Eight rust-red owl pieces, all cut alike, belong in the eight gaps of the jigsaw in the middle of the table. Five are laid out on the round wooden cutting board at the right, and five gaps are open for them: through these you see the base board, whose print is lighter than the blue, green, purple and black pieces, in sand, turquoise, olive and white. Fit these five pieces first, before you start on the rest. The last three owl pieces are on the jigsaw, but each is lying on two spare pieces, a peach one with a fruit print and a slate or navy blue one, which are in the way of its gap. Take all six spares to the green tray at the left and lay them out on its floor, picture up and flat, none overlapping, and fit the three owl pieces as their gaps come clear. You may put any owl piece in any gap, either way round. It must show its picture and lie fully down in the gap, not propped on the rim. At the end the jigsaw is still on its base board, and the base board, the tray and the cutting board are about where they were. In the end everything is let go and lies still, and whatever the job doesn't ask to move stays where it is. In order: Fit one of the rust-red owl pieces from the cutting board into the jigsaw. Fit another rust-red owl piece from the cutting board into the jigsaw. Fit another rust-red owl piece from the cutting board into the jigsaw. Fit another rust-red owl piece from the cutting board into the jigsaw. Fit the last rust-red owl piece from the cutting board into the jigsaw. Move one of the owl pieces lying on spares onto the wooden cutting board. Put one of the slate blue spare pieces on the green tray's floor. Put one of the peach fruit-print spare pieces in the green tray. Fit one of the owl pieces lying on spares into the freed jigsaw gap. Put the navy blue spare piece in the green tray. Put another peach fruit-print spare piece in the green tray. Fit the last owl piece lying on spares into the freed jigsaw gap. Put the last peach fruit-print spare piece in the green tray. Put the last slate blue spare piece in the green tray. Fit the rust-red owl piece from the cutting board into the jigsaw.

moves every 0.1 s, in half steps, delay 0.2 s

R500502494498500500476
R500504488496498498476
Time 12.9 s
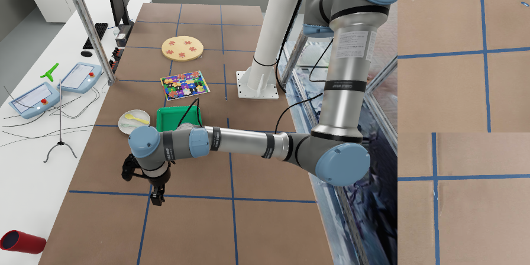C555 R492700747498600508506492599087 L469682316504600498514502599087

R499512456490496496476
R496520426486494496490
R492532380486492496483
R489542340486490496500
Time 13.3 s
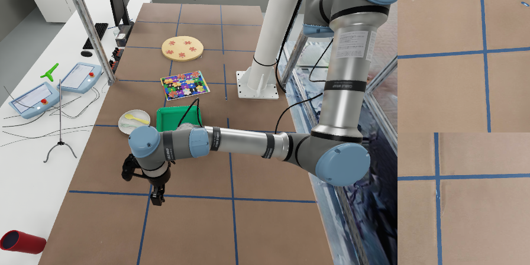C555 R492700746498600507506493600080 L469682316504600498514502599087

R488550308490488498500
R489556290494486498500
R491558278496486498500
R490560274498484498500
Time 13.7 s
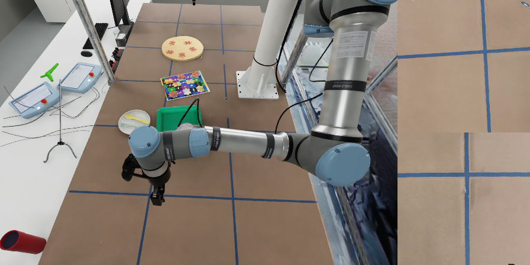C555 R491705728500600501502499600063 L469682316504600498514502599087

R490562270500484500500
R490562268500484500500
R488562268500484500500
R488562266500486500500
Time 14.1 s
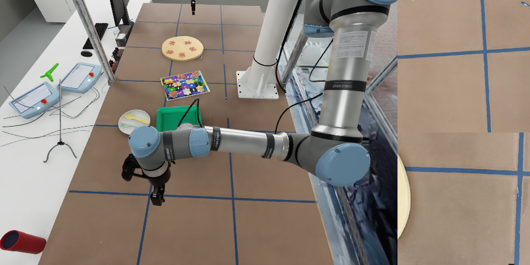C555 R489711705500600500496500600063 L469682316504600498514502599087

R488560268500486500500
R488560268498486500500
R491560286498486502500
R491560304498486502500
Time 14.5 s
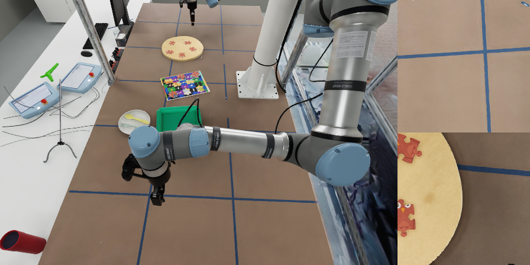C555 R488720674501600501489500599063 L469682316504600498514502599087

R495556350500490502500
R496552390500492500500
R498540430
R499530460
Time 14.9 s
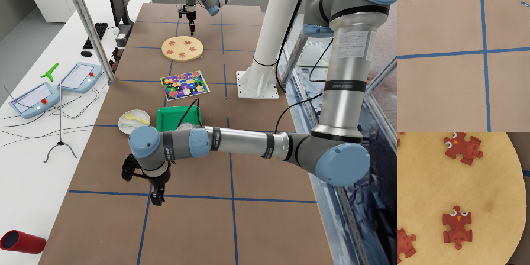C555 R486727651500600500484500599063 L469682316504600498514502599087

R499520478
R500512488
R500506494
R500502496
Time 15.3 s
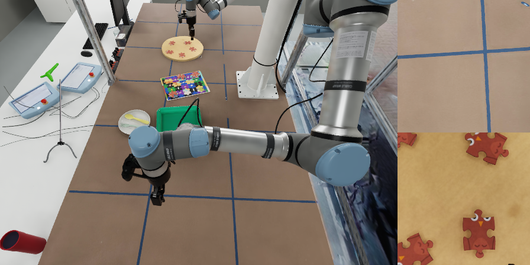C555 R486731645500600500482500598063 L469682316504600498514502599087

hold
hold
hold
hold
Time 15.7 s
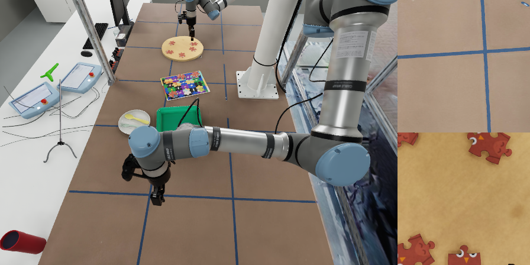C555 R486732644500600500482500598063 L469682316504600498514502599087

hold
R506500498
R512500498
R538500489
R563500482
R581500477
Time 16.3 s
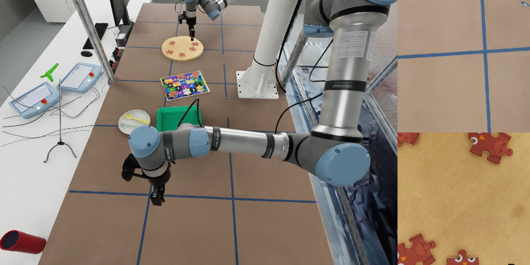C555 R487732644500600500482500598063 L469682316504600498514502599087

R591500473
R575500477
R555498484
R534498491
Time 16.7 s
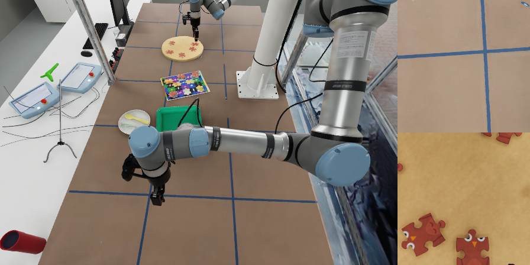C555 R495732641500600500482500598063 L469682316504600498514502599087

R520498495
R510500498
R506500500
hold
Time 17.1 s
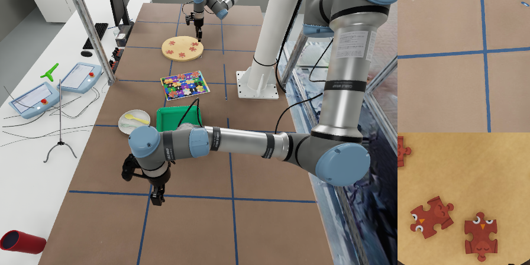C555 R500731640500600500482500598063 L469682316504600498514502599087

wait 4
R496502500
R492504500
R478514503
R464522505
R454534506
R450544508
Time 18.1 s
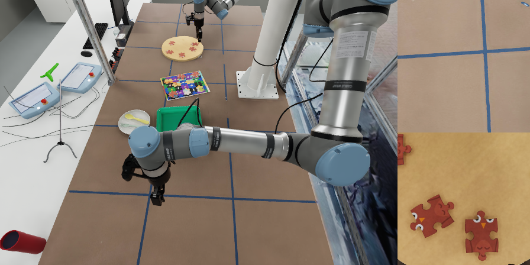C555 R500732640500600500482500598063 L469682316504600498514502599087

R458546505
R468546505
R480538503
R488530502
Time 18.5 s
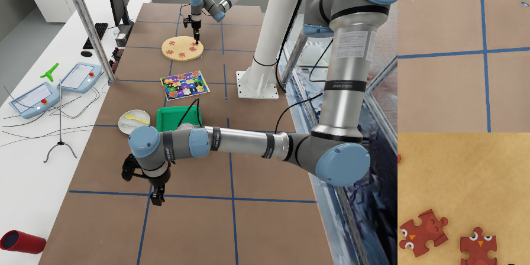C555 R495737640500600500482500598063 L469682316504600498514502599087

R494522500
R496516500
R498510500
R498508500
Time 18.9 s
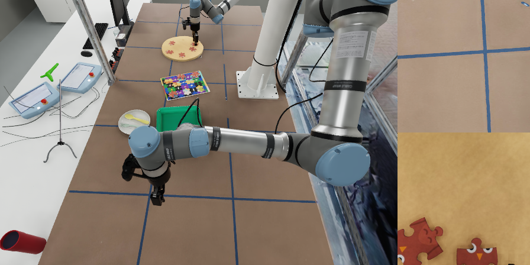C555 R493740641500600500482500598063 L469682316504600498514502599087

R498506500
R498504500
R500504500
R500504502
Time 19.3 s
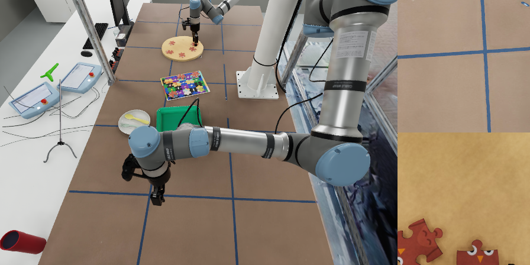C555 R493741641500600500482500598063 L469682316504600498514502599087

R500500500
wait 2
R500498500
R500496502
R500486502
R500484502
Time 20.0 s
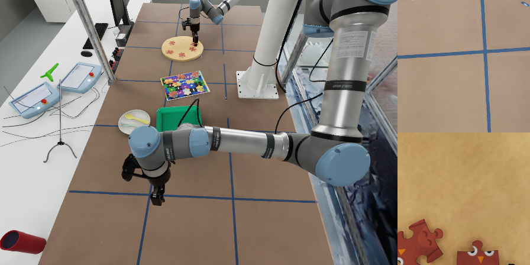C555 R493741640500600500482500598063 L469682316504600498514502599087

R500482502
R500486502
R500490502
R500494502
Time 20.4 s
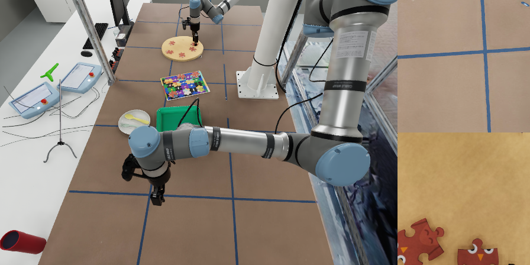C555 R493740640500600500482500598063 L469682316504600498514502599087

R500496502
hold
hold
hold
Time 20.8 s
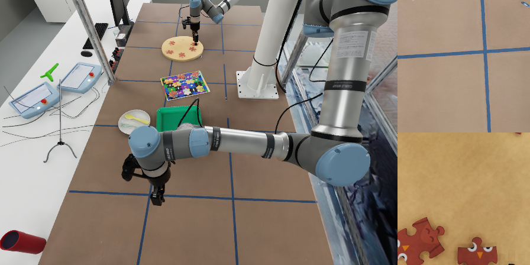C555 R493739640500600500482500598063 L469682316504600498514502599087

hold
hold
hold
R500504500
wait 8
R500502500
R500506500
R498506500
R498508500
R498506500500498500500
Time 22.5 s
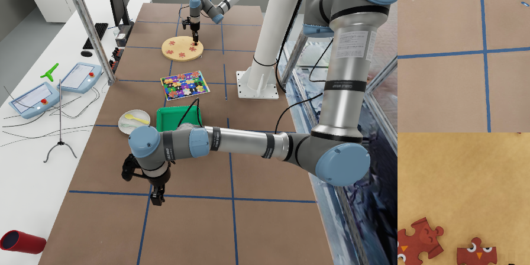C555 R493740641500600500482500598063 L469682316504600498514502599087

hold
hold
hold
hold
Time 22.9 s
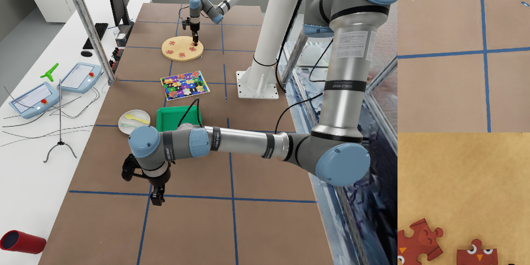C555 R493741641500600500482500598063 L469682316504600498514502599087

hold
R500500500500500500469
R500500500500500500469
R500500500500500500469
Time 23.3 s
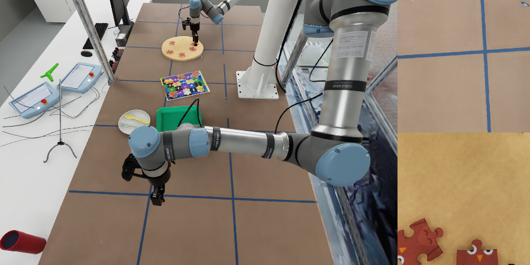C555 R493741641500600500481500598063 L469682316504600498514502599087

hold
R500500500500500500476
R500500502500500500488
R500500502500500500488
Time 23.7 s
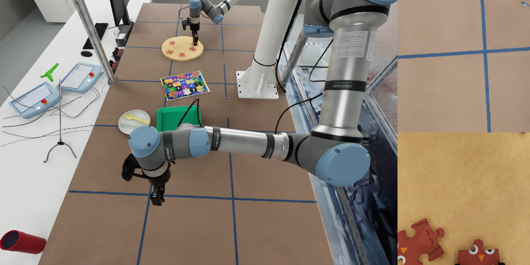C555 R493741640500600500481500598044 L469682316504600498514502599087

R500500502500500500488
R500494502
R500488502
R500470500
R500450496500502500490
R497450470500510500490
R496454446500518500490
R491468396500532500490
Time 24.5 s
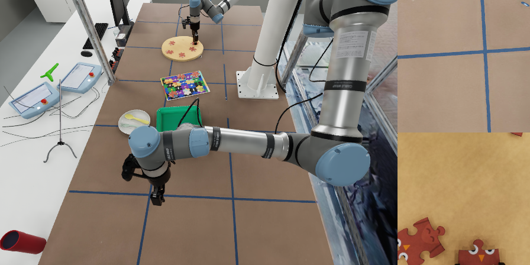C555 R493738640500600500481500598044 L469682316504600498514502599087

R487478354500546502490
R484488314500556502490
R483492288500564500490
R482494272498568500490
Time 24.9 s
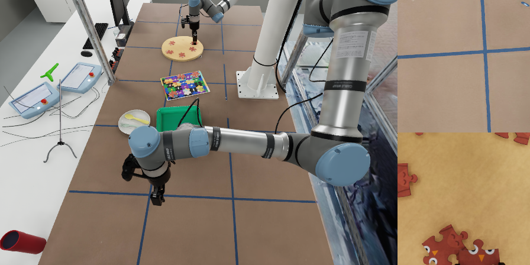C555 R492734630500600500493500600044 L469682316504600498514502599087

R482498266498572500490
R482498262498574500490
R482498260500574500490
R482498258500574500490
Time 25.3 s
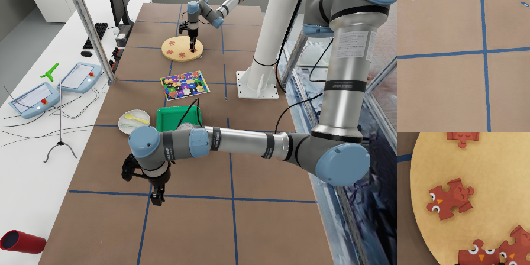C555 R490733604500600500521500598044 L469682316504600498514502599087

R482496258500574500490
R482496256500574500490
R482496256500574500490
R482496256500574500490
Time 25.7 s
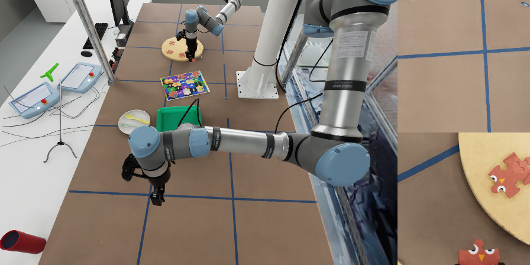C555 R487733575500600500550500587044 L469682316504600498514502599087

R482496258500574500490
R482496258500574500490
R484496258498574500490
R484502274498568500490
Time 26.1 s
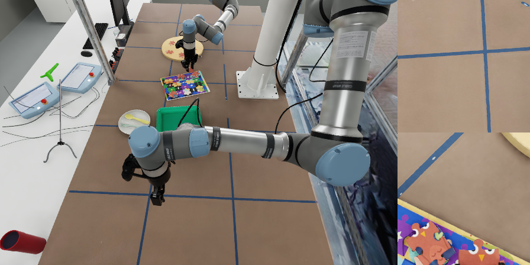C555 R485734546500600500574500567044 L469682316504600498514502599087

R485506288498564500490
R488514332500550500490
R492520370500538500490
R495518416500524500490
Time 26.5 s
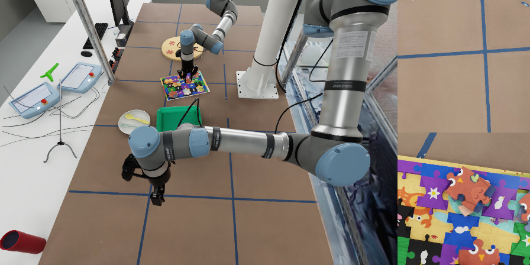C555 R482734519500600500590500543044 L469682316504600498514502599087

R498514448500514500490
R501508472498508500490
R501502484
R502500490
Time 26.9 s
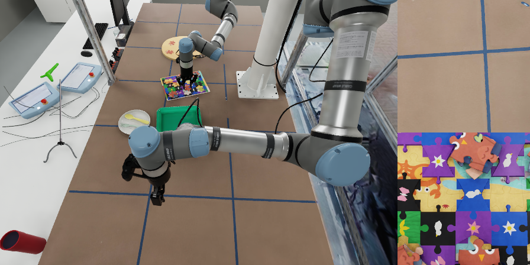C555 R481737508500600500595500531044 L469682316504600498514502599087

R502498494
R502498494
hold
hold
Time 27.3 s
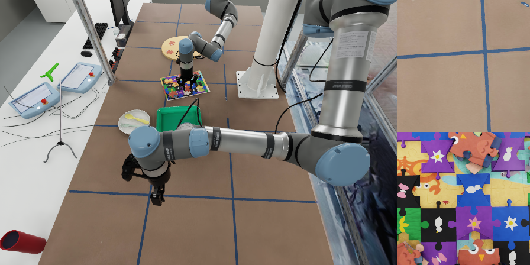C555 R481737506500600500595500530044 L469682316504600498514502599087

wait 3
R496504504
R494508506
R492518508502502500490
R492528508
R492530508
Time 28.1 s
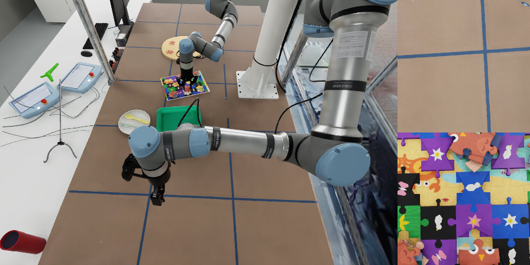C555 R482737506500600499595500530044 L469682316504600498514502599087

R494528504
R496522502
R498518502
R498512500
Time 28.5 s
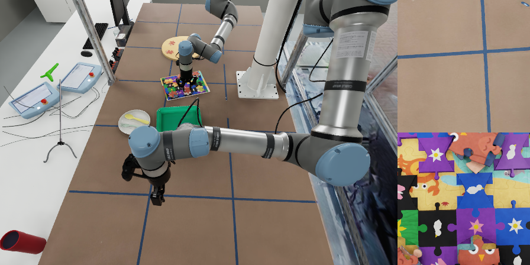C555 R481740507500600500596500529044 L469682316504600498514502599087

R498510500
R500506500
R500504500
hold
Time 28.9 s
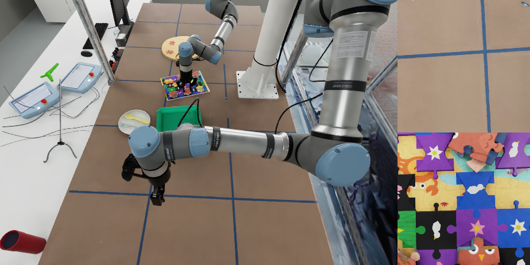C555 R481742507500600500596500529044 L469682316504600498514502599087

hold
hold
R498502500500500500514
R500500500500500500510
R500500500500500500510
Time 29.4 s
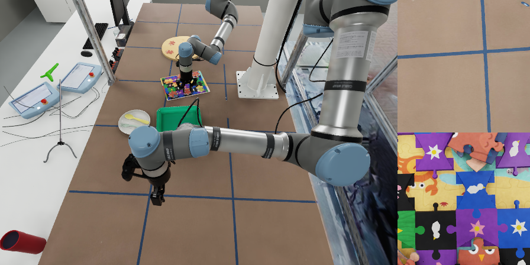C555 R481742507500600500596500529044 L469682316504600498514502599087

R500500500500500500510
R500500500500500500509
R500502500
R500504500
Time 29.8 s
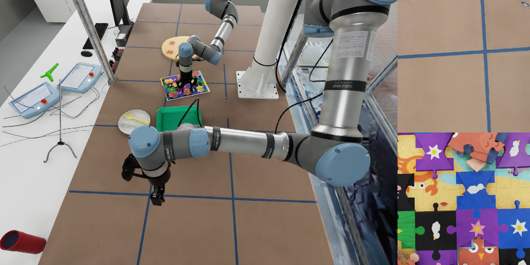C555 R481743507500600500596500529055 L469682316504600498514502599087

R500506500
R500506500
R500506500
R500504500
hold
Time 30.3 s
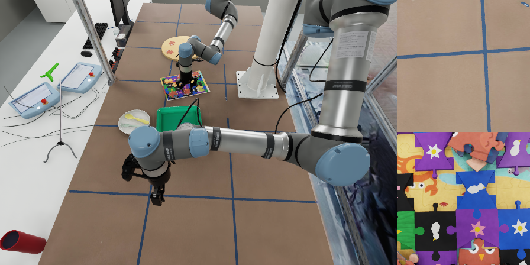C555 R481743507500600500596500529054 L469682316504600498514502599087

hold
hold
hold
R500502502
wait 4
R500496502
R500490502
R500466504
R500444506
R495436532
R490432558500502500500
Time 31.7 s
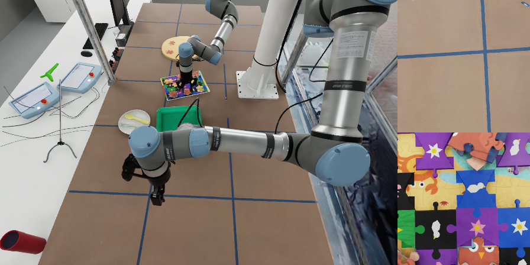C555 R481742506500600500596500529054 L469682316504600498514502599087

R484448607
R481466649500506500500
R476480687500506500500
R473488713500508500500
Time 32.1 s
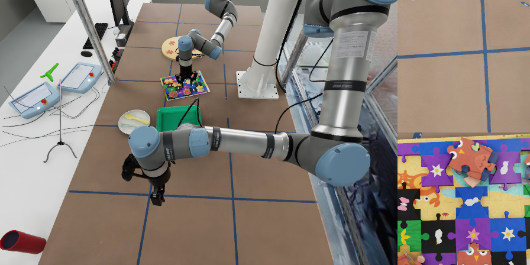C555 R480735512500600500596500529054 L469682316504600498514502599087

R472492729500508500500
R472494737500508500500
R472496739500506500500
R472496741500506500500
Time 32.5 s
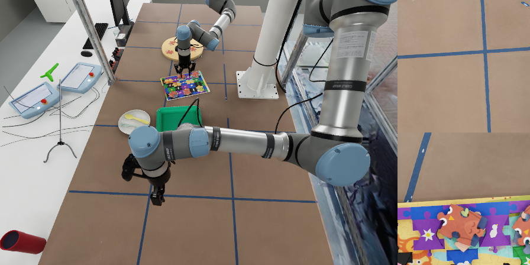C555 R477733536500600500597500526054 L469682316504600498514502599087

R472496741500506500500
R472496741500506500500
R474498727500506500500
R475500713500506500500
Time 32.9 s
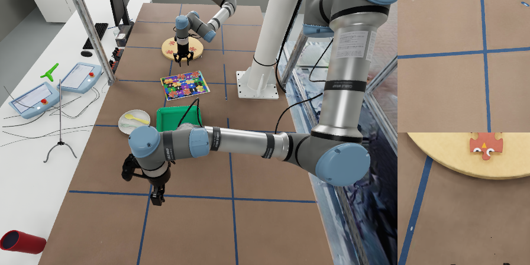C555 R474733565500600500597500523054 L469682316504600498514502599087

R480502671
R485504635
R489502588
R494500554
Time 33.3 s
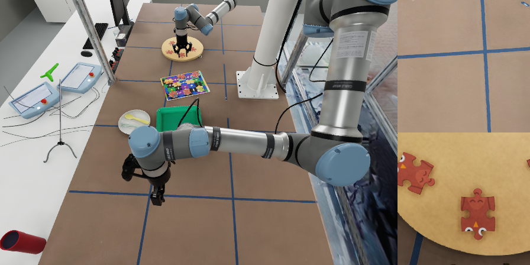C555 R471734590500600500598500521054 L469682316504600498514502599087

R495498530
R497498516
R498498508
R498498506
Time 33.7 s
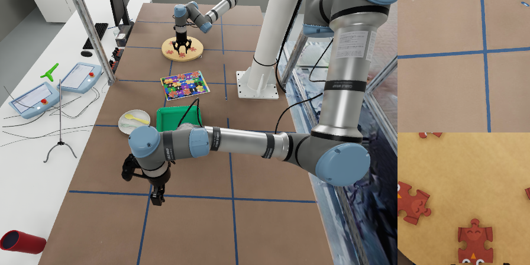C555 R470734598500600500598500521054 L469682316504600498514502599087

R498498504
hold
hold
hold
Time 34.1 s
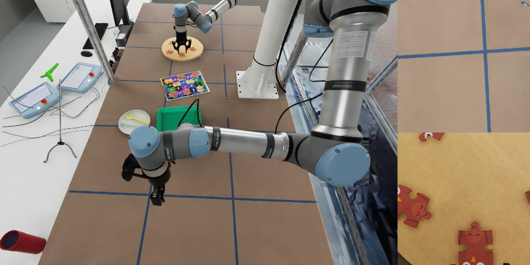C555 R470734599500600500598500520054 L469682316504600498514502599087

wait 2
R500502502
R498504506
R495512516500502500500
R493522526
R493530524
R495534520
R496532514
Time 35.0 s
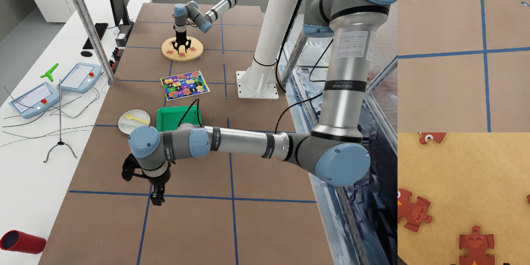C555 R469735600500600500598500520054 L469682316504600498514502599087

R498528508
R500522504
R502518502
R502514500
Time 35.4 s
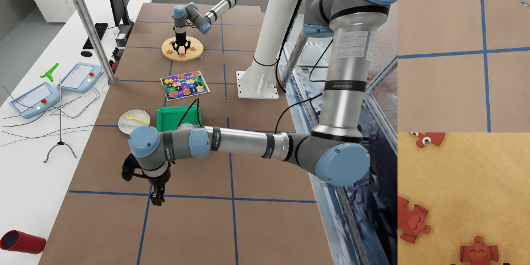C555 R468738602500600500598500520054 L469682316504600498514502599087

R502512500
R502508500
R502506500
R502506498
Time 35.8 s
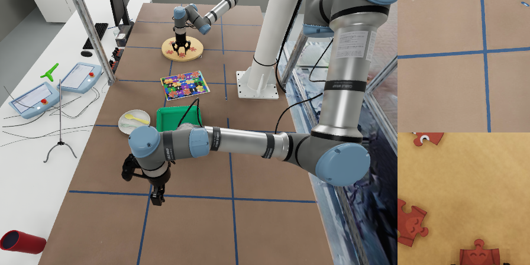C555 R468740603500600500598500520054 L469682316504600498514502599087

R502504498
R502504498
hold
hold
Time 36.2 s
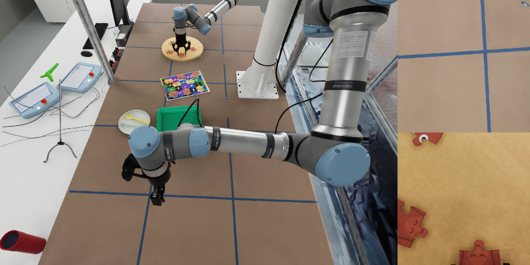C555 R468740603500600500598500520054 L469682316504600498514502599087

hold
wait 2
R500498500500502500478
R500500502500500500478
R500500502500500500478
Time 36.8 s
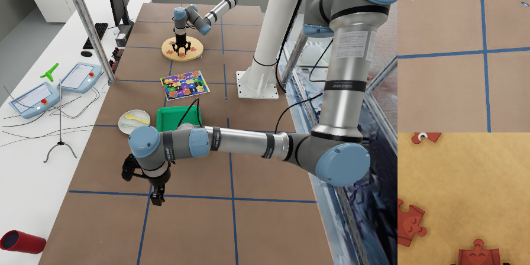C555 R469740602500600500598500520054 L469682316504600498514502599087

hold
R500500502500500500485
R500500502500500500488
R500500502500500500488
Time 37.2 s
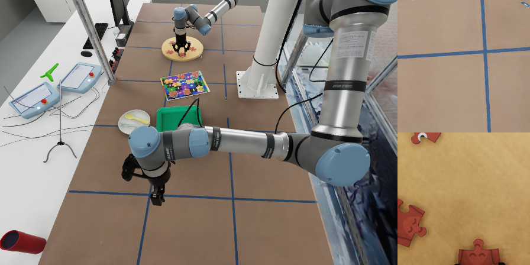C555 R469740602500600500598500519044 L469682316504600498514502599087

R500492500500500500488
R500486500
R500468498
R502452496
R509452474
R518456451
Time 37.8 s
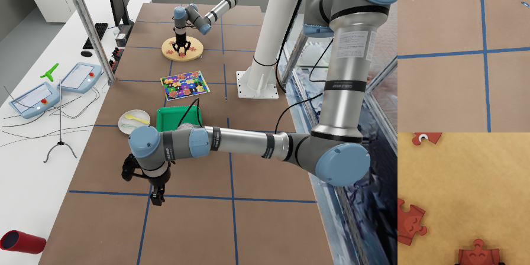C555 R469739602500600500598500520044 L469682316504600498514502599087

R537468405500498500490
R551480362500496500490
R566490326500494500490
R577494301500494500490
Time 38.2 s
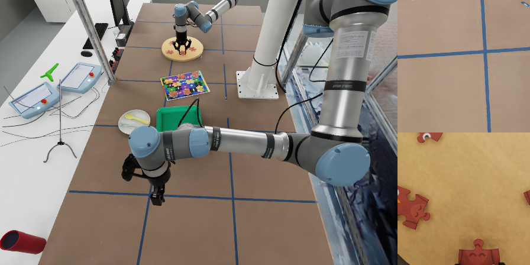C555 R471734597500600500598500520044 L469682316504600498514502599087

R583496287500492500490
R587498279500492500490
R588498275500492500490
R588500275500494500490
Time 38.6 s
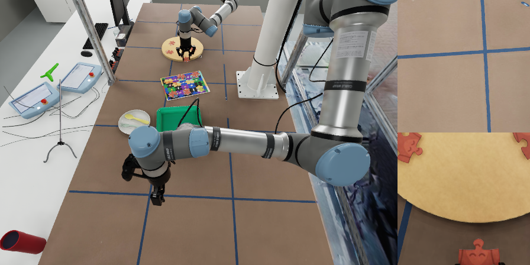C555 R479733575500600500597500522044 L469682316504600498514502599087

R588500275500494500490
R588500275500494500490
R587504283500494500490
R583508291500494500490
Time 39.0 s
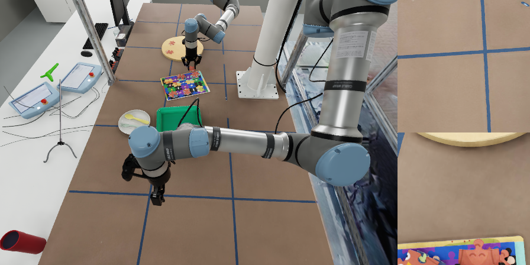C555 R489733548500600500597500525044 L469682316504600498514502599087

R570520326
R557532358
R541540403
R526542437
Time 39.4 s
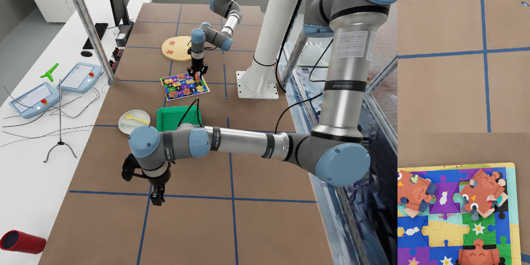C555 R499734524500600500596500528044 L469682316504600498514502599087

R515534463
R509524480
R506514488
R504506492
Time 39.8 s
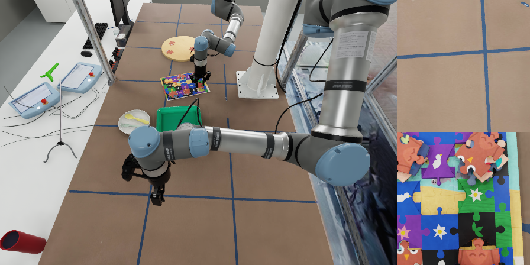C555 R502738515500600500596500528044 L469682316504600498514502599087

R502502494
R502500496
hold
hold
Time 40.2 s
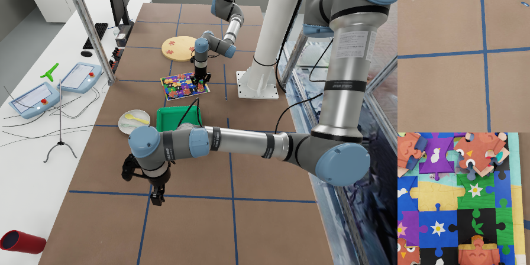C555 R503740514500600500596500528044 L469682316504600498514502599087

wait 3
R498500502500498500490
R498502502
R498506504
R498510504
R498512504
R498516504
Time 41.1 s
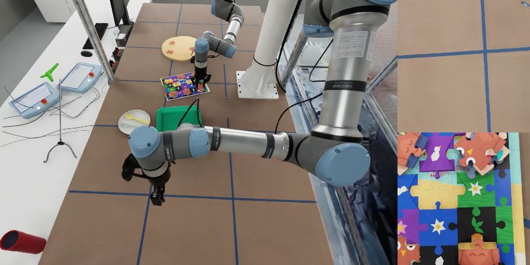C555 R503740513500600500596500529044 L469682316504600498514502599087

R498516504
R500514504
R500512504
R500512502
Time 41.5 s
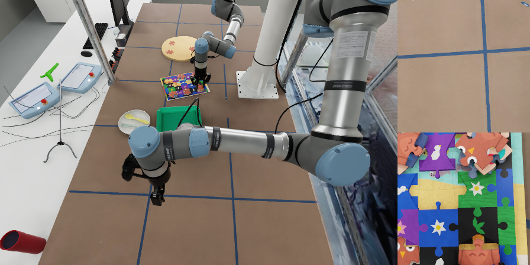C555 R503741513500600500596500529044 L469682316504600498514502599087

R500510502
R500508502
R500506502
R500504502
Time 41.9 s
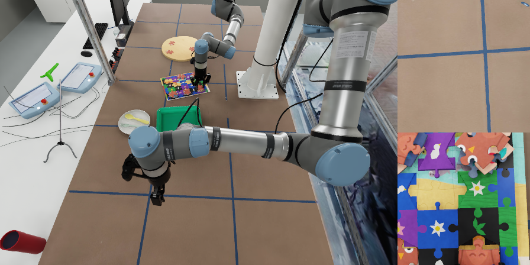C555 R503742513500600500596500529044 L469682316504600498514502599087

hold
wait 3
R500500502500500500514
R500500502500500500510
R500500500500500500510
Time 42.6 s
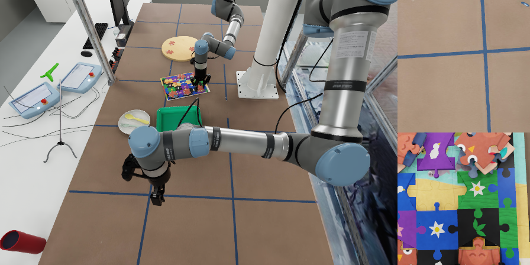C555 R503743514500600500596500529044 L469682316504600498514502599087

R500498500500500500510
R500498498500500500509
hold
hold
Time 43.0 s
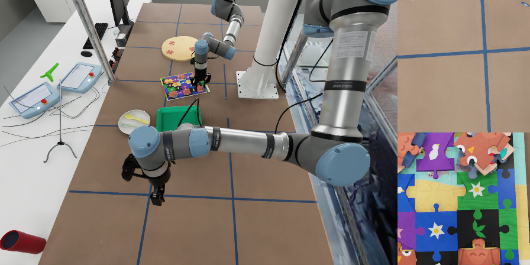C555 R503743514500600500596500529056 L469682316504600498514502599087

hold
R500492498
R500486498
R500464500
R500444504
R497438530500496500500
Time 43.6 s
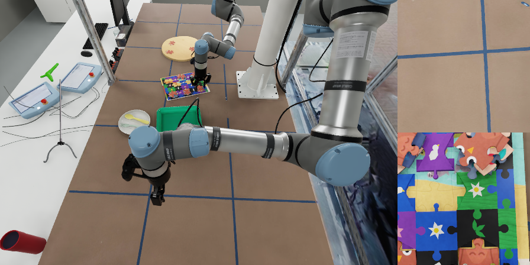C555 R503742514500600500596500529054 L469682316504600498514502599087

R492440556500494500500
R488458606500490500500
R483474649500486500500
R478486685500482500500
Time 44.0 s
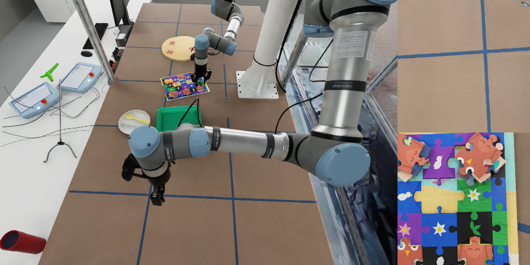C555 R503736515500600500595500530054 L469682316504600498514502599087

R477492711500478500500
R476496727500478500500
R476496735500476500500
R474498739500476502500
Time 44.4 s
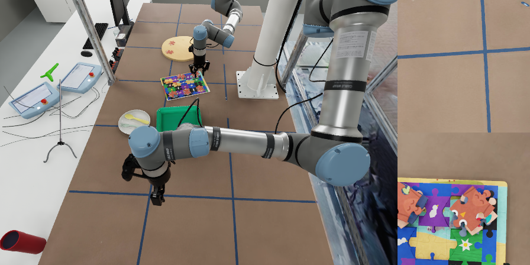C555 R501733536500600500593500537054 L469682316504600498514502599087

R474498741500476502500
R476498741500476500500
R476498741500476500500
R476498739500476500500
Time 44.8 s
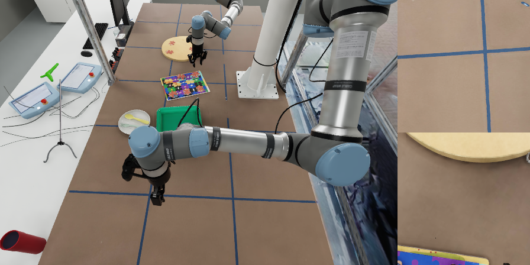C555 R498733565500600500589500546054 L469682316504600498514502599087

R476498739500476500500
R477500723500478500500
R479500707500480500500
R483502663500484500500
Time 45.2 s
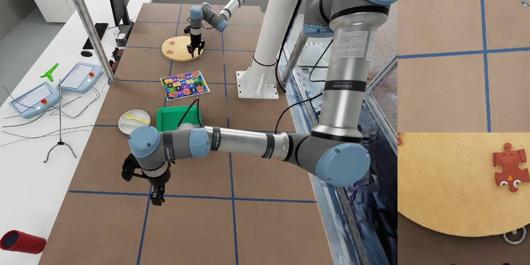C555 R495733593500600500584500555054 L469682316504600498514502599087

R488502622500488500500
R493502578500492500500
R496502546
R497500526
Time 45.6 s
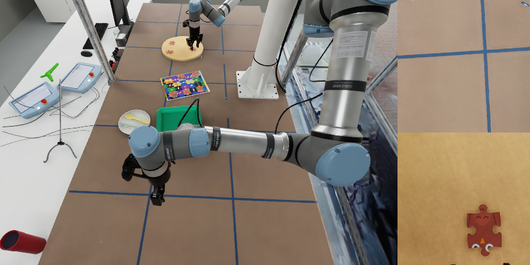C555 R493733614500600500580500561054 L469682316504600498514502599087

R498500514
R498500508
R498500506
hold
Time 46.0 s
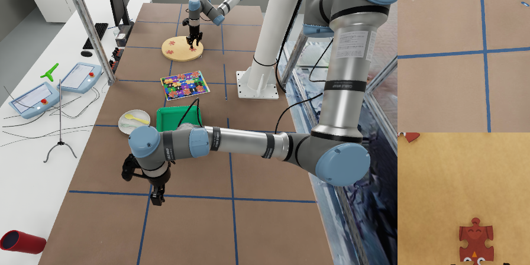C555 R492733618500600500579500562054 L469682316504600498514502599087

hold
hold
hold
hold
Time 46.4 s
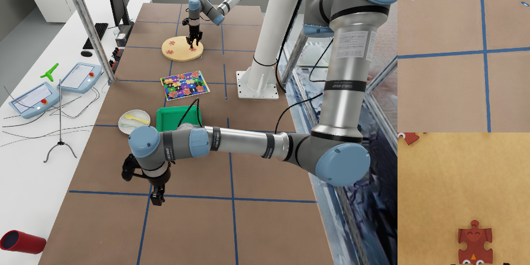C555 R492733619500600500578500562054 L469682316504600498514502599087

R498502500
R496504504
R488514512
R481522519
R481530519
R483534517
R488530510
R492526506
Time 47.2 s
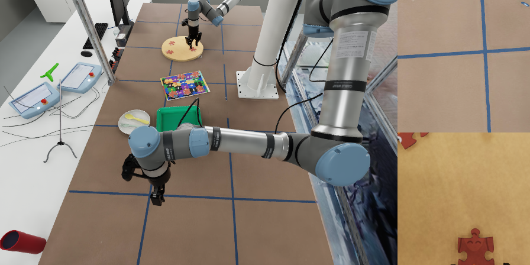C555 R490736621500600500579500562054 L469682316504600498514502599087

R496518502
R498514500
R500510498
R500510498
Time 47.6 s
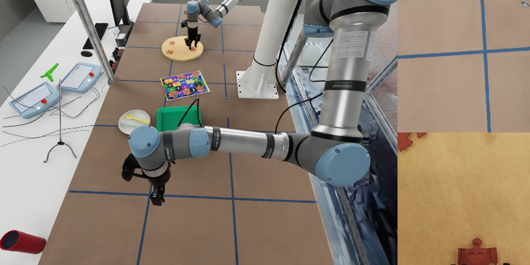C555 R489739622500600500579500562054 L469682316504600498514502599087

R502506496
R502504496
R502502496
hold
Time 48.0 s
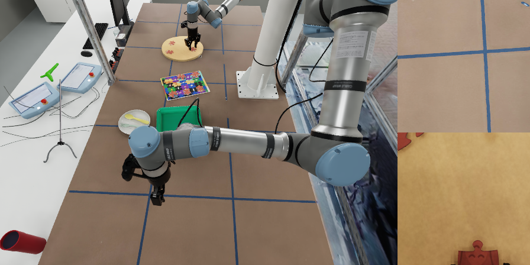C555 R489740622500600500579500562054 L469682316504600498514502599087

hold
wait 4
R500500502500502500478
R500500502500500500478
R500500502500500500478
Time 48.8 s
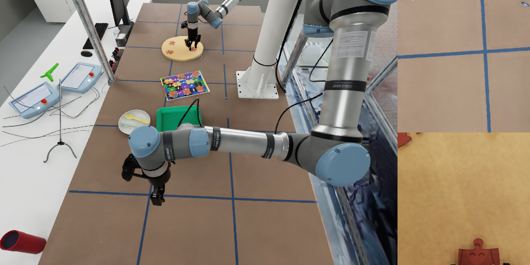C555 R489740622500600500579500562054 L469682316504600498514502599087

hold
R500500502500500500485
R500500502500500500488
R500500502500500500488
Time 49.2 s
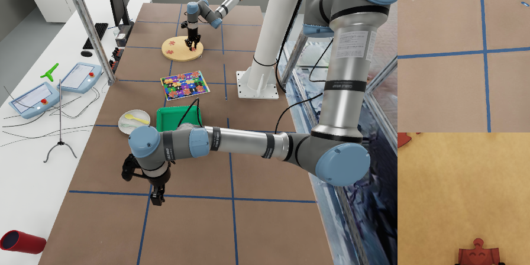C555 R489740622500600500579500562044 L469682316504600498514502599087

R500494500500500500488
R500488500
R498470498
R498450494
R491450470500490500490
R484454447500482500490
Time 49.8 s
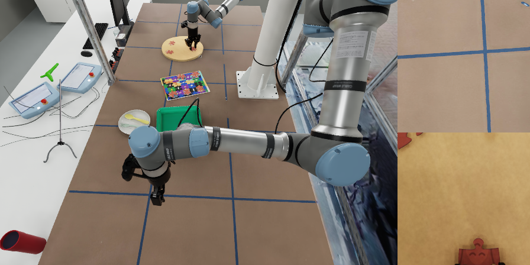C555 R489739622500600500579500562044 L469682316504600498514502599087

R471468399498464500490
R459478357498450500490
R450488320498438500490
R445496296500428500490
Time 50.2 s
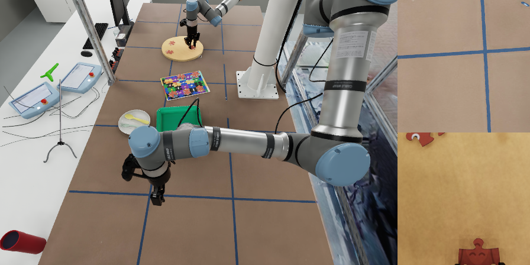C555 R488734616500600500574500567044 L469682316504600498514502599087

R443498280500424500490
R440498272500420500490
R440498268500418500490
R440496266500418500490
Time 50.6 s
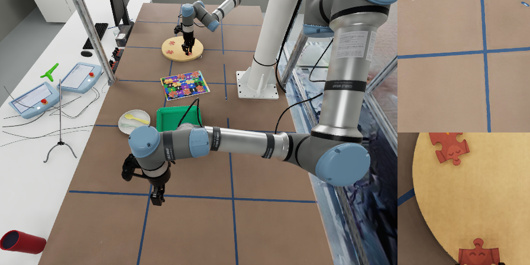C555 R482733597500600500556500583044 L469682316504600498514502599087

R440496264500418502490
R440496264500418502490
R440498268500420500490
R442500270500420500490
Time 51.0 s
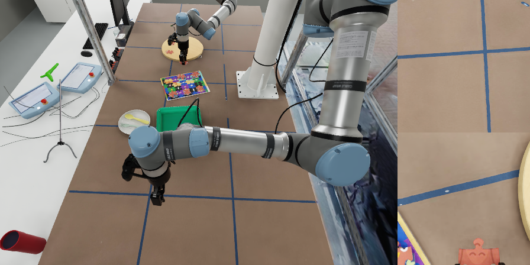C555 R473733566500600500520500598044 L469682316504600498514502599087

R449510296500428500490
R456522319500438500490
R470532367500454500490
R479540407500468500490
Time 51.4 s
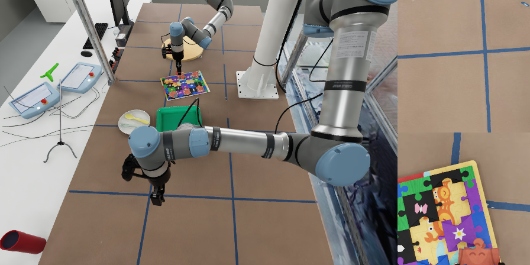C555 R467733542500600500491500600044 L469682316504600498514502599087

R488536442500482500490
R495530466500490500490
R499518480
R502510488
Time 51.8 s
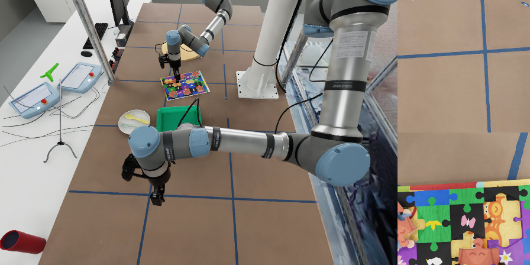C555 R463738527500600500473500596044 L469682316504600498514502599087

R502504490
R502502492
R502500494
R502500494
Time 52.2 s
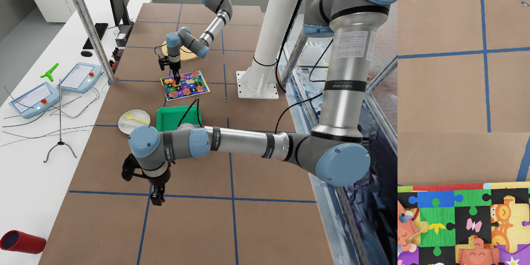C555 R462740526500600500471500596044 L469682316504600498514502599087

R502498496
hold
hold
hold
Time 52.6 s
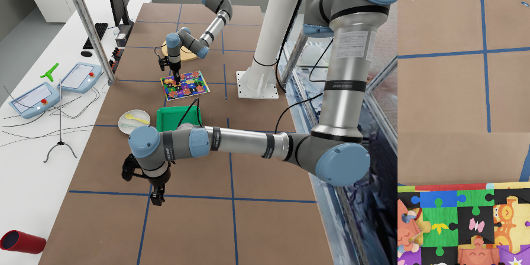C555 R463740525500600500471500596044 L469682316504600498514502599087

hold
R500500502
R502502502
R502506502
R502510504
R502514504
R500516504
R500516506
R500514504
R500512504
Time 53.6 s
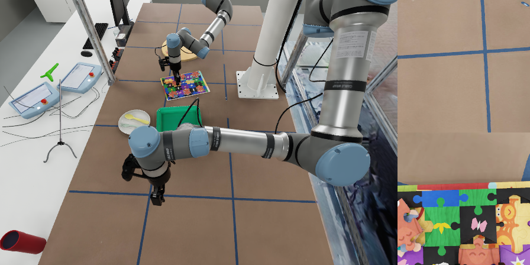C555 R463741525500600500471500596044 L469682316504600498514502599087

R500512504
R500510502
R500508502
R500506502
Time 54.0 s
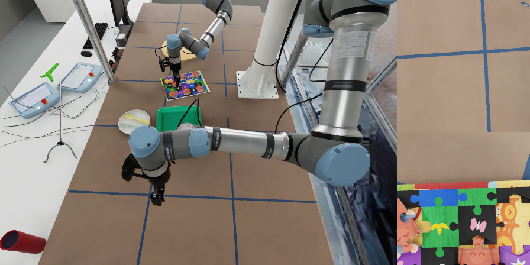C555 R463742525500600500471500596044 L469682316504600498514502599087

hold
hold
hold
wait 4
R500498500500500500514
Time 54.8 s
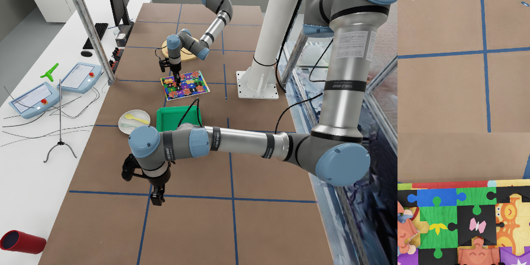C555 R463743525500600500471500596044 L469682316504600498514502599087

R500498500500498500510
R500498500500498500510
R500498500500498500510
R500498500500500500510
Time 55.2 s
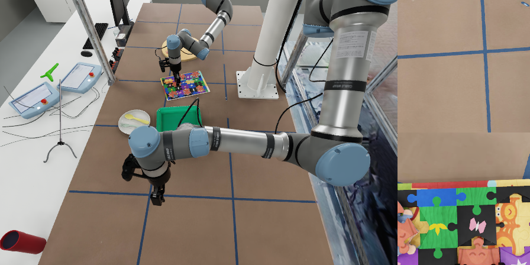C555 R463743525500600500471500596044 L469682316504600498514502599087

hold
hold
hold
hold
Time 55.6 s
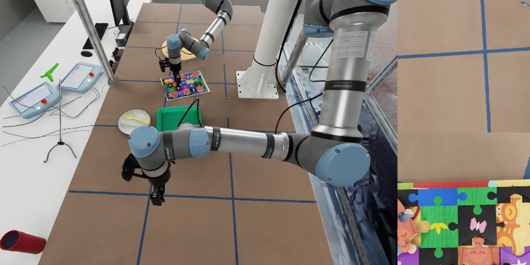C555 R463742525500600500471500596054 L469682316504600498514502599087

R500496500
R500488502
R498466504
R498446506
R493440532500504500500
R488440556500510500500
R482456605500518500500
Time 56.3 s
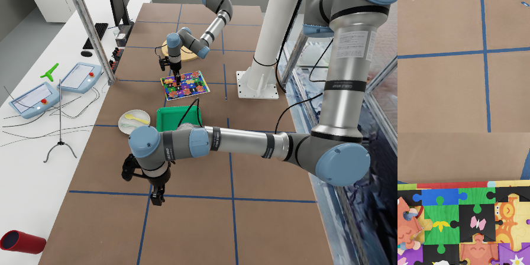C555 R463740525500600500471500596054 L469682316504600498514502599087

R475472647500526500500
R468484683500534500500
R465492709500538500500
R463496723500540500500
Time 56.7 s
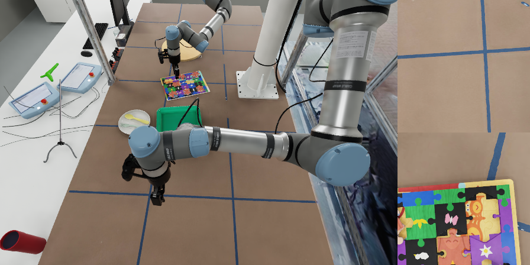C555 R461733536500600500477500597054 L469682316504600498514502599087

R462498731500542500500
R462498735500542500500
R462498737500542502500
R462498735500542502500
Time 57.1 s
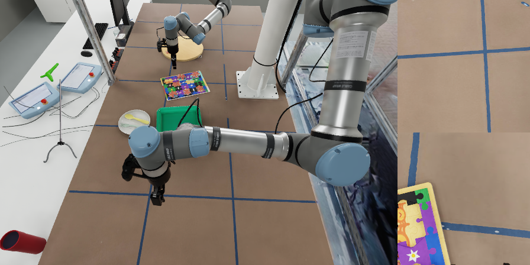C555 R457733562500600500494500600054 L469682316504600498514502599087

R464498733500542502500
R467502707500538500500
R470504685500534500500
R479504637500524500500
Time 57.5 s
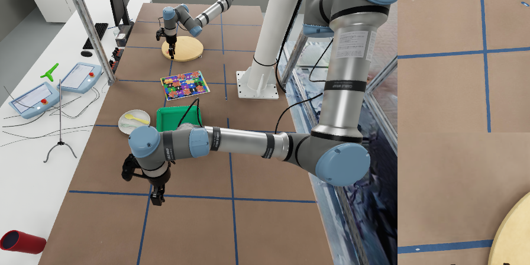C555 R452733590500600500511500599054 L469682316504600498514502599087

R485504597500518500500
R490502558498510500500
R493502532
R497500518
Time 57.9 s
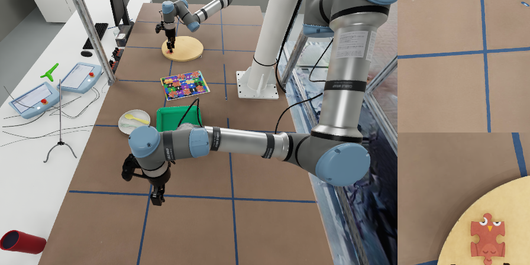C555 R450733608500600500523500597054 L469682316504600498514502599087

R496502510
R498500506
R498500504
hold
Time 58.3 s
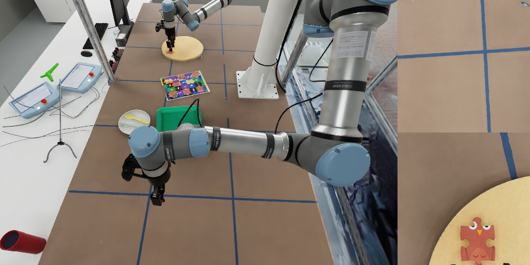C555 R449733610500600500524500597054 L469682316504600498514502599087

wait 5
R496502500
R492504500
R480514503
R468522503
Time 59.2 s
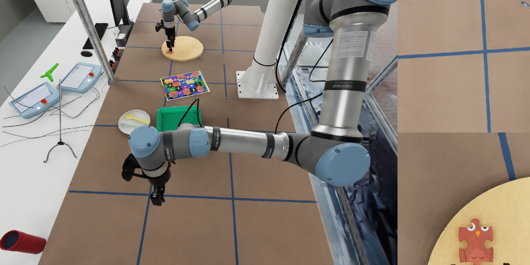C555 R449734611500600500524500597054 L469682316504600498514502599087

R468528503
R472532503500502500500
R480528503
R488524500
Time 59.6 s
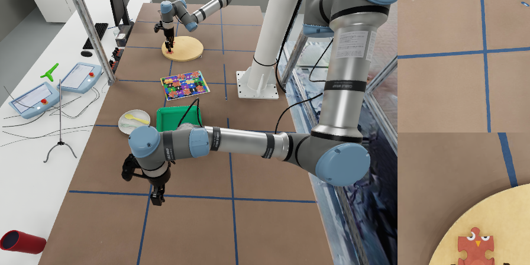C555 R446736612500600500525500597054 L469682316504600498514502599087

R494518498
R496514496
R500510496
R502510494
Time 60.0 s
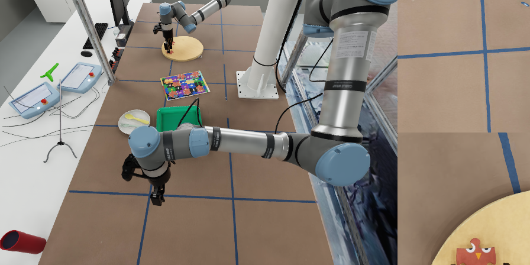C555 R444739613500600500525500597054 L469682316504600498514502599087

R502506494
R502504494
R502502494
R502502494
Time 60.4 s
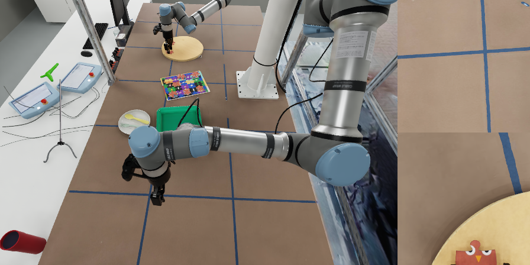C555 R444740613500600500526500597054 L469682316504600498514502599087

R500502494
R500500496
hold
hold
hold
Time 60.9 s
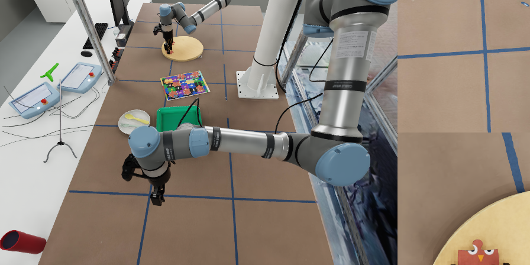C555 R444740612500600500525500597054 L469682316504600498514502599087

hold
R500500502500500500478
R500500502500498500478
R500500502500498500478
hold
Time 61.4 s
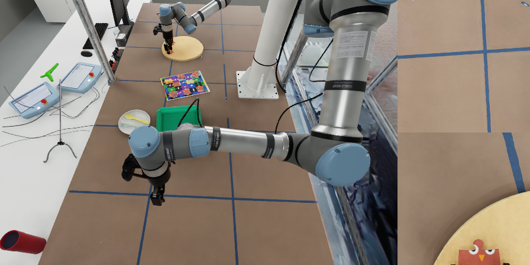C555 R444740612500600500525500597054 L469682316504600498514502599087

R500500502500500500485
R500500502500500500488
R500500502500500500488
R500494502500500500488
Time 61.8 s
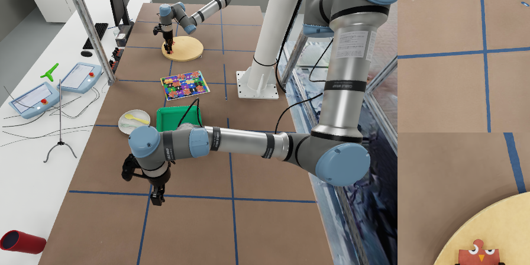C555 R444740612500600500524500597044 L469682316504600498514502599087

R500488500
R500468498
R500452496
R501450470500496500490
R502456446500490500490
R505468398500480500490
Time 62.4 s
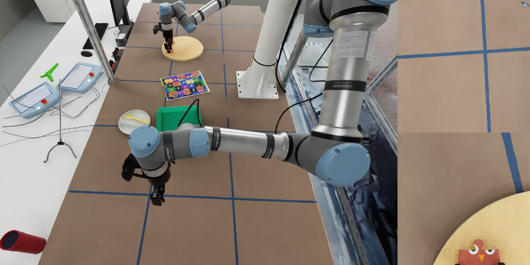C555 R444737612500600500524500597044 L469682316504600498514502599087

R505480352500472500490
R510490312500464500490
R511496288500458500490
R512498271500456500490
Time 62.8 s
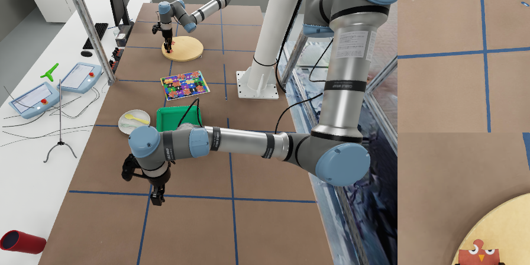C555 R445733604500600500519500598044 L469682316504600498514502599087

R514498263500454500490
R514500259500454500490
R516500257500452500490
R516506267500454500490
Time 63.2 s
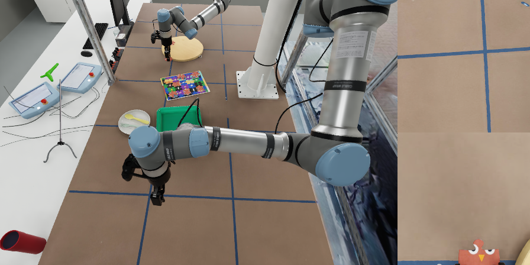C555 R446733575500600500500500600044 L469682316504600498514502599087

R515510277500456500490
R512522317500464502490
R511534354500472502490
R509540402500482500490
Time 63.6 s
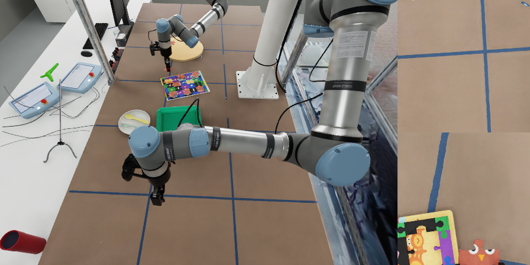C555 R447734548500600500481500598044 L469682316504600498514502599087

R506542438500488500490
R505532464
R503522480
R502512488
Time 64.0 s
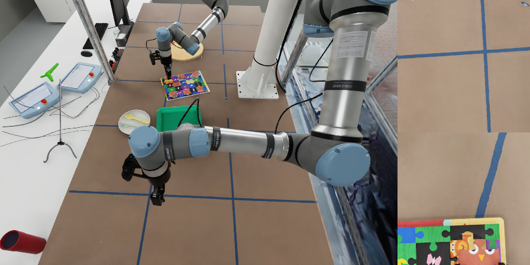C555 R448738534500600500472500596044 L469682316504600498514502599087

R502506492
R502502494
R502498496
hold
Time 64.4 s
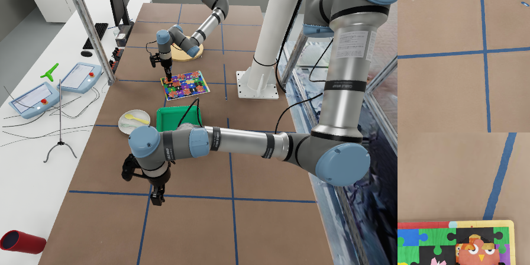C555 R448740533500600500470500596044 L469682316504600498514502599087

hold
hold
hold
hold
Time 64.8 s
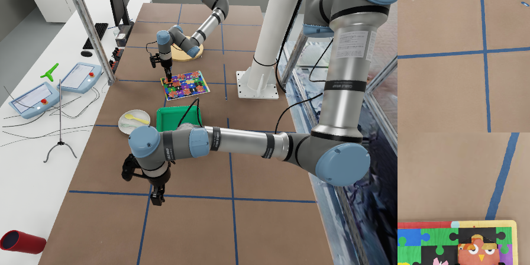C555 R448740532500600500470500595044 L469682316504600498514502599087

hold
R498502504
R498504504
R498502504
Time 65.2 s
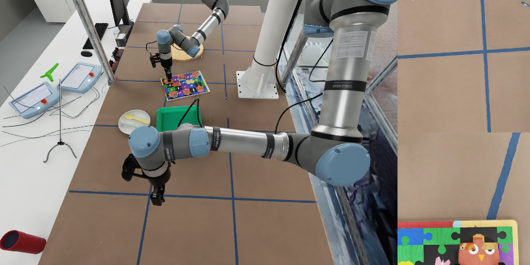C555 R448740532500600500470500595044 L469682316504600498514502599087

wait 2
R498502502
R498502500
R498508500
R498510498
R500512498
R500510496
R502508494
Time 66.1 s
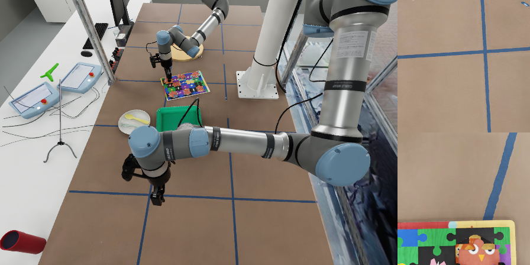C555 R448741533500600500471500596044 L469682316504600498514502599087

R502506494
R504506492
R504506492
R504504492
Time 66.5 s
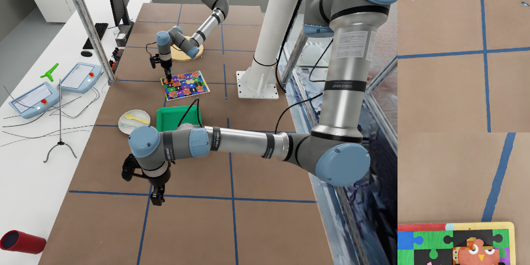C555 R448742534500600500471500596044 L469682316504600498514502599087

R504502492
R504500492
R506500492
R506500494
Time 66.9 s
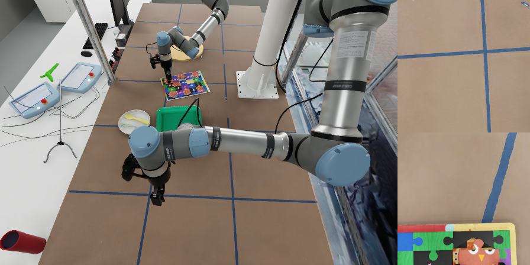C555 R448743533500600500471500596044 L469682316504600498514502599087

R506500494
R506500494
R504500494
R504500496
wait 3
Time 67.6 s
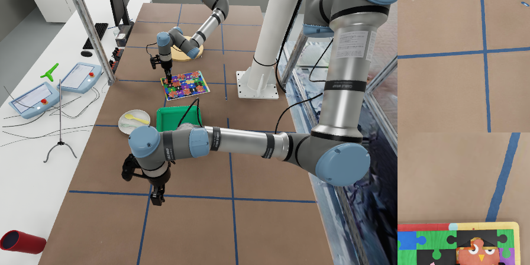C555 R448743533500600500470500596044 L469682316504600498514502599087

hold
R500500500500500500514
R500500500500498500510
R500500500500498500510
R500500500500498500510
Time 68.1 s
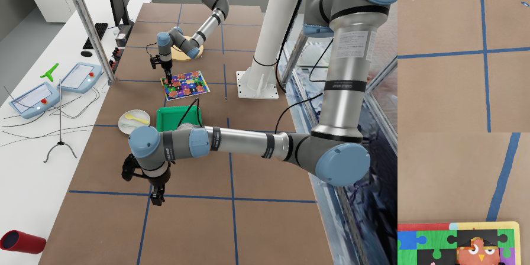C555 R448743532500600500470500596044 L469682316504600498514502599087

R500500500500500500510
hold
hold
hold
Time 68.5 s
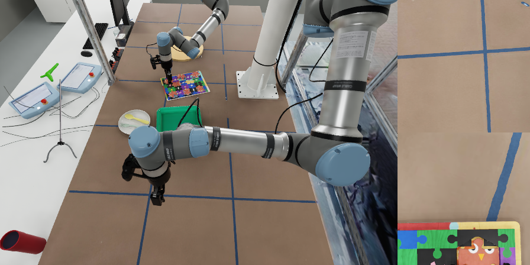C555 R448743532500600500470500595054 L469682316504600498514502599087

R498492500
R498486500
R498464504
R498444508500498500500
R497438536500492500500
R496440562500486500500
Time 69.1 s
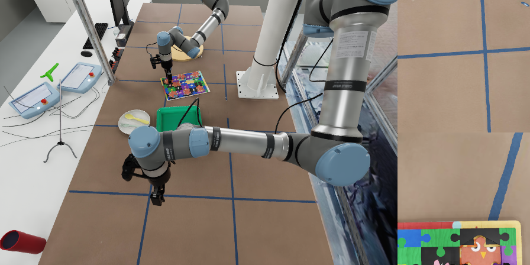C555 R449741532500600500470500595054 L469682316504600498514502599087

R498456610500474500500
R497472650500464500500
R498484688502456500500
R497492714502450500500
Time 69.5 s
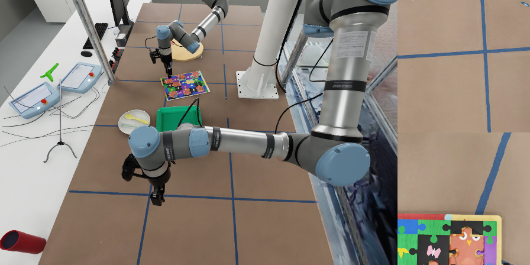C555 R448734538500600500465500593054 L469682316504600498514502599087

R498496730502446500500
R498496738500444500500
R498498742500442500500
R500498744500442500500
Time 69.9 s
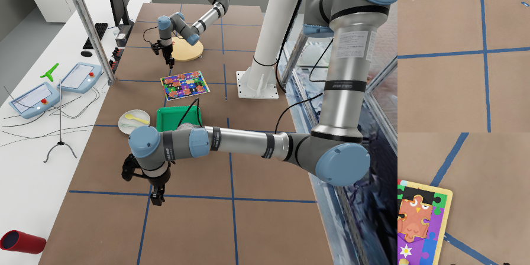C555 R448733562500600500446500584054 L469682316504600498514502599087

R500498744500442502500
R500498744500442502500
R500498744500442500500
R500498744500442500500
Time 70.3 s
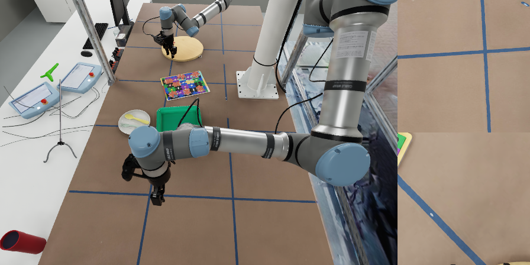C555 R448733591500600500428500569054 L469682316504600498514502599087

R500498740500442500500
R500498738500442500500
R501500710500448500500
R500504686500456500500
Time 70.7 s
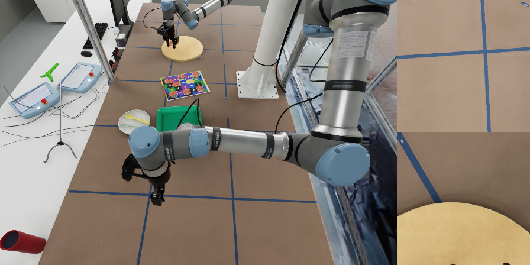C555 R448733620500600500413500549054 L469682316504600498514502599087

R501504636500468500500
R501504596500478500500
R500504560500488500500
R499502534500494500500
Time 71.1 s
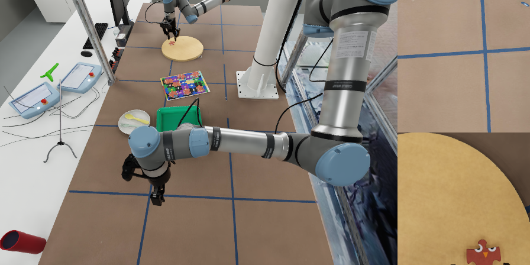C555 R448733642500600500405500532054 L469682316504600498514502599087

R501502520
R500500512
R500500510
R500500508
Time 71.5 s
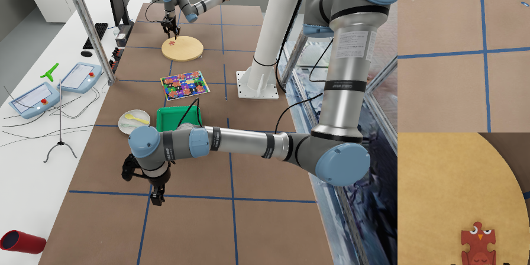C555 R448733646500600500404500528054 L469682316504600498514502599087

R498500506
R500500504
hold
hold
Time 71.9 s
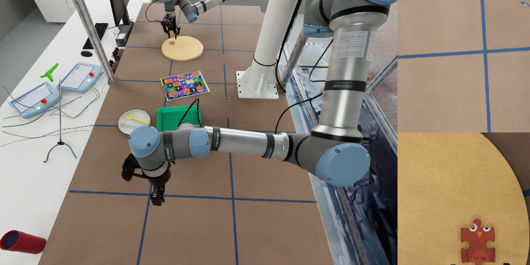C555 R448733647500600500404500528054 L469682316504600498514502599087

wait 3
R498502494
R496504490
R493514478
R489524466
R491532466
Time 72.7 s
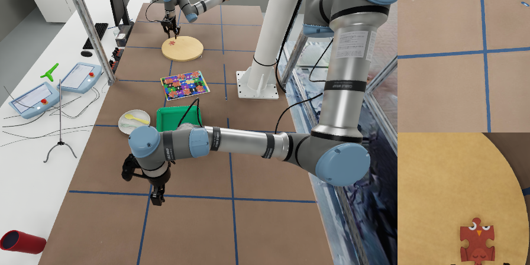C555 R448734648500600500404500528054 L469682316504600498514502599087

R491538470
R493534478
R496528486
R498522490
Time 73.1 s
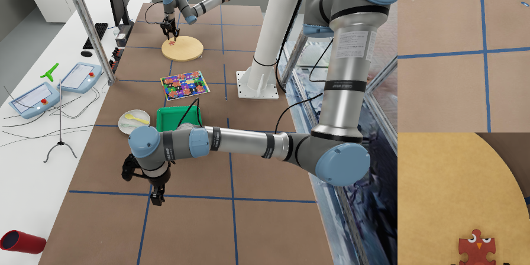C555 R447737644500600500404500528054 L469682316504600498514502599087

R500516492
R500512494
R500510494
R500506496
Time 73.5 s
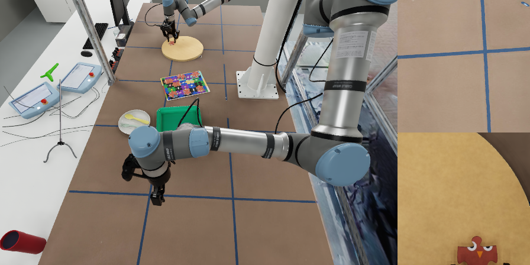C555 R446740643500600500404500528054 L469682316504600498514502599087

R500504496
R502504496
R502502496
R502502496
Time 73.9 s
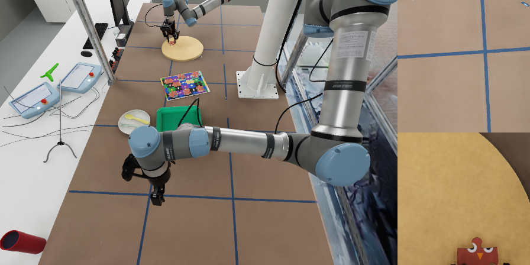C555 R446740643500600500404500528054 L469682316504600498514502599087

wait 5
R498500500500500500478
R498500500500498500478
R500500500500498500478
R500500502
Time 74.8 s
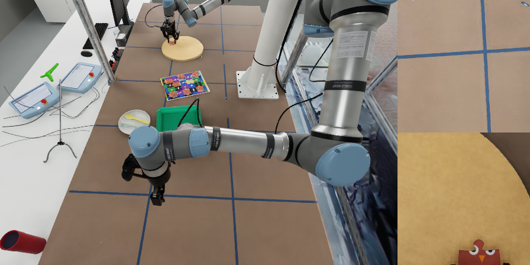C555 R446741643500600500404500528054 L469682316504600498514502599087

R500500502500500500485
R502494504500500500488
R502496504500500500488
R502496504500500500488
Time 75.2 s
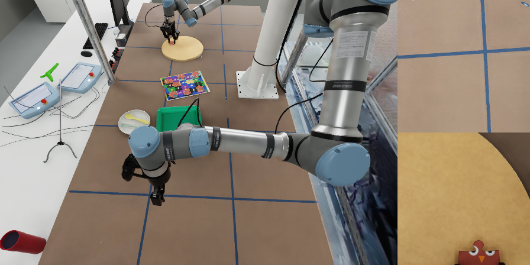C555 R446740642500600500404500527044 L469682316504600498514502599087

R500496504
R500498504
R500498504
hold
hold
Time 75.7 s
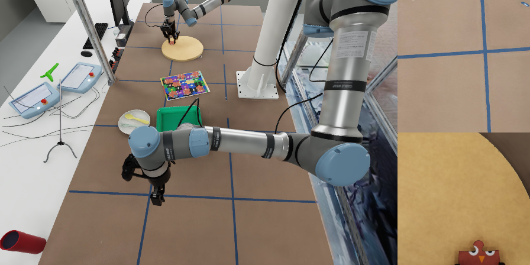C555 R447740643500600500404500527044 L469682316504600498514502599087

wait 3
R500494498
R500488498
R500470496
R502454494
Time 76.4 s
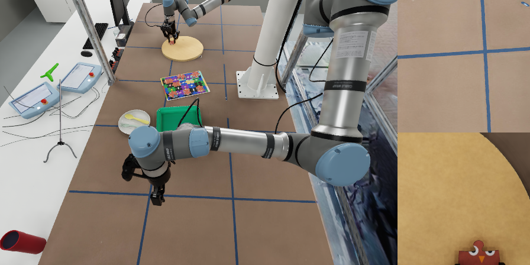C555 R447740643500600500404500527044 L469682316504600498514502599087

R509454472500508500490
R518460449500514500490
R535474403500526500490
R549486364500536500490
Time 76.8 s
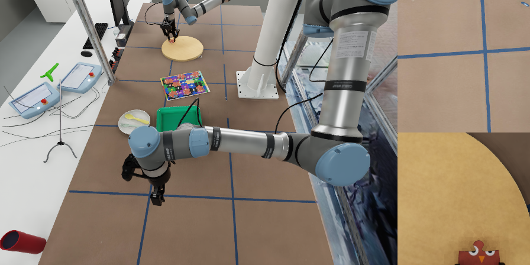C555 R447735642500600500404500528044 L469682316504600498514502599087

R562494324500544500490
R569496298500550500490
R577498283500554500490
R578500275500556500490
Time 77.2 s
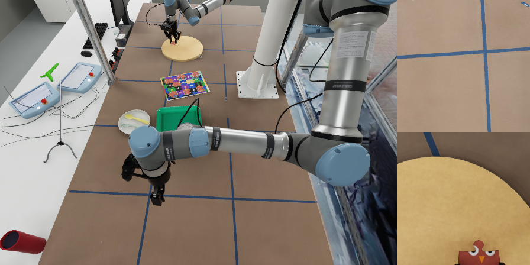C555 R451733631500600500408500539044 L469682316504600498514502599087

R582500271500556500490
R582500271500556500490
R582500269500556500490
R582500269500558500490
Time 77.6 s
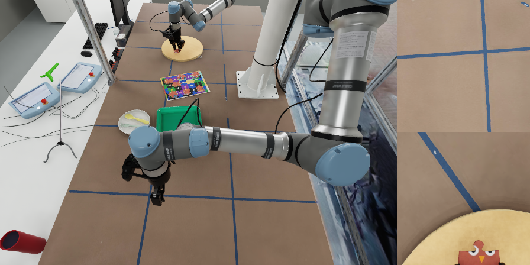C555 R460733605500600500419500559044 L469682316504600498514502599087

R582500269500558500490
R584500269500558500490
R582502271500558500490
R582502273500556500490
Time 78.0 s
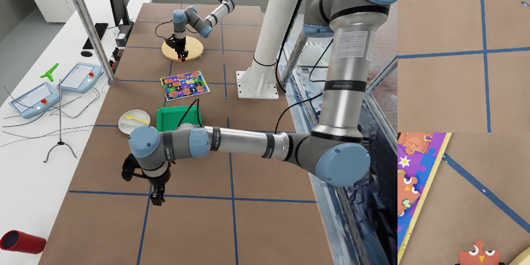C555 R470733574500600500438500578044 L469682316504600498514502599087

R575512293500552500490
R570520314500546500490
R553534358500536500490
R541542397500526500490
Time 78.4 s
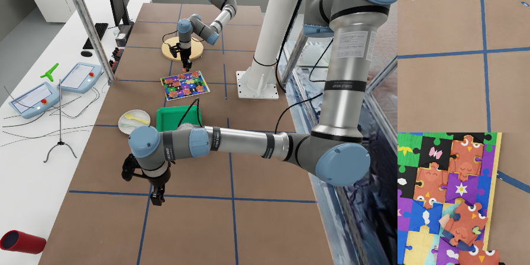C555 R479733548500600500458500591044 L469682316504600498514502599087

R526540435498516500490
R517536461498508500490
R509524478
R506516486
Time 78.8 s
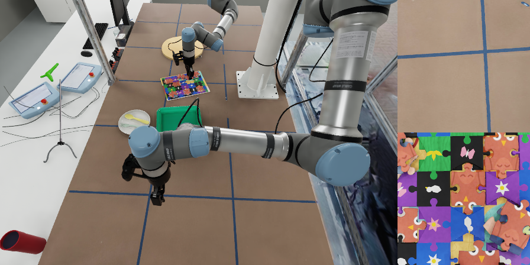C555 R484738534500600500469500595044 L469682316504600498514502599087

R504508492
R504504494
R504502494
R504502494
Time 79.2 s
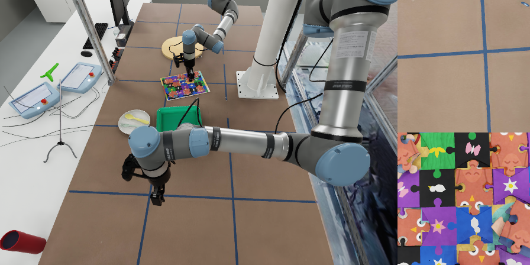C555 R485740532500600500471500596044 L469682316504600498514502599087

R504502496
R502502496
hold
hold
hold
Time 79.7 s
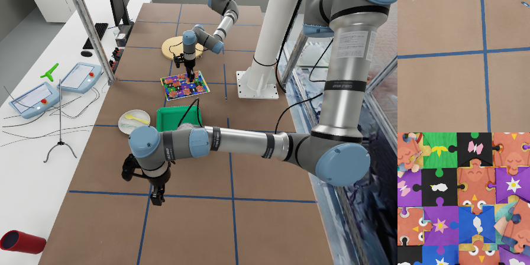C555 R485740532500600500470500596044 L469682316504600498514502599087

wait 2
R498500502
R496502502
R496504502
R496508502
R496508502
R496510502
R498508502
R498508502
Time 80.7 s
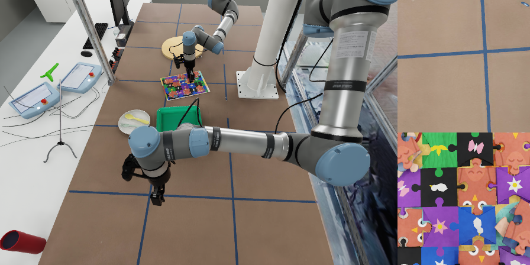C555 R485741532500600500470500596044 L469682316504600498514502599087

R498508500
R500508500
R500506500
hold
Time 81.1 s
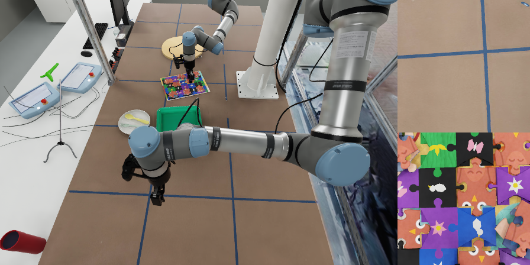C555 R485742532500600500470500596044 L469682316504600498514502599087

hold
hold
hold
R500500500500498500514
R500500500500498500510
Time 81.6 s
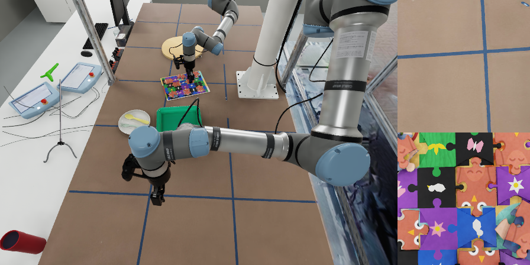C555 R485743532500600500470500596044 L469682316504600498514502599087

R500500500500498500510
R500500500500498500510
R500500500500500500509
hold
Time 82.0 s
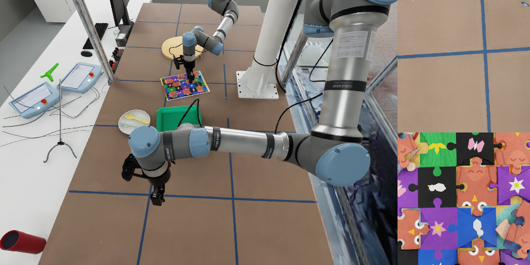C555 R485743532500600500470500595050 L469682316504600498514502599087

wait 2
R500494500 L500502506
R500486500 L500504512500500502500
R498468498 L501518544502498504500
R496448496500498500500 L503532576504498508500
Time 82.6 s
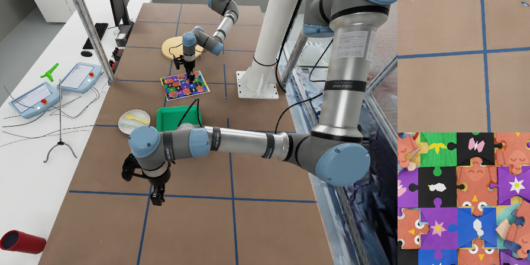C555 R485743532500600500470500595054 L469682316504600498514502599087

R479446477500486500500 L502552626504496508500
R463450459500476500500 L506568666504496508500
R431464422500456500500 L507582700504496504500
R406478391502440500500 L509590720502496502500
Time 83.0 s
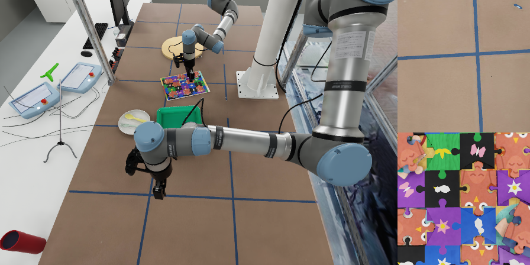C555 R485738531500600500468500595054 L469686324502600499513501599087

R388488370502428500500 L510594732502494502500
R377492354500420500500 L510596738502494500500
R392494372500428500500 L510598740500494500500
R408494391500438500500 L510598742500494500500
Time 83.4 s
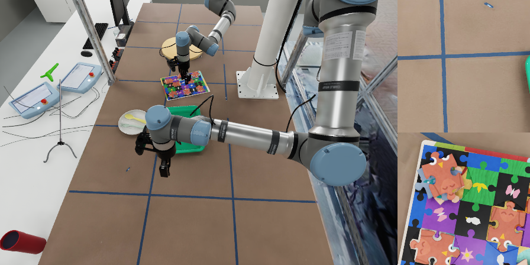C555 R475735519500600500448500585054 L470696349500600500511500599087

R435494426500458500500 L510598744
R458494455500474500500 L510598744500494502500
R475494477500486500500 L510598744502494502500
R486496488500492502500 L510598742502494502500
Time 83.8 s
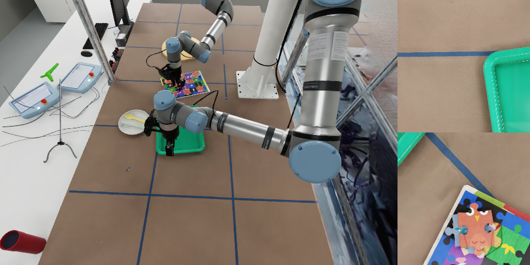C555 R464735505500600500427500568054 L471708378501600499509501600087

R490496496 L510592730502494500500
R492496498 L509588714500494500500
R494498500 L508572674
R496498502 L507556636
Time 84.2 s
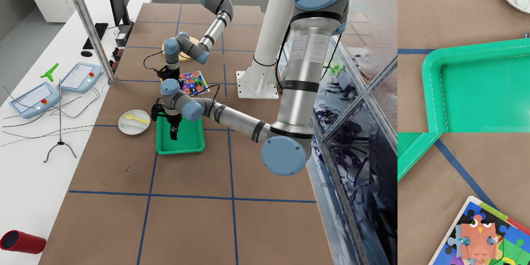C555 R462735503500600500424500565054 L471720406500600500506500600087

L505538590
L504522554
L503512528
L500506514
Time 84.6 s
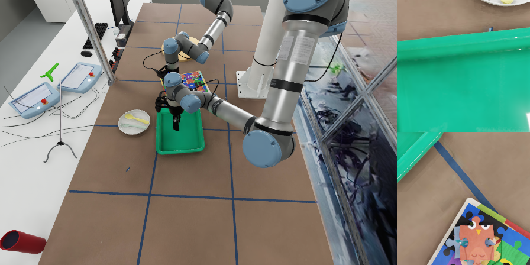C555 R461735503499600500424499564054 L472727424500600500505500600087

L500504506
R502504502 L500502504
hold
hold
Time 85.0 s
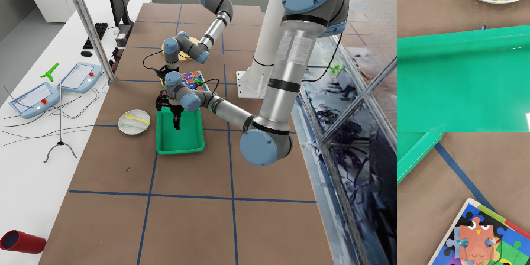C555 R461734503499600500424499565054 L472728426500600500504500600087

hold
hold
hold
hold
hold
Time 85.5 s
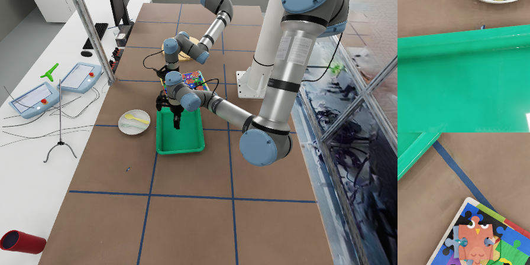C555 R461735503499600501424499565054 L472728427500600500504500600087

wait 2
R498500494
R496502492
R487510482
R479520475500502498500
R479528473
R479532475
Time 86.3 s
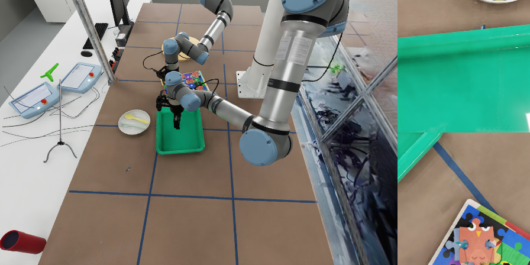C555 R461735502500600500424499565054 L472728427500600500504500600087

R483528483
R490524490
R494518494
R498514498
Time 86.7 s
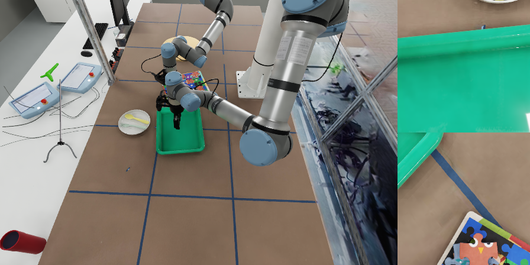C555 R458739499500600500424500565054 L472728427500600500504500600087

R498510500
R500508500
R500506500
hold
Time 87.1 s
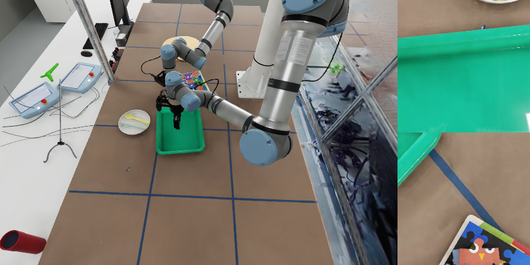C555 R458741498500600500424500565054 L472728427500600500504500600087

hold
hold
hold
hold
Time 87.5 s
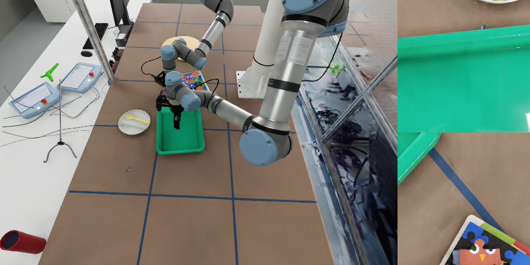C555 R458741498501600500424500565054 L472728427500600500504500600087

R498500500500500502478
R498500500500500502478
R500498500500500500478
hold
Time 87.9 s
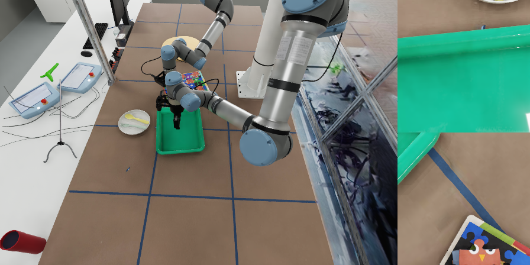C555 R458741498500600501424500565054 L472728427500600500504500600087

R500502502500500500486
R500504506
R500504506
R500504506
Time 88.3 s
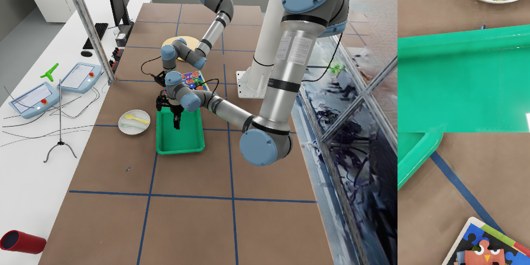C555 R458741498500600500424500565032 L472728427500600500504500600087

R500504504
R500502504
R500502504
R500502504
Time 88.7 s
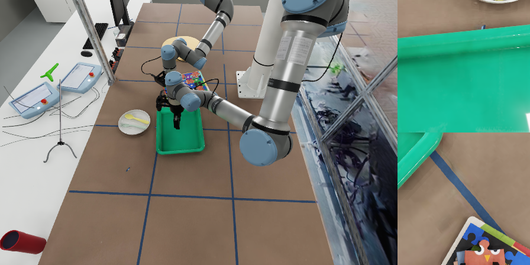C555 R458741498500600500424500565032 L472728427500600500504500600087

R500502504
R500502504
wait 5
R500502502500500500522
R500502502500500500522
R500502502500500500522
R500502502500500500522
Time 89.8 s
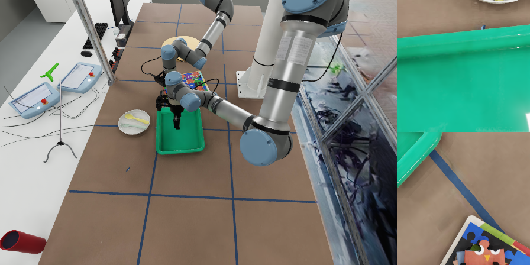C555 R458741498500600500424500565032 L472728427500600500504500600087

R500496502500500500515
R500488498
R500476498
R500468500
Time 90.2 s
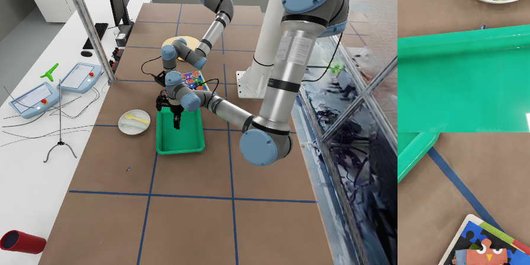C555 R458741499500600500424500565054 L472728427500600500504500600087

R504470508
R509474516
R509482516
R508488514
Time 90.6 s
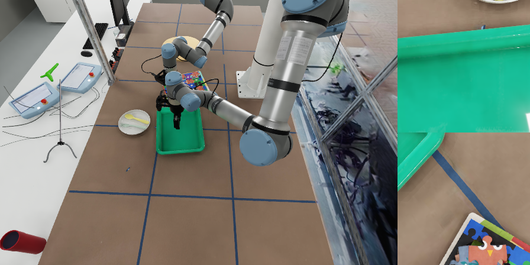C555 R459739499500600500424500565054 L472728427500600500504500600087

R504494510
R500496506
R498496504
R498498502
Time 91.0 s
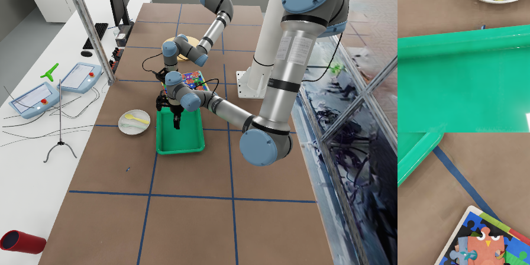C555 R460737500500600500424500565054 L472728427500600500504500600087

hold
hold
hold
hold
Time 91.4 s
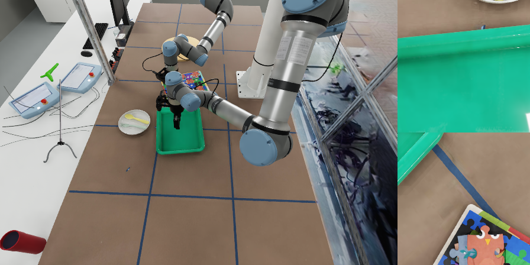C555 R460737501500600500424500565054 L472728427500600500504500600087

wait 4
R496502498
R492506496
R484514495
R476520493
R478522493
R482522495
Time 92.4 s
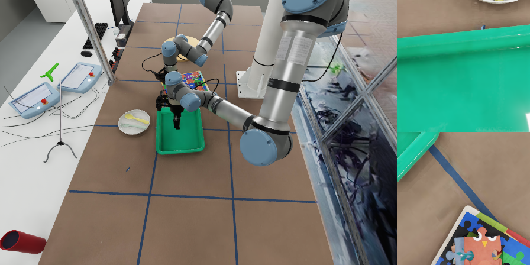C555 R459738501500600500424500565054 L472728427500600500504500600087

R490516496
R494512496
R498508496
R500506496
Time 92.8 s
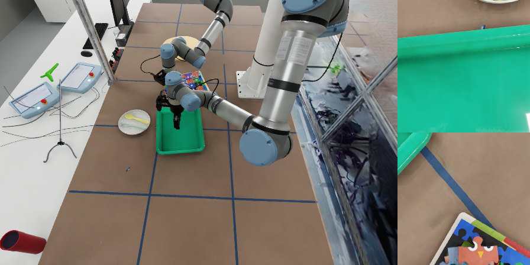C555 R456741501500600500424500565054 L472728427500600500504500600087

R500504496
hold
hold
R502500496
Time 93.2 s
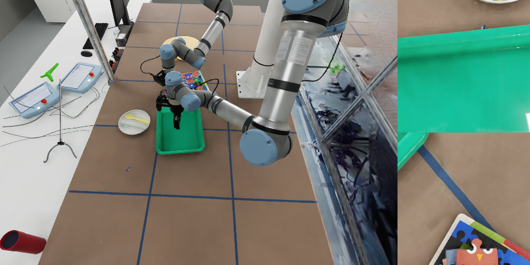C555 R456742501500600500424500565054 L472728427500600500504500600087

R502498496
R502498496
R502498498
hold
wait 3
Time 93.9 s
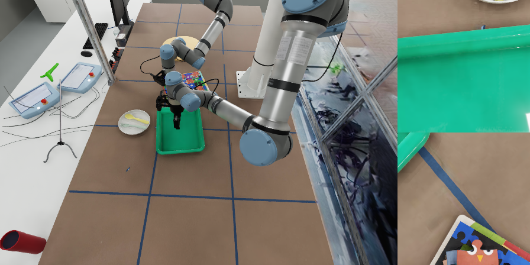C555 R456742500500600500424500565054 L472728427500600500504500600087

hold
R502504502
R500504504
R500504502
R500504502
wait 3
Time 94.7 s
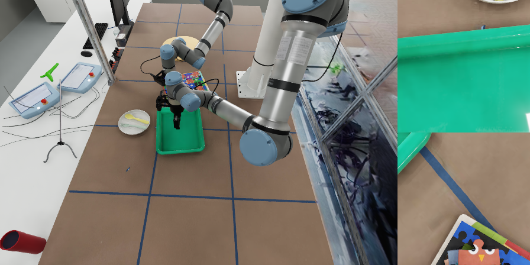C555 R456742500500600500424500565054 L472728427500600500504500600087

hold
hold
hold
R500496498
R500496498
R500496498
R500496498
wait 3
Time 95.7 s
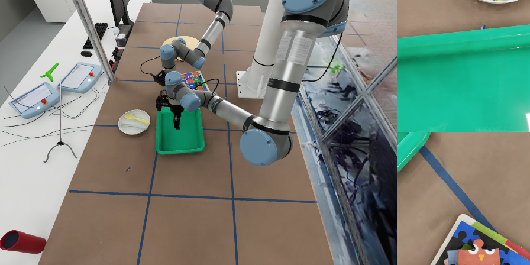C555 R456742500500600500424500565054 L472728427500600500504500600087

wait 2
R498500502500500500478
R500500502500500500478
R500500502500500500478
hold
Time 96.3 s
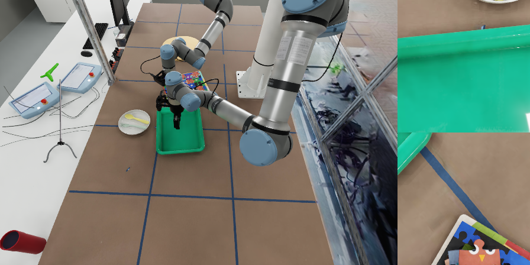C555 R456742500500600500424500565054 L472728427500600500504500600087

R498502502500500498485
R498504504
R498504504
R500504504
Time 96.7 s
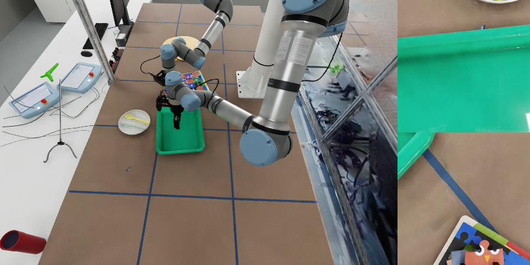C555 R456741500500600500424500565032 L472728427500600500504500600087

R500504504
R500502502
R502502502
hold
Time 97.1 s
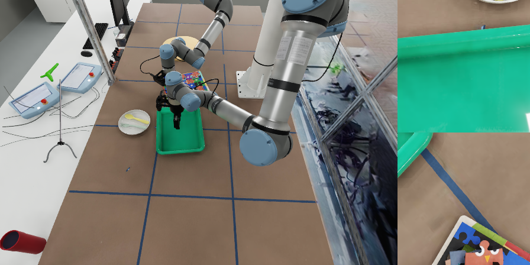C555 R456741500500600500424500565032 L472728427500600500504500600087

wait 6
R500502502500500500522
R500502502500498500522
R500502502500500500521
R500502502502500500522
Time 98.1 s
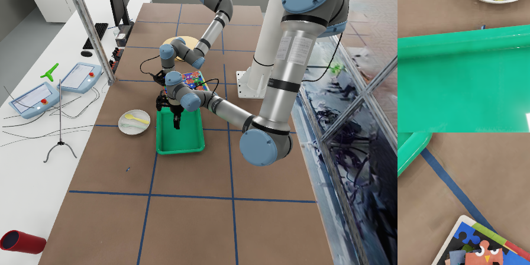C555 R456741500500600500424501565032 L472728427500600500504500600087

R500496500500500502515
R500490498
R502476498
R504468500
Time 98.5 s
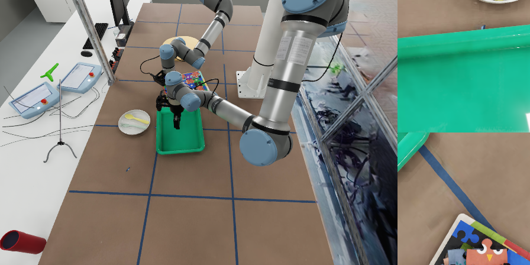C555 R456742501500600500424500565054 L472728427500600500504500600087

R508470508
R512476514
R511484516
R510490514
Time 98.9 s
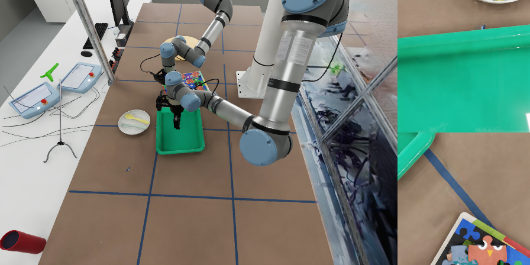C555 R457739501500600500424500565054 L472728427500600500504500600087

R506494508
R504496504
hold
hold
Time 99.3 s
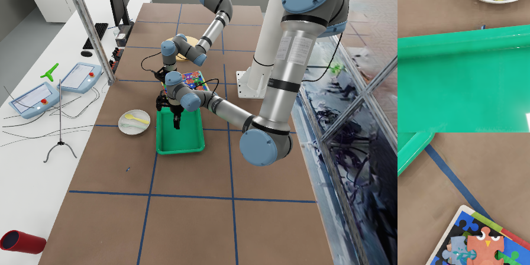C555 R458737502500600500424500565054 L472728427500600500504500600087

hold
hold
R496502498
R492504498500502500500
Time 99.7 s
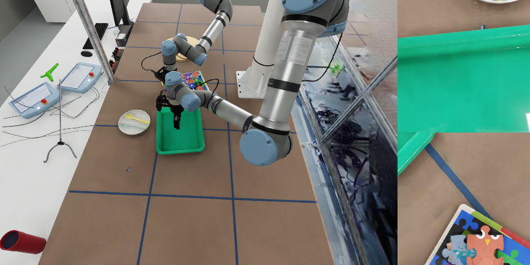C555 R458737503500600500424500565054 L472728427500600500504500600087

R482514497500504498500
R474520493500506500500
R474520493500506500500
R478518495
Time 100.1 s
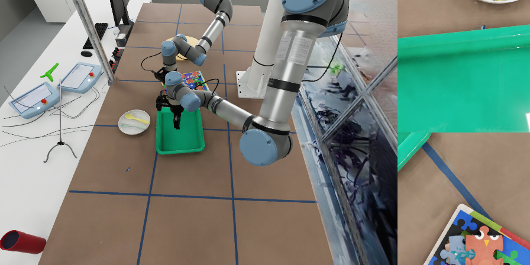C555 R458738503500600500424500565054 L472728427500600500504500600087

R486514496
R490510496
R494506496
R496504496
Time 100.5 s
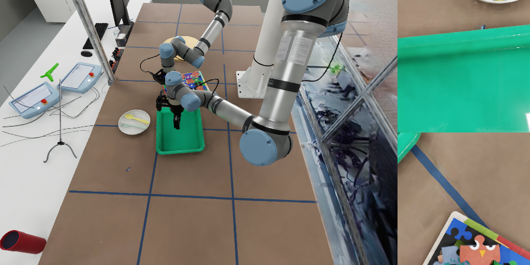C555 R455741502500600500426500567054 L472728427500600500504500600087

R496502496
R498500496
R498498496
hold
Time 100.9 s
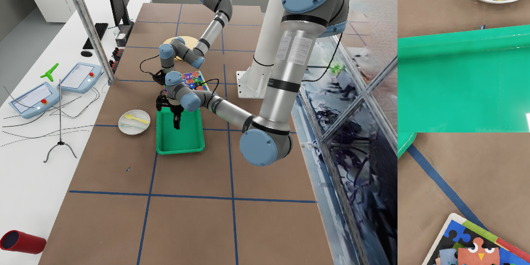C555 R455742502500600500426500567054 L472728427500600500504500600087

hold
R498498498500500500478
R500498498500500500478
R500500500500500500478
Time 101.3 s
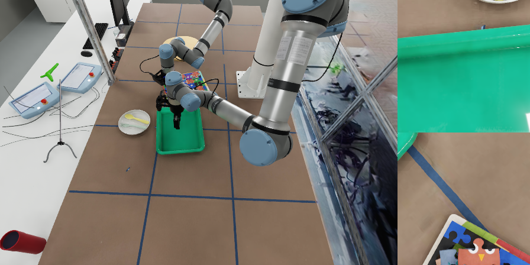C555 R455742502500600500426500567054 L472728427500600500504500600087

hold
R500500502500500500485
R500502504500500500488
R500502504500500500488
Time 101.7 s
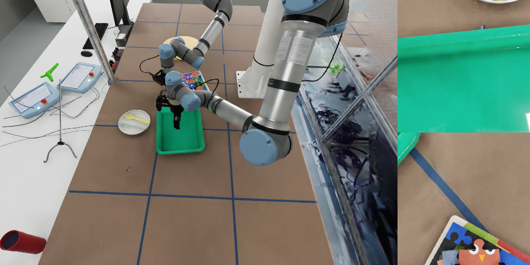C555 R454742501500600500426500567044 L472728427500600500504500600087

R500502504500500500488
R500502504
hold
hold
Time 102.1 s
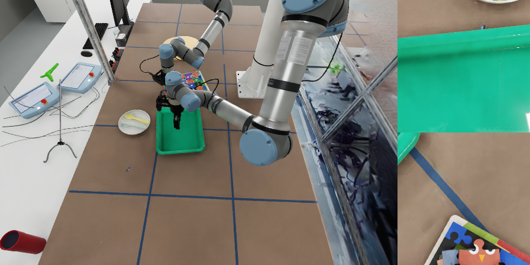C555 R455742502500600500426500567044 L472728427500600500504500600087

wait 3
R500494500
R500488500
R500466502 L500500506500498500491
R500446502 L498500512500498500491
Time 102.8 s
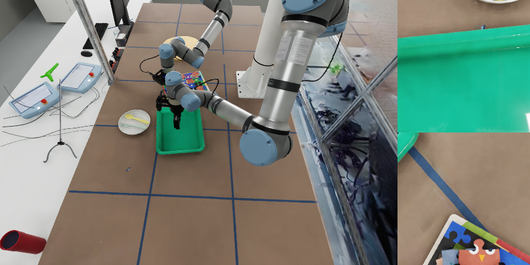C555 R455742502500600500426500567044 L472728427500600500504500600087

R501440526500504500490 L495502544500496500491
R504444552500506500490 L494502574
R509458600500512500490 L490504622500494500495
R513472642500518500490 L487506663500492500500
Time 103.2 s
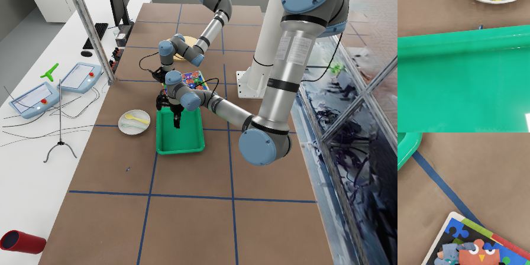C555 R454738503500600500426500567044 L472728428500600500504500600083

R516482680500522500490 L485506697500492500500
R519488705500526500490 L483508717500490500500
R521492721500528500490 L484508729500490500500
R522494729500528500490 L484506735500490500500
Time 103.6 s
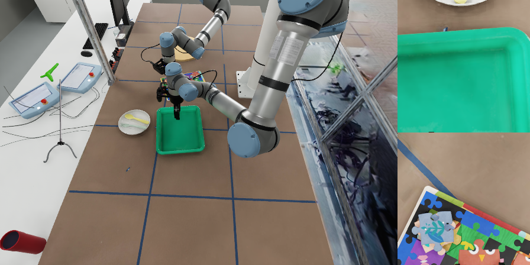C555 R456733519500600501431500572044 L471729446500600500501500600078

R524494733498530500490 L484506733500490500500
R524494735498530500490 L484506729500490500500
R524494735498530500490 L487506699500490500500
R524494735500530500490 L488508671500492500500
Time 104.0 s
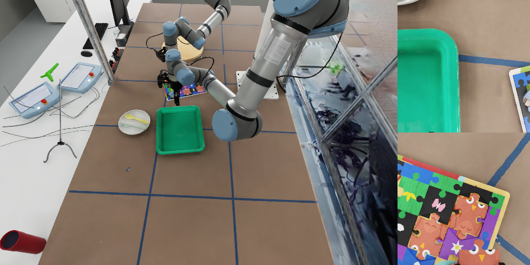C555 R458733543500600501439499579044 L469730471500600500497500600078

R522494735500528500490 L492506620500494500500
R522496735500528500490 L495504580
R522496733500528500490 L498502546
R522496733498528500490 L499502524
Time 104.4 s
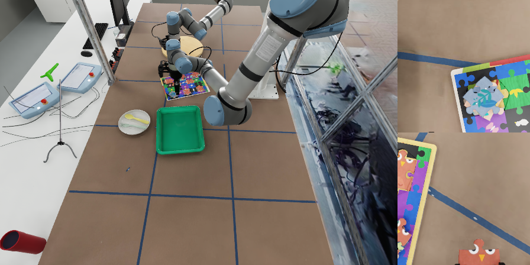C555 R461733575500600501450500587044 L467731495500600500493500600078

R522500723498528500490 L498500512
R519504713498528500490 L498500506
R516516676500522502490
R513528642500518502490
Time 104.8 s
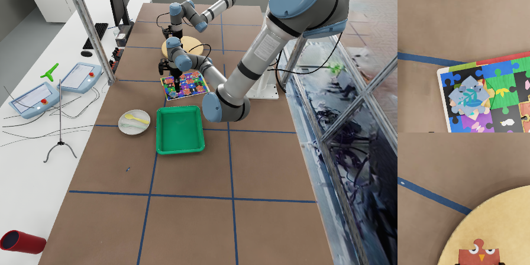C555 R463733601501600501460500592044 L467731499500600500493500600078

R509534594500512502490
R506536556500508500490
R503532530
R500526514
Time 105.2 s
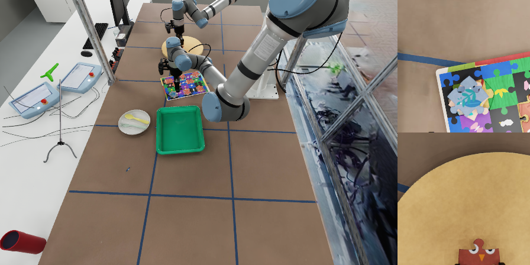C555 R465736623500600501469499595044 L467731500500600500493500600078

R500518504
R500512500
R502508496498498500514
R502504496498498500510
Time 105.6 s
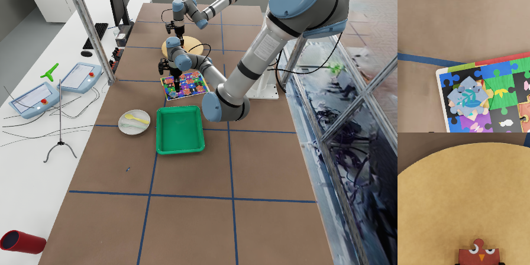C555 R465739626500600501471499596044 L467731500500600500493500600078

R502502494498498500510
R500500496500500500510
R500500498500500500509
hold
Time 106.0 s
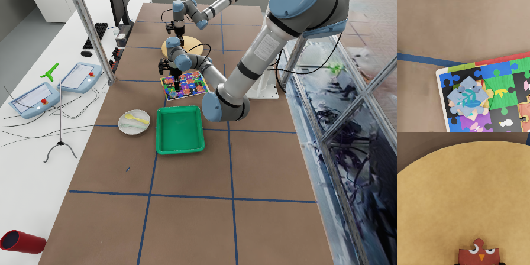C555 R465740626500600500470500595044 L467731500500600500493500600078

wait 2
R500496500 L500502498500504500500
R500494500 L500504498500508500500
R500480500 L496510492500532500500
R498470500 L492516488500554500500
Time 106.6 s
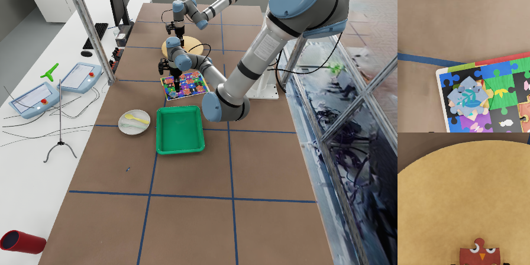C555 R465740625501600500470500595054 L467731500500600500493500600078

R498460500 L485526482500584500500
R498454502 L481534477500608500500
R500460502 L479536475500614500500
R500468504 L477534473500612500500
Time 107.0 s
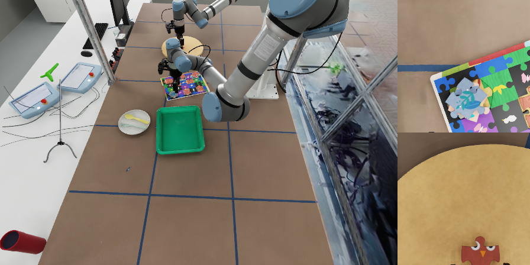C555 R465737625500600500470500595054 L466733499500600500514500599078

R500478504 L481526479500586500500
R500486504 L485518482500562500500
R498492504 L490510488500538500500
R498496502 L492506492500522500500
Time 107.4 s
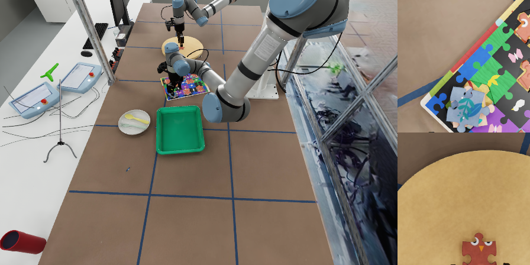C555 R465733625500600500470500595054 L464737496501600500555500583078

L494502496500510500500
L496502496
L496500498
L496500498
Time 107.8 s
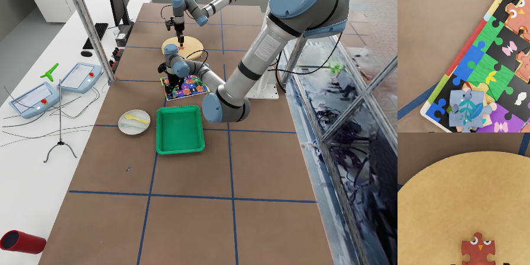C555 R465732625500600500470500595054 L464738495501600500565500576078

hold
hold
hold
hold
hold
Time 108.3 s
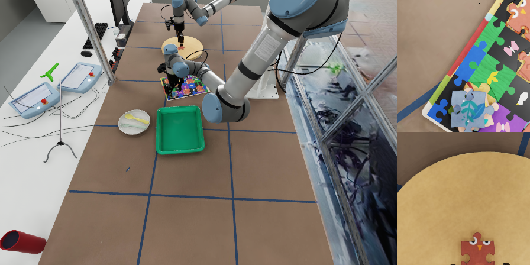C555 R465732625500600500470500595054 L463738495501600500565500576078

hold
L498502504
L496504508
L487514518
L479524527500502502500
L477532529
L477538529
L487534522
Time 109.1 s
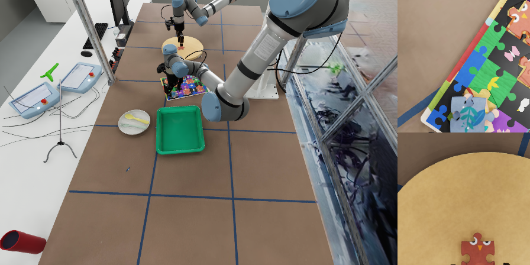C555 R465732625500600500470500595054 L462739496501600500565500576078

L493530516
L496522510
L500516506
L502512504
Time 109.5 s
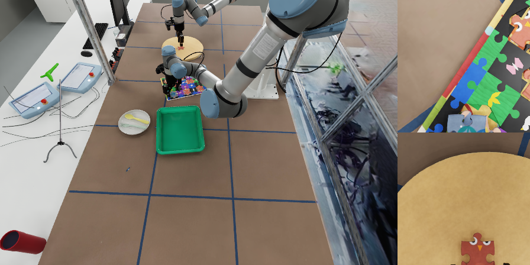C555 R465732625500600500470500595054 L459743499500600500566500575078

L502510502
L502508502
L502506502
L502504502
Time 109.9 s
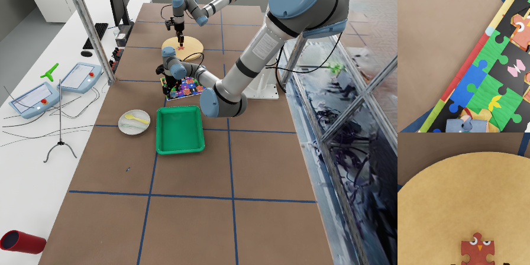C555 R465732625500600500470500595054 L459744499500600500566500575078

L504502502
L504502502
L504502502
hold
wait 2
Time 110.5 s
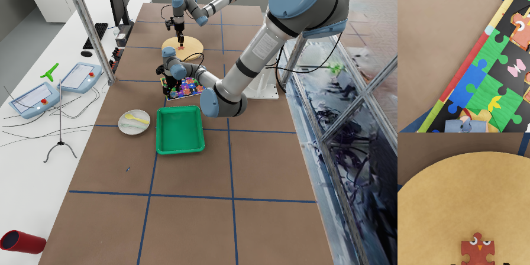C555 R465732625500600500470500595054 L459745500500600500566500575078

hold
hold
hold
L498502498
hold
hold
hold
hold
hold
hold
hold
L500502500
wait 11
L500504498
hold
hold
hold
L502504498
L502504498
L502502498
L502502498
L502504498
L502504498
L502504498
L502504498
L502502498
L502502498
L502500498
L502496498
L502490498
L502482498
L500482500
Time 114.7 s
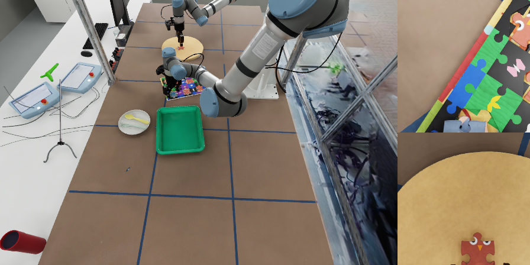C555 R465732625500600500470500595054 L459745500500600500566500575079

L498482500
L498488500
L498492500
L498494500
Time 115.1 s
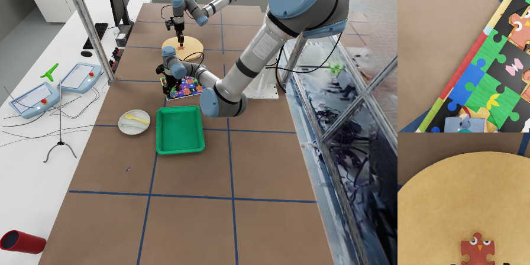C555 R465732625500600500470500595054 L459744500500600500566500575079

L500496500
hold
hold
hold
hold
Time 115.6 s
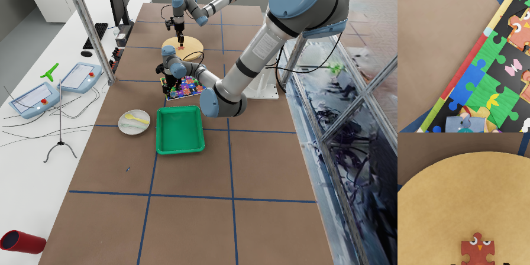C555 R465732625500600500470500595054 L459743500500600500566500575079

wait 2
L500500500500500500462
L500500500500500500462
L500500500500500500462
hold
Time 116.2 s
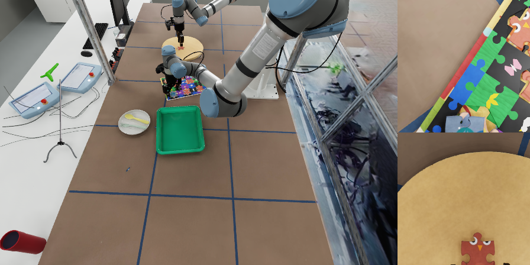C555 R465732625500600500470500595054 L459743500500600500566500575079

L500500500500500500470
L500500500500500500484
L500500500500500500488
L500500500500500500488
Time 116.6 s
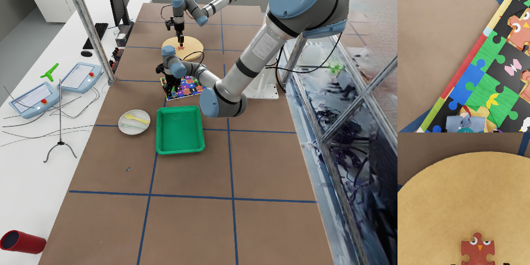C555 R465732625500600500470500595054 L459743500500600500566500575053

L500494500500500500488
L500488500
L500464498
L500442496
L501432470
L502428446
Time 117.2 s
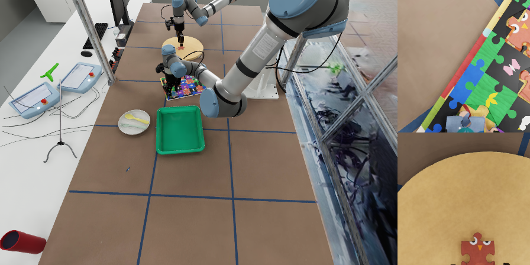C555 R465732625500600500470500595054 L459741500500600500566500575053

L505444396
L505462356
L508476318
L509488292
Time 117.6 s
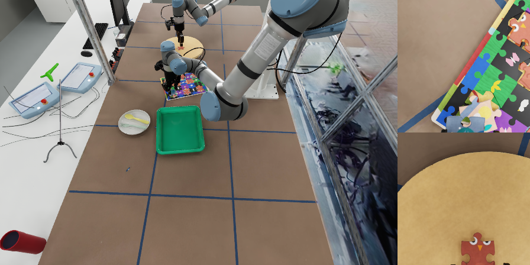C555 R465732625500600500470500595054 L459733493500600500566500575053

L511492278
L510494270
L510496266
L512496263
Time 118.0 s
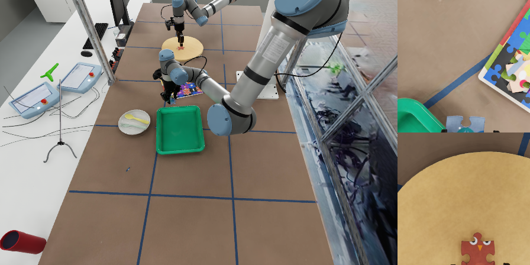C555 R465732625500600500470500595054 L460731469500600500566500575053

L512498263
L512498263
L512504273
L511508286
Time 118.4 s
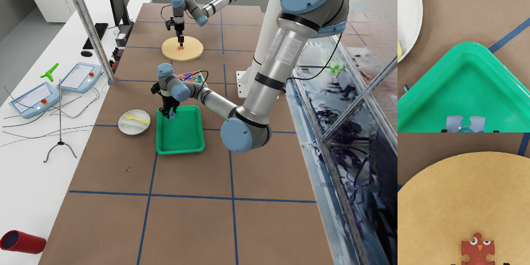C555 R465732625500600500470500595054 L461731444500600500566500575053

L510524326
L507540362
L505554408
L502564442
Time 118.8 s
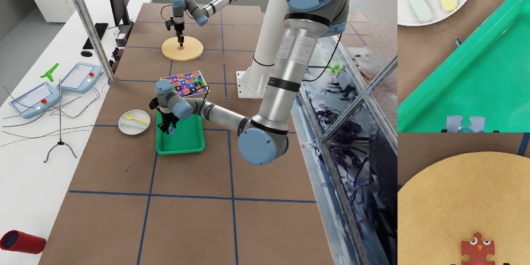C555 R465732625500600500470500595054 L462732415500600500566500575053

L501558468
L501552484
L502540494
L502530498
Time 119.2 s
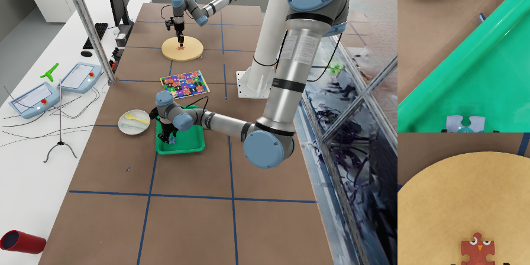C555 R465732625500600500470500595054 L462739406500600500566500575053

L500520502
L500514502
L500508502500500498514
L500506502500500500513
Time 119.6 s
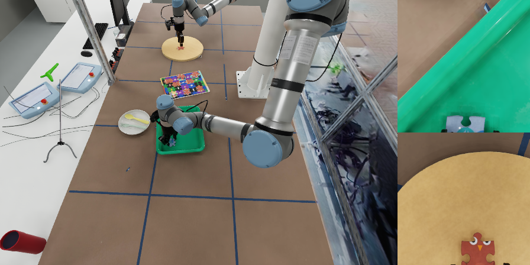C555 R465732625500600500470500595054 L463743406500600500566500575053

L500504502500500500513
L500502502500500500513
L500502502500500500511
hold
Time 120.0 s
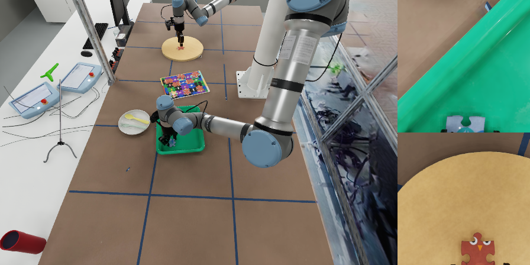C555 R465732625500600500470500595054 L463743406500600500566500575060

hold
L500494500
L500488500
L500462502
L500438506
L501424528500498500500
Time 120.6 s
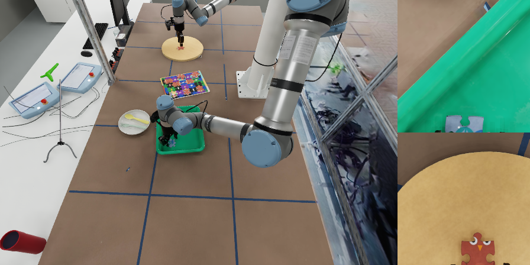C555 R465732625500600500470500595054 L463743406500600500566500575065

L502418552500496500500
L503436600500492500500
L503454642500488500500
L504472682500484500500
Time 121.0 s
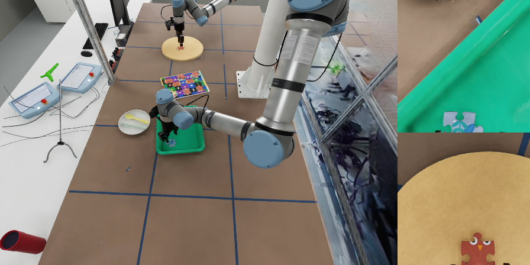C555 R465732625500600500470500595054 L463736409500600500565500576065

L507484710500482500500
L508490726500480500500
L508494734500480500500
L508496738500480500500
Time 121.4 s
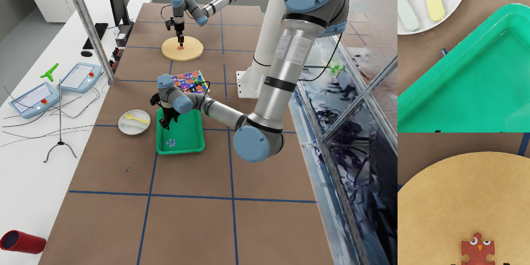C555 R465732625500600500470500595054 L463732429500600500561500579065

L508498736500480500500
L508498738500480500500
L508498738500480500500
L508506724500482500500
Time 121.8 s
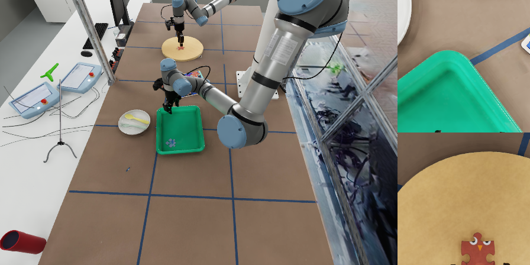C555 R465732625500600500470500595054 L464731458500600500554500584065

L509512708500482500500
L508524666500486500500
L506534626500488500500
L505532582500492500500
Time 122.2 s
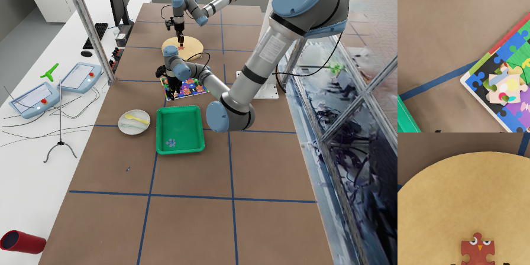C555 R465732625500600500470500595054 L464732485500600500547500588065

L502528548
L501520526
L500512512
L500506506
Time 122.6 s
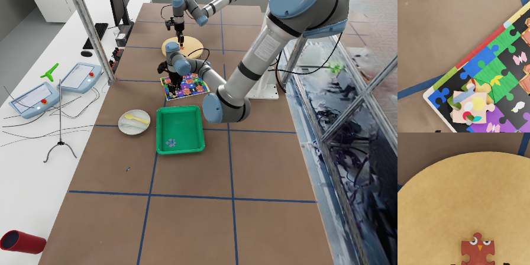C555 R465732625500600500470500595054 L465735496500600500544500590065

hold
hold
hold
hold
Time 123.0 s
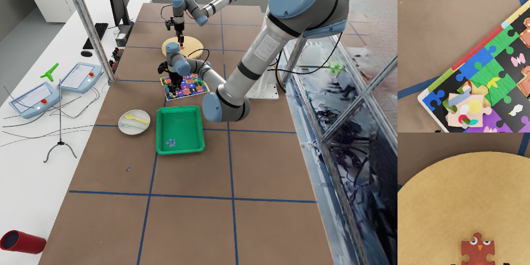C555 R465732625500600500470500595054 L465737498500600500543500590065

L496502500
L492504502
L480514509
L470522513
L468528515
L468532513
L476528509
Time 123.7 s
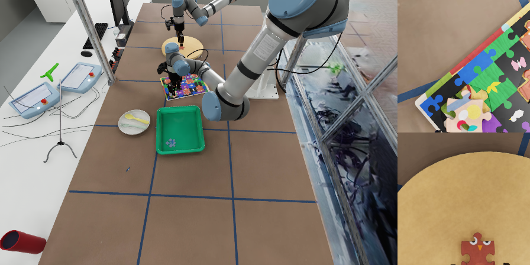C555 R465732625500600500470500595054 L463739499500600500543500590065

L484524505
L490518502
L494512500
L498508500
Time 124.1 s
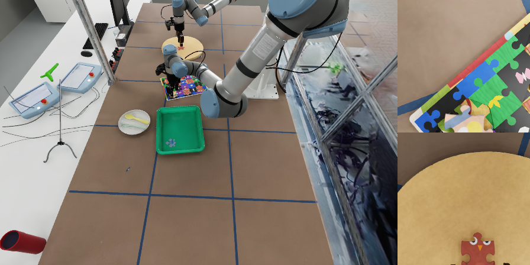C555 R465732625500600500470500595054 L461742500500600500543500590065

L500508500
L500506500
hold
hold
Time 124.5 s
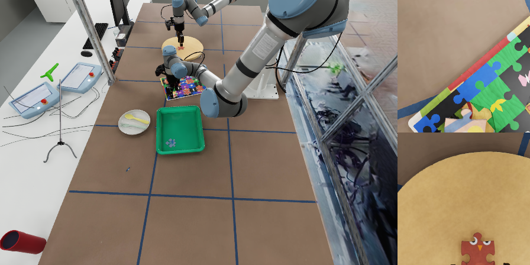C555 R465732625500600500470500595054 L460743500500600500543500590065

hold
hold
hold
L500498500
L500496500500502498500
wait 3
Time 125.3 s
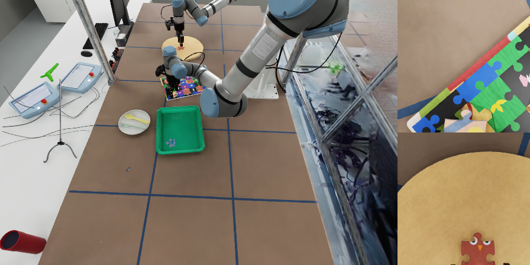C555 R465732625500600500470500595054 L460744500500600500544500590065

hold
hold
hold
hold
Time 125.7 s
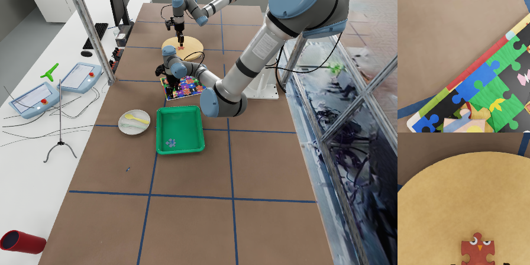C555 R465732625500600500470500595054 L460743501501600500544500590065

hold
L500502500
L500504500
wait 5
L502500500500500500479
L502500500500500500479
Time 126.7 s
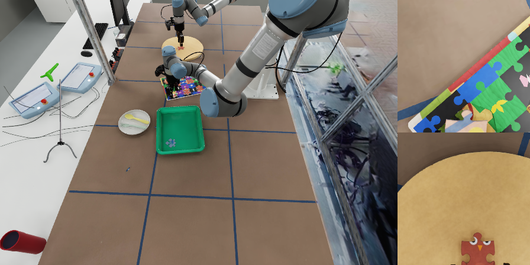C555 R465732625500600500470500595054 L460744500501600500544500590065

L502500500500500500479
hold
L500500500500500500486
L500500498500500500488
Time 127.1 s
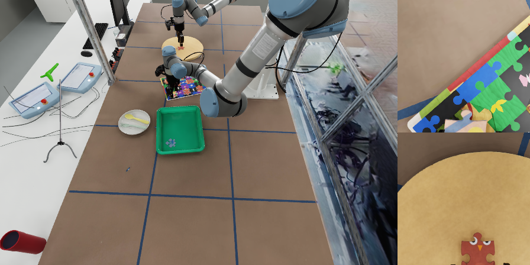C555 R465732625500600500470500595054 L460744500500600500544500590057

L500500498498500500488
L500500498498500500488
R502500496 L500494498
R502500490 L500488500
R507500456500506500500 L500464498
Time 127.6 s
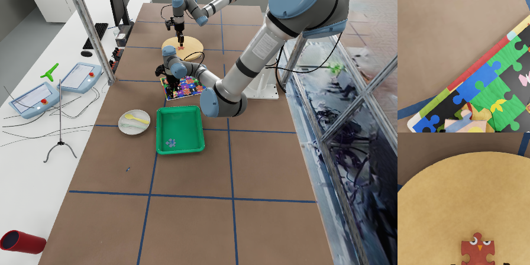C555 R465732625500600500470500595054 L460744500500600500544500590056

R509500424500512500500 L500440498
R516500373500520500500 L505426472
R520500333500526500500 L510420446
R525500301500530500500 L525436399
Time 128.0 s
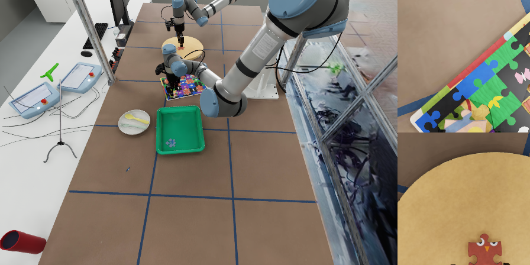C555 R465732623500600500471500596054 L461741500500600499544501590056

R527500281500534500500 L535454359
R530500269500536500500 L546472322
R530500265500536500500 L551482298
R532500261500536500500 L557490284
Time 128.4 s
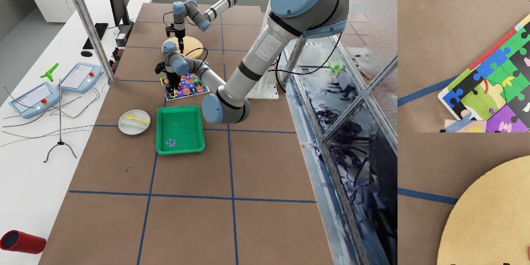C555 R468732599500600500484500599054 L463733490500600499544501590056

R532500261500536500500 L559492276
R530502269500536500500 L560494274
R531506279500534500500 L560494272
R526510317500528500500 L560494270
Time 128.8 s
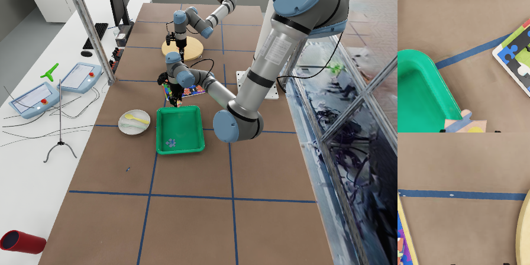C555 R471732571500600500499500600054 L470732464501600499544501590056

R521512351500522500500 L560494270
R515512399500514500500 L559498278
R510510436500510500500 L557502288
R507506464 L548518322
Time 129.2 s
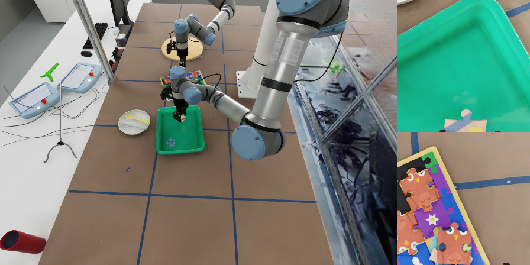C555 R474733548500600500512500599054 L477731436501600499544501590056

R505504480 L539534357
R504502490 L527550403
R502500494 L516562437
R502500496 L509560464
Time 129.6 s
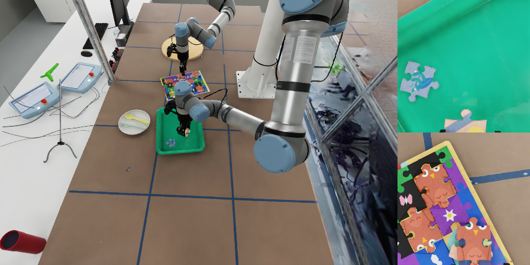C555 R475734542500600500515500599054 L483733414500600499544501590056

L503554482
L502542492
L500532496
L498520500
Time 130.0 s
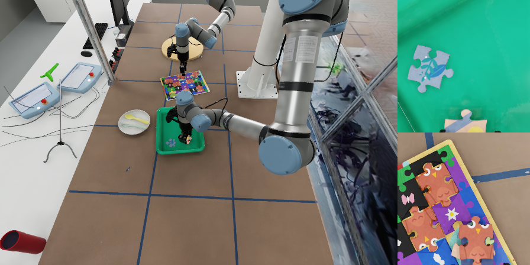C555 R475734542500600500515500599054 L485740408500600499544500590056

L498514500
L498508500502498502514
L498504500502498502513
L498502502502498502513
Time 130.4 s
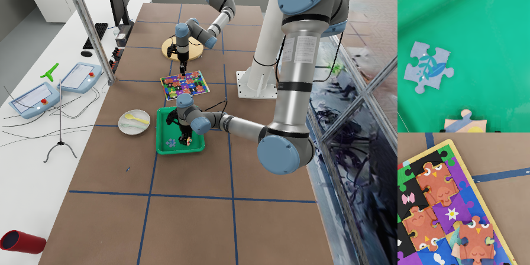C555 R475734542500600500515500599054 L485743408500600499544500590056

L500502500500500500513
L500502500500500500511
hold
hold
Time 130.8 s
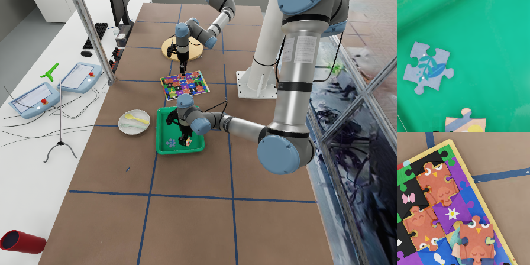C555 R475734541500600500515500599054 L485744408500600500543500590069

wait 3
R494502502 L500494500
R490504502 L500490500
R478514503 L500468500
R466524503 L500448500
R464532501 L500432498
R464536501 L500422498
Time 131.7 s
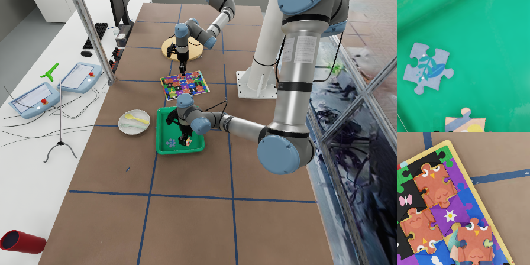C555 R474735542501600500515499599054 L485742408500600500544500590068

R474532501 L500432498
R482526501 L500446498
R490518498 L500464498
R494512498 L500478500
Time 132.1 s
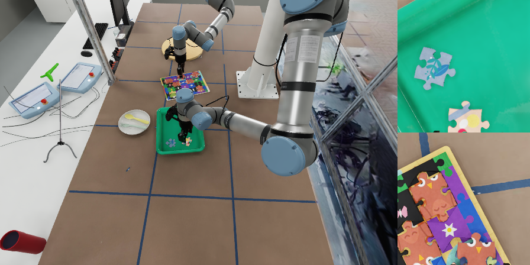C555 R470739543501600500515499599054 L485734408500600500544500590068

R496508496 L500488500
R498508496 L500492500
R498504496 L500496498
R500504496
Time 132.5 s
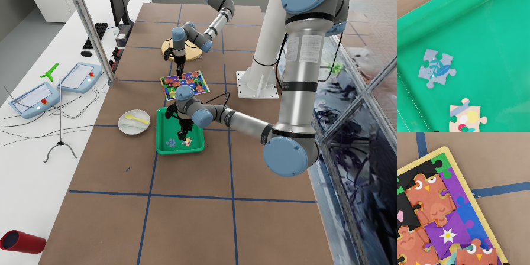C555 R469741543501600500515499599054 L485731408500600500544500590068

R500502496
R500500496
R500500496
R502500496
R502500496
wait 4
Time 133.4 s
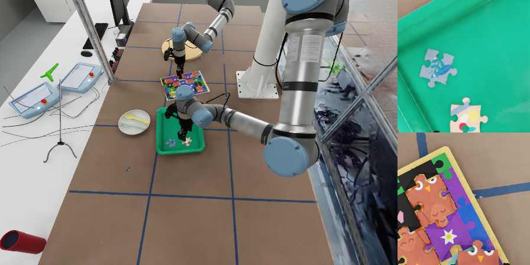C555 R469742543500600500515500599054 L485731408500600500544500590068

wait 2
R498500500500500500478
R498500502500500500478
R498500500500500500478
hold
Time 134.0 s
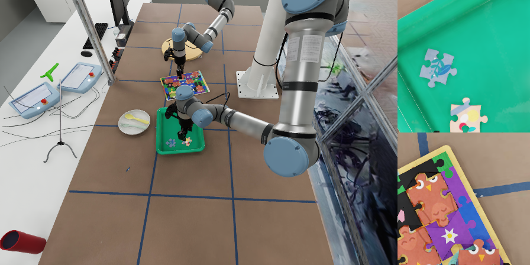C555 R470742542500600500515500599054 L485731408500600500544500590068

R498498500500500500486
R500498500500500500488
R500498502500500500488
R500492502500500500488
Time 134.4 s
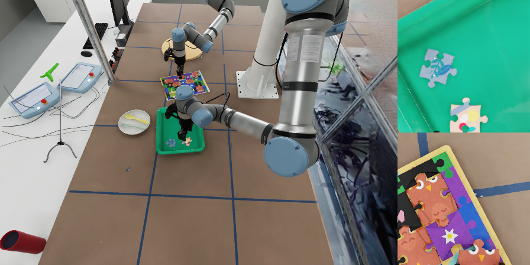C555 R469742542500600500515500599044 L485731408500600500544500590068

R500486502
R498466500
R498448498500504500490
R491446476500522500490
R486448452500538500490
R475462407500572502490
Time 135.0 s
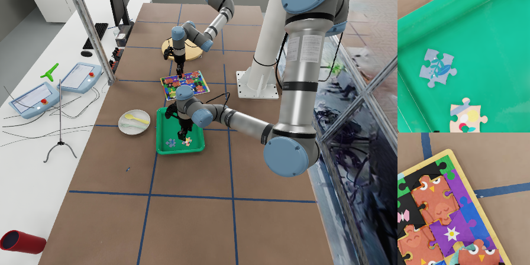C555 R469738542500600500516500599044 L485731408500600500544500590068

R464476367500600502490
R454488335500626500490
R452496310500642500490
R454508313500640500490
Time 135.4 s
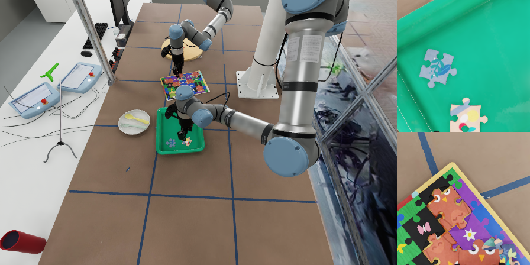C555 R466733533500600500541500591044 L485731408500600500544500590068

R458516323500632500490
R469530361500604500490
R479540397500578500490
R488540434500548500490
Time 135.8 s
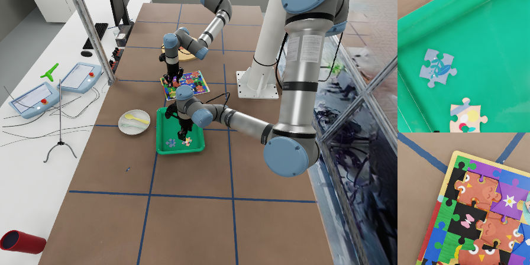C555 R460734511500600500584500554044 L485731408500600500544500590068

R495538462500528500490
R499528480500514500490
R502518490500506500490
R504510494
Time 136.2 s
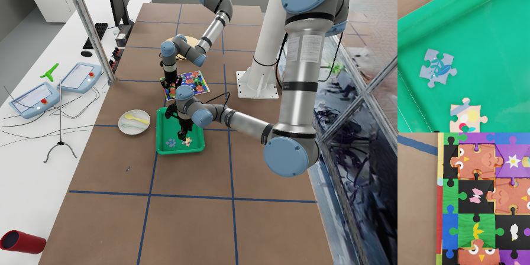C555 R458738501500600500595500532044 L485731408500600500544500590068

R504506496
R504504498
R504502498
R504502498
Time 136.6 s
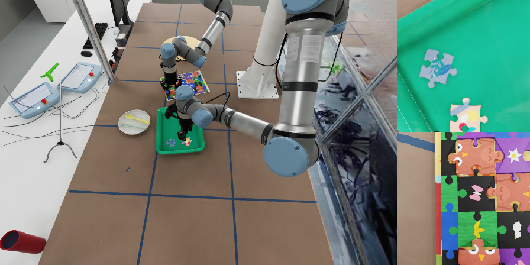C555 R457740501500600500595500530044 L485731408500600500544500590068

hold
hold
hold
hold
hold
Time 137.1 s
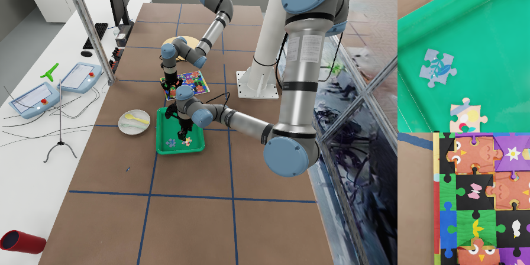C555 R458740500500600500595500530044 L485731408500600500544500590068

R498502498
R498504498
R498510498
R498512496
R498512498
R498510498
R500508500
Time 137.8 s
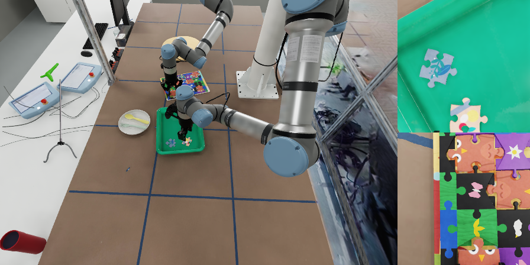C555 R458741500500600500595500530044 L485731408500600500544500590068

R500508500
R500504500
hold
hold
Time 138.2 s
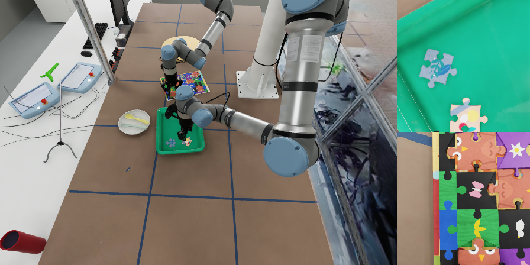C555 R458742500500600500595500530044 L485731408500600500544500590068

hold
hold
R500500498
hold
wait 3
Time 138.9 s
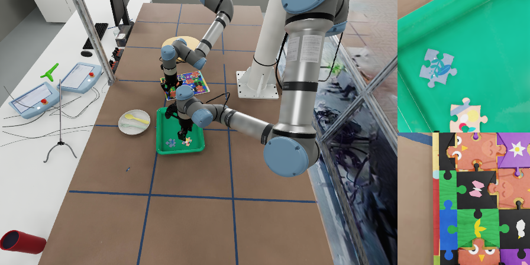C555 R458743500500600500595500530044 L485731408500600500544500590068

hold
R500500500500502500514
R500500500500500500510
R500500500500500500510
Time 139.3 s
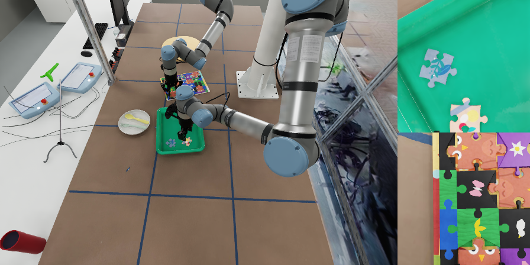C555 R458743500500600500595500530044 L485731408500600500544500590068

R500500500500500500510
R500500500500500500509
hold
hold
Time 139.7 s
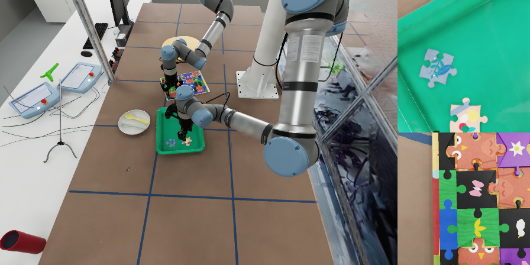C555 R458743500500600500596500530055 L485731408500600500544500590068

hold
R500494500 L500500506500500500485
R500488500 L500500512500500500485
R500466502 L500500546500498500485
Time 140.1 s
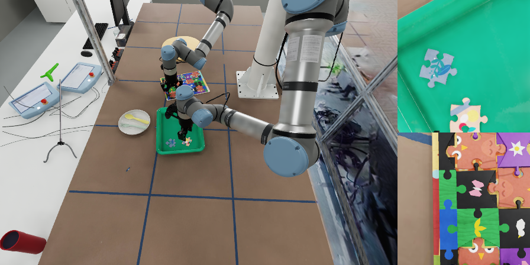C555 R458743500500600500596500530054 L485731408500600500544500590068

R500446508 L497500578
R499442536 L494500626500494500492
R498440562 L492500666500492500500
R500456610 L491500698500490500500
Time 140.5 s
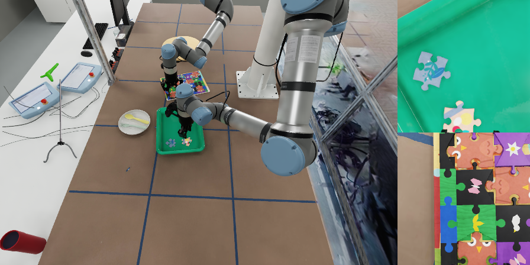C555 R458739499500600500595500530054 L484731412500600500543500590053

R503472652 L491500720500488500500
R504484690 L490500730500488500500
R507492716 L490500736500488500500
R510494732 L490500738500488500500
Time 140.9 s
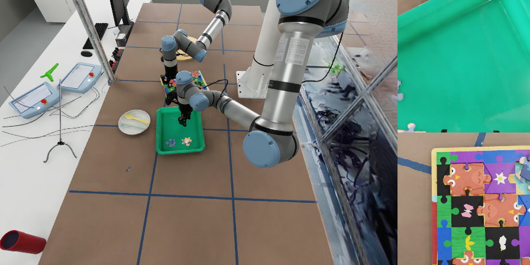C555 R458733510500600500595500530054 L483731434500600500540500592053

R510496740 L490500740500488500500
R510496744 L492500740500488500500
R510496744 L492500740500488500500
R510496746 L492500740500488500500
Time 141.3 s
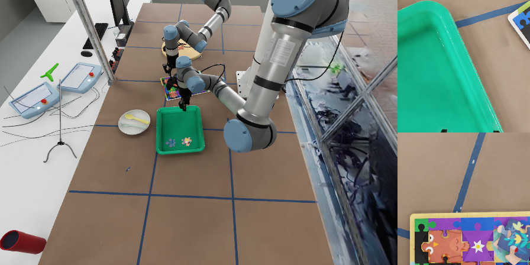C555 R459733536500600500595500530054 L481731463500600500535500594053

R510496746 L490500740500488500500
R510496746 L490500740500486500500
R510498746 L490500740500486500500
R512496744 L492500738500488500500
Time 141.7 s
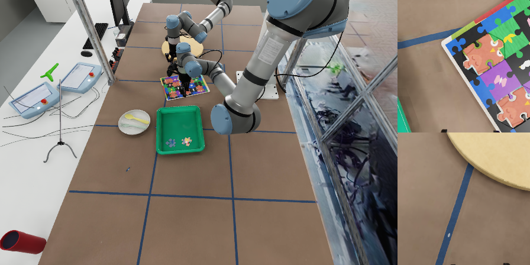C555 R461733561500600500595500530054 L480731488500600500531500595053

R512496742 L492502736500488500500
R512496724 L493510710500490500500
R509496706 L494518686500490500500
R507498662 L497524636500494500500
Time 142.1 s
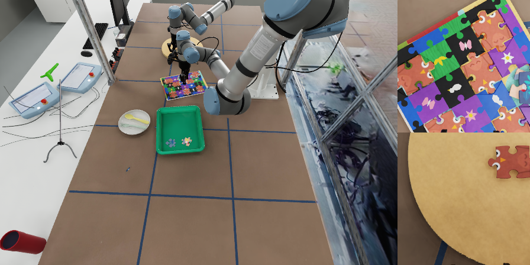C555 R462733594500600500595500530054 L479731520500600500525500597053

R506498622 L499528594
R505498580 L500522558
R502498548 L501516532
R501498526 L501510518
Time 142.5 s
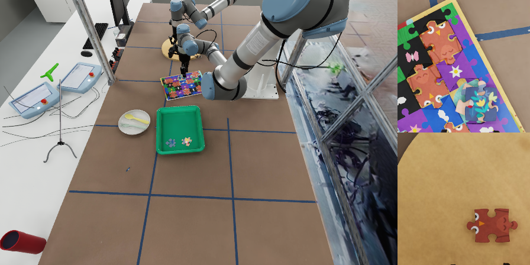C555 R463733614500600500595500530054 L478734538500600500522500598053

R500498514 L500506510
R498498508 L502504506
R498498506 L502502504
R498498504
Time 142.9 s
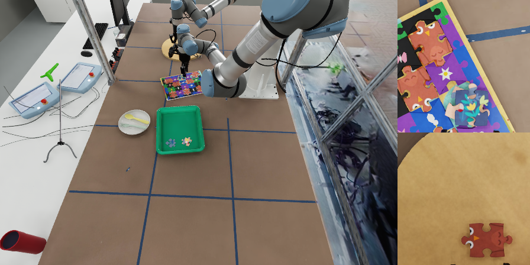C555 R463733618500600500595500530054 L478736541500600500521500598053

R500498504
hold
hold
hold
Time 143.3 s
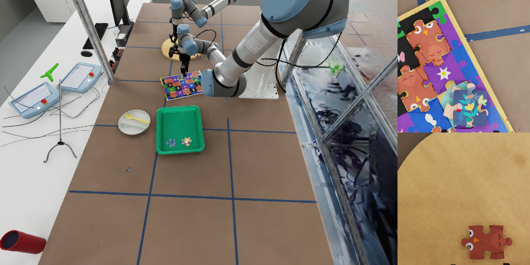C555 R463732619500600500596500530054 L478736541500600500522500598053

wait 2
L496502500
L492504500
L478512505
L466520507
L460528507
L460532507
L470530505
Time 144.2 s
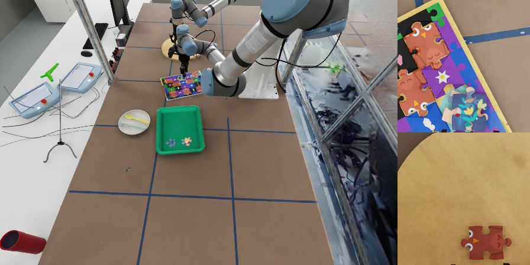C555 R463732619500600500596500530054 L476737542500600500522500598053

L480524503
L486518500
L492512500
L494508498
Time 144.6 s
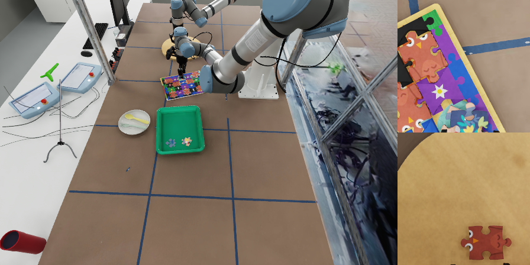C555 R463732619500600500596500530054 L473741543500600500522500598053

L496506498
L496504498
L498502500
hold
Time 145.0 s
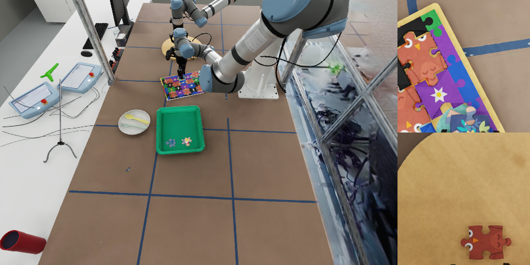C555 R463732619500600500596500530054 L472742542500600500522500598053

hold
hold
L498500500500498500478
L498500500500498500478
L498500500500498500478
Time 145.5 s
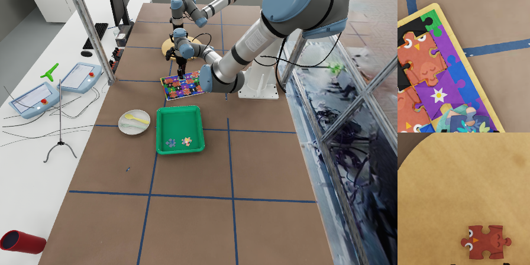C555 R463732619500600500596500530054 L472742543500600500522500598053

hold
L498500498500500500485
L498500498500500500488
L500500498500500500488
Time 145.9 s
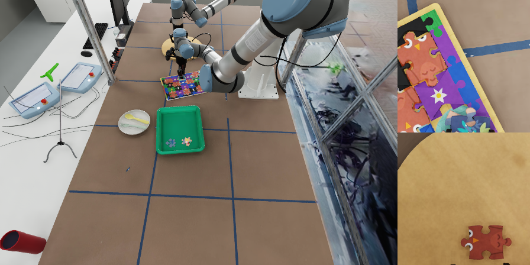C555 R463732619500600500596500530054 L472742543500600500521500598043

L500500500500500500488
hold
L500494500
L500488500
L500464496
L500442494
L499434468
L496432444
L493448396
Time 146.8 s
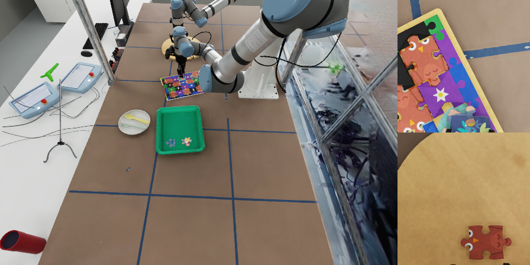C555 R463732619500600500596500530054 L472739542500600500521500598043

L487464354
L484480316
L481490291
L480494275
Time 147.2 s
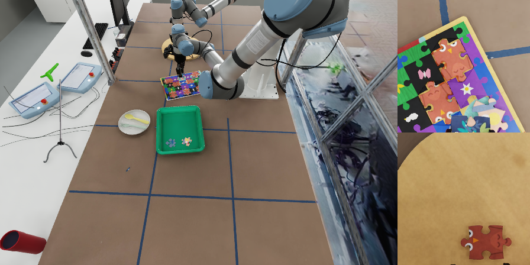C555 R463732619500600500596500530054 L471732532500600500521500598043

L480496267
L480496263
L480498261
L480498263
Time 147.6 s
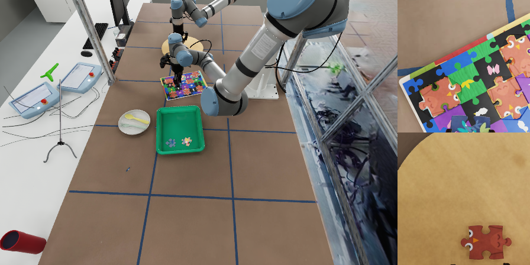C555 R463732619500600500596500530054 L468731506500600500521500598043

L480498263
L480498263
L480496263
L480498263
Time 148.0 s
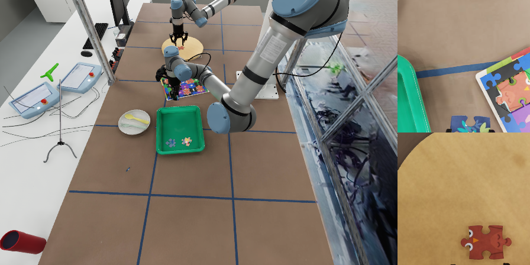C555 R463732619500600500596500530054 L465731477500600500521500598043

L480498265
L481510289
L484520310
L489538358
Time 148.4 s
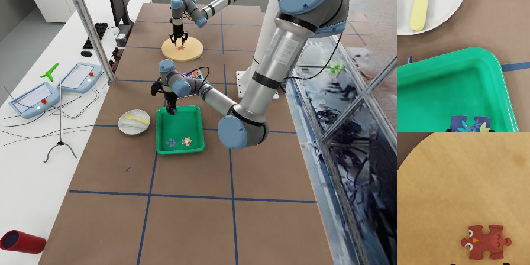C555 R463732619500600500596500530054 L462731448500600500521500598043

L493554396
L496560436
L499560464
L499550480
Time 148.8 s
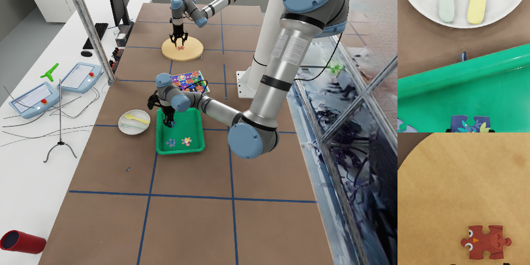C555 R463732619500600500596500530054 L461735430500600500521500598043

L502540492
L502530496
L502520500
L502514502
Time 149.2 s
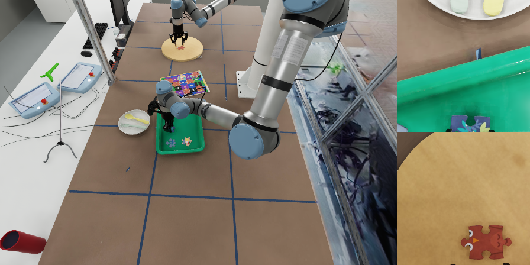C555 R463732619500600500596500530054 L460741426500600500521500598043

L502508502
L502506502500500500514
L502504502500500500513
L502504502500500500513
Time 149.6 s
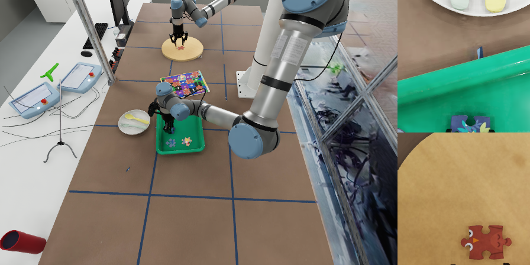C555 R463732619500600500596500530054 L460743426500600500521500598043

L502502500500500500513
L500502500500500500511
hold
hold
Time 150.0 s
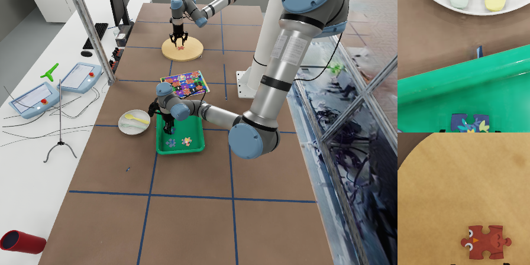C555 R463732619500600500596500530054 L460743426500600500521500598056

L500494500
L500486500
L500462502
L500438506
L503426528500502500500
L508422552500504500500
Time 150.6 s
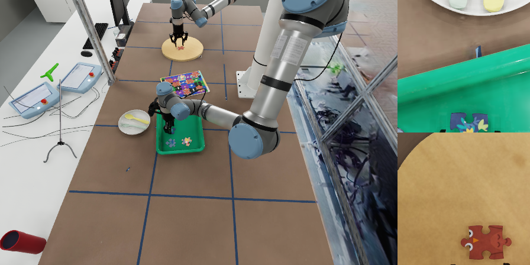C555 R463732619500600500596500530054 L461742426500600500521500598055

L513438600500508500500
L519456643500512500500
L526474681500514500511
L531486707500516500511
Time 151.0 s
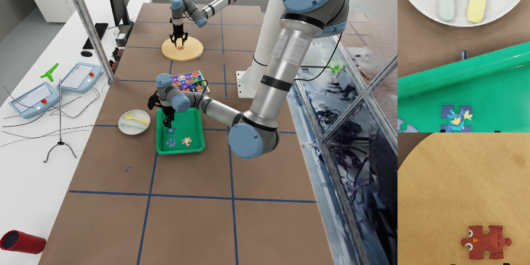C555 R463732619500600500596500530054 L461733432500600500522500598055

L534492723500518500511
L534494731500520500511
L536496735500520500506
L536498735500520500500
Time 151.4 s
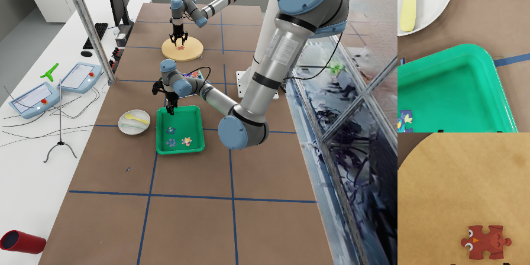C555 R463732619500600500596500530054 L464731456500600500529500596063

L536498737500520500500
L536498737500518500500
L536498737500518500500
L536498737500518500500
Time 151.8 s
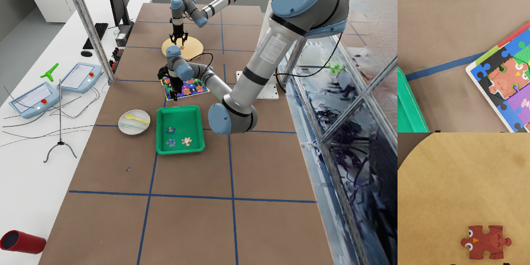C555 R463732619500600500596500530054 L468731484500600500537500593066

L536500733500518500500
L534502729500518500500
L531512701500518500500
L526522675500514500500
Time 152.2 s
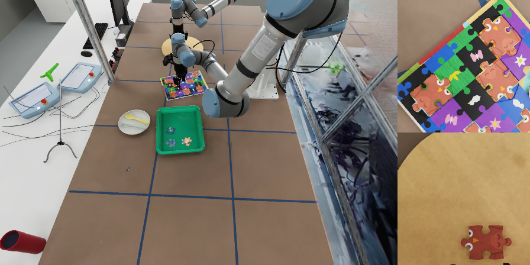C555 R463732619500600500596500530054 L473731513500600500544500590066

L520528627500512500500
L513534586500508500500
L508528550
L505520526
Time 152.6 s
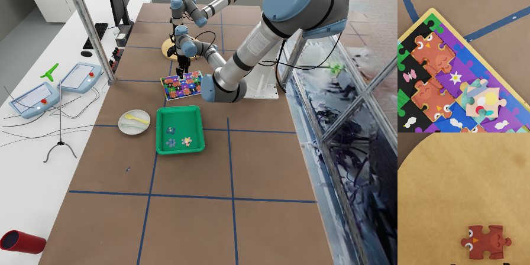C555 R463732619500600500596500530054 L476734534500600500549500587066

L502512514
L500506506
L500502504
hold
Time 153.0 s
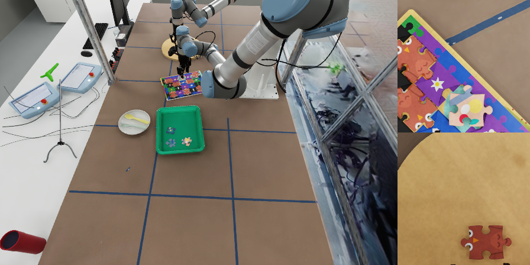C555 R463732619500600500596500530054 L477737539500600500550500586066

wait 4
L496502502
L492504502
L482512509
L470522515
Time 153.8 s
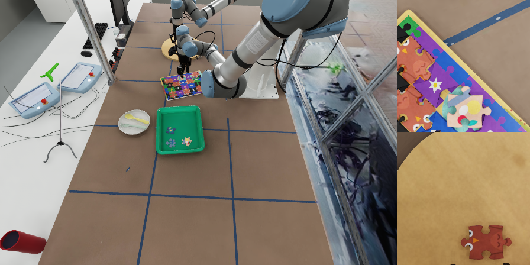C555 R463732619500600500596500530054 L476737539500600500551500586066

L468528515
L468532513
L478528509
L484524505
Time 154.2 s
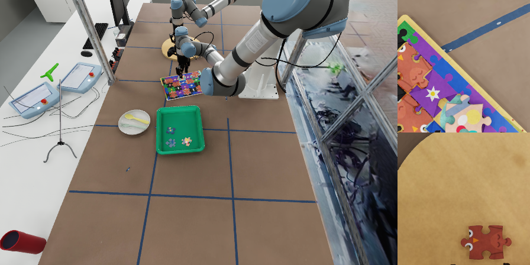C555 R463732619500600500596500530054 L475739541500600500551500586066

L490518502
L494512500
L496510500
L498508500
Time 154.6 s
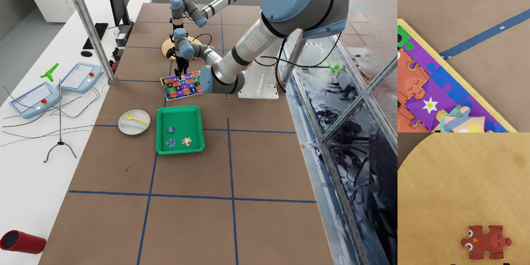C555 R463732619500600500596500530054 L472742542500600500551500586066

L498506500
hold
hold
hold
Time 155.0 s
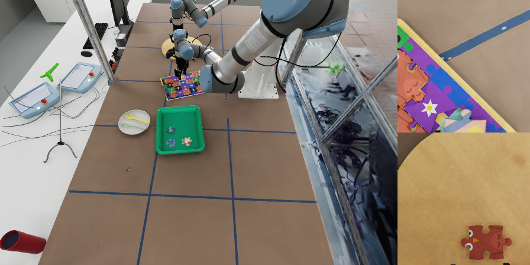C555 R463732619500600500596500530054 L472743542500600500551500586066

hold
L500500500500500500478
L500500500500498500478
L500500500500498500478
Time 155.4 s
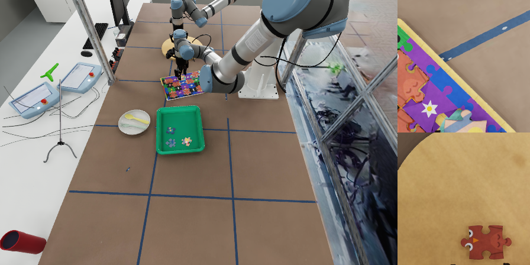C555 R463732619500600500596500530054 L472744542500600500551500586066

hold
L500500500500500500485
L500500498500500500488
L500500498500500500488
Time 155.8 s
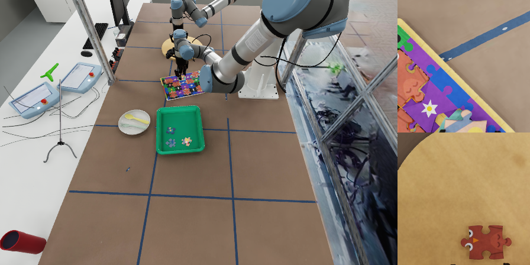C555 R463732619500600500596500530054 L472744542500600500550500587056

R502500494 L500494498500500500488
R504500488500504500500 L500488498
R515500457500512500500 L500462496
R526500427500520500500 L500440492
R544500378500532500500 L501426468
R559500342500544500500 L502420442
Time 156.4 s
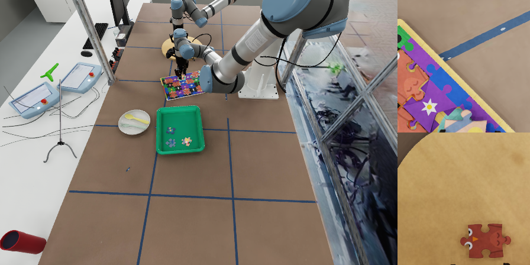C555 R463732619500600500596500528054 L472743542500600500550500587056

R570500312500552500500 L508438394
R579500291500558500500 L511456354
R583500281500560500500 L516474315
R584498275500562500500 L519484289
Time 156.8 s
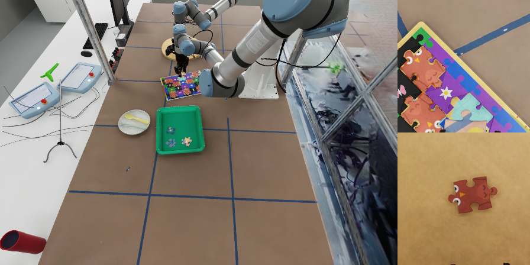C555 R469732604500600500599500514054 L472734538500600500550500587056

R586498273498562500500 L520490273
R586498273498562500500 L522492265
R583504287500560500500 L522494261
R577508301500556500500 L522494259
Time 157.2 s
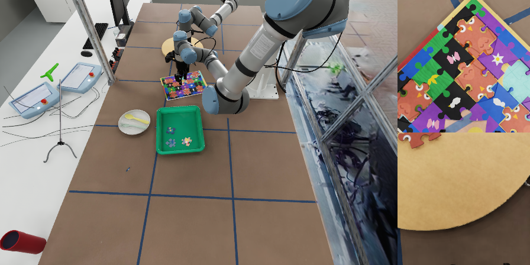C555 R479732575500600500599500486054 L475731512500600500550500587056

R563510342500544500500 L522494261
R550512376500534500500 L522494261
R533510419500522500500 L524496261
R520508451500512500500 L524496261
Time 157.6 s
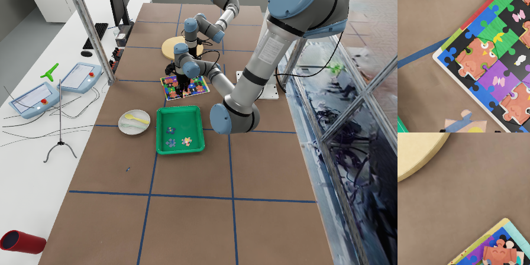C555 R488733551500600500593500463054 L477731483500600500550500587056

R511506472500506500500 L524498265
R508504486 L522498269
R504502492 L519510297
R504502494 L516522323
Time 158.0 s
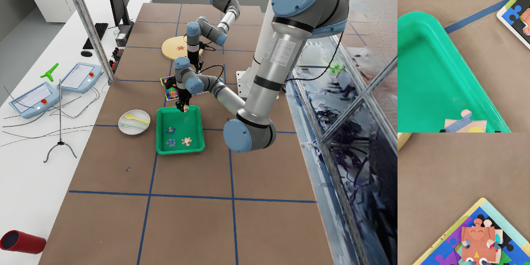C555 R491734544500600500590500457054 L480731455500600500550500587056

R502500496 L512540372
L509556414
L504560448
L503558470
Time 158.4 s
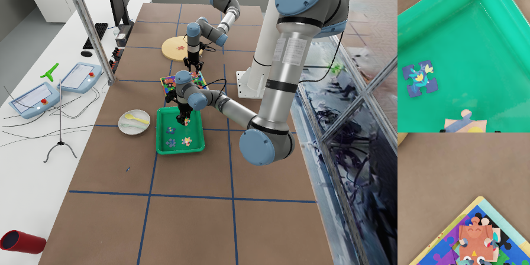C555 R491734543500600500590500456054 L482733435500600500550500587056

L501548484
L502538492
L502526496
L500518498
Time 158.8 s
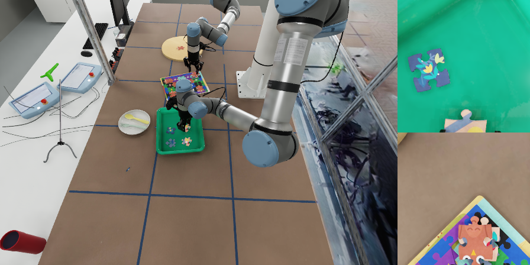C555 R492734543500600500590500456054 L482741428500600500550500587056

L500512500
L500506500
L500504500500500500514
L500502500500500500513
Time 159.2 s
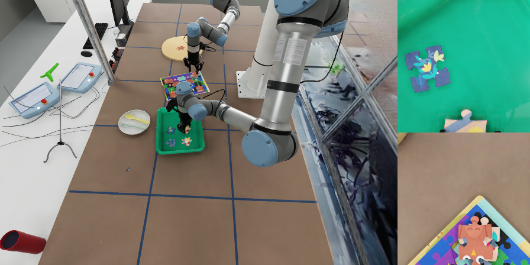C555 R492734543500600500590500456054 L483743428500600500550500587056

L500502500500500500513
L500500500500500500513
L500500500500500500512
hold
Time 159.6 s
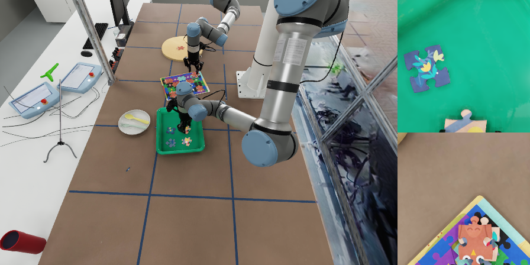C555 R492734543500600500590500457054 L483743428500600500550500587063

hold
R502504504 L500496500
R504506508 L500490500
R509516520 L500470500
R513524530 L498448500
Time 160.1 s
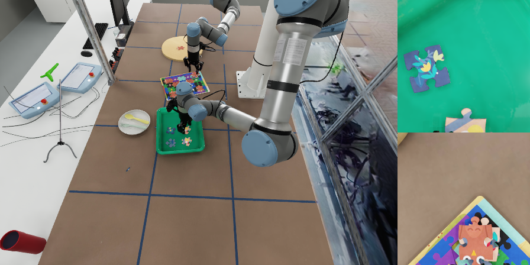C555 R492734543500600500590500456054 L483743428500600500550500587069

R513532530 L498432498
R515538528 L498420498
R513536518 L500432498
R508530512 L500446498
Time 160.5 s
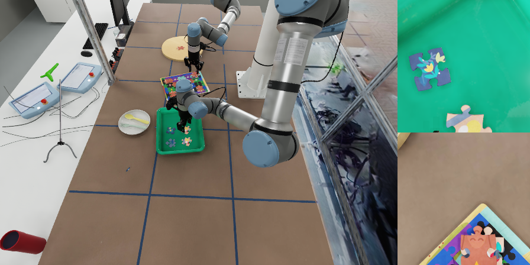C555 R492737546500600500590500456054 L482739428500600500550500587069

R506524506 L500464498
R504518502 L500478498
R504514500 L500488498
R504512500 L500494498
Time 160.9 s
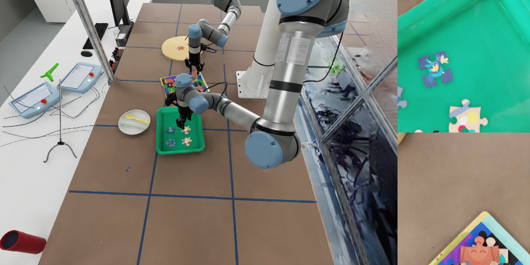C555 R493740548500600500590500456054 L482732428500600500550500587069

R504510500
R504508500
R504506498
R504504498
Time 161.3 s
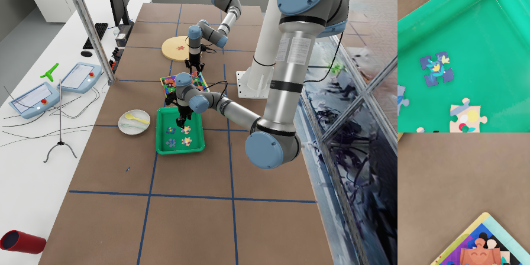C555 R493741548500600500590500456054 L482731428500600500550500587069

R502504498
hold
hold
hold
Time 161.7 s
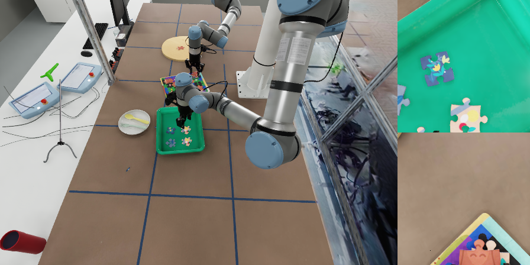C555 R494742548500600500590500456054 L482730428500600500550500587069

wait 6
R500498502
hold
hold
hold
hold
hold
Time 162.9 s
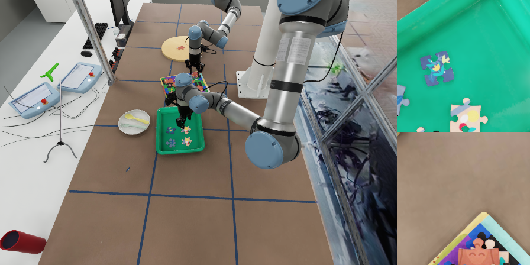C555 R494742548500600500590500457054 L482731428500600500550500587069

hold
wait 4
R500500498500500500478
R500500498500500500478
R500500498500500500478
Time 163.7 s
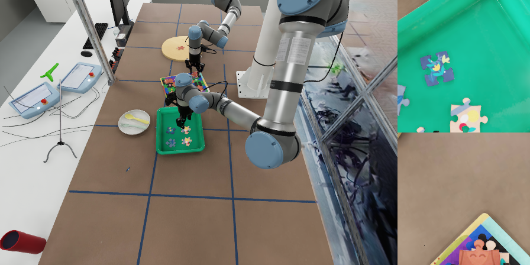C555 R494742548500600500590500456054 L482731428500600500550500587069

hold
R500500498500500500486
R500500498500500500488
R500500500500500500488
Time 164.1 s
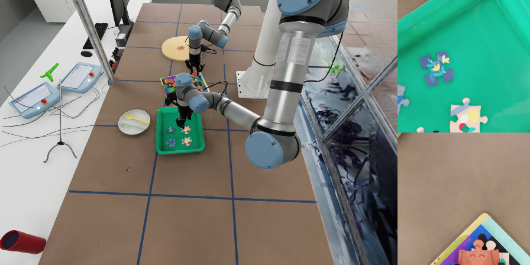C555 R494742548500600500590500456044 L482731428500600500550500587069

R500494500500500500488
R500486500
R500466500
R498446498500496500490
R492442496500480500490
R486446494500462500490
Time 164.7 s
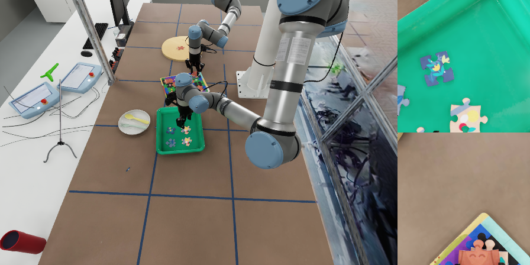C555 R494740548500600500590500456044 L482731428500600500550500587069

R476460491500428500490
R466474487498400500490
R455486483498374500490
R449494482500356500490
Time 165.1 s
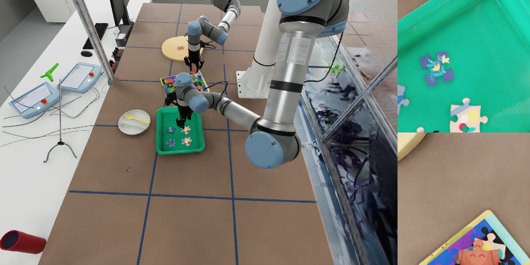C555 R492734547500600501596500471044 L482731428500600500550500587069

R443496478500346500490
R441498478500340500490
R441498478500338500490
R441498478500336500490
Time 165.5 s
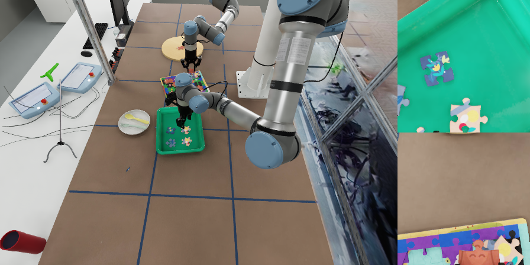C555 R486733545500600500596500527044 L482731428500600500550500587069

R441498478500334500490
R439498478500334500490
R441502478500340500490
R443508478500344500490
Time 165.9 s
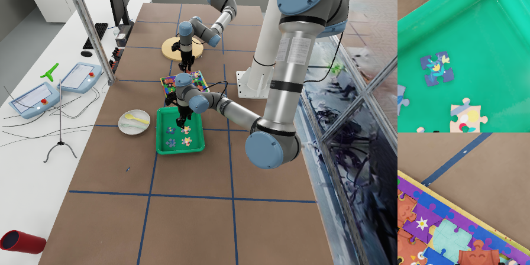C555 R480733543500600500564500577044 L482731428500600500550500587069

R451520482500368500490
R461532485500392500490
R474540491500426500490
R482542495500452500490
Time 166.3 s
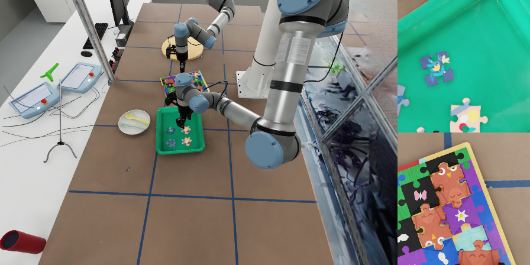C555 R473734540500600501497499600044 L482731428500600500550500587069

R490534496500474500490
R494524498500486500490
R500516498500494500490
R502510498
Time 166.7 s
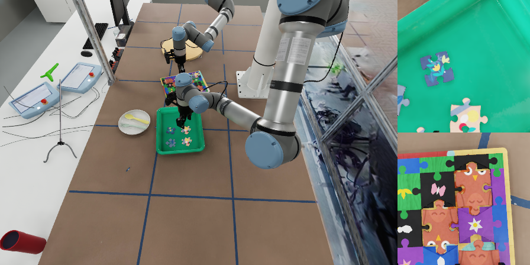C555 R470738539500600501473499596044 L482731428500600500550500587069

R502506498
R502504498
hold
hold
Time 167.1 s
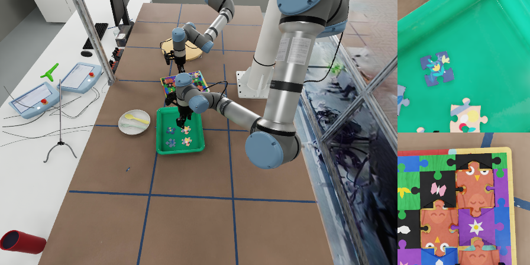C555 R470740539500600501471499596044 L482731428500600500550500587069

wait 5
R502500502
R502504502
R502508502
R502510502
R502514504
R500514504
R500512504
R500510504
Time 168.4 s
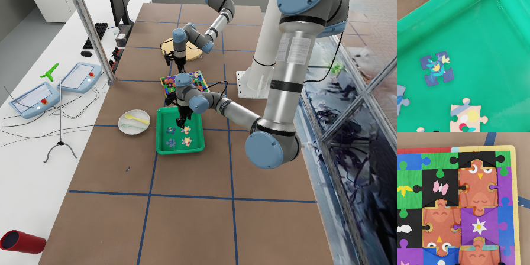C555 R470741539500600500471500596044 L482731428500600500550500587069

R500510504
R500508502
R500506502
R500504502
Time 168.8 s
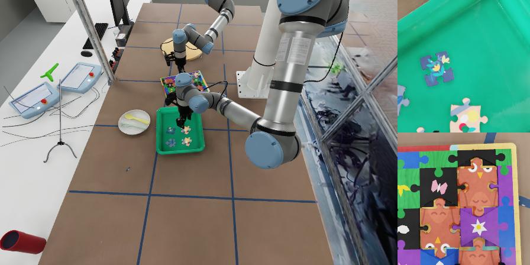C555 R470742539500600500471500596044 L482731428500600500550500587069

hold
hold
hold
R500500502500500500514
R500500502500500500510
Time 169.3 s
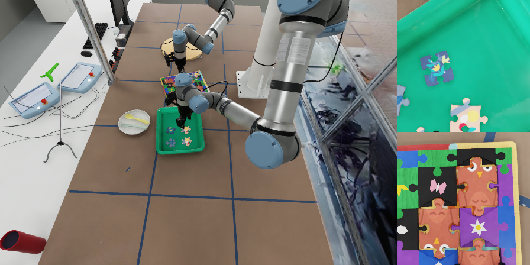C555 R470743539500600501471499596044 L482731428500600500550500587069

R500500502500500500510
R500500500500500500510
R500500500500500500509
hold
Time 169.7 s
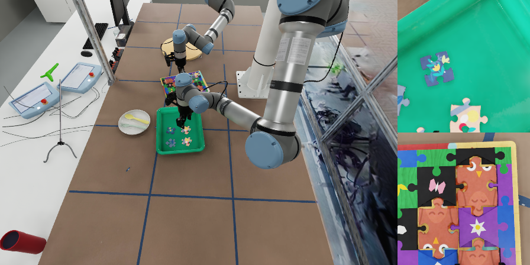C555 R470743539500600501471499596050 L482731428500600500550500587069

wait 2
R500492500 L502500506
R500486500 L502500512
R500464502 L507500544
R500446506 L513500576500502498500
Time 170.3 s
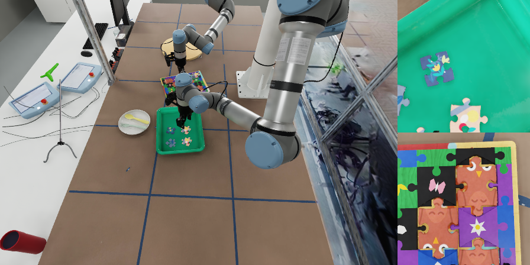C555 R470743539500600501471499596054 L482731428500600500550500587069

R497438532 L520498625
R496440556 L528498665500504500500
R498456606 L533498697
R497470646 L537498717500504500500
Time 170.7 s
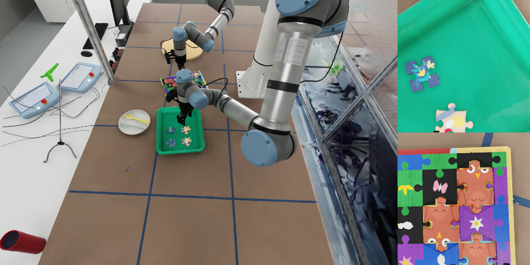C555 R471737540500600500471500596054 L484731436500600500550500586069

R496482686 L540498729
R497490712 L542500735500504500500
R498494726 L542500735
R498496734 L542500737500504500500
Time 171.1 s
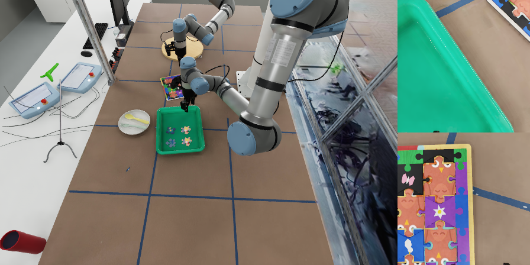C555 R470733556500600501471499596054 L487731461500600500552500586069

R498496738 L542500737500506500500
R498496740 L542500737
R500496738 L542500737
R500496736 L542500739498504500500
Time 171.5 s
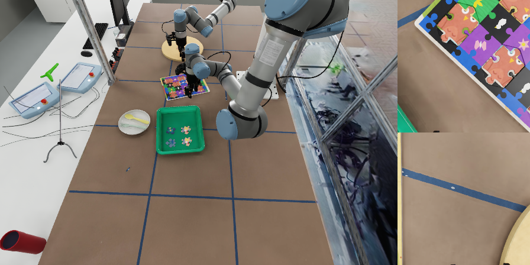C555 R470733584500600501471499596054 L492731489500600500553500585069

R499500712 L542500735
R500502688 L542502733498504500500
R499502640 L537512705
R499502600 L532520679500504500500
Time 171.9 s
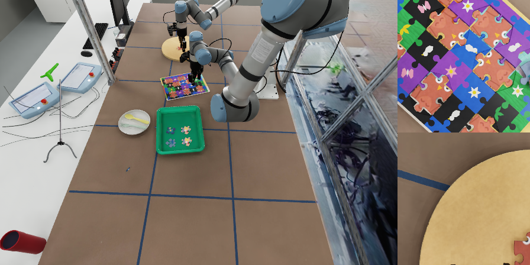C555 R470733611500600501471499596054 L497731518500600500555500584069

R498500560 L524528629
R499500534 L517530591
R499500518 L512524554
R498500510 L507518530
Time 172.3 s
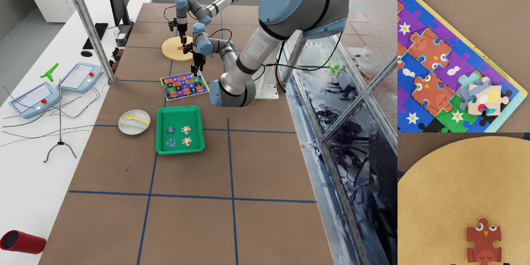C555 R470733625500600501471499596054 L500733540500600499556500583069

R498498504 L505512516
L504506510
L502504506
L502502504
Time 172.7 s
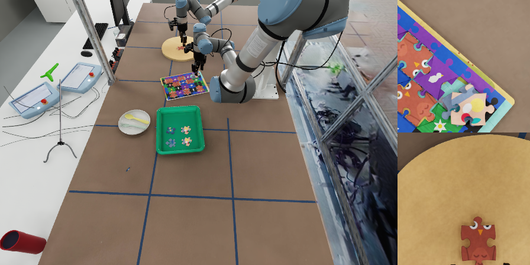C555 R470734627500600501471499596054 L501736544500600500556500583069

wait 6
L496500502
L494502504
L482512513
L473522519
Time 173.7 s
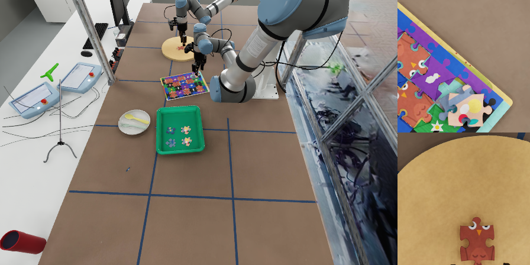C555 R470733627500600501471499596054 L501736545500600500556500583069

L469530519
L471534519
L478530513
L484526507
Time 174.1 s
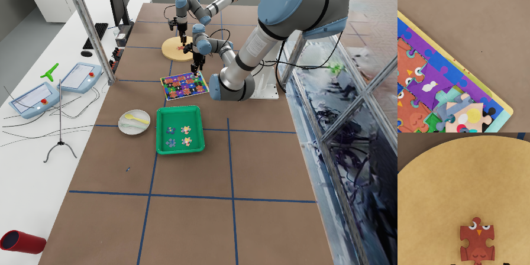C555 R470733627500600501471499596054 L499739547500600500556500583069

L490518502
L494512500
L496508500
L496506500
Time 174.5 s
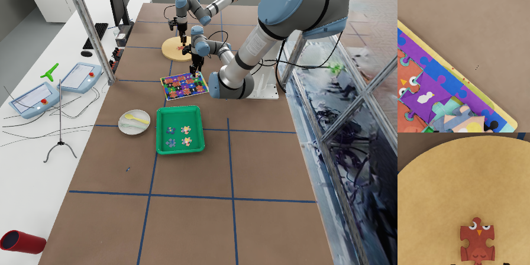C555 R470733627500600501471499596054 L497742548500600500556500583069

L496504500
hold
hold
hold
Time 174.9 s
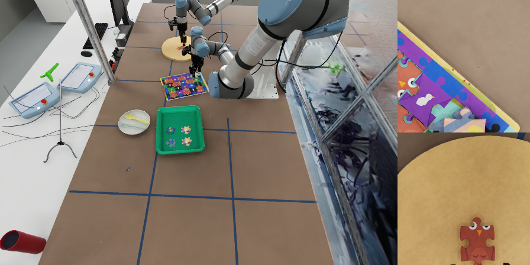C555 R470733627500600501471499596054 L497743548500600500556500583069

hold
hold
L500498498500500500475
L500498500500500500475
L500500500500500500475
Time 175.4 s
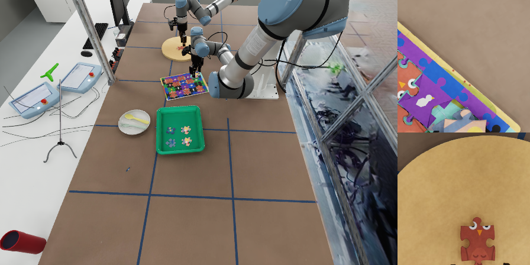C555 R470733627500600501471499596054 L497743548500600500556500583069

hold
L500500500500500500483
L500500500500500500488
L500500500500500500488
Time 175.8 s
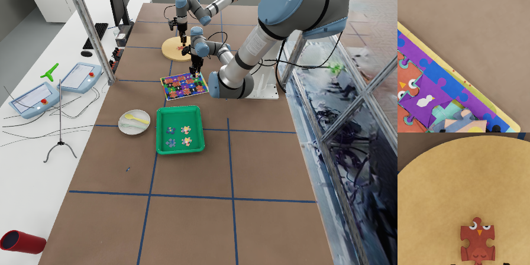C555 R470733627500600501471499596054 L497743548500600500556500583056

L500494500500500500488
L500488500
L500464496
L498442494
L491432470
L482428447
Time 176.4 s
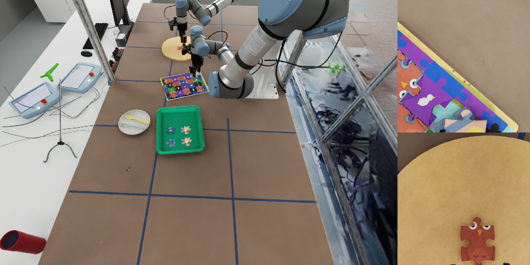C555 R470733627500600501471499596054 L497742548500600500556500583056

L465444401
L449462362
L436478326
L427490302
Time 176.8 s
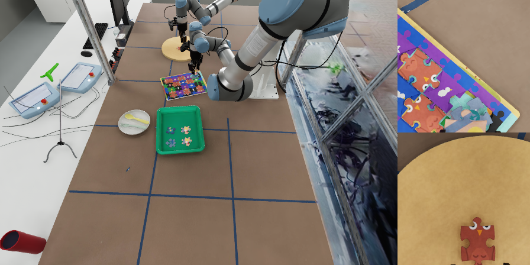C555 R470733627500600501471499596054 L495734545500600500556500583056

L423496286
L421498281
L418498277
L418498275
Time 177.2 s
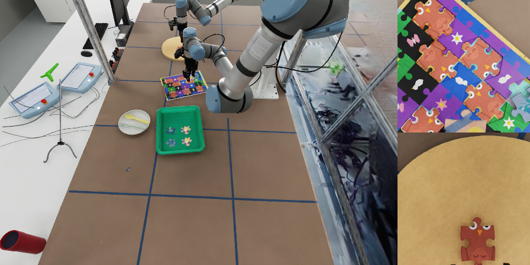C555 R470733627500600501471499596054 L486731520500600500556500583056

L418498275
L418498275
L418498275
L418500275
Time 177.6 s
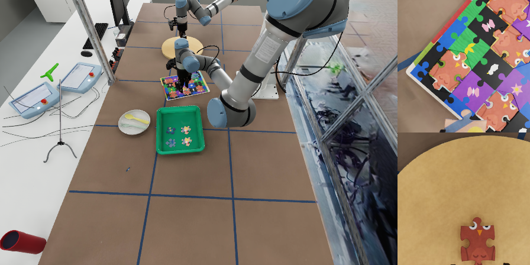C555 R470733627500600501471499596054 L476731493500600500556500583056

L423504284
L425510294
L440526330
L451542362
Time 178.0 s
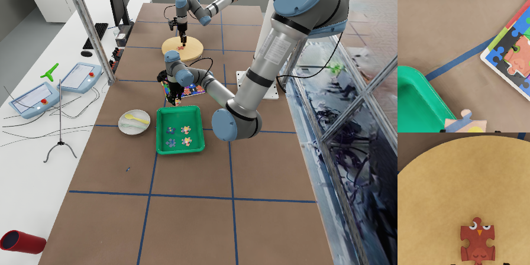C555 R470733627500600501471499596054 L466731467500600500556500583056

L469556407
L480566441
L489562466
L495554482
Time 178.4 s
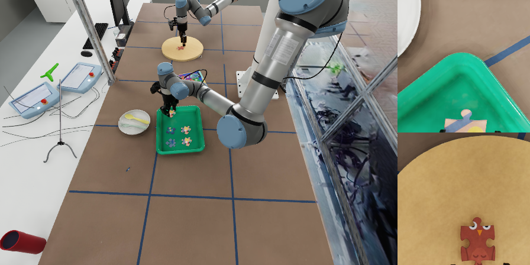C555 R470733627500600501471499596054 L460735449500600500556500583056

L500542490
L502534496
L500522498
L500516500
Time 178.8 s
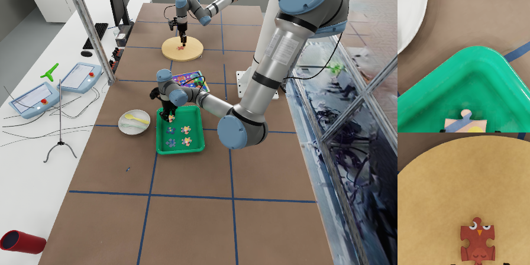C555 R470733627500600501471499596054 L459741446500600500556500583056

L500510500500500500514
L502506500500500500513
L502504500500500500513
L502504500500500500513
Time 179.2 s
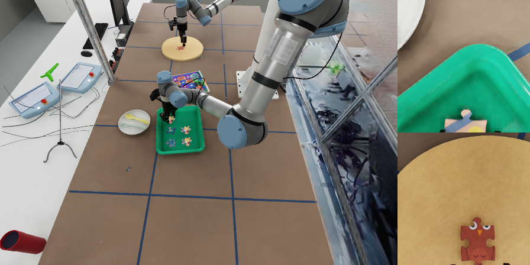C555 R470733627500600501471499596054 L459743446500600500556500583056

L502504500500500500511
hold
hold
L500496500
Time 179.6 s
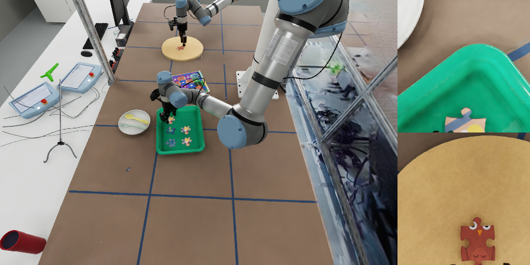C555 R470733627500600501471499596054 L459743446500600500556500583069

L500488500
L500462502
L500438504
L509422528500494500500
L520416549500492500500
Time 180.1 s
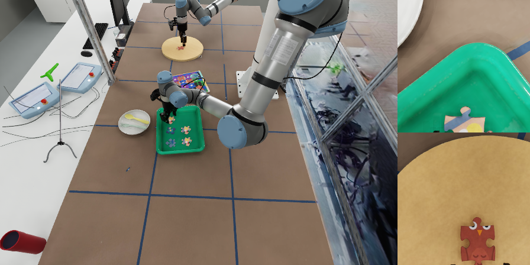C555 R470733627500600501471499596054 L459742446500600500556500583068

L537432595500484500500
L553450634500478500500
L570470672500472500500
L581482695500468500500
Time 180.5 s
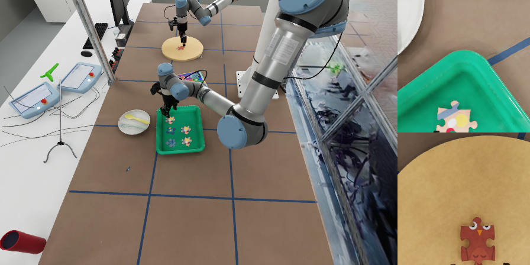C555 R470733627500600501471499596054 L461734452500600500553500585068

L587490709500466500500
L591492717500466500500
L591494721500466500500
L594494723500466500500
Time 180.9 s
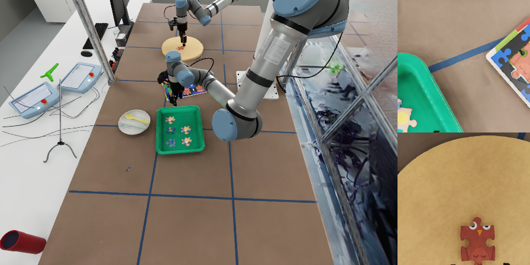C555 R470733627500600501471499596054 L470732474500600499542500591068

L593496721500464500500
L593496721500464500500
L593496721500464500500
L594496723500464500500
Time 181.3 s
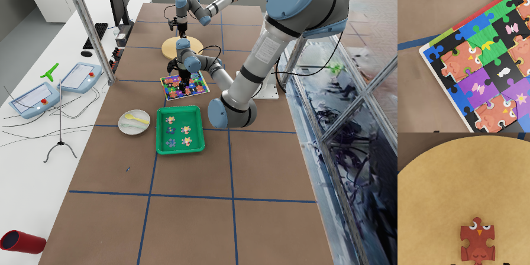C555 R470733627500600501471499596054 L481731500500600499529500596068

L587502709500466500500
L583508697500468500500
L565520658500474500500
L552530622500480500500
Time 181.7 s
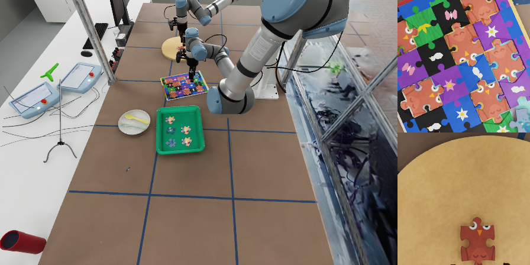C555 R470733627500600501471499596054 L492732527500600499514500599068

L533530581500488500500
L520528549500494500500
L509518528
L504510514
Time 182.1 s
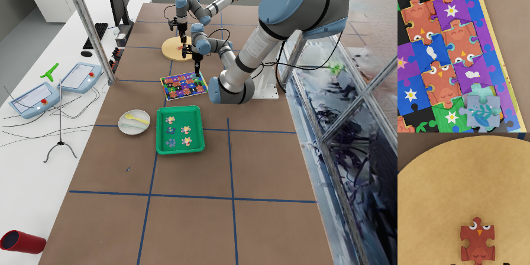C555 R470733627500600501471499596054 L499735542500600499505501600068

L502504508
L500500504
L500498504
L498496504
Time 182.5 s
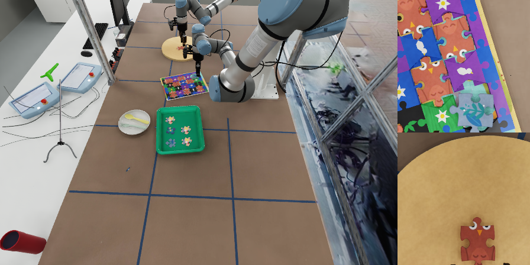C555 R470733627500600501471499596054 L500737544501600499504501600068

L498496502
hold
hold
hold
hold
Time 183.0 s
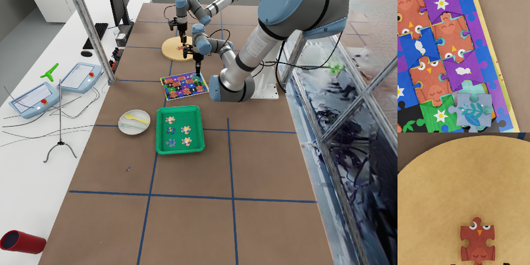C555 R470733627500600501471499596054 L500737545500600499504501600068

L496502500
L492504500
L480512501
L468524501
L466530501
L468536501
L476532501
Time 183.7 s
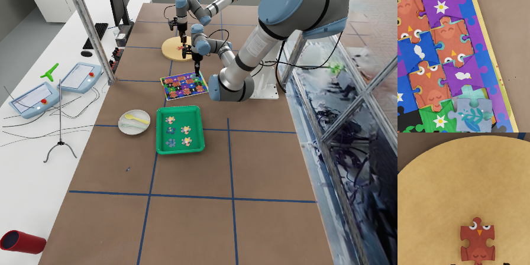C555 R470733627500600501471499596054 L498738545500600499504501600068

L486528500
L492520500
L496516500
L498512500
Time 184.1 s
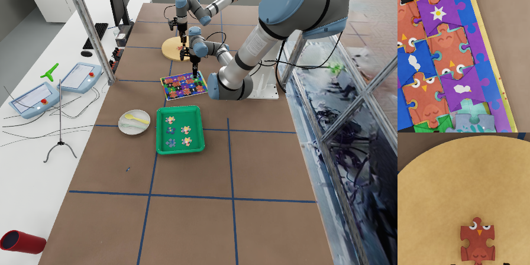C555 R470733627500600501471499596054 L495742545500600499504501600068

L500510500
L500508500
L500506500
L502504500
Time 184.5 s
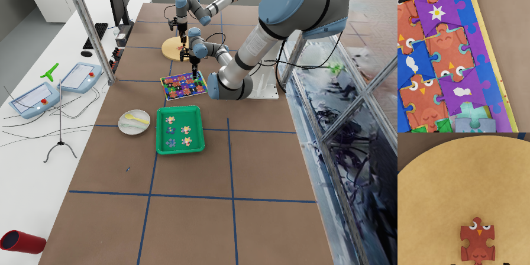C555 R470733627500600501471499596054 L494743545500600499504501600068

hold
hold
hold
L502504500
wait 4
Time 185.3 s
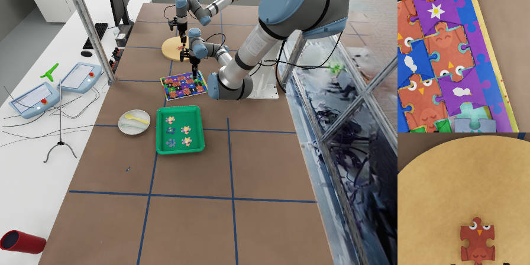C555 R470733627500600501471499596054 L494744545500600499504501600068

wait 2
L498500500502500500476
L500500500502500500476
L500500500502500500476
hold
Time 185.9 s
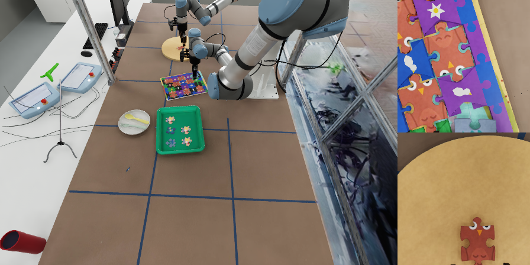C555 R470733627500600501471499596054 L494744545500600500504500600068

L500498498500500500483
L500494494498500500488
L498494496498500500488
L498496498500500500488
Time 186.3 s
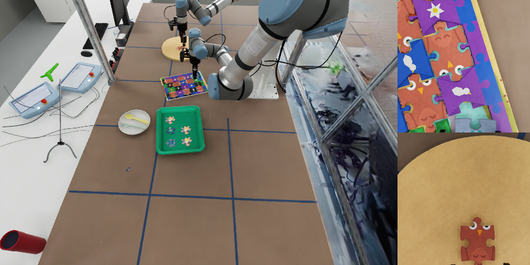C555 R470733627500600501471499596054 L495744545500600500504500600056

L498496498
hold
hold
hold
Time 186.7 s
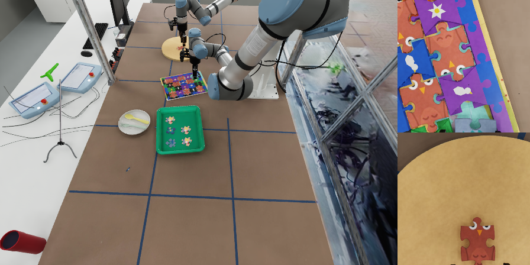C555 R470733627500600501471499596054 L494743545500600500504500600056

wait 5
R496502500 L500494500
R492504498 L500488500
R480514497 L500464498
R468522491 L500442494
R466528491 L497432468
R468534493 L492428444
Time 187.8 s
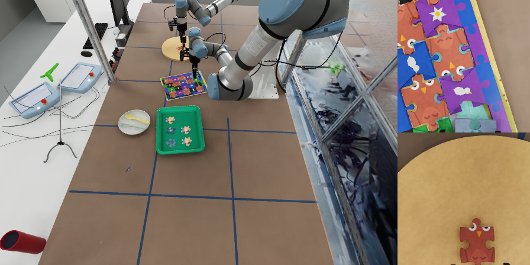C555 R469734627500600501471499596054 L494741545500600500504500600056

R478530495 L487444396
R486526496 L481462357
R492518496 L476478319
R496514496 L473488293
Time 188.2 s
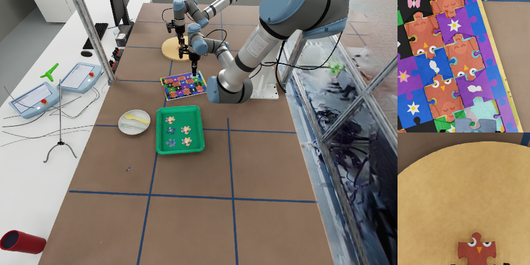C555 R466738626500600501471499596054 L493733539500600500504500600056

R498510496 L470494277
R500508496 L468496269
R500506496 L468496265
R500504496 L468496265
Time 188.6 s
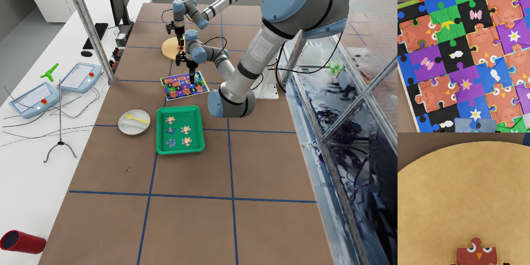C555 R465740626500600501471499596054 L490731515500600500504500600056

R500504496 L468496263
R500502498 L470498263
L470500269
L470504275
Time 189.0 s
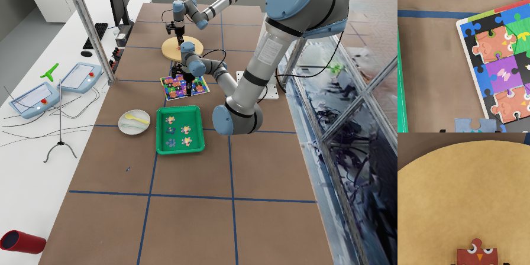C555 R465740626500600501471499596054 L486731487500600500504500600056

L476518309
L479530339
L486548386
L492560426
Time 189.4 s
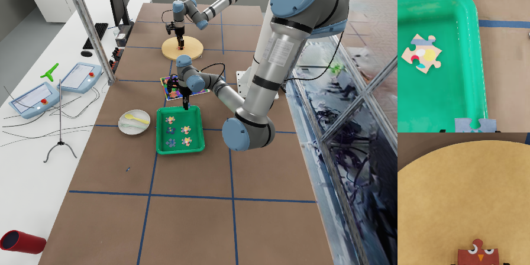C555 R465740626500600501471499596054 L482732462500600500504500600056

L495562456
L497558476
L500548488
L502538494
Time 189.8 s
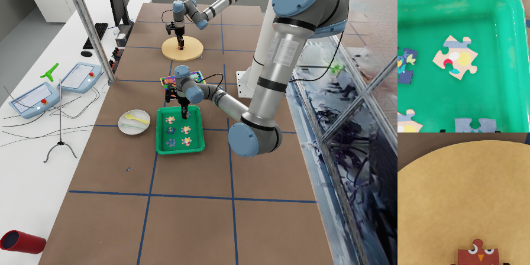C555 R465740626500600501471499596054 L480738449500600500504500600056

L502526498
L502518500
L502512500498500500514
L500508502498500500513
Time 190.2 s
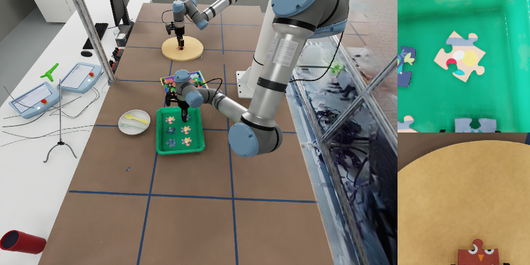C555 R465740626500600501471499596054 L480742448500600500504500600056

L500506502498500500513
L500504500500500500513
L502504500500500500511
hold
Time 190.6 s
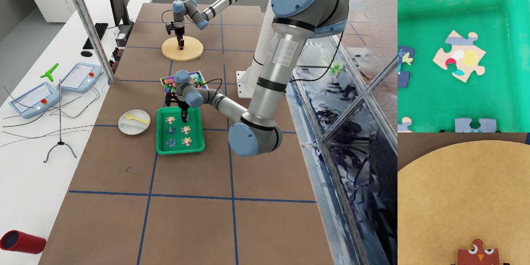C555 R465740626500600501471499596054 L480743448500600500504500600063

hold
hold
hold
hold
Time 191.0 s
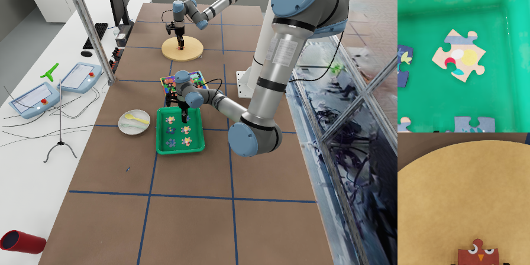C555 R465740626500600501471499596054 L481744448500600500504500600068

hold
R500500500498500500478
R500500500498500500478
R500500500498500500478
hold
R500500500500500500485
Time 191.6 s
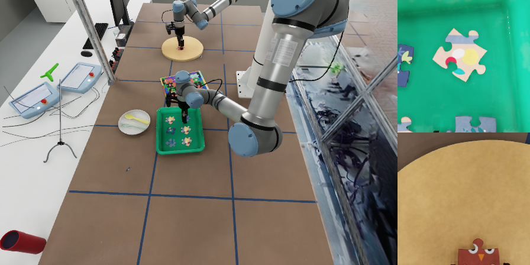C555 R465740626500600500471500596050 L481744448500600500504500600068

R500500500500500500488
R500500500502500500488
R500500500502500500488
R500494500 L498492500
R500488500 L498486500
R502470496 L498454500
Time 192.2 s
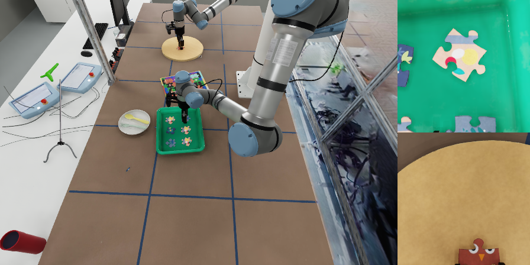C555 R465740626500600500471500596044 L481744448500600500504500600068

R502452492 L500422498
R509450470 L499378480
R518456447 L499344462
R535470403 L497334416
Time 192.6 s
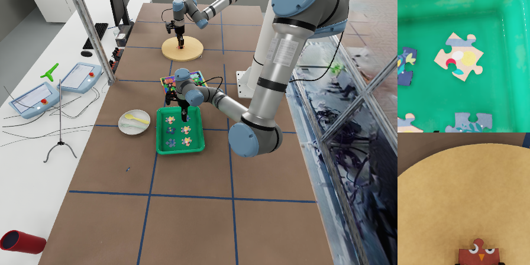C555 R465738626500600501471499596044 L481741448500600500504500600068

R549482360 L496336376
R562490322 L494372332
R571494297 L491408302
R577496283 L491444282
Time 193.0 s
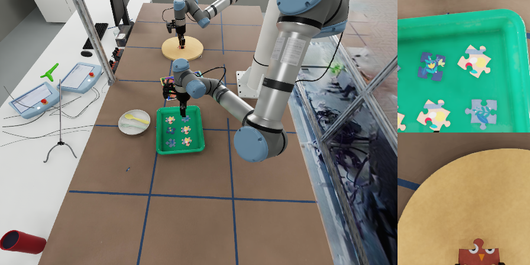C555 R468733616500600501471499596044 L480720440500600500504500600068

R580498275 L490470272
R582498273 L491484284
R584498271 L493492296
R582500275 L494498336
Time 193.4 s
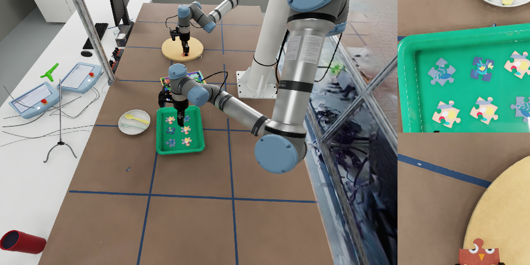C555 R477733591500600501471499596044 L478711415500600500504500600068

R581504279 L498500374
R572516309 L499500418
R561528336 L500502452
R544538384 L499502474
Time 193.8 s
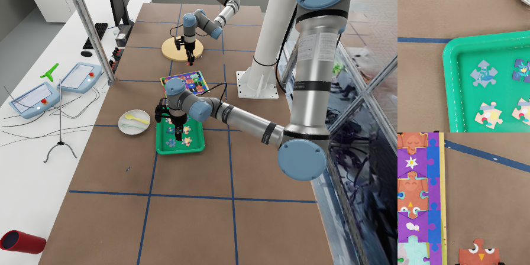C555 R486733564500600501471499596044 L478711394500600500504500600068

R531544421 L500502486
R518536453 L500502492
R511528474 L500502496
R507518484
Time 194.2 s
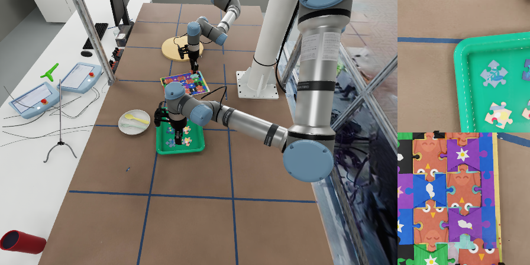C555 R492737549500600501471499596044 L478711390500600500504500600068

R506510490
R504504492
R504502494
R502500496
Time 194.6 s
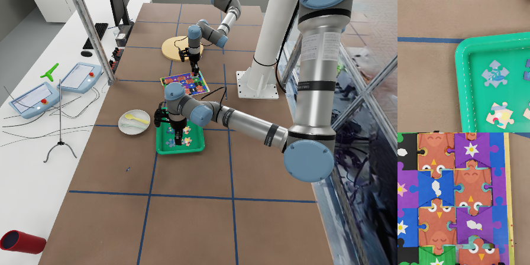C555 R492740547500600501471499596044 L478711389500600500504500600068

R502500496
R502500496
R502500496
hold
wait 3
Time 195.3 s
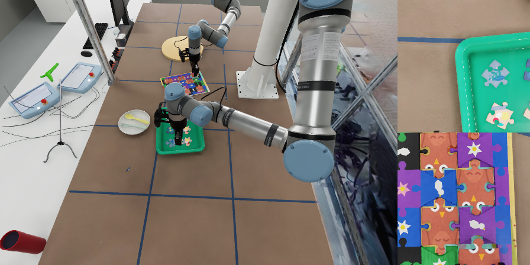C555 R493740546500600501471499596044 L478711389500600500504500600068

hold
R500502502
hold
R502506502
R502510502
R502514502
R500514504
R500514504
R500512502
R500510502
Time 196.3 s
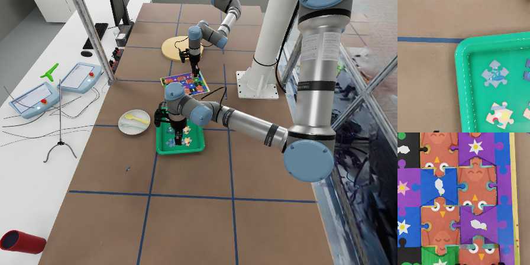C555 R493741546500600500471500596044 L478711389500600500504500600068

R500508502
R500506502
R500504502
hold
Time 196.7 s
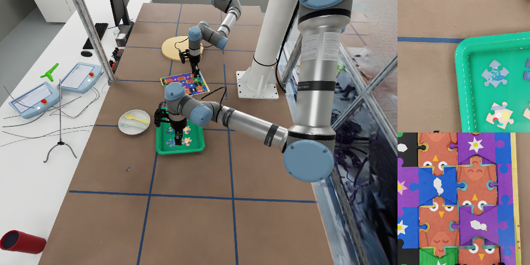C555 R493742546500600500471500596044 L478711389500600500504500600068

hold
hold
R500502502500498500514
R500500500500498500511
R500500500500498500511
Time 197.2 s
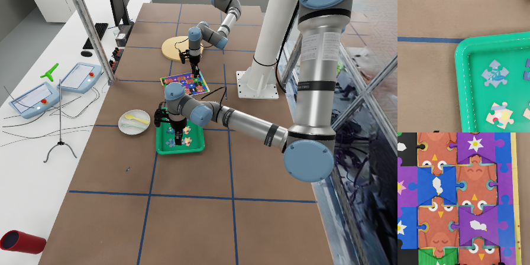C555 R493743546500600500471500596044 L478711389500600500504500600068

R500500500500498500511
R500500500500500500510
hold
hold
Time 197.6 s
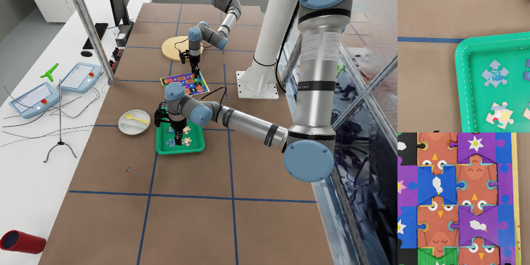C555 R493743547500600500470499595055 L478711389500600500504500600068

hold
R500494500
R500488500
R500458500
R500426500
R499386520
R499354538
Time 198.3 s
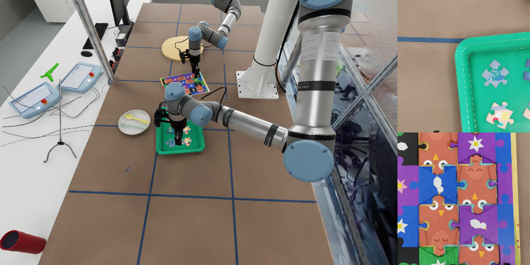C555 R493741546500600501470499595054 L478711389500600500504500600068

R501346584
R504348624
R506380666
R507412696
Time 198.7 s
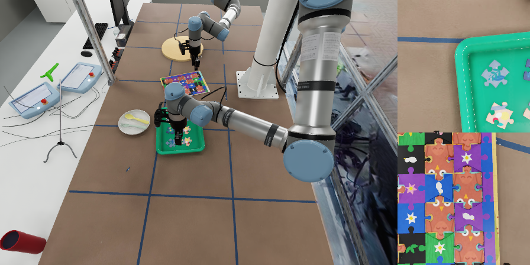C555 R493726551500600501470499595054 L478711389500600500504500600068

R509444700
R509468694
R507482656
R504488618
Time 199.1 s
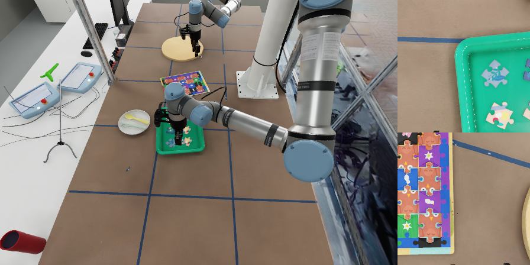C555 R494715572500600501470499595054 L478711389500600500504500600068

R502492574
R501494542
R499496522
R498496510
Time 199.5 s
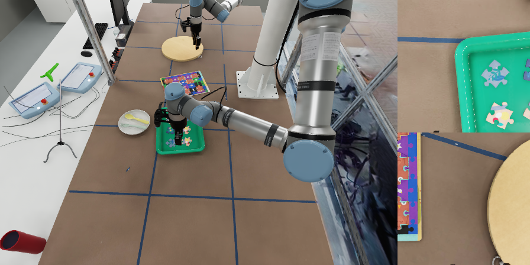C555 R495713588500600501470499596054 L478711389500600500504500600068

R498496504
R498496502
hold
hold
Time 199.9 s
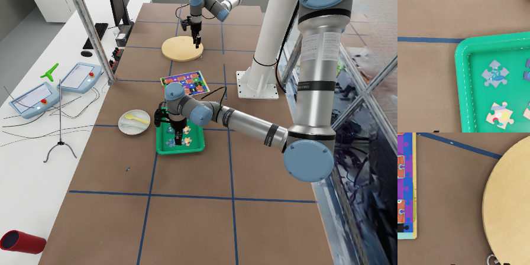C555 R495713590500600501470499595054 L478711389500600500504500600068

hold
hold
hold
hold
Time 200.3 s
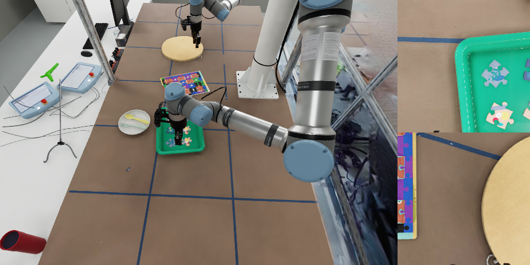C555 R495713590500600500470500595054 L478711389500600500504500600068

hold
hold
hold
hold
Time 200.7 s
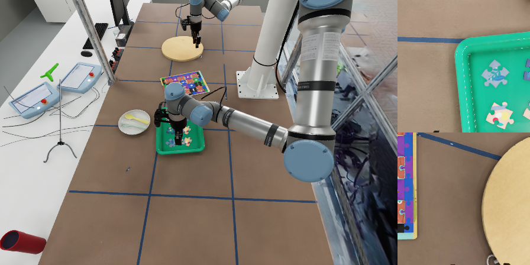C555 R495713590500600500470500595054 L478711389500600500504500600068

hold
hold
hold
hold
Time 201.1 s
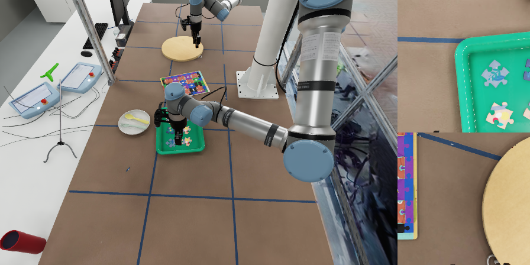C555 R495713590500600500470500595054 L478711389500600500504500600068

hold
hold
hold
hold
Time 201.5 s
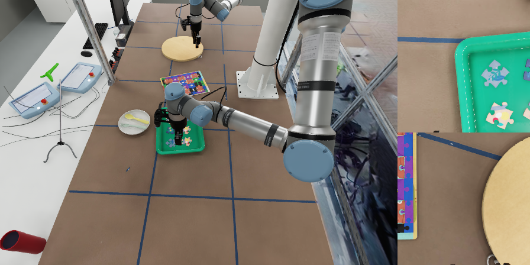C555 R495713590500600500470500595054 L478711389500600500504500600068

done
